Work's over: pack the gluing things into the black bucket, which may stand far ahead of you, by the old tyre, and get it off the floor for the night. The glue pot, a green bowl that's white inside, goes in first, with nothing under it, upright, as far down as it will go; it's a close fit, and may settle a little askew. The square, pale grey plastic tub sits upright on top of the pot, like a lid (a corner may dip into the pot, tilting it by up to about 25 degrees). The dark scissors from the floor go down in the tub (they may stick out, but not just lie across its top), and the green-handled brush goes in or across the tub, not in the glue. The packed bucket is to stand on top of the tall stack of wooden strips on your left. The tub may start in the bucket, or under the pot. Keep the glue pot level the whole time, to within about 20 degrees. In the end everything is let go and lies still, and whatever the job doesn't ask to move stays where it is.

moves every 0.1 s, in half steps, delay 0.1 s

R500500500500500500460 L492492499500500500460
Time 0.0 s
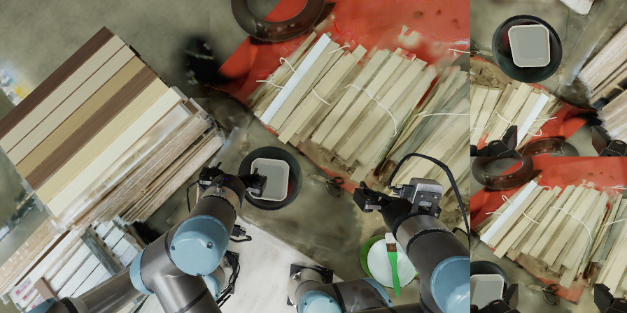C579 R572661259507587549599498488088 L488662270510587548401503516087

R500500500500500500460 L484482501500500500460
R500500500500500500460 L476474500500500500460
L470468501
R500500500500500500460 L465466499500500500460
R500500500500500500460 L465466499500500500468
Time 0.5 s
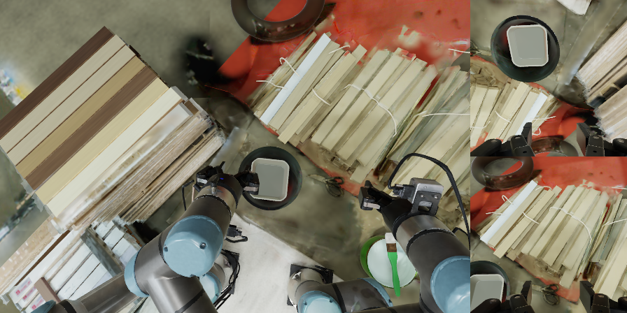C579 R572661259507587549599498488054 L485660270510587548401503516052

R500500500500500500467 L467468499500500500477
R500500500500500500467 L476474500500500500477
R500500500500500500476 L478476499500500500490
R500500500500500500490 L480478499
L480478499
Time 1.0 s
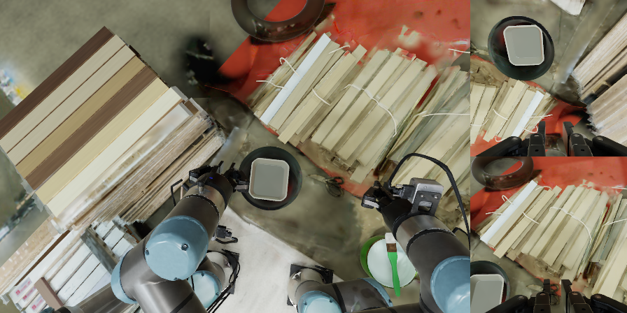C579 R572661259507587549599498488015 L481655270510587548401503516024

L480480501
L480480501
L482482501
L484484501
L486486500
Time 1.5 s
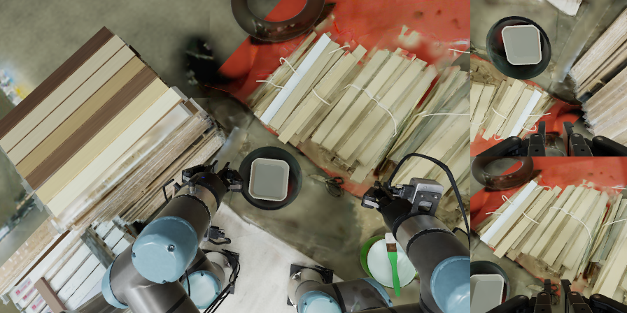C579 R572661259507587549599498488015 L478653270510587548401503516024

L488486500
L488488500
L490488500
L490490502
L492492501
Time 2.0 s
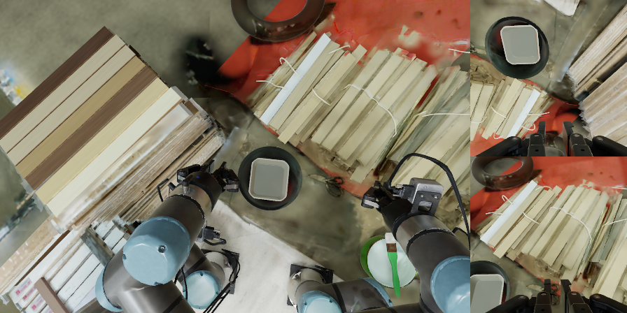C579 R572661259507587549599498488015 L476651270510587548401503516024

L492492501
L494492501
L494492501
L494494501
L494494499
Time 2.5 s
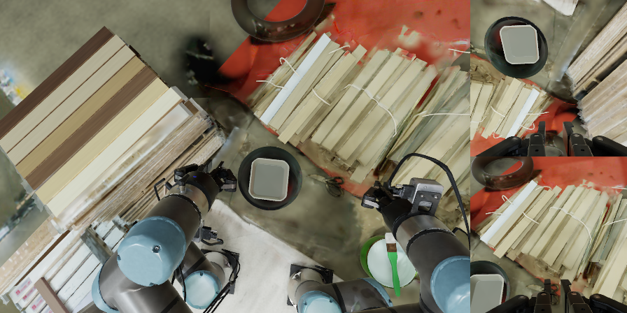C579 R572661259507587549599498488015 L475650270510587548401503516024

L494494499
L494494499
L494492501
L494492501
L494492501
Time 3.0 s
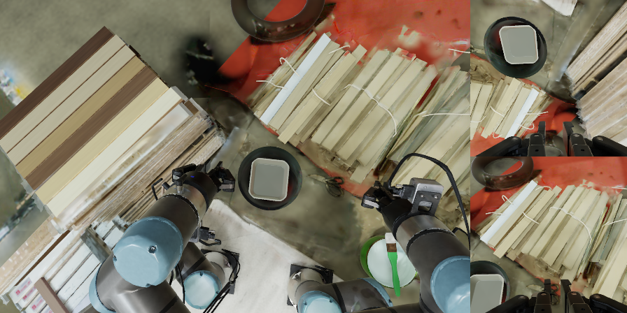C579 R572661259507587549599498488015 L474649270510587548401503516024

L494494501
L496496501
hold
hold
hold
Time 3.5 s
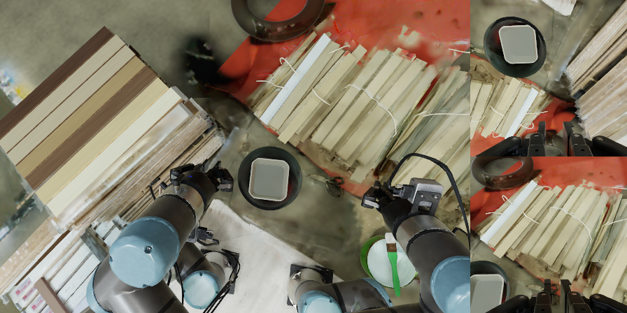C579 R572661259507587549599498488015 L473648270510587548401503516024

hold
R488516512496500501500
R456560541484500502500
R407628575468500503500
R352706600451502500500
R369682583457502499500
R334734575448504492500
R374678548462502492500
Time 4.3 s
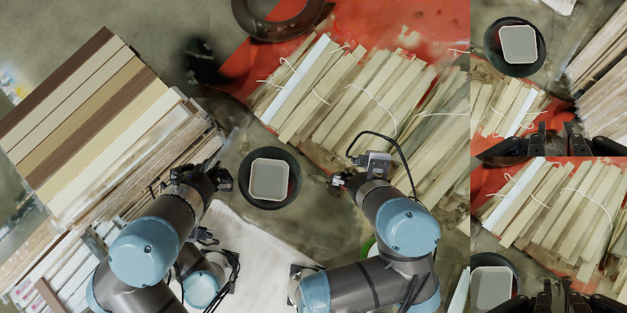C579 R556683271507594532599497488015 L473648270510587548401503516024

R345724532455504485500
R381672517466502487500
R360712498460504478500
R357728476459504472500
R387686475468504475500
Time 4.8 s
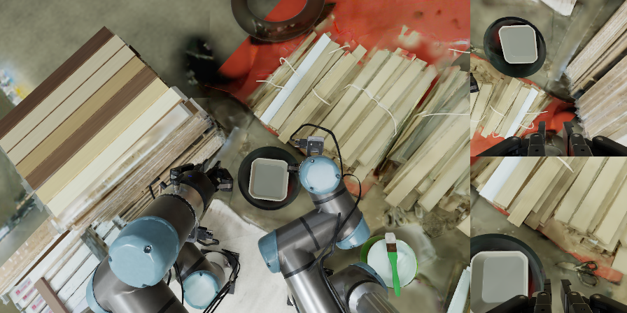C579 R535713274515598511598487488015 L473648270510587548401503516024

R397678462469502472500
R425640463478502477500
R449598472485502484500
R471562480490500489500
R484534488495500495500
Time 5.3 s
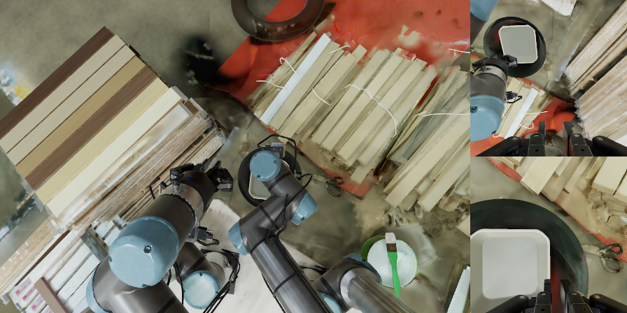C579 R522736270526597498596474489015 L473648270510587548401503516024

R493516495
R497508496
R498504498
hold
hold
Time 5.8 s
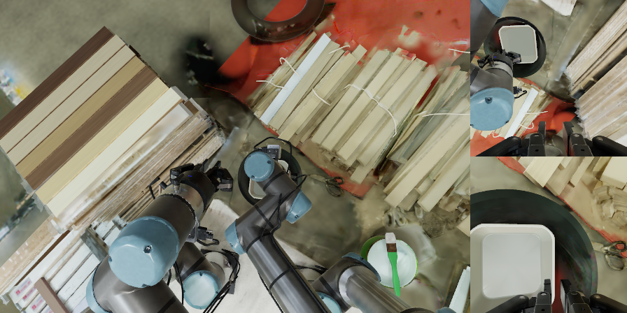C579 R521738269527596497596473490015 L473648270510587548401503516024

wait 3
R507526503
R521584505
R539638504
R547650501
R540620498
R530578495
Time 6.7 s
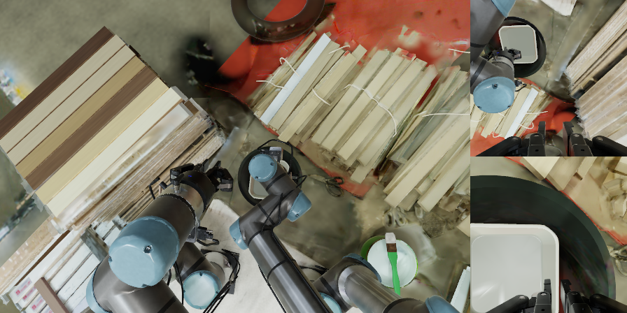C579 R524751269527596497596473490015 L473648270510587548401503516024

R518542497
R510520498
R506510499
R502504500
hold
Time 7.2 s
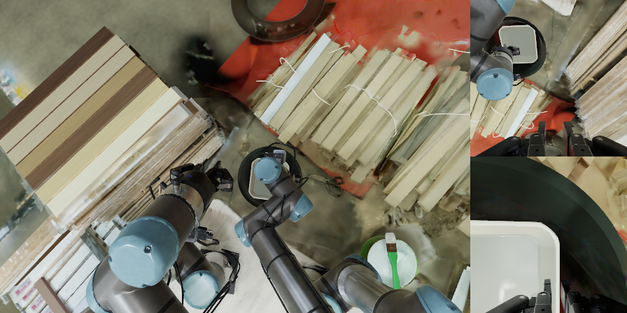C579 R527758269527596497596473490015 L473648270510587548401503516024

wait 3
R500500500
R502502500
R502504500
R502504502
R502506500
R502508500
R502508500
R502508500
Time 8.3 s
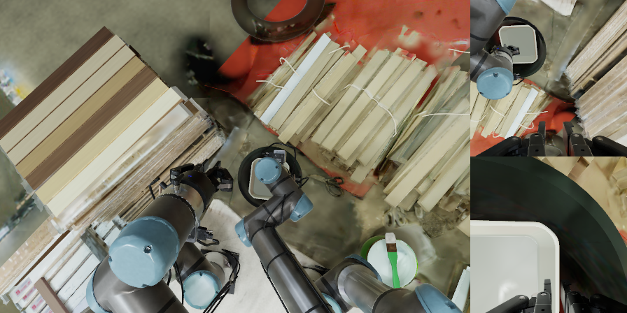C579 R527759269527596497596473490015 L473648270510587548401503516024

R502508500
R502508500
R502508500
R502508500
R502506500
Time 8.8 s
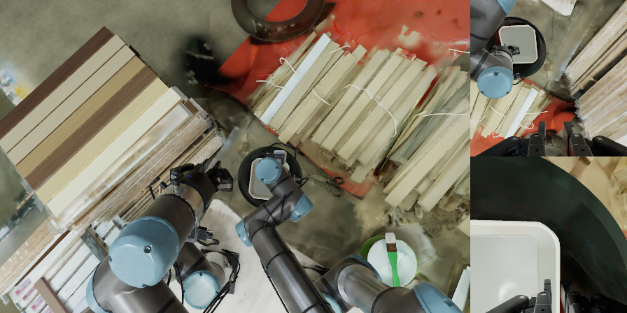C579 R527760269527596497596473490015 L473648270510587548401503516024

hold
hold
hold
hold
R500500500500500500485
R500498500500500500485
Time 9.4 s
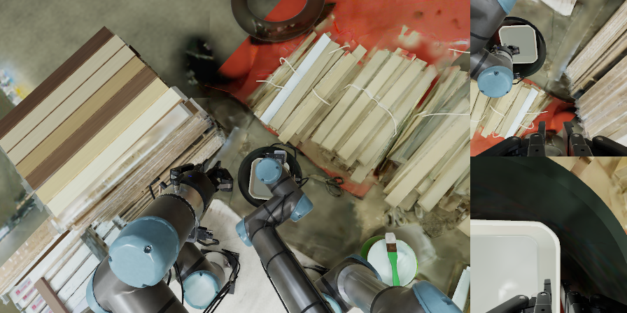C579 R528761269527596497596473490015 L473648270510587548401503516024

R500498500500500500485
hold
R500498500500500500492
R500498500500500500492
R500498500500500500492
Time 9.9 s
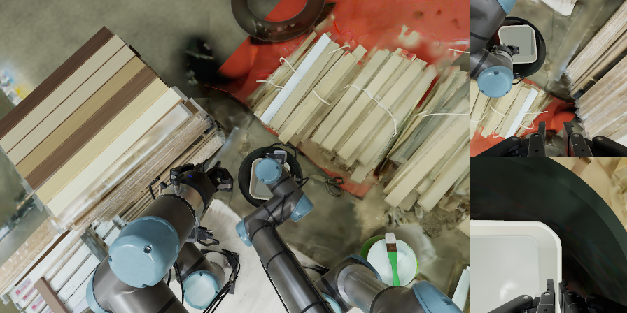C579 R528761269527596497596473490008 L473648270510587548401503516024

hold
R494468501
R490436502
R488408502
R486386502
R488376502
R490372502500500500495
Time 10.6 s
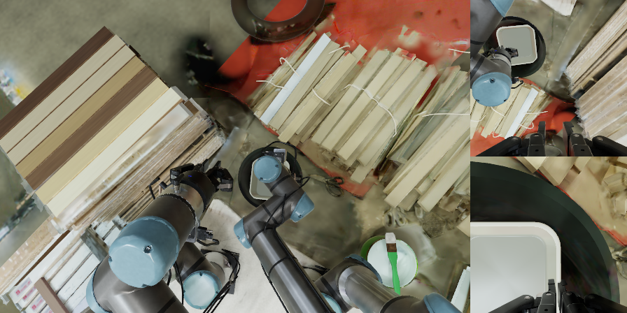C579 R527751269527596497596472490005 L473648270510587548401503516024

R484370502
R480370501
R472370502
R466370503
R462372504
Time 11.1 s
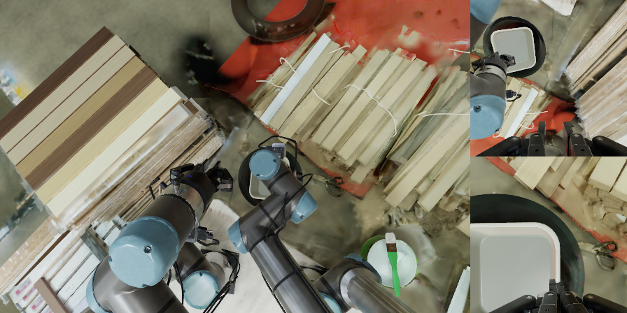C579 R524731269528596497595472490003 L473648270510587548401503516024

R460372504
R468402503
R478432501
R486462500
R492480499
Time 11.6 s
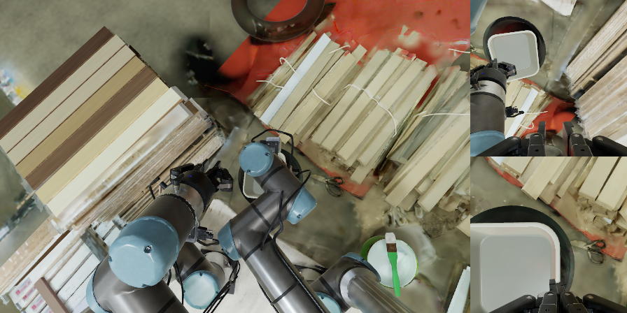C579 R520716270528596497595472490003 L473648270510587548401503516024

R496492501
hold
R500504500
R500506500
R502508500
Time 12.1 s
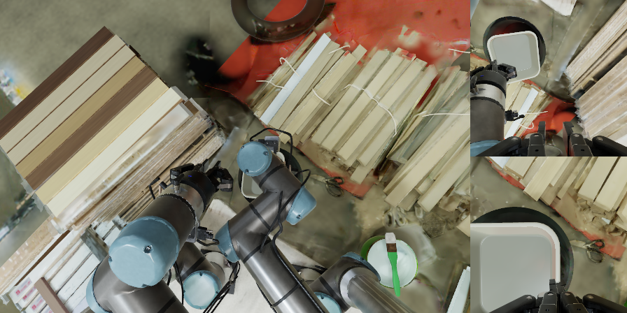C579 R519714270527596497596472490003 L473648270510587548401503516024

R502508500
R502506500
R502504500
hold
hold
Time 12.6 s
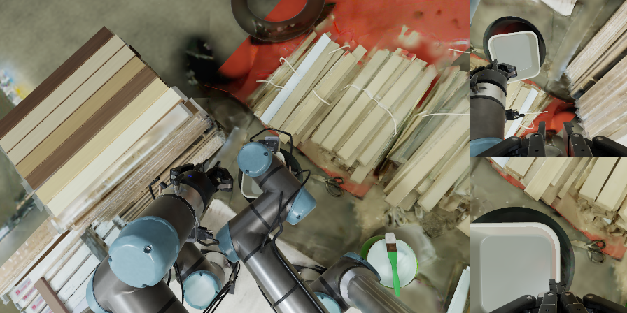C579 R519715270527596497596472490003 L473648270510587548401503516024

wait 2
R512500498498500502498
R545502489497502507498
R593506471492502513498
R646512449489504522498
R690518420489504532498
R715526389492504538498
R723534360497504545498
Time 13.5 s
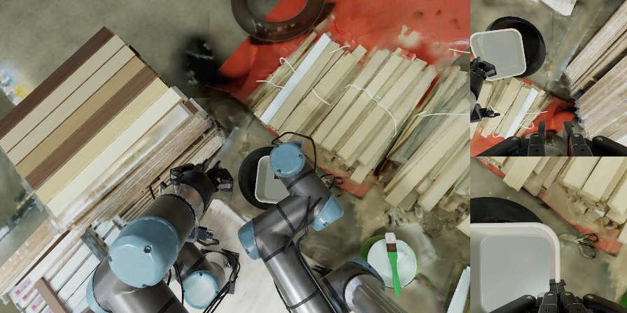C579 R538717263518598491598481490003 L473648270510587548401503516024

R670528382499504535498
R655534368506502536498
R638538359512502535498
R626542351516500536498
R608542351519500533498
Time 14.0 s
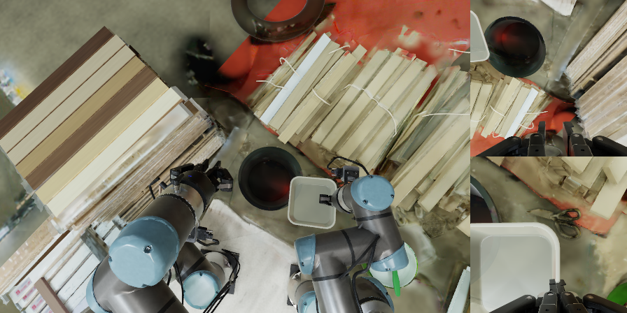C579 R565722243498600492599501488003 L473648270510587548401503516024

R582540368520500527498
R557530398517500520498
R534520434512500512498
R518512461507500507498
R509506480505500503498
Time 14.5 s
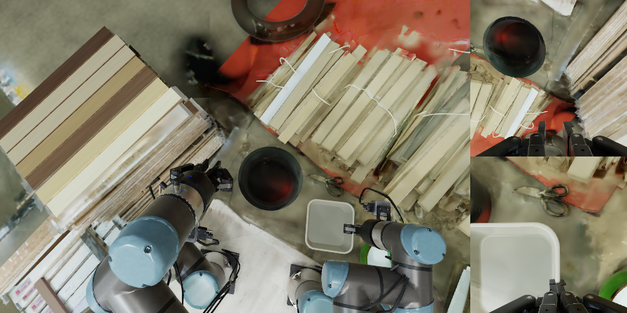C579 R575727227487599500598513488003 L473648270510587548401503516024

R503502491
hold
hold
hold
hold
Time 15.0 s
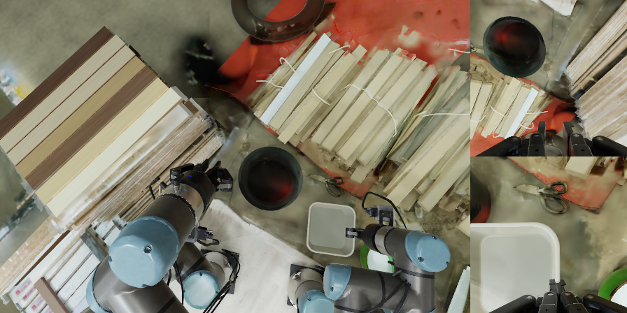C579 R576727225486599501598514489003 L473648270510587548401503516024

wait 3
R501510504
R502536510
R502574516
R503614518
R502644514
R501662504
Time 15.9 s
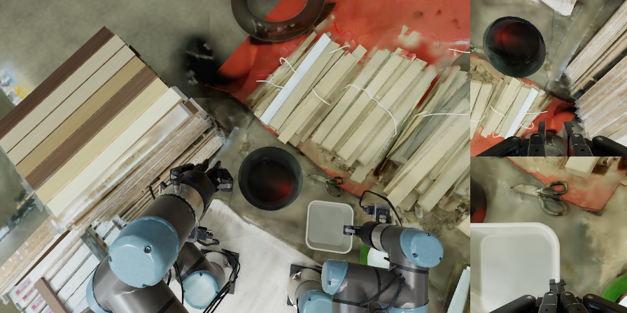C579 R576736228486599502598515489003 L473648270510587548401503516024

R499660492
R497644482
R497612480
R497574482
R498544488
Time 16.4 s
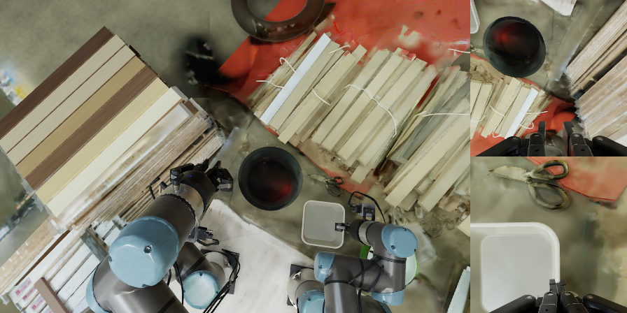C579 R576757227486599502598515489003 L473648270510587548401503516024

R499522492
R499510496
R500506498
hold
hold
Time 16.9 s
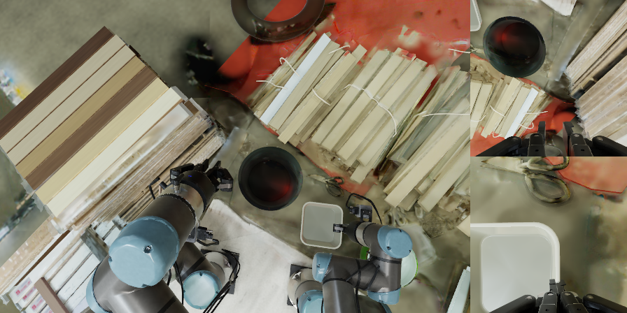C579 R576760226486599502598515489003 L473648270510587548401503516024

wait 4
R502500500
R500502500
R500504500
R500506500
R500508500
R500508500
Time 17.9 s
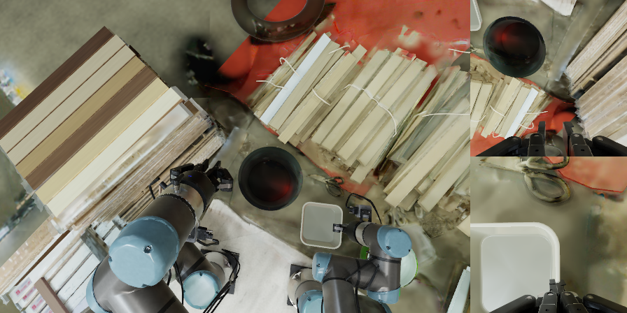C579 R576761226486599502598514489003 L473648270510587548401503516024

R500508500
R500508500
R500508500
R500500500
R500500500
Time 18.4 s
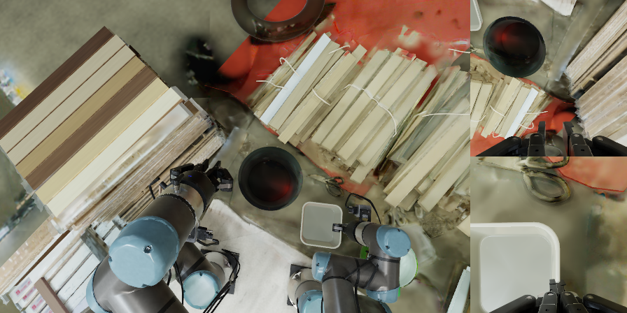C579 R576762226486599502598514489003 L473648270510587548401503516024

R500498500
R500496498
R502494498
R502492498
R502492500
R502492502
R502494502
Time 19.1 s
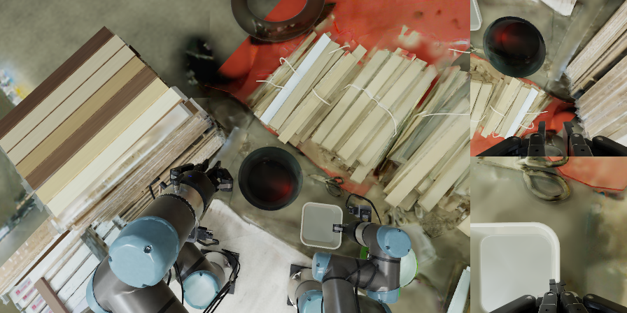C579 R576761225486599501598514489003 L473648270510587548401503516024

R500496502
hold
hold
R500498502500500500538
R500498502500500500538
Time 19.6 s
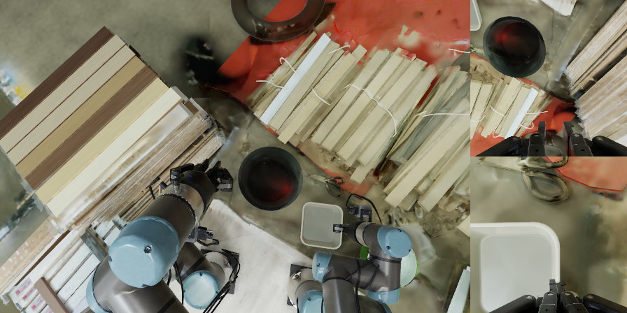C579 R576761225486599501598514489003 L473648270510587548401503516024

R500498502500500500538
R500498500500500500538
R505464503500500500526
R507432505500500500510
R502408526
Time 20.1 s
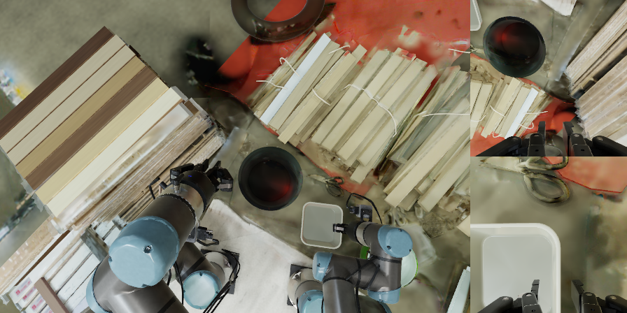C579 R576759226486599501598514489041 L473648270510587548401503516024

R495394543
R494416539
R493440531
R495466517
R497484509
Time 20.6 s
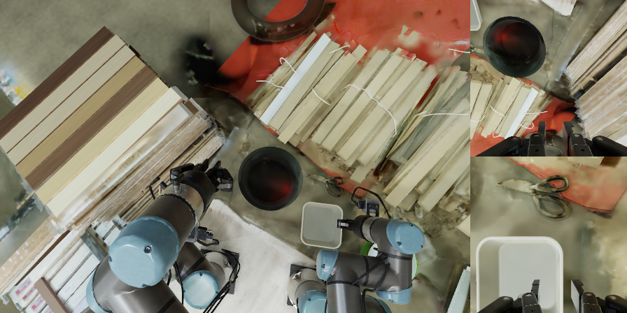C579 R576746231486599501598514489041 L473648270510587548401503516024

R499492504
hold
hold
hold
hold
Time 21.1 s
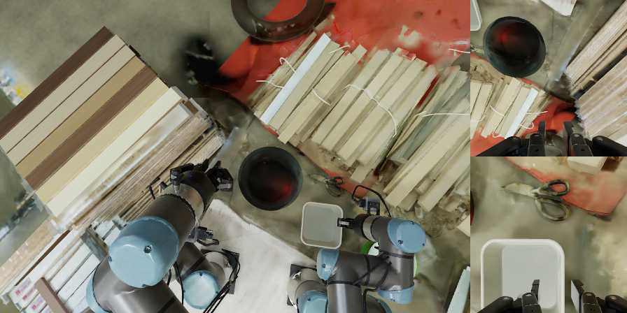C579 R576745231486599501598514489041 L473648270510587548401503516024

hold
R500502502500496500500
R498504512502488498500
R496508529503472495500
R493510548505454493500
R490514566507438491500
R487518583507422491500
R481524596506410489500
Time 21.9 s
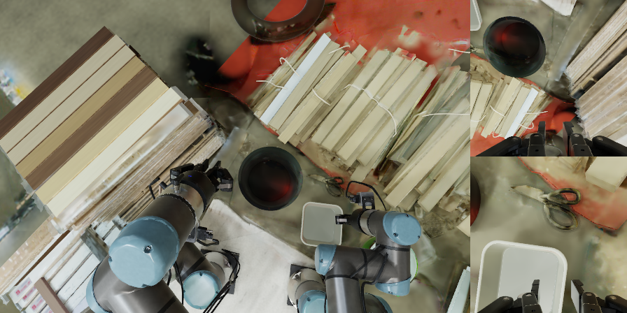C579 R575746238488599501599512510041 L473648270510587548401503516024

R474530605506400487500
R469536612506396487500
R463540613506394487500
R460542609504396487500
R459542602504402489500
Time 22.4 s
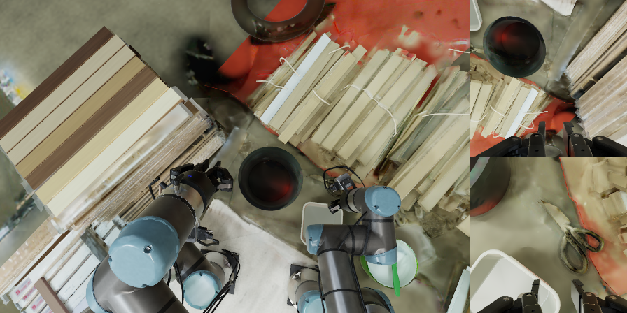C579 R571751252494600500584505554041 L473648270510587548401503516024

R459540589502414490500
R465534572503428491500
R472526553501448494500
R481518535501466496500
R489510520500480498500
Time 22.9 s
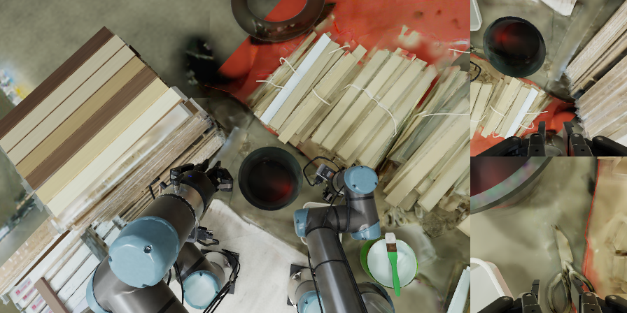C579 R565756264499600500555501584041 L473648270510587548401503516024

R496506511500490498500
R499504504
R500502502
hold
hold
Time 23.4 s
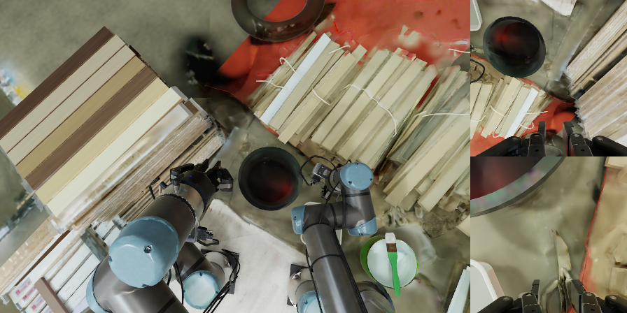C579 R565757266500600500549500587041 L473648270510587548401503516024

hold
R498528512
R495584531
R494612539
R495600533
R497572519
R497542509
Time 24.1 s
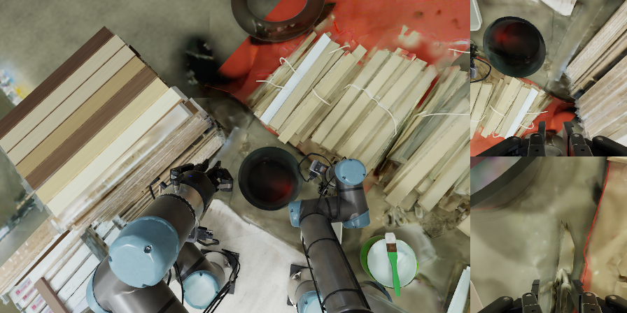C579 R564767271500600500549500587041 L473648270510587548401503516024

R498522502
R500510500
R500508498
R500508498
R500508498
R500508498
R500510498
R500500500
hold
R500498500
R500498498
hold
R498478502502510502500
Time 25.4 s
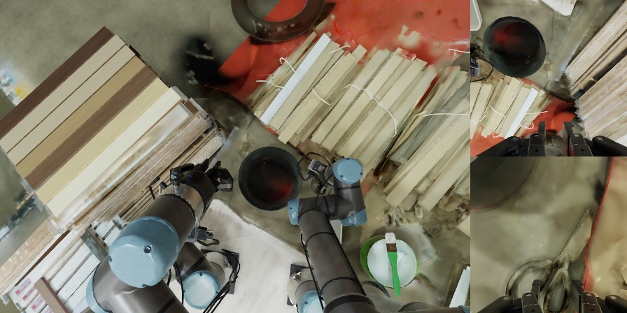C579 R564770271500600500549500587041 L473648270510587548401503516024

R495458507505522503500
R490456512509534507500
R488460516509544509500
R490472514509538507500
R490482514509540507500
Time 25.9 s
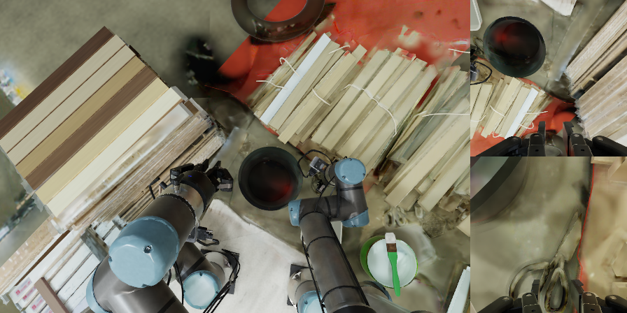C579 R563765273498600503561499579041 L473648270510587548401503516024

R490486514509538507500
R490490512507536507500
R490492512507536507500
R489492510507534507500
R489492510507532507500
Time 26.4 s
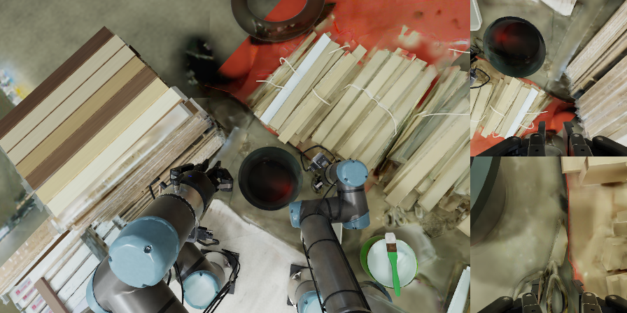C579 R561764275496600507573498568041 L473648270510587548401503516024

R491492509507530507500
R491494507507528505500
R493494507505526505500
R493494507505524505500
R495496507505522505500
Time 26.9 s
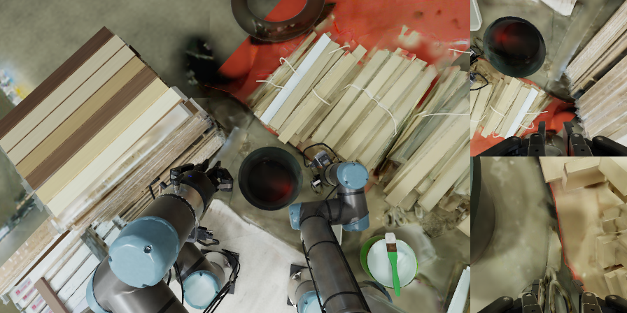C579 R560763276495599511583498556041 L473648270510587548401503516024

R495496505505520503500
R495496505505518503500
R494496503503514504500
R496496503503514504500
R497496505503514504500
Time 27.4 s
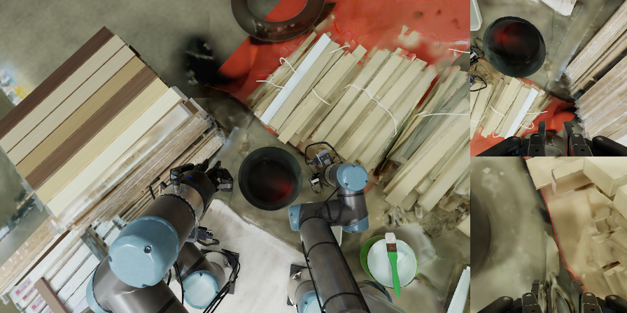C579 R559762277494599514589499546041 L473648270510587548401503516024

R495496505503514504500
R495496505505516503500
R495496505505516503500
R495496505505516503500
R497496505505516503500
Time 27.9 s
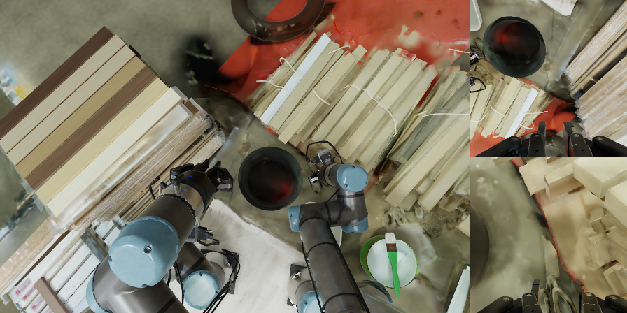C579 R559762278493598516592500540041 L473648270510587548401503516024

R496496503502512502500
R498498500502508502500
hold
hold
hold
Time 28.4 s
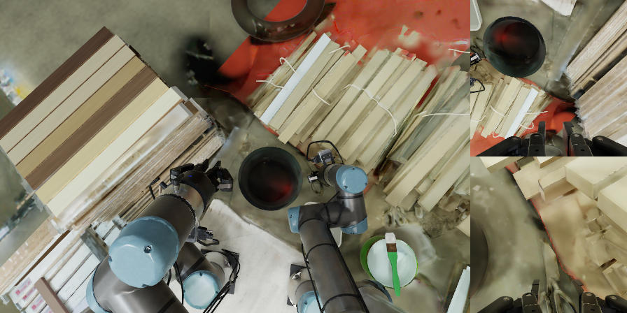C579 R558761279493598518594500535041 L473648270510587548401503516024

hold
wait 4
R497520507
R491556518500502500500
R489576520
R491568518
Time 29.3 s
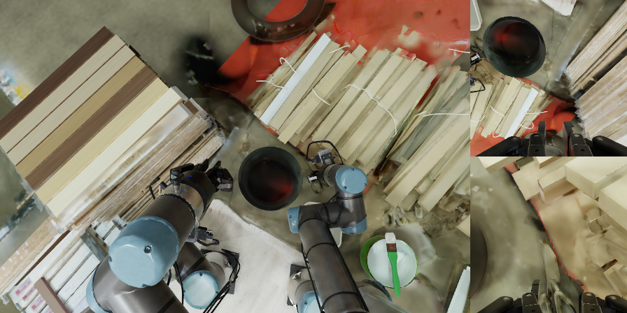C579 R558764280493598519594500534041 L473648270510587548401503516024

R494550511
R497530505
R498516502
R500510500
R500506500
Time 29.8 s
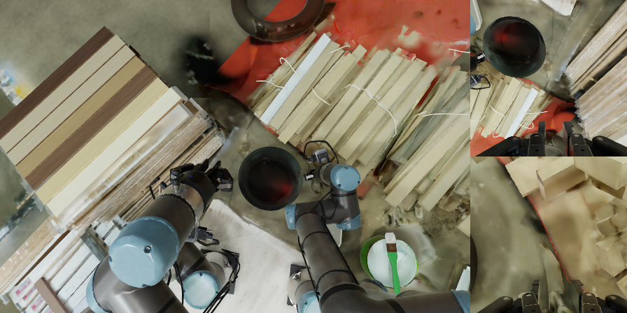C579 R557770281493598519594500534041 L473648270510587548401503516024

hold
hold
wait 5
R500496502
hold
hold
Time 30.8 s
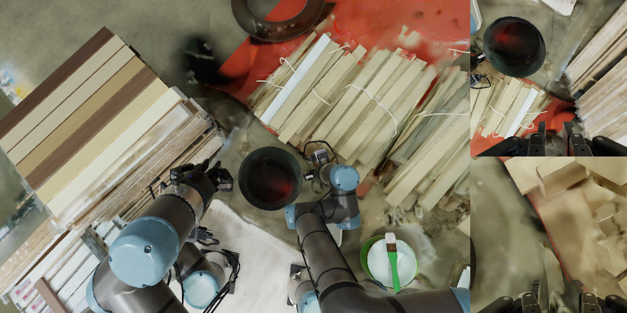C579 R557771281493598518594500534041 L473648270510587548401503516024

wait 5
R500502498
R500504498
R500506498
R500506498
R500508498
R500508498
R500508498
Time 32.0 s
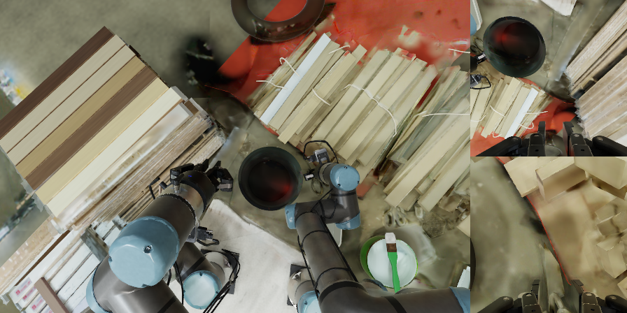C579 R557771282493598519594500534041 L473648270510587548401503516024

R500508498
R499508496
R499508496
R499508496
R499508496
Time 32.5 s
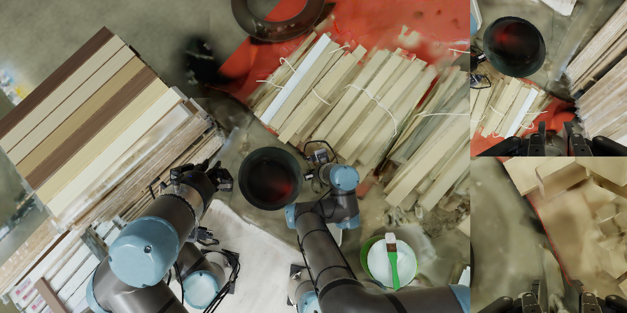C579 R557772282493598519594500534041 L473648270510587548401503516024

R500508498
R500508498
R500510498
R500510498
R500500500
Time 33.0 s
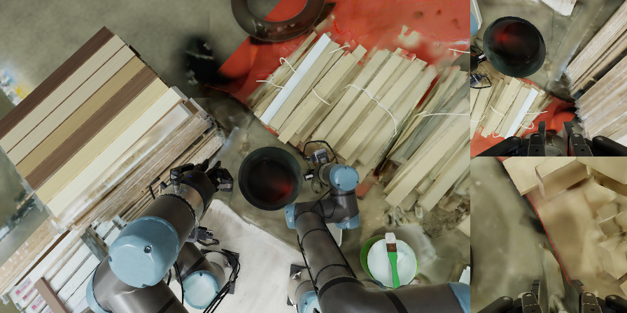C579 R557772282493598519594500534041 L473648270510587548401503516024

hold
R500498500
R500496502
R500494500
R500494500
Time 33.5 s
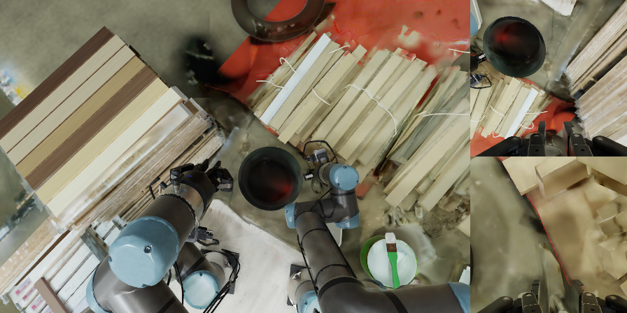C579 R557772282493598518594500534041 L473648270510587548401503516024

R500496500
hold
hold
hold
hold
R500500498
R499500496
R499500496
R501500496
R499500496
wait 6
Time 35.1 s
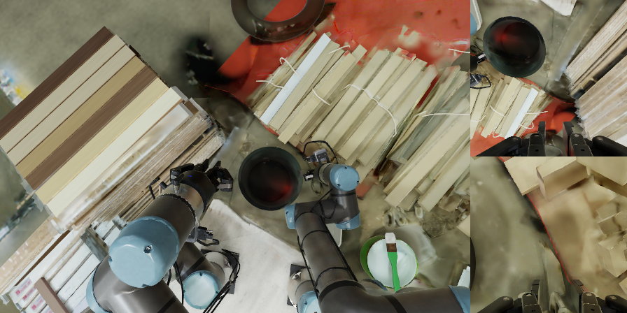C579 R557771281493598518594500534041 L473648270510587548401503516024

R500502500500500500460
R500502500500500500460
R500502500500500500460
hold
R502502500498500500473
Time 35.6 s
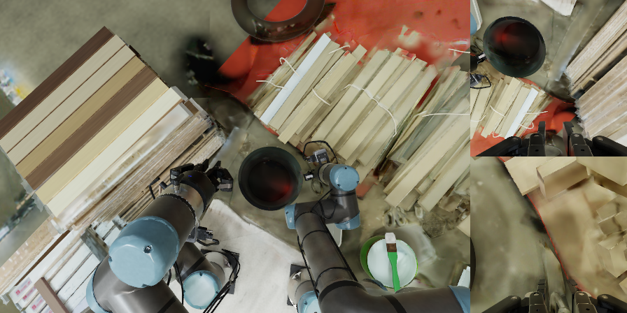C579 R557771281493598519594500534024 L473648270510587548401503516024

R500502500498500500480
R500502500498500500480
R500502500498500500480
hold
hold
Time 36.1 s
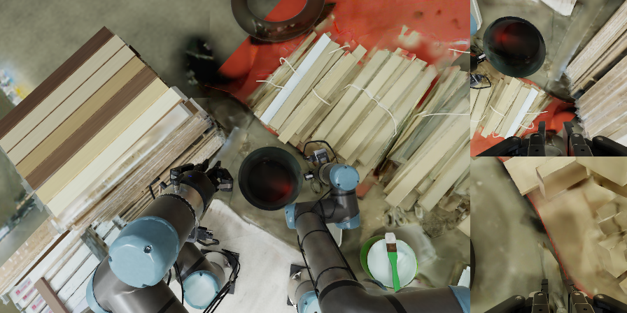C579 R557771281493598518594500534021 L473648270510587548401503516024

hold
R507470491
R512438484
R519412467
R523394456
R527390441
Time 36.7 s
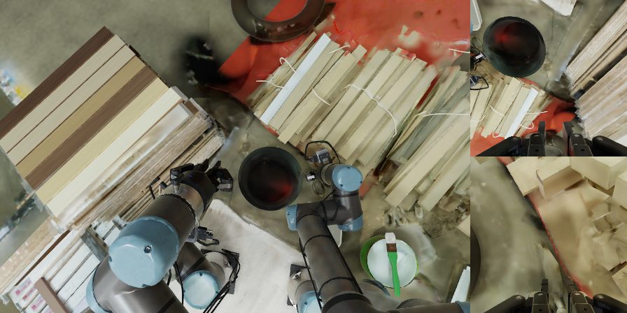C579 R558764279493598517594500534021 L473648270510587548401503516024

R529394429
R523420442
R516446457
R510470474
R506484487
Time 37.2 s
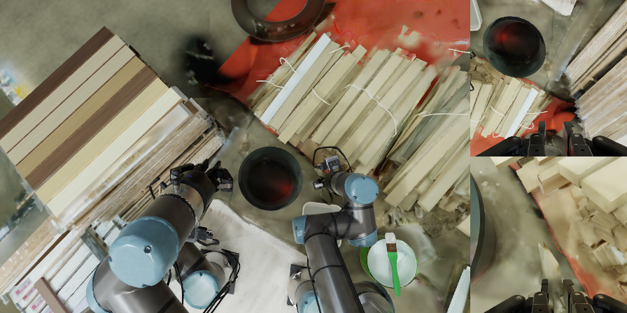C579 R561752271493598518594500534021 L473648270510587548401503516024

R503492493
R502496498
hold
hold
hold
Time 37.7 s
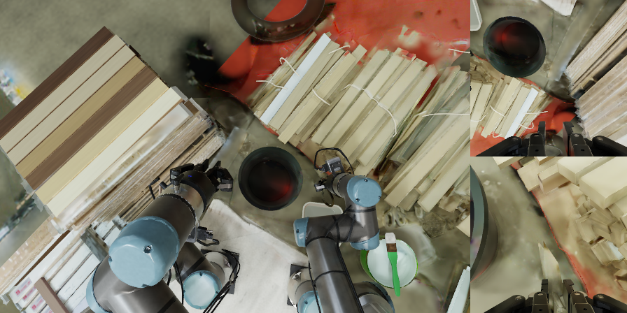C579 R562751270493598518594500534021 L473648270510587548401503516024

hold
R494500491498500498490
R486498464493498495490
R474494423485494492490
R467492380476490488490
R465492343469488483490
R474494322464486477490
R488498318464486475490
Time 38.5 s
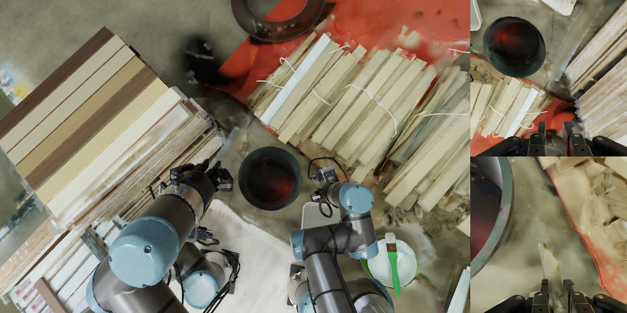C579 R557750254498600507593499537021 L473648270510587548401503516024

R500500334468486475490
R508502369477488479490
R509502414483492484490
R506502448491494491490
R504502473495498495490
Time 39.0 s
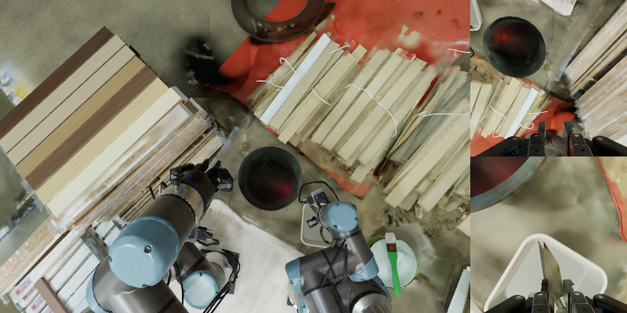C579 R557750235508599494590495543021 L473648270510587548401503516024

R502500488
R501500494
hold
hold
hold
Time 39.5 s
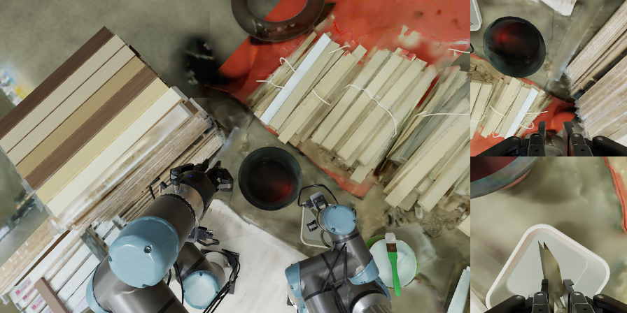C579 R558750232510599492590494544021 L473648270510587548401503516024

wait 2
R499520504
R499564506
R501606504
R502614500
R504592497
R503560495
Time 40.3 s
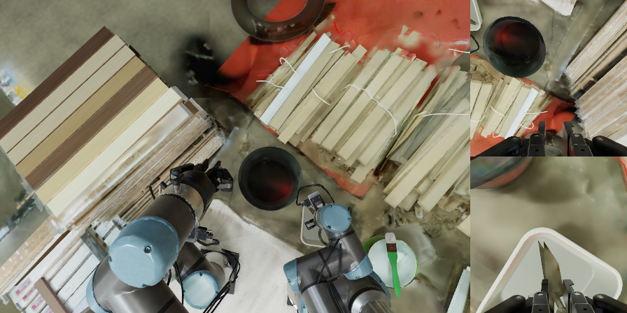C579 R557761233510599492590494544021 L473648270510587548401503516024

R501532496
R502516498
R502508500
hold
hold
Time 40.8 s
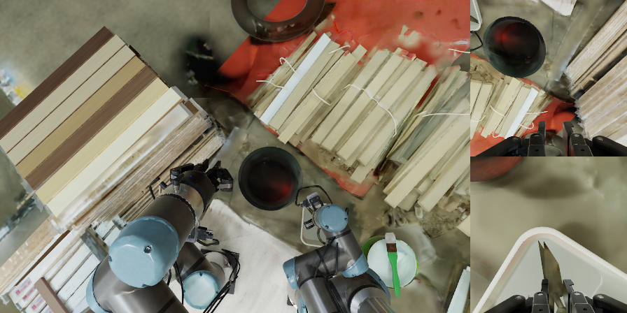C579 R558765233510599492590494544021 L473648270510587548401503516024

hold
hold
hold
hold
R498498500500500500532
R498498500500500500532
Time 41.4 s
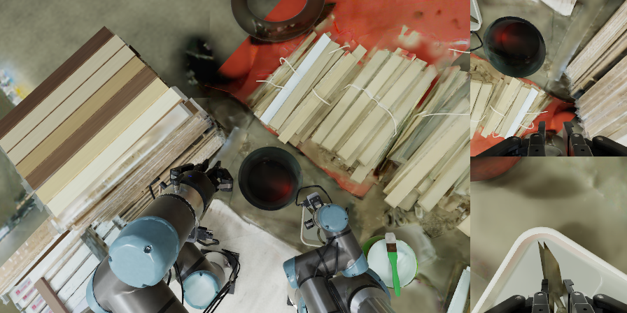C579 R558766233510599492590494544021 L473648270510587548401503516024

R498498500500500500532
R498498500500500500532
R502464500500500500526
R506432497500500500510
R524408488
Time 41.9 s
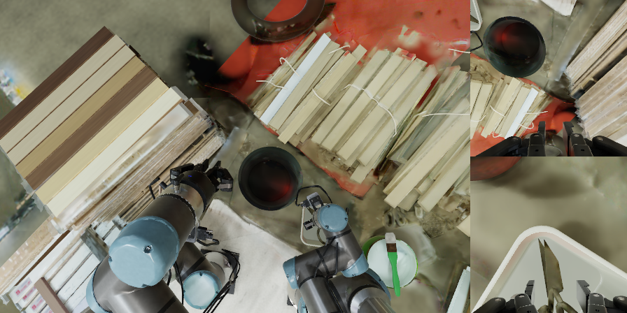C579 R558764232510599492590494544053 L473648270510587548401503516024

R543396477
R541418479
R532444483
R520468489
R511484494
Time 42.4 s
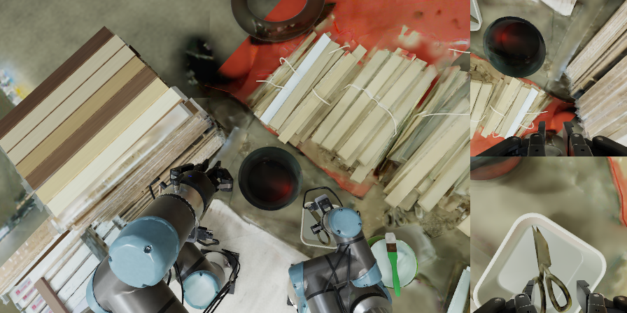C579 R563751230510599492590494544053 L473648270510587548401503516024

R506492497
R504496499
hold
hold
hold
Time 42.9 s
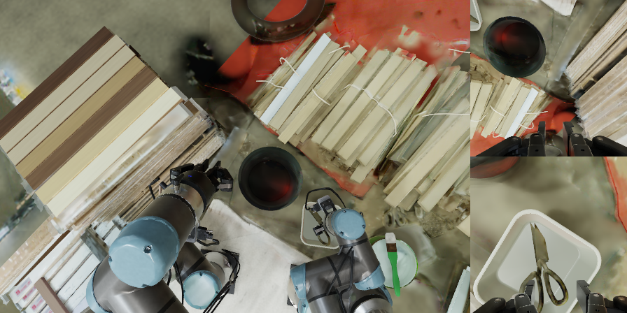C579 R563750230510599492590494544053 L473648270510587548401503516024

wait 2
R504502499
R516500499500504502500
R538496496501508504500
R564492492501514506500
R591486486503520508500
R614482476503524508500
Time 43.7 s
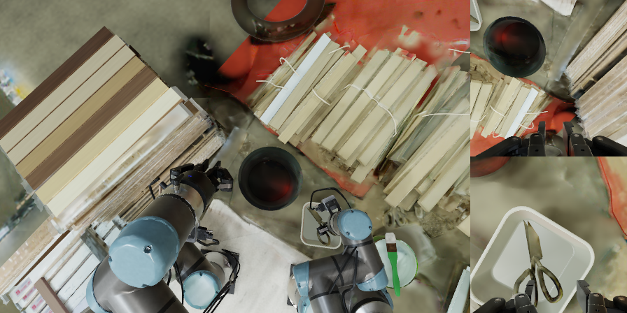C579 R567750229509599492591495541053 L473648270510587548401503516024

R636480462506528509500
R650478450506530509500
R660476434507532509500
R663476418507534507500
R659476404509534507500
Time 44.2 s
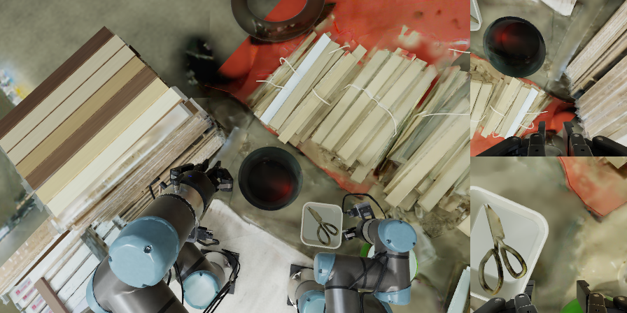C579 R590746223503600494597499526053 L473648270510587548401503516024

R650478396509532505500
R635480392509530503500
R615482397509526503500
R593486408506522501500
R566490429506516501500
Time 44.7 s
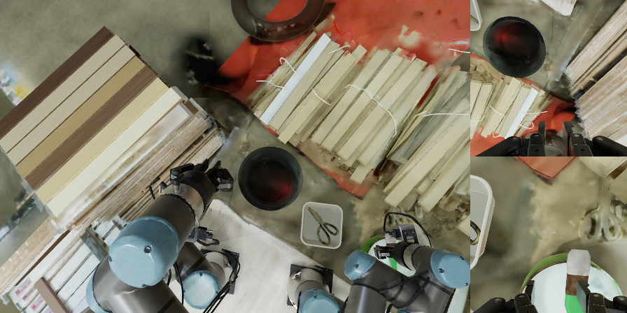C579 R610744209500600498599500511053 L473648270510587548401503516024

R541492453504510499500
R524496472502506500500
R512498486
R505498493
hold
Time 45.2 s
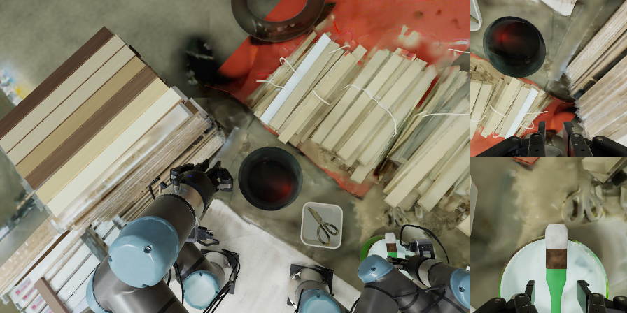C579 R616743202500600500600500506053 L473648270510587548401503516024

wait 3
R502524512
R503570530
R502592540
R499584533
R497560523
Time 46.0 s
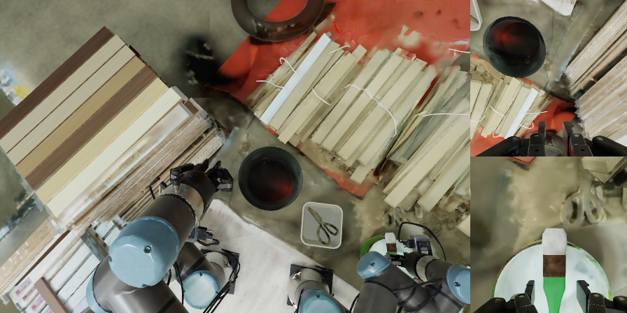C579 R617748204500600500600500506053 L473648270510587548401503516024

R496536513
R497518507
R498510502
R498504500
hold
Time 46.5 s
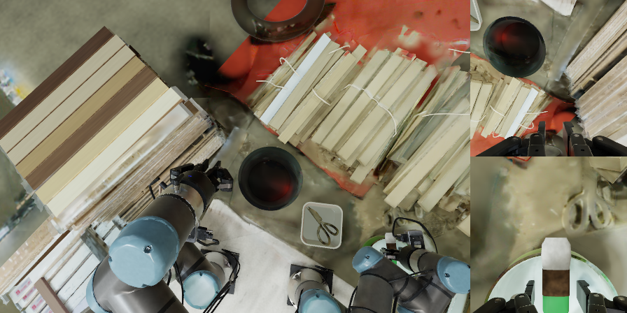C579 R617754207500600500600500506053 L473648270510587548401503516024

hold
hold
hold
R500498500500500500460
R500496500500500500460
R502498500500500500460
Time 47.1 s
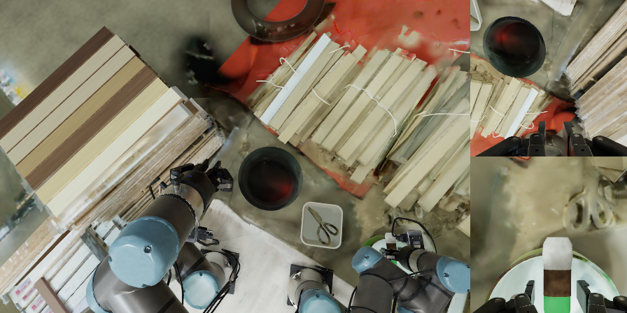C579 R616754206500600500600500506053 L473648270510587548401503516024

hold
R502498502502500500460
R502500502500500500468
R500500502500500500468
R500500502500500500468
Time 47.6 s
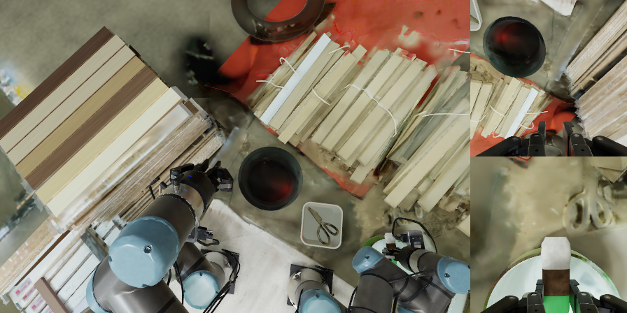C579 R617754207500600500600500506032 L473648270510587548401503516024

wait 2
R500472500
R500440500
R500442498
R500452498
R500470498
R500484498
R500492498
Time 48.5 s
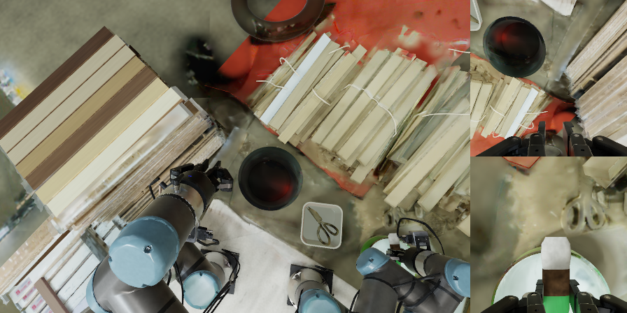C579 R617747207500600500600500506032 L473648270510587548401503516024

hold
hold
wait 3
R495504507
R481506519498496500490
R458508539494490503490
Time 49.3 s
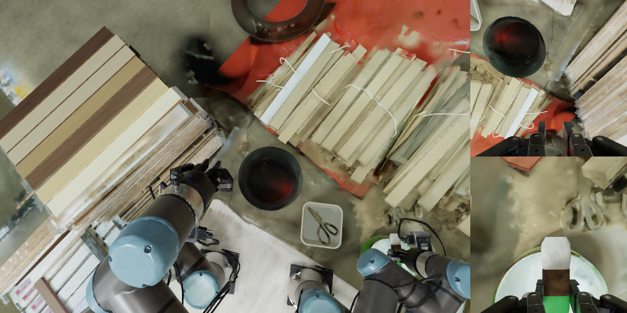C579 R616746207500600500600500506032 L473648270510587548401503516024

R430510560492480503490
R401512578488472504490
R374514589484466502490
R351514592482460501490
R331516587480456499490
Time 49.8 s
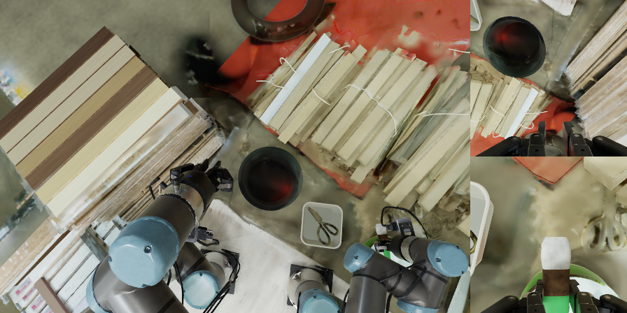C579 R606748216499600496599502516032 L473648270510587548401503516024

R319516575479452495490
R315516561479450493490
R319514545480450491490
R330512527482452489490
R346510514486456486490
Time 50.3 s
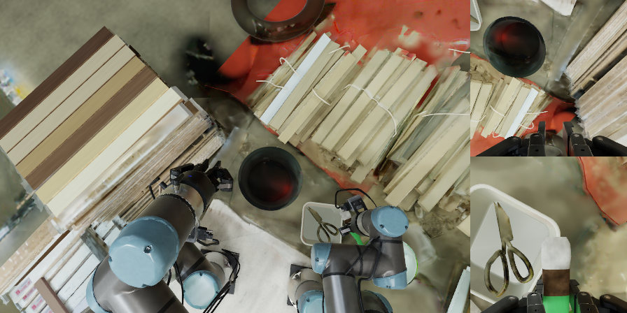C579 R579750228503599485592503540032 L473648270510587548401503516024

R367510503488462488490
R392508497490468487490
R422506494493476491490
R450504494495484493490
R473502496497492496490
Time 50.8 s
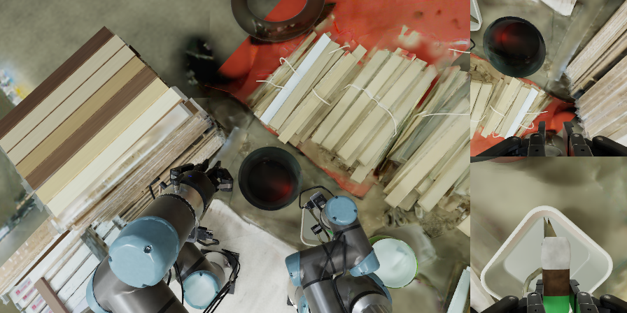C579 R559751229513597481582500557032 L473648270510587548401503516024

R487502496
R493500497
hold
hold
hold
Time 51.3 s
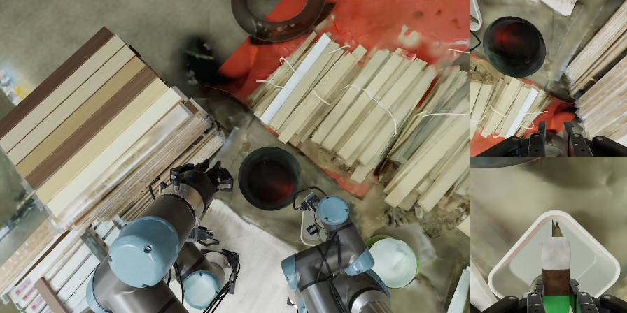C579 R558751229514597480581500558032 L473648270510587548401503516024

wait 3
R500518502
R499558504
R499594504
R500602500
R502582498
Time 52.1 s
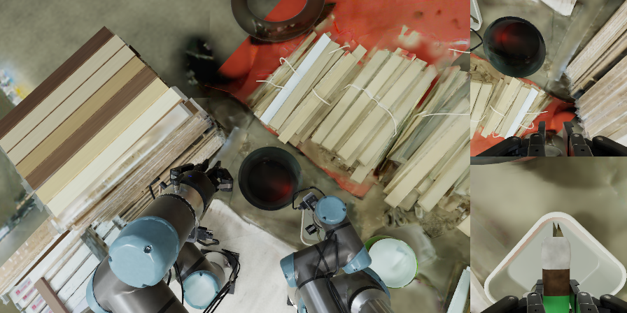C579 R557758229514597480581500558032 L473648270510587548401503516024

R502554498
R502530498
R502514500
R500506500
hold
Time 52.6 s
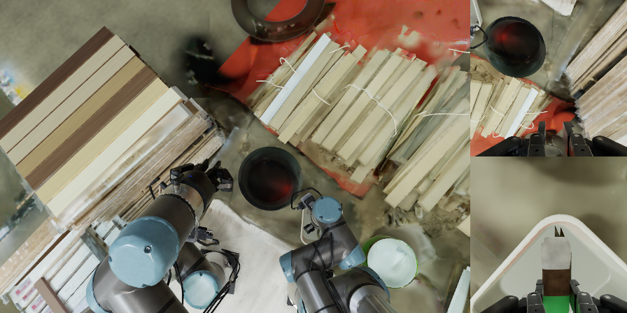C579 R558765228514597480581500558032 L473648270510587548401503516024

hold
hold
hold
R500500500500500500514
R500498500500500500512
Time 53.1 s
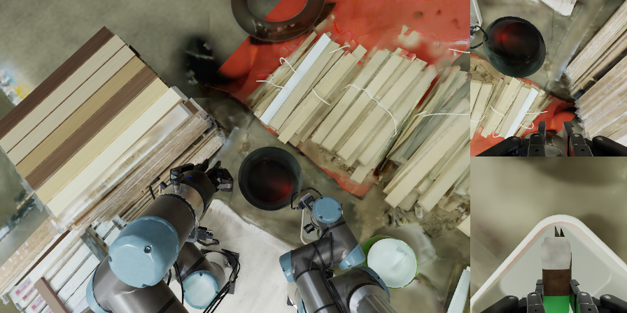C579 R558765228514597480581500558032 L473648270510587548401503516024

R500498500500500500512
R500498500500500500512
R504468497500500500512
R508438497
R524416484
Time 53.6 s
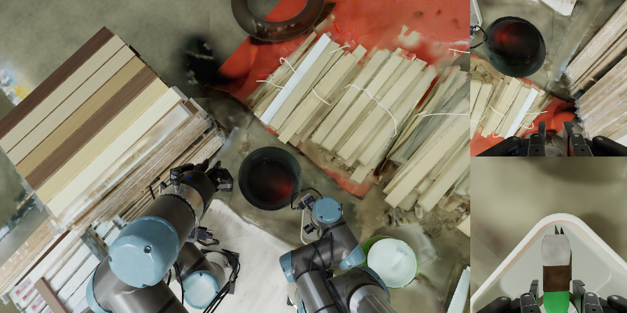C579 R558763228514597480581500558044 L473648270510587548401503516024

R538404474
R537424476
R527446482
R517470489
R509484494
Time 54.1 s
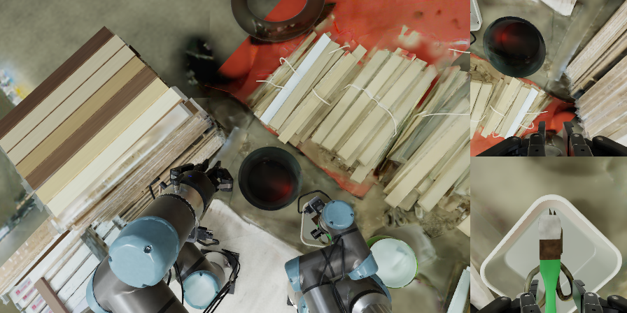C579 R562753225514597480581500558044 L473648270510587548401503516024

R504492497
R502496500
hold
hold
hold
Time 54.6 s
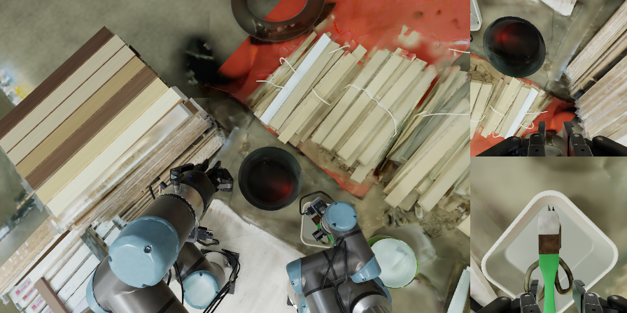C579 R563751225514597480581500558044 L473648270510587548401503516024

hold
R506500499502504500500
R523498492504516501500
R548492482509534503500
R576488470513554504500
R600482452517574507500
R620478437521590507500
R629474419525602506500
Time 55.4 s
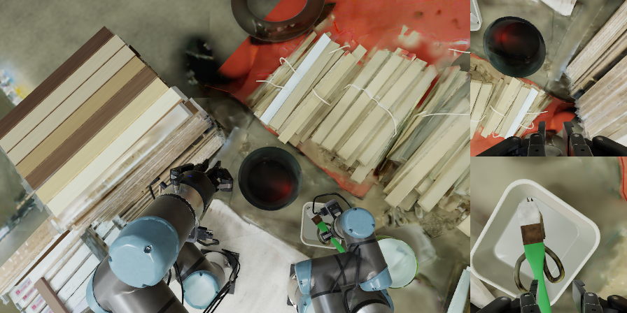C579 R571750222509598483591499541044 L473648270510587548401503516024

R629474405527606504500
R621474396527606502500
R605476396524598500500
R584478406520584499500
R561484426516564499500
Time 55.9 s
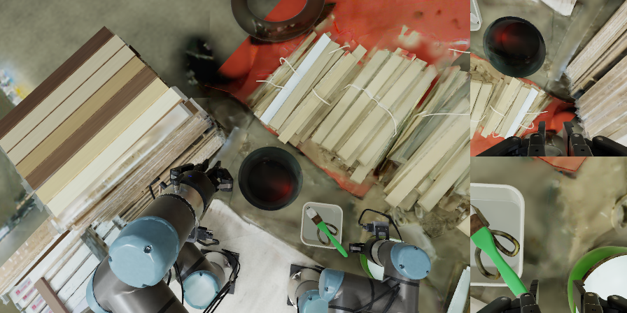C579 R590745209500600494599499489044 L473648270510587548401503516024

R539490449510542500500
R521494468506524501500
R509498482504512499500
R503500491502506500500
R499502496
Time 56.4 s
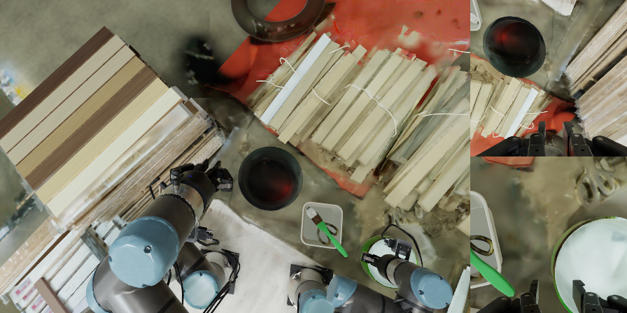C579 R596743201500600500594500467044 L473648270510587548401503516024

hold
hold
hold
hold
hold
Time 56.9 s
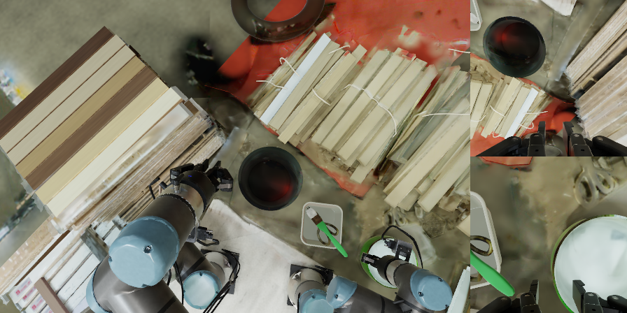C579 R596744201500600500594500466044 L473648270510587548401503516024

hold
R503518506
R504560515
R505598519
R503608518
R502586512
R501558504
R500532500
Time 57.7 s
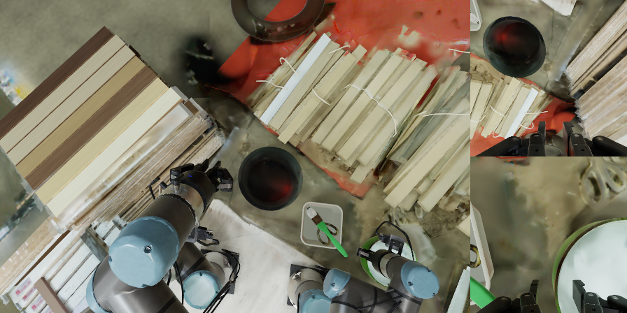C579 R596755204500600500594500466044 L473648270510587548401503516024

R500516500
R500508500
hold
hold
hold
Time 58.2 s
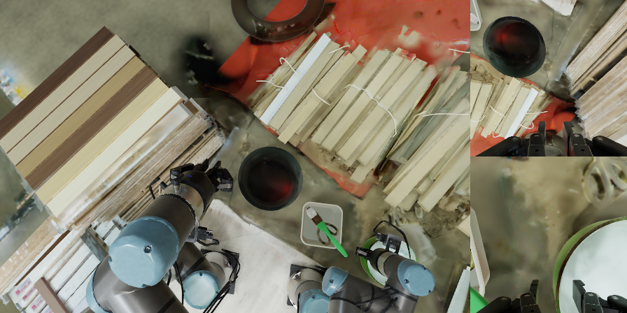C579 R596759204500600500594500466044 L473648270510587548401503516024

hold
hold
R500498500500500500460
R500498500500500500460
R500498500500500500460
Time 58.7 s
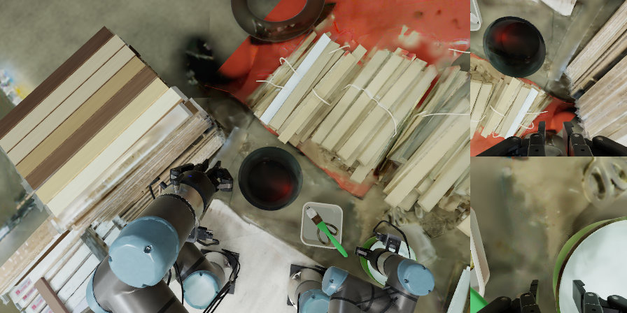C579 R596759203500600500594500466044 L473648270510587548401503516024

hold
R500498502500500500469
R500498502500500500485
R500498502500500500494
R500498502500500500494
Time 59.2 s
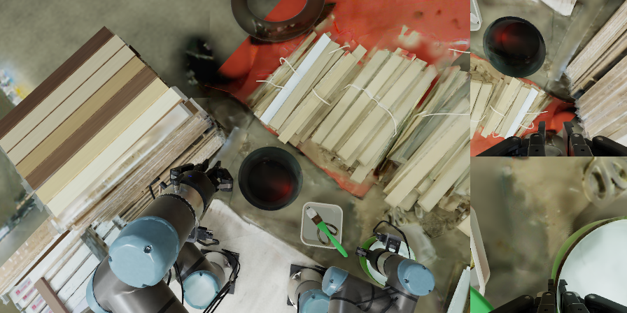C579 R596759203500600500594500466006 L473648270510587548401503516024

R500500500500500500494
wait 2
R491464506
R481428511
R457404525
R437392538
R418392547
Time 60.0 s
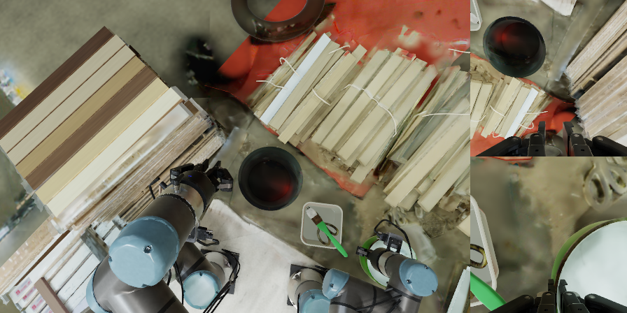C579 R593750206500600500594500466006 L473648270510587548401503516024

R405394555
R398396559
R394398559
R418422545
R444448529
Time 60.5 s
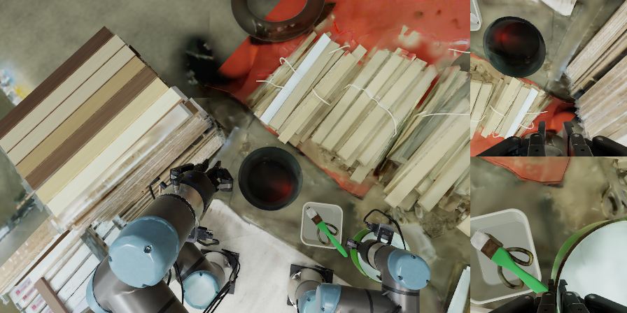C579 R579735215500600500594500466006 L473648270510587548401503516024

R468470515
R485486506
R492492503
R498496500
hold
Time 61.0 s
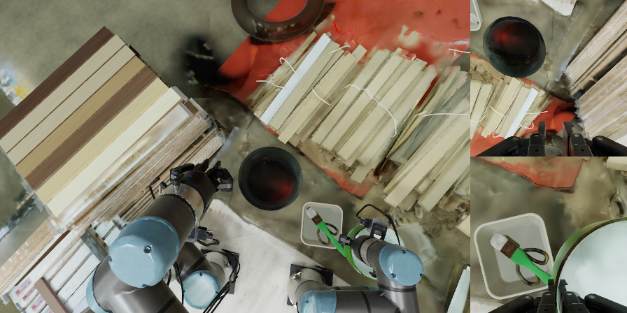C579 R575731217500600500594500466006 L473648270510587548401503516024

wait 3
R500502502500498500494
R495498507500490500494
R488496516500480500494
R480490525498466500494
R471486537498450500494
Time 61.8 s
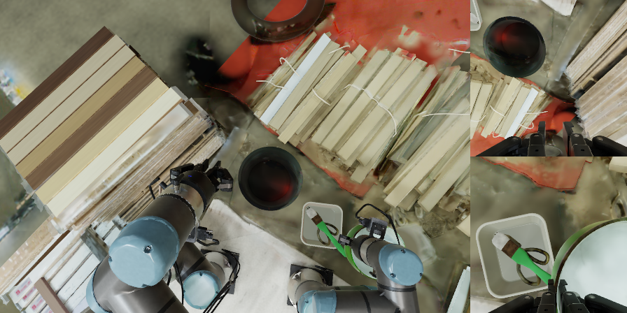C579 R575731217500600500595500470006 L473648270510587548401503516024

R461480547498436500494
R452478556498422500494
R441474564496410503494
R430472572496400503494
R421472575496392503494
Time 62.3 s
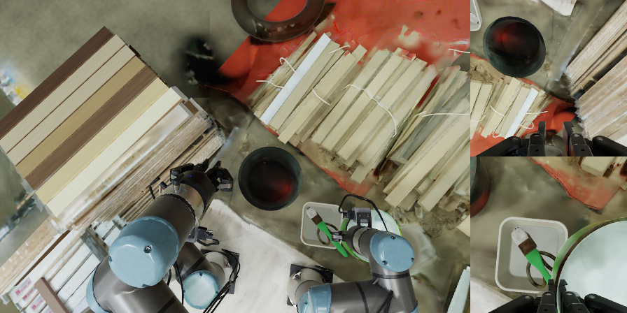C579 R568727225500600499600500509006 L473648270510587548401503516024

R411472579496386503494
R401472578496380503494
R393474578494376503494
R384476575494374503494
R380478572494372503494
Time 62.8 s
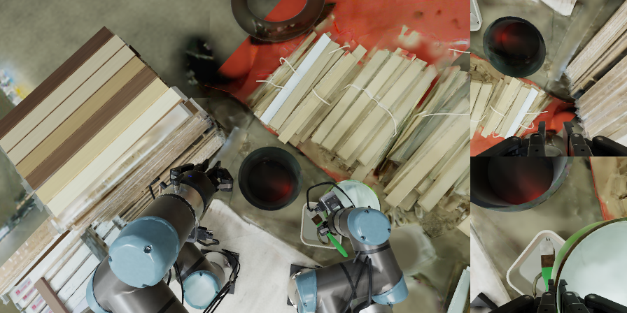C579 R554723237500600496576502565006 L473648270510587548401503516024

R375480566494374503494
R374482560495376505494
R373486554495380505494
R376488548495386505494
R381490539495394505494
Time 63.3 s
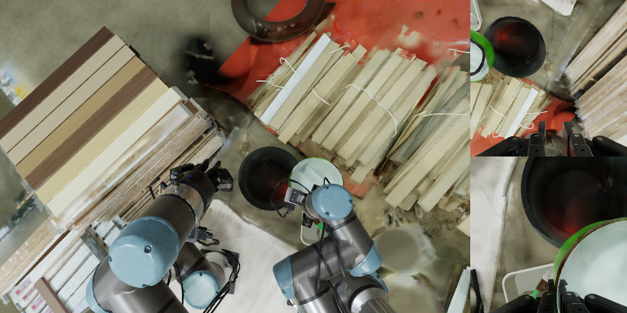C579 R537720245501600494528506596006 L473648270510587548401503516024

R388494532495404505494
R399496526494416503494
R412496520496428503494
R429498515496442503494
R449498510498458502494
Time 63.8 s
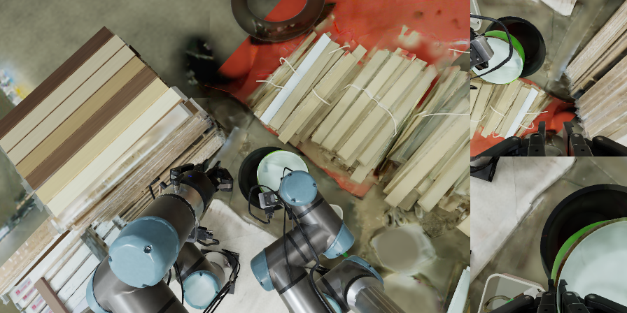C579 R522719250503600492479508598006 L473648270510587548401503516024

R466500505498474502494
R480500503500486500494
R488500502500492500494
R492500501
R496500501
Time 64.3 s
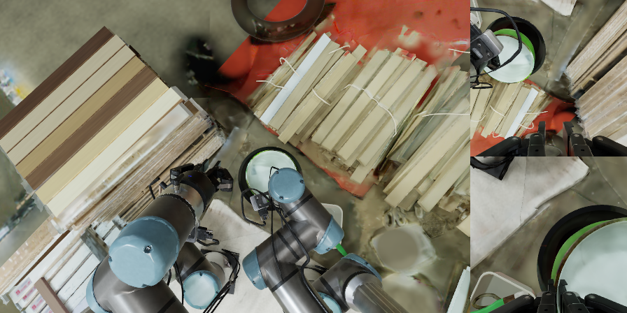C579 R517719251503600492465509593006 L473648270510587548401503516024

hold
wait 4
R498518502
R495560507
R495616509
R499662504
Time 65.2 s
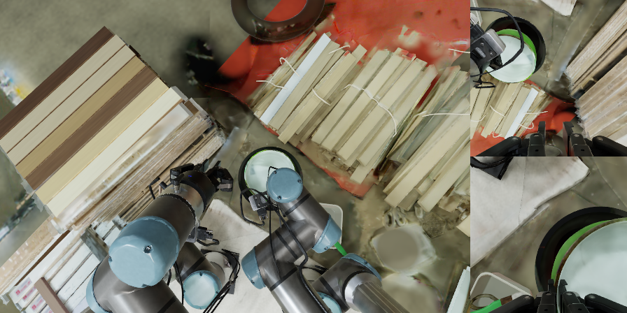C579 R516723252503600492465508593006 L473648270510587548401503516024

R506680499
R509658493
R511612490
R509570493
R507538495
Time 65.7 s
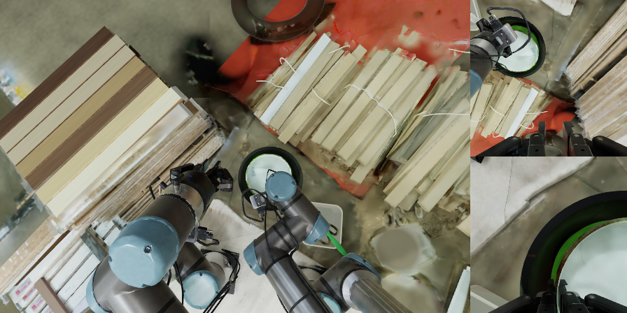C579 R516745252503600492465508593006 L473648270510587548401503516024

R506520497
R504510497
R504506497
R502502498
hold
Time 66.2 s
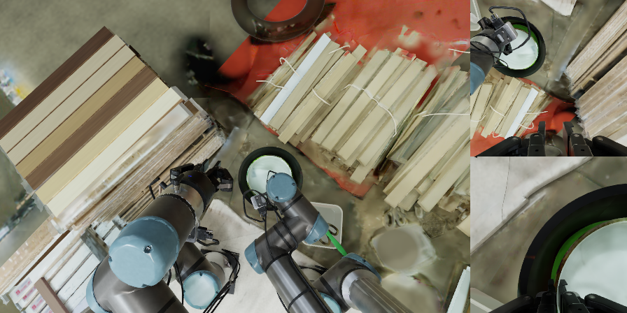C579 R516747252503600492465509593006 L473648270510587548401503516024

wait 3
R500500500
R500502500
R500504500
R500506500
R500506500
R500508500
R498508500
R498510500
R498510500
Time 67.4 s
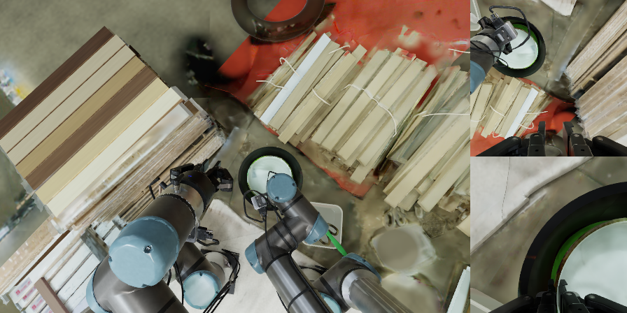C579 R517748251503600492465509593006 L473648270510587548401503516024

R500508500
R500508500
R500508500
R500508500
R500508500
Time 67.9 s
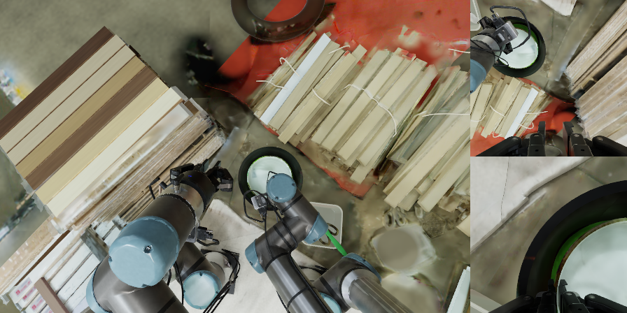C579 R517749251503600492465509593006 L473648270510587548401503516024

R500506500
R500508500
R500508500
R500508500
R500510500
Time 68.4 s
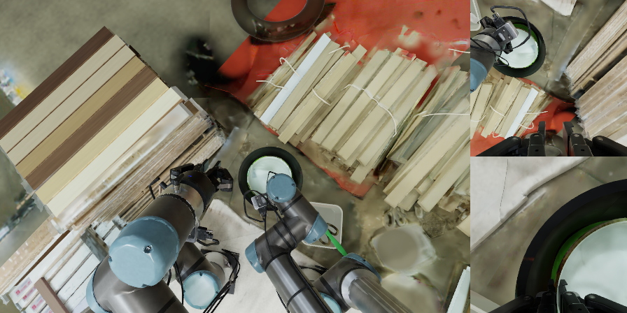C579 R517750251503600492465509593006 L473648270510587548401503516024

R500510500
R500510500
R500510500
R500510500
R500508500
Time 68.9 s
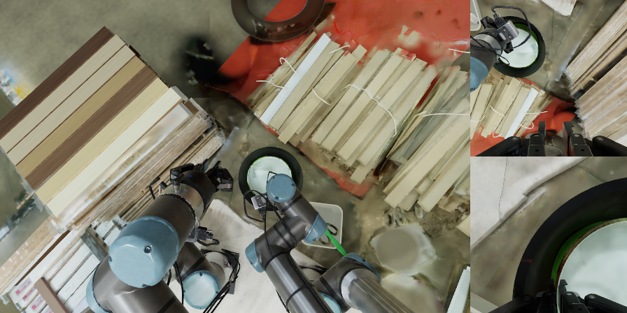C579 R517751251503600492465509593006 L473648270510587548401503516024

R500508500
R500508500
R500500500
hold
hold
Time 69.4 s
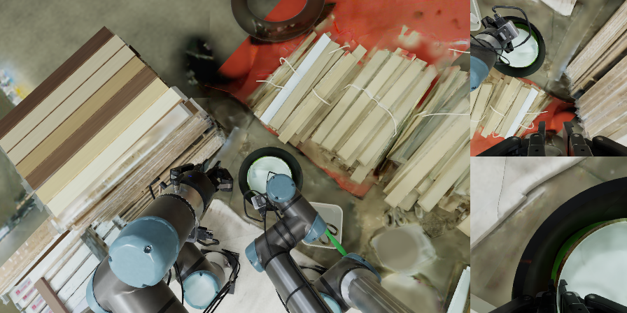C579 R517752251503600492465509593006 L473648270510587548401503516024

R502496498
R502494498
R502496498
R500496498
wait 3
R498498500500500500514
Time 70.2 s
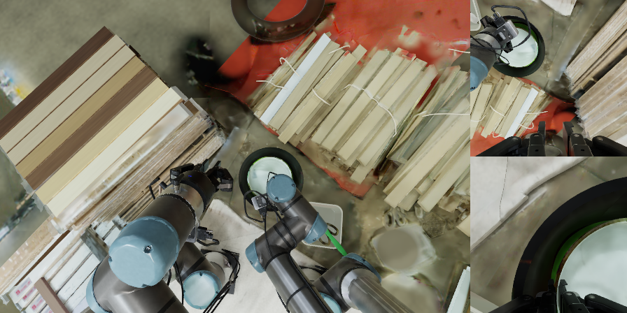C579 R517751251503600492465509593006 L473648270510587548401503516024

R498498500500500500507
R498498500500500500507
R500498502500500500507
R499460504
R499422506
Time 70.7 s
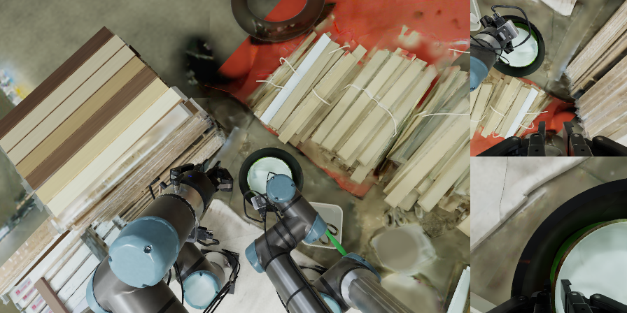C579 R516751251503600492465509593014 L473648270510587548401503516024

R499426506
R501440504
R502464502
R502482500
R502492500
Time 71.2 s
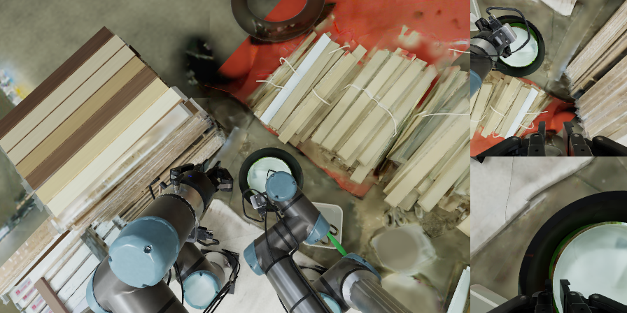C579 R516742252503600492465509593013 L473648270510587548401503516024

hold
hold
hold
hold
hold
R516460499500500500522
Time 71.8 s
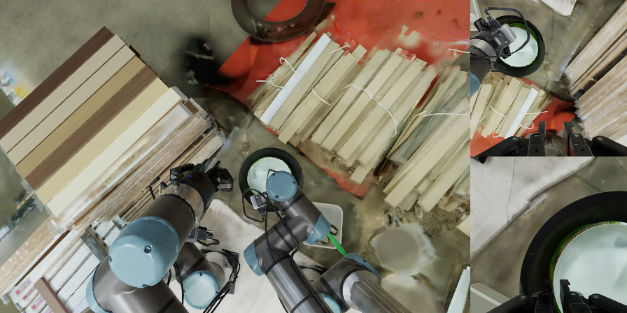C579 R516741252503600492465509593013 L473648270510587548401503516024

R530420497500500500522
R564392494500500500522
R592378492500500500522
R582404493500500500510
R562434494
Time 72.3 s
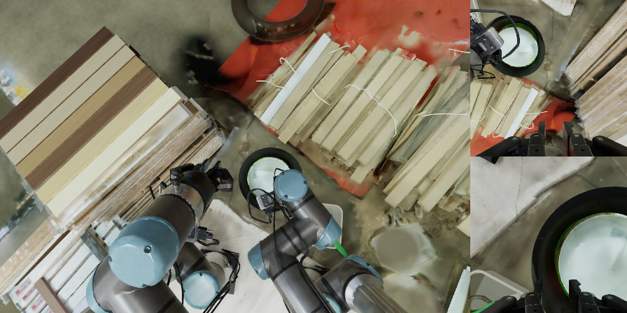C579 R523730252503600492465509593035 L473648270510587548401503516024

R536462496
R518482497
R508492499
R502496500
hold
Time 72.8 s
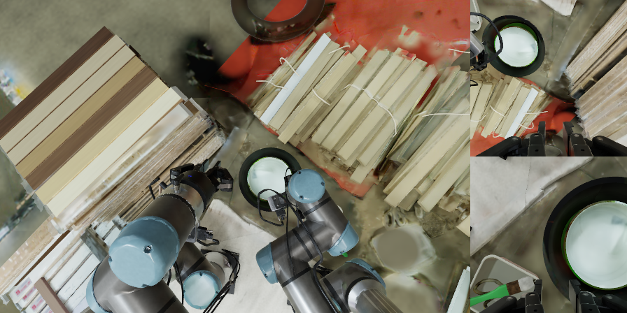C579 R529724251503600492465509593035 L473648270510587548401503516024

hold
R496504501
R498504500
R498504500
R498504498
R500504498
hold
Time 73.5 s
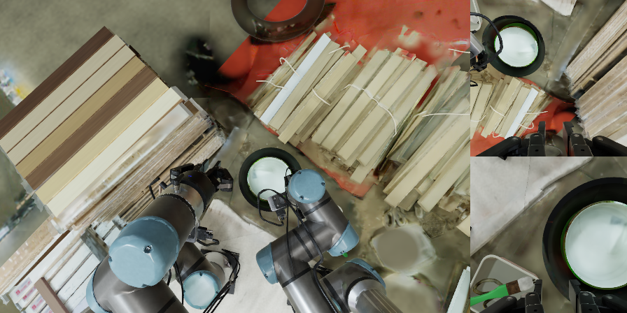C579 R529724251503600492465509593035 L473648270510587548401503516024

hold
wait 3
R515510504500506500500
R550540508494522499500
R599582513488542498500
R649622505481562497500
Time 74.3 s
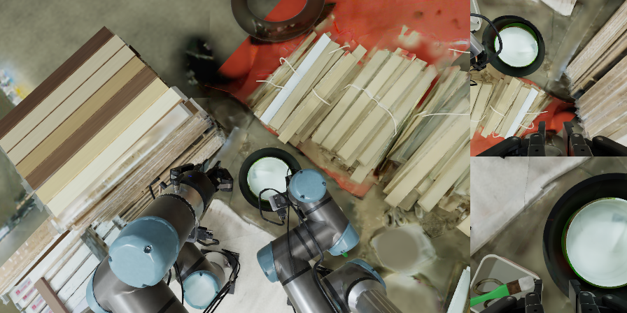C579 R532727251503599490469510595035 L473648270510587548401503516024

R681648492477576497500
R686650475477578497500
R657626467482566499500
R609586471488546500500
R566552480492528501500
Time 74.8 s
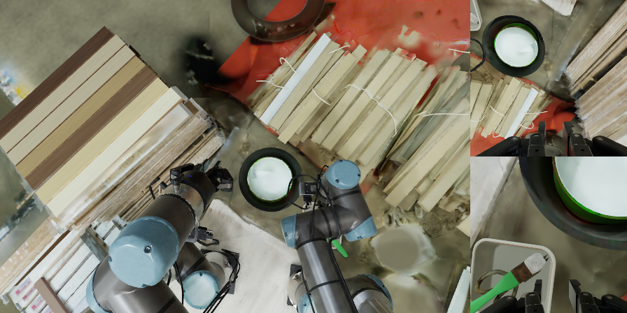C579 R557747250499598479505521598035 L473648270510587548401503516024

R535526488496514501500
R515512496498506500500
R508506497
R504504499
hold
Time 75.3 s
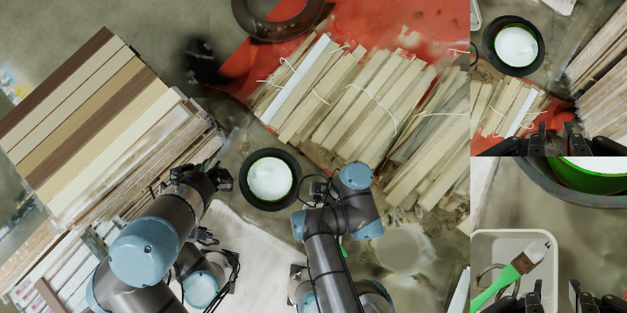C579 R561750248498597478511523597035 L473648270510587548401503516024

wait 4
R498518498
R496558490
R497596480
R498606476
R499584480
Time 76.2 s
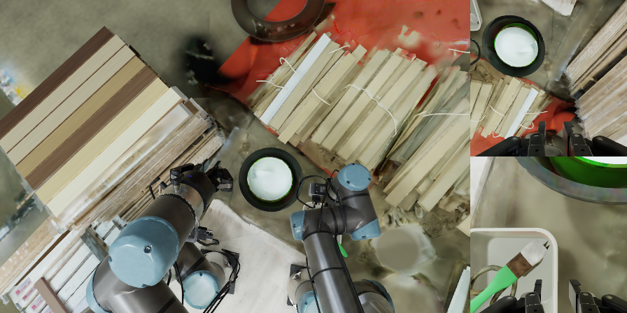C579 R561756247498597478510522597035 L473648270510587548401503516024

R500556486
R499530492
R499514496
R498506498
R498504498
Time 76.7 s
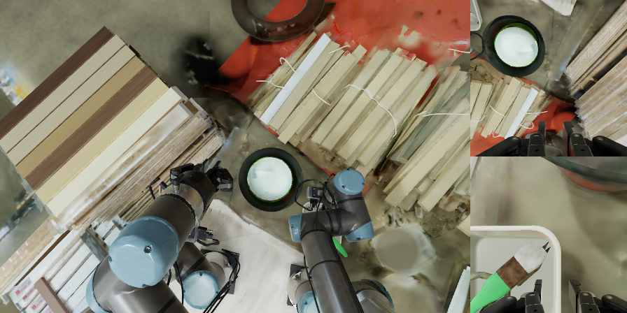C579 R561764245498597478510522597035 L473648270510587548401503516024

hold
hold
hold
hold
hold
R502498500500500500465
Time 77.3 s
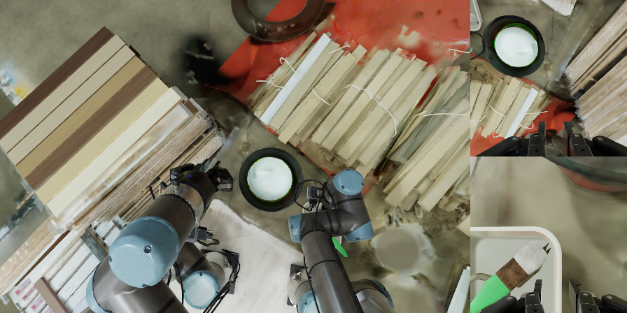C579 R561765245498597478511523597035 L473648270510587548401503516024

R502498500500500500465
R502498500500500500465
hold
R500498502500500500478
R500498502500500500493
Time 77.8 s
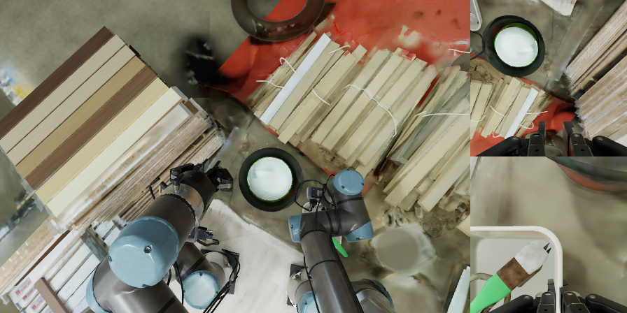C579 R561765245498597477511523597005 L473648270510587548401503516024

hold
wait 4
R500462500
R500424500
R500388500
R500364500
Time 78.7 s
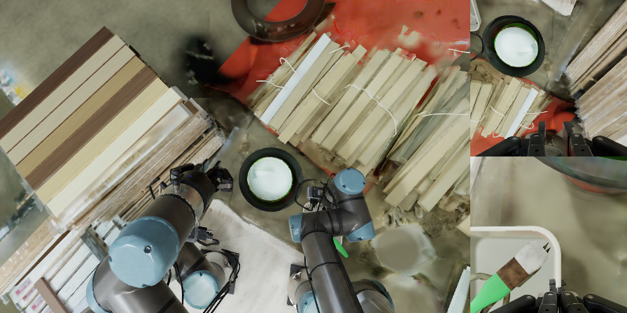C579 R561761245498597477511523597003 L473648270510587548401503516024

R500352498
R500346498
R500344498
R500342498
R500342498
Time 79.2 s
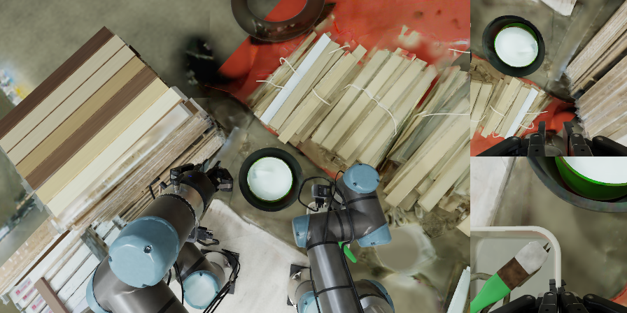C579 R561737245498597477511523597003 L473648270510587548401503516024

R499342496
R499380496
R499418496
R500454498
R500476498
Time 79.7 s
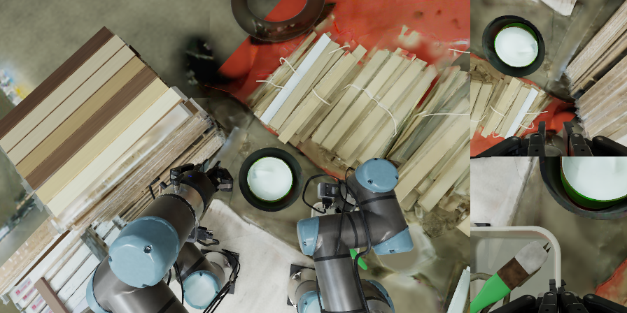C579 R561719245498597477511523597003 L473648270510587548401503516024

R500490500
hold
R500506502
R500510502
R500510502
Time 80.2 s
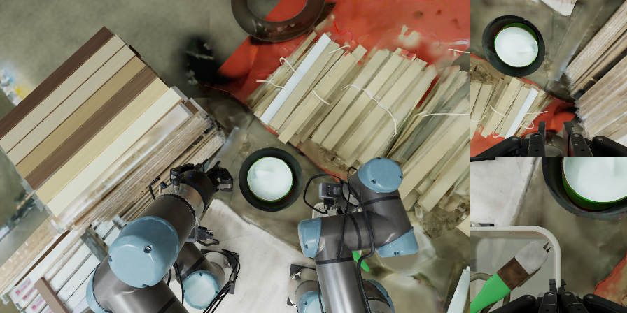C579 R561716245498597477511523597003 L473648270510587548401503516024

R500510500
R500508498
R500504498
hold
hold
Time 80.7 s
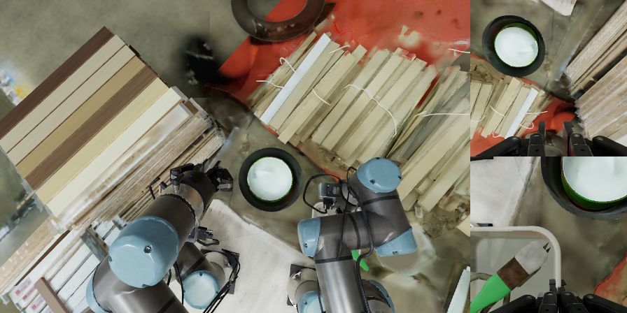C579 R561717245498597477511523597003 L473648270510587548401503516024

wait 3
R498498502502504500497
R497500505502508498497
R495500505504512497497
R491502507503518495497
R489504508503522493497
R485508508505528493497
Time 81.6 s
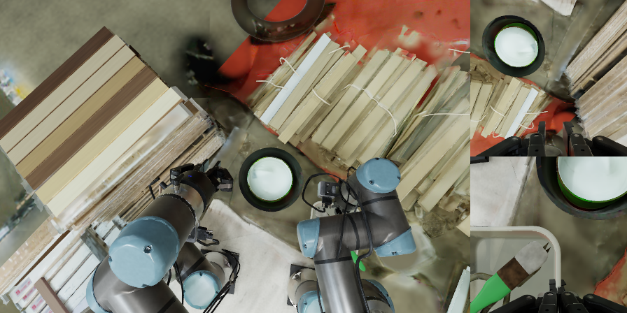C579 R560717246498598478515522596003 L473648270510587548401503516024

R483508511505532491497
R480510513507538491497
R478510514507542491497
R474512514507546491497
R472512517509550491497
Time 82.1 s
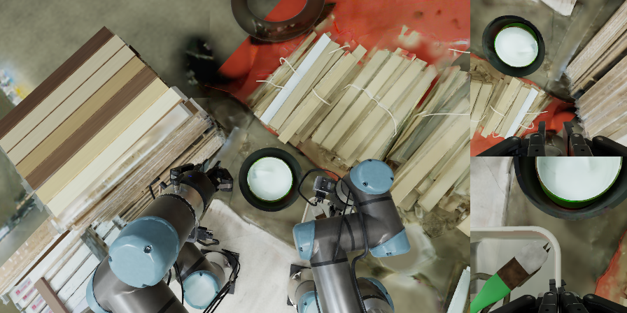C579 R557718248498598482535518592003 L473648270510587548401503516024

R470512517508554489497
R468512517508558489497
R466512517511560490497
R464512518511564490497
R462512518511566492497
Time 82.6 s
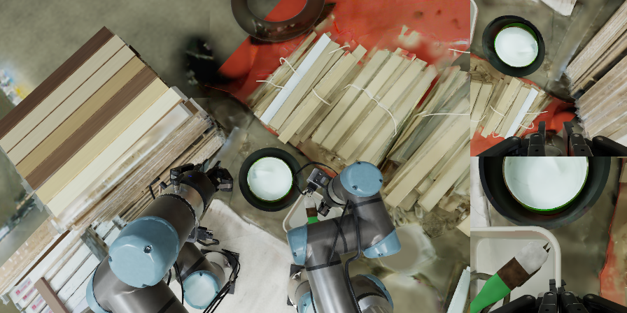C579 R552720250499599487561511578003 L473648270510587548401503516024

R460512516511570492497
R458512517511572494497
R456512517511574494497
R456512517512574496497
R454512515512574496497
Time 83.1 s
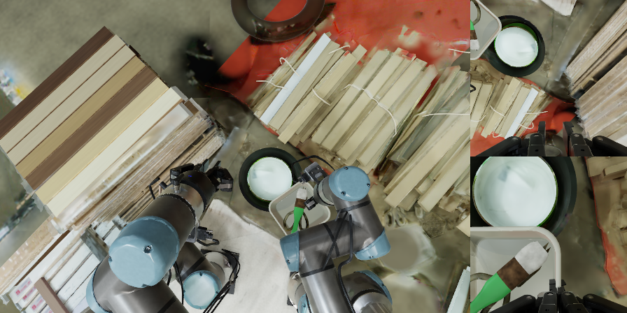C579 R546721253499600493586505551003 L473648270510587548401503516024

R454512515512576498497
R454512513510576500497
R454512513510576500497
R453512511510576502497
R453510511511576504497
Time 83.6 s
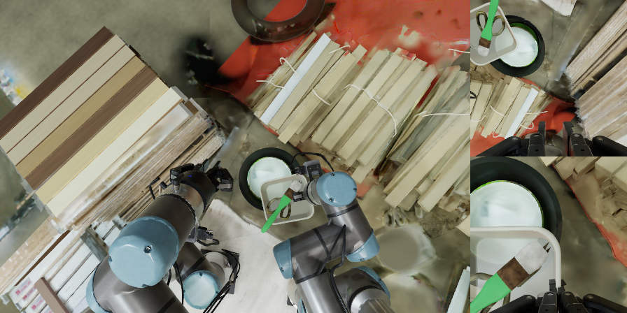C579 R539723255498600499599502513003 L473648270510587548401503516024

R453510509509576505497
R453508509509574507497
R455508507507574507497
R455508507507572509497
R456508505507570509497
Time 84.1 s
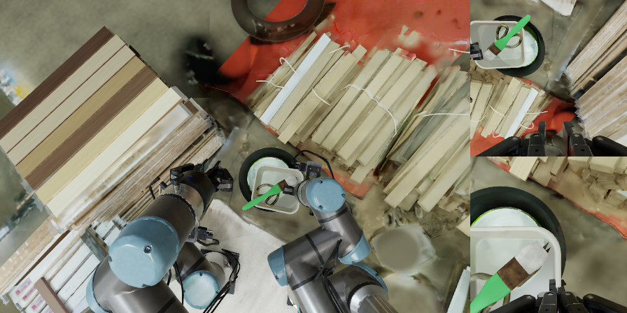C579 R532724257496600505597505475003 L473648270510587548401503516024

R458508505508566511497
R458506505506564511497
R460506502506560511497
R462506502504558512497
R466504501504554512497
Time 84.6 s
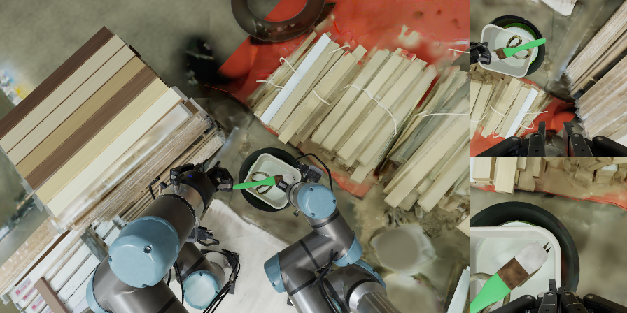C579 R525725257493599510582512444003 L473648270510587548401503516024

R468504501504550510497
R472504500502546510497
R474504500502542510497
R478504499501536508497
R480504499501532508497
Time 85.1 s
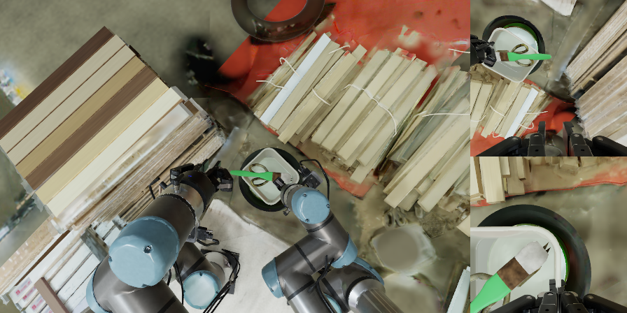C579 R521726257491599513565516426003 L473648270510587548401503516024

R484502499501526506497
R488502500501520506497
R492502499501514504497
R494502501500508502497
hold
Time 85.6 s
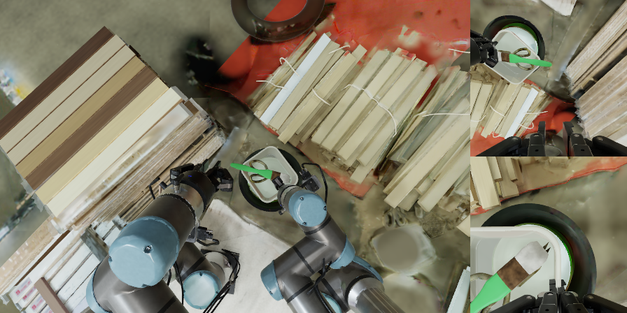C579 R519726257489598515556518419003 L473648270510587548401503516024

hold
hold
hold
hold
R500528502
R503574504
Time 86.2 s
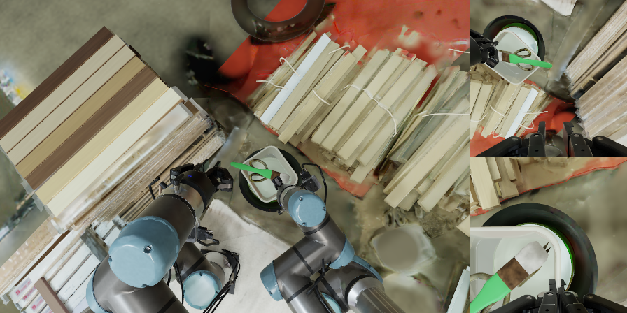C579 R518726257489598515555518418003 L473648270510587548401503516024

R504596501
R504584501
R504560499
R504534499
R502518500
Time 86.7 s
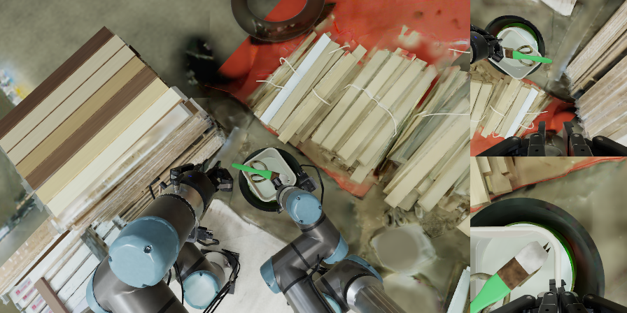C579 R518736258489598515555518418003 L473648270510587548401503516024

R502508500
hold
hold
hold
hold
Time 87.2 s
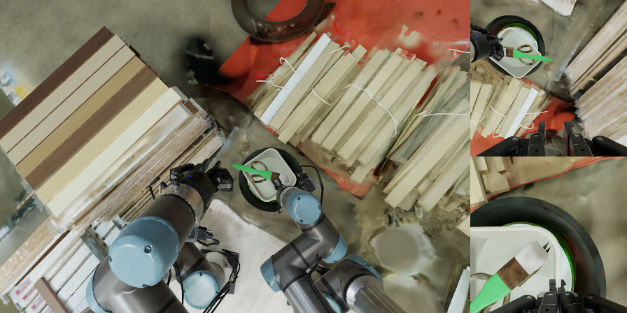C579 R519739258490598515555518418003 L473648270510587548401503516024

hold
R500500500
hold
R498502500
R498504500
R498506500
R500508500
R500510500
R500510500
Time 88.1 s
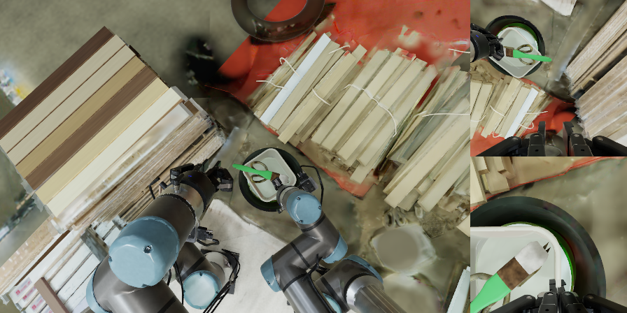C579 R519739258489598515555518418003 L473648270510587548401503516024

R500508500
R500508500
R500510500
R500510500
R500510500
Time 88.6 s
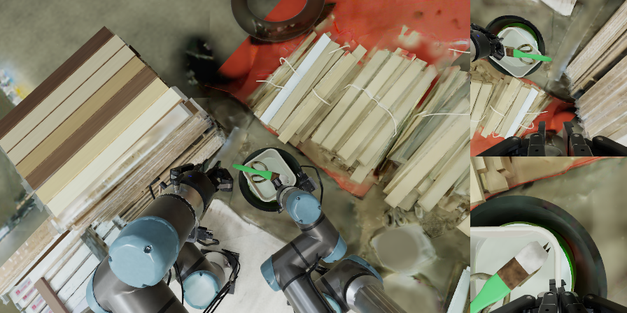C579 R519740258489598515555518418003 L473648270510587548401503516024

R500510500
R500508500
R500510500
R500510500
R500510500
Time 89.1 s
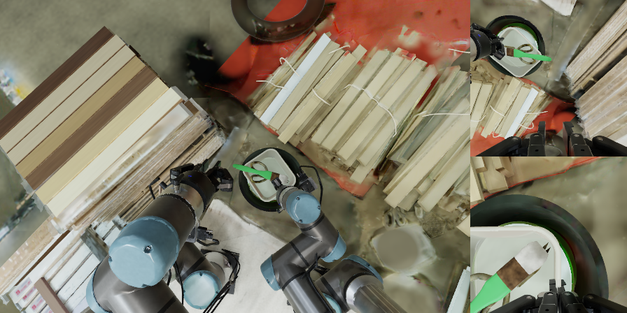C579 R519741258489598515555518418003 L473648270510587548401503516024

R500508500
R500506500
R500504498
R500500500
hold
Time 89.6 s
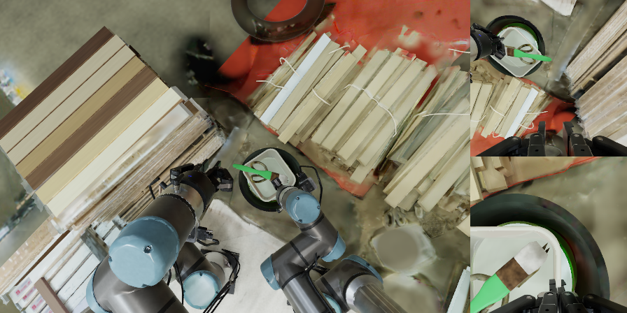C579 R519742258489598515555518418003 L473648270510587548401503516024

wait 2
R500500500500500500514
R500498500500500500513
R500498500500500500513
R500498500500500500513
R509462494500500500505
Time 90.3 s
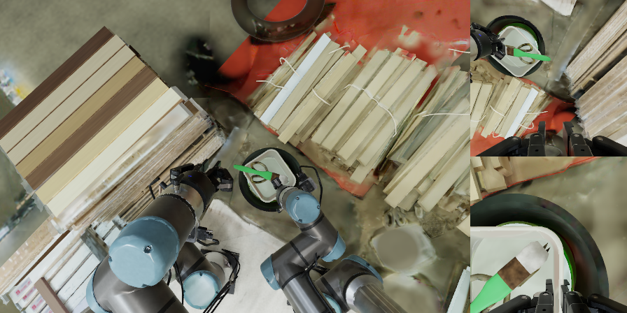C579 R519742258490598515555518418017 L473648270510587548401503516024

R519426489
R540398482
R561382476
R582382471
R600386468
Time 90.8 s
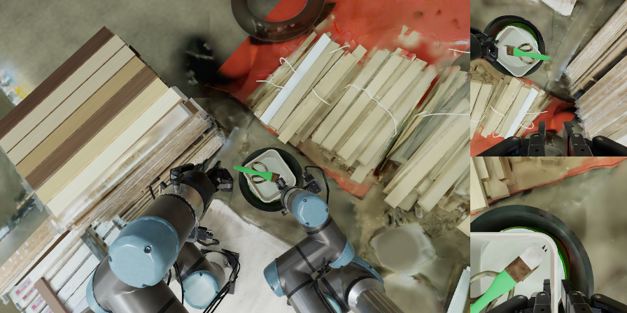C579 R524729256490598515555518418016 L473648270510587548401503516024

R610392467
R616396466
R620398465
R622398465
R622398467
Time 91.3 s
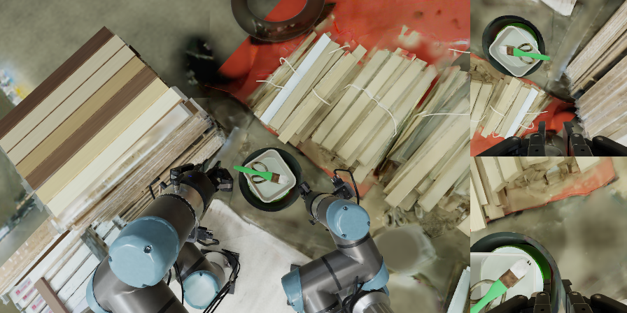C579 R541713251490598515555518418016 L473648270510587548401503516024

R622398467
R593424473
R564448482
R535470488
R517486493
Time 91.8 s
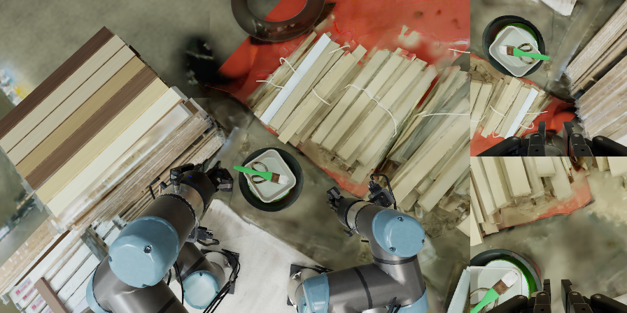C579 R555702247490598515555518418016 L473648270510587548401503516024

R508494497
R504498499
hold
hold
hold
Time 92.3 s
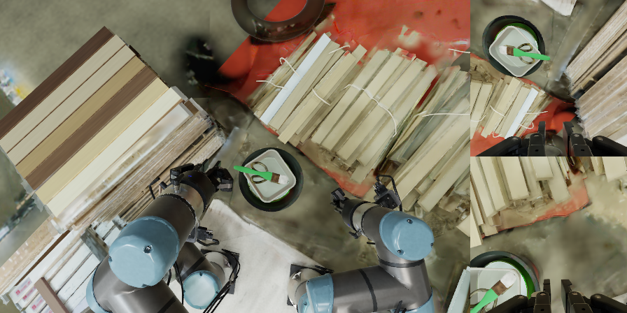C579 R556701247489598515555518418016 L473648270510587548401503516024

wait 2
L502508500500498498500
L510534500497494492500
L522572499494486485500
L534618497488478476500
L543664491483468466500
L546704483477460457500
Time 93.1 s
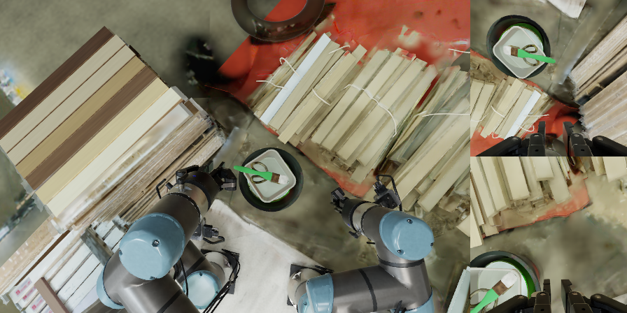C579 R556701247489598515555518418016 L477658270514588546401510510024

L546738471472454452500
L540762457468450448500
L527706463473460460500
L519714453471460460500
L511716440469458460500
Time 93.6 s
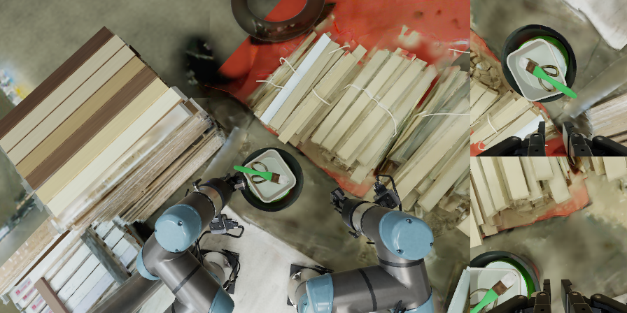C579 R556701247489598515555518418016 L482689266524589539406531487024

L505726426467456459500
L497724417467456459500
L491706414468458463500
L488672421473466468500
L488628437478474477500
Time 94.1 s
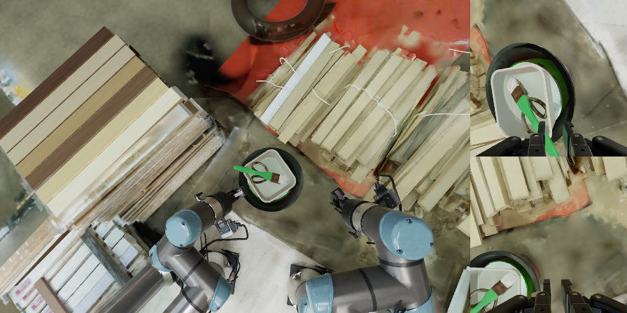C579 R556701247489598515555518418016 L483724254536588530421546459024

L491582457485484484500
L494546475493490491500
L496524486495494495500
L497512494
L499506496
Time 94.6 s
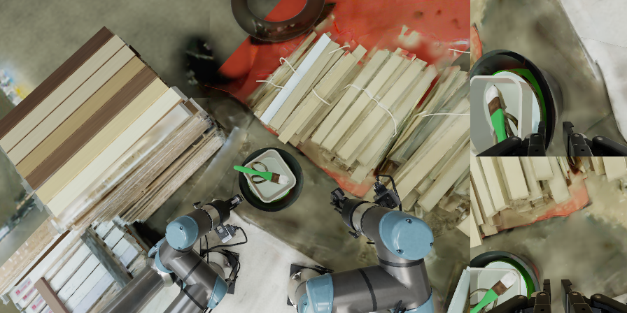C579 R556701247489598515555518418016 L482734249540588527427548451024

L500502498
hold
hold
hold
hold
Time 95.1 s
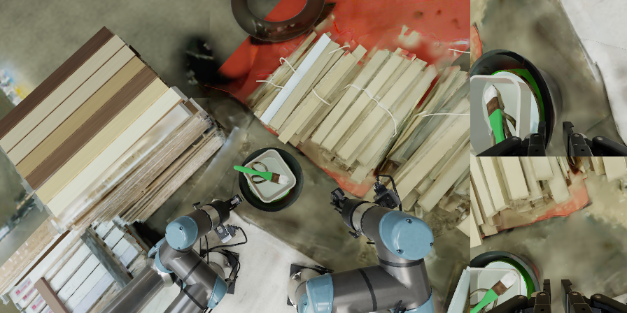C579 R556701247489598515555518418016 L482734249540588527428548450024

L505506505
L514520514
L528542526
L539564532
L546578535
L543582530
L534570523
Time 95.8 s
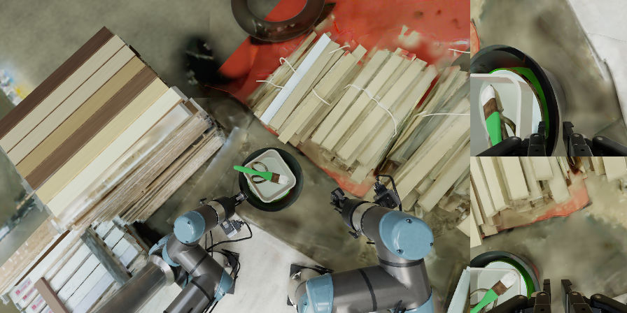C579 R556701247489598515555518418016 L487742253540588527428548450024

L523548515
L513530508
L507516503
L504508501
hold
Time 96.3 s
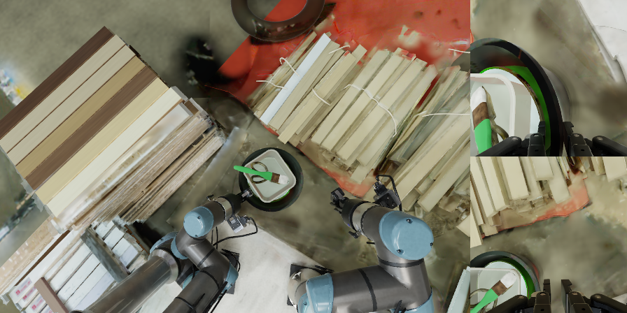C579 R556701247489598515555518418016 L490748255540588527428548450024

hold
hold
hold
hold
hold
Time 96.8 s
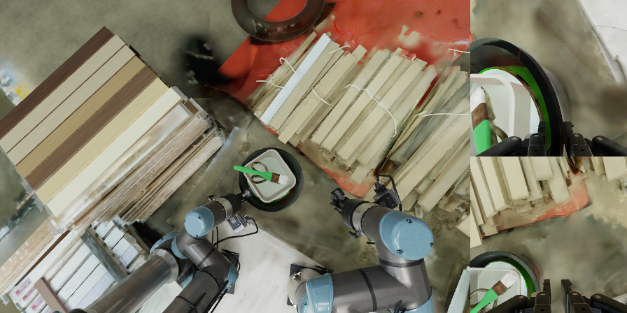C579 R556701247489598515555518418016 L490748255540588527428548450024

L498498500500500500475
L498498500500500500475
L498498500500500500475
hold
L500498500500500500484
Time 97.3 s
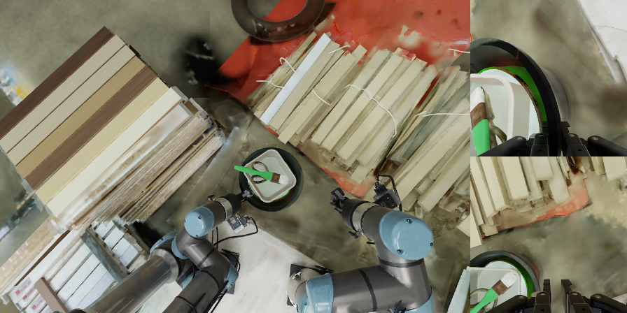C579 R556701247489598515555518418016 L490748255540588527428548450016

L500498502502500500484
L502498502502500500484
hold
hold
hold
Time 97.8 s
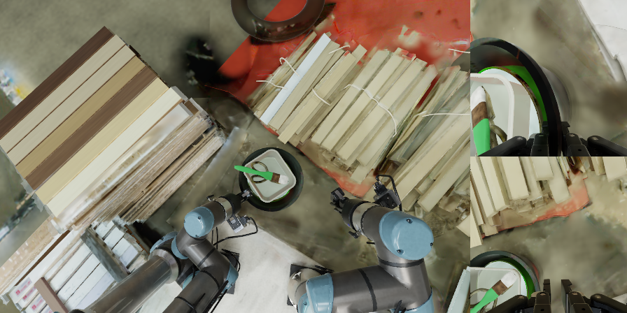C579 R556701247489598515555518418016 L490748255540587528428548450016

hold
hold
hold
L498458498
L498416498
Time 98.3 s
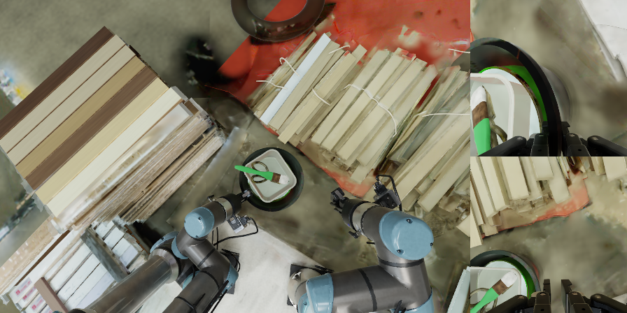C579 R556701247489598515555518418016 L490748255540587528428549451016

L498376498
L498346500
L494332501
L492324501
L486320504
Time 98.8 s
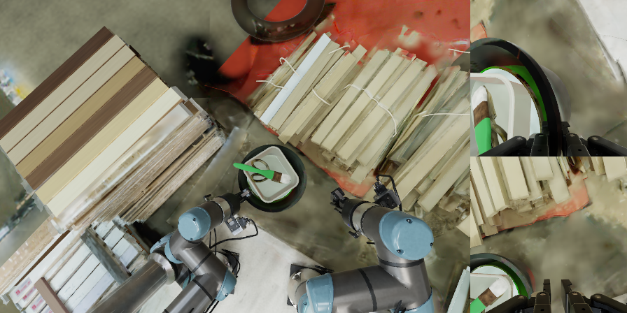C579 R556701247489598515555518418016 L490731255540588527428548451016

L483320507
L478320512
L474320514
L472320515
L472320515
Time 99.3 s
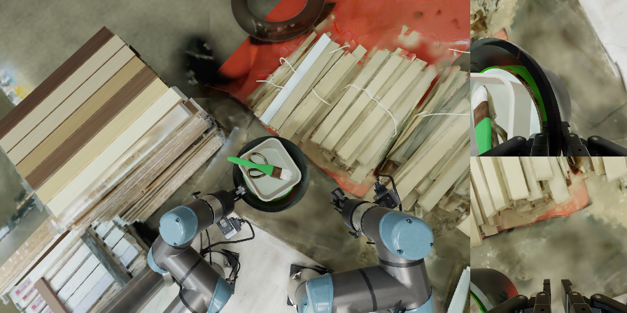C579 R556701247489598515555518418016 L487702257540588527428548451016

L472322517
L472322517
L472324517
L472324517
L472324517
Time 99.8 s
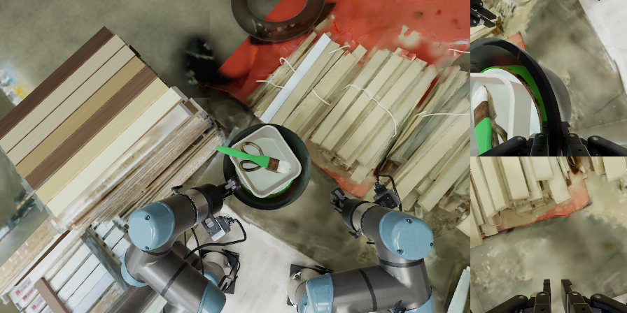C579 R556701247489598515555518418016 L483676259540588527428548451016

L472324517
L472322517
L472322517
L472322517
L472324517
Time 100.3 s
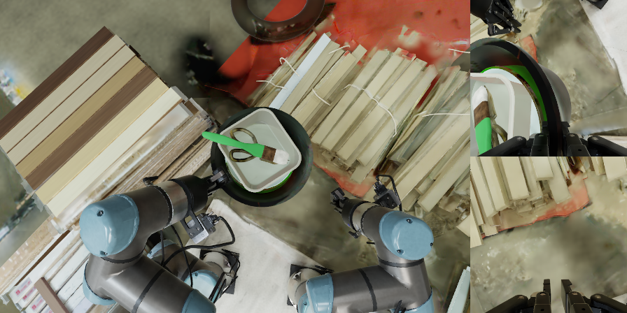C579 R556701247489598515555518418016 L480652261540588527428548451016

L472324517
L472324517
L478366512
L485408506
L490448504
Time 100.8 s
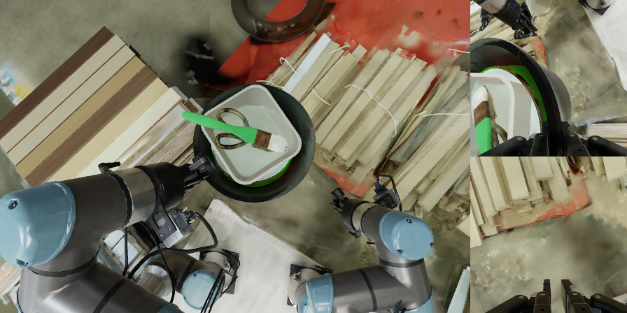C579 R556701247489598515555518418016 L476626264540588527428548451016

L494474501
L496486501
L496492501
L498496500
hold
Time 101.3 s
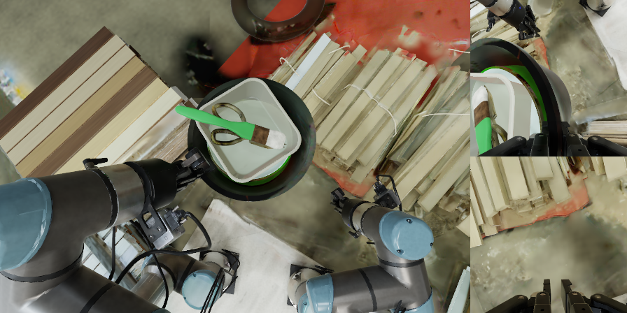C579 R556701247489598515555518418016 L475622264540588527428548451016

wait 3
L493502505498496500490
L469504519498488500490
L431508539500474498490
L386512560500456498490
L336516576504440497490
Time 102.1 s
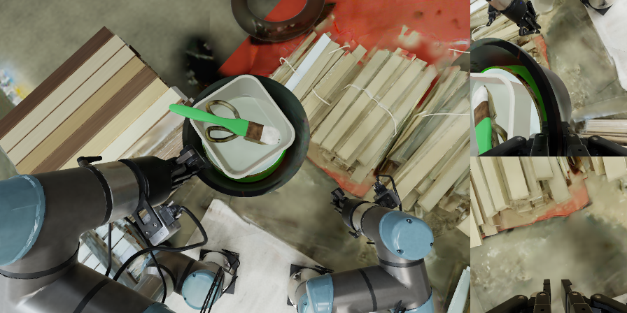C579 R556701247489598515555518418016 L470623267538587530431549446016

L288524580504426497490
L246528572504418497490
L293524551504434497490
L274526533504432497490
L263526513504430497490
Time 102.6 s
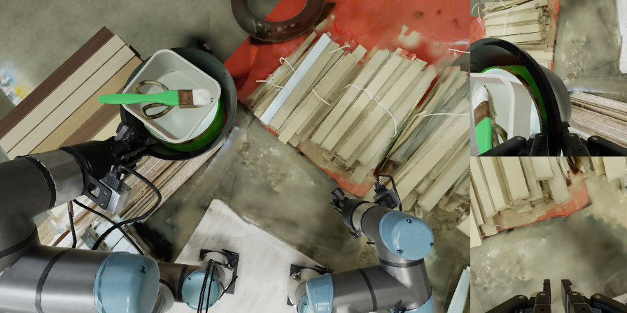C579 R556701247489598515555518418016 L439626278526586543456551426016

L248528495504426497490
L300522489502442500490
L310522475502446500490
L335520469502454500490
L366516470502462500490
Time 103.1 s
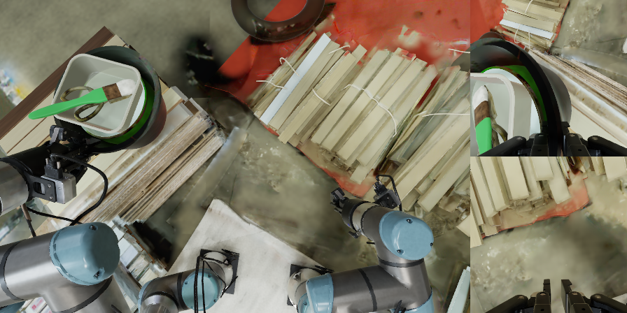C579 R556701247489598515555518418016 L407629277511585551482552417016

L405512476502474500490
L443508485500484500490
L470504492500492500490
L485502496
L494502499
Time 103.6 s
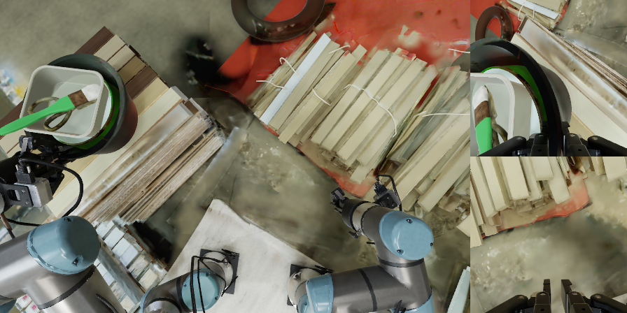C579 R556701247489598515555518418016 L396631274506585552491553415016

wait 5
L500502500
L500504500
L500506500
L502506500
L502508500
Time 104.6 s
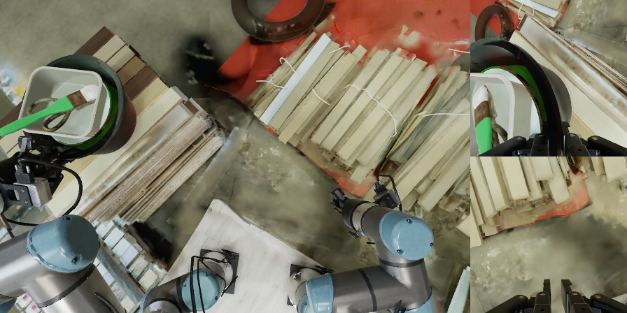C579 R556701247489598515555518418016 L396631274505585552492552415016

L502506500
L502506500
L502506500
L502506500
L502508500
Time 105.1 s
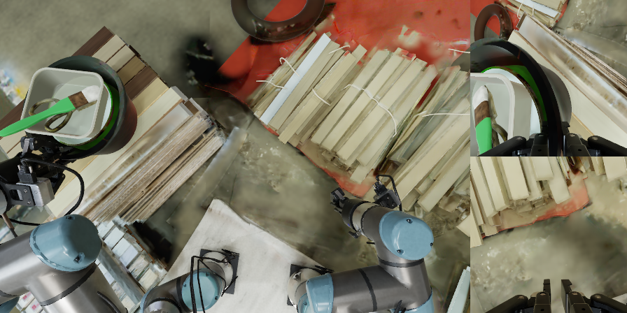C579 R556701247489598515555518418016 L396632274505585552492552415016

L502508500
L500506500
L500506500
L500506498
L502506498
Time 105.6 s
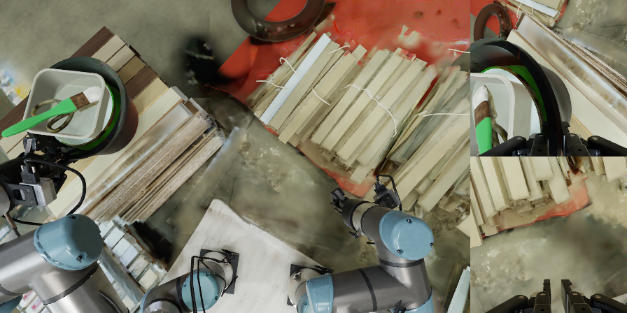C579 R556701247489598515555518418016 L396634274505585552492552415016

L502506498
L502506498
L500506500
L500506500
L500506500
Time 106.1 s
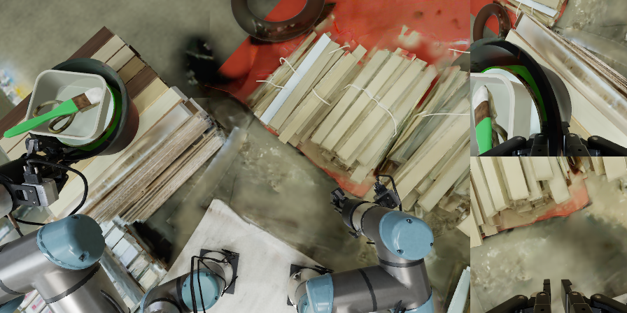C579 R556701247489598515555518418016 L396635274505585552492552415016

L500506500
L502508498
L502508498
L502506498
L502506498
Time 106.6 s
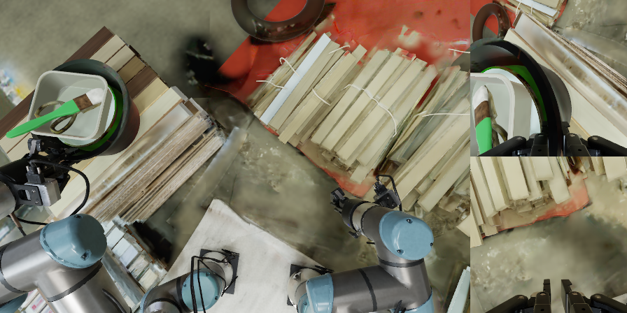C579 R556701247489598515555518418016 L396636274505585552492552415016

L500506500
L500506500
L500506500
L500508500
L500510500
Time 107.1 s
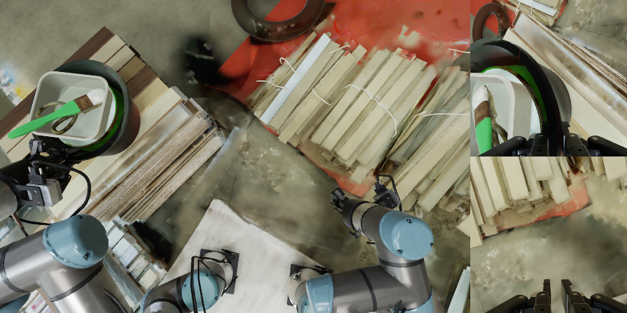C579 R556701247489598515555518418016 L396637274505585552492553415016

L500500500
hold
L500498498
L500496498
L500498498
hold
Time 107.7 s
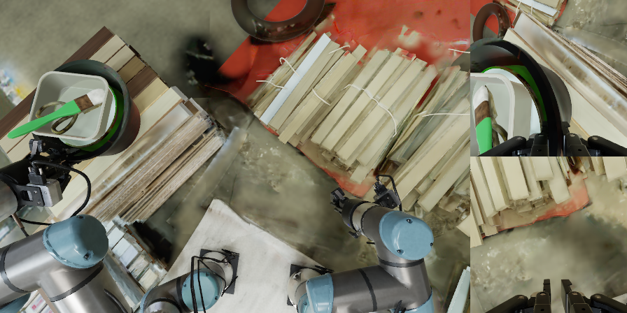C579 R556701247489598515555518418016 L396636274505585552492553415016

hold
hold
L500498498500500500514
L500498498500500500510
L500498498500500500510
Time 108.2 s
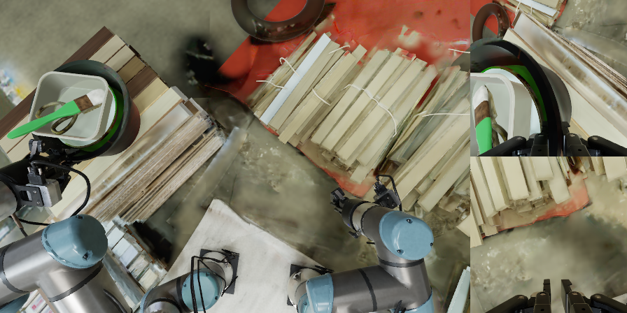C579 R556701247489598515555518418016 L396636274505585552492552415016

L500498500502500500510
L498466476
L497432454
L497402428
L496382412
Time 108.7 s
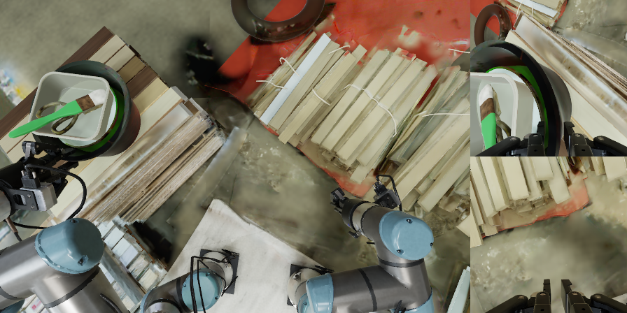C579 R556701247489598515555518418016 L395631271505585553492553416026

L498374399
L499372393
L499404417
L499436441
L501464467
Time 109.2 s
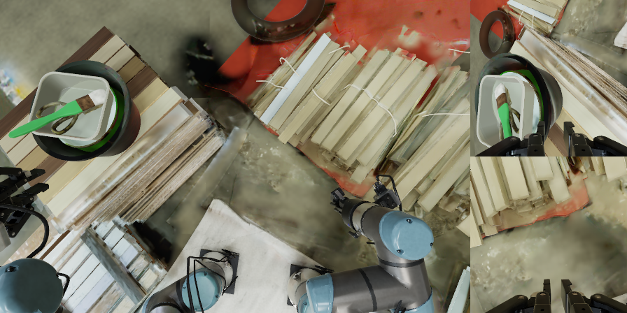C579 R556701247489598515555518418016 L395615258505585553492553416026

L499484484
L501494494
hold
hold
hold
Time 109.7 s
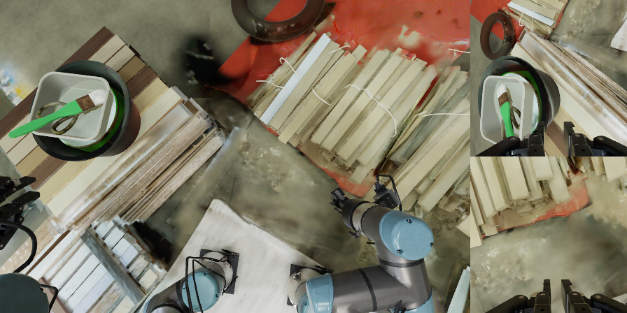C579 R556701247489598515555518418016 L395611254505585553492553416026

hold
hold
hold
hold
hold
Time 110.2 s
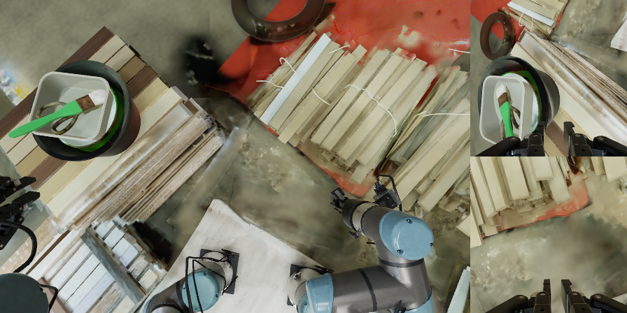C579 R556701247489598515555518418016 L395611254505585553492553416026

hold
hold
hold
hold
hold
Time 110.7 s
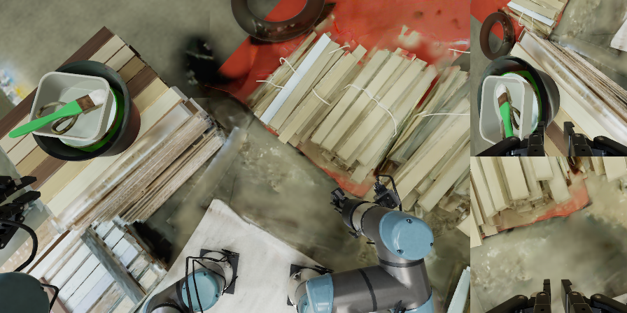C579 R556701247489598515555518418016 L395612255505585553492553416026

hold
hold
hold
hold
hold
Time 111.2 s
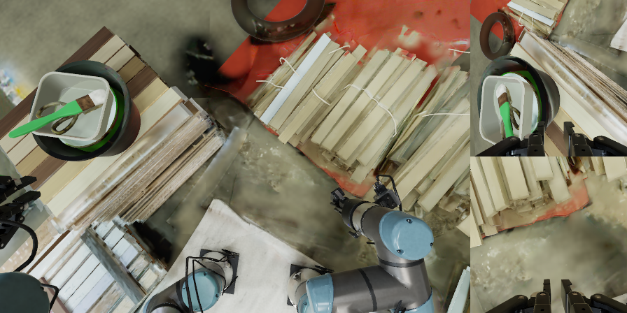C579 R556701247489598515555518418016 L395612255505585553492553416026

done
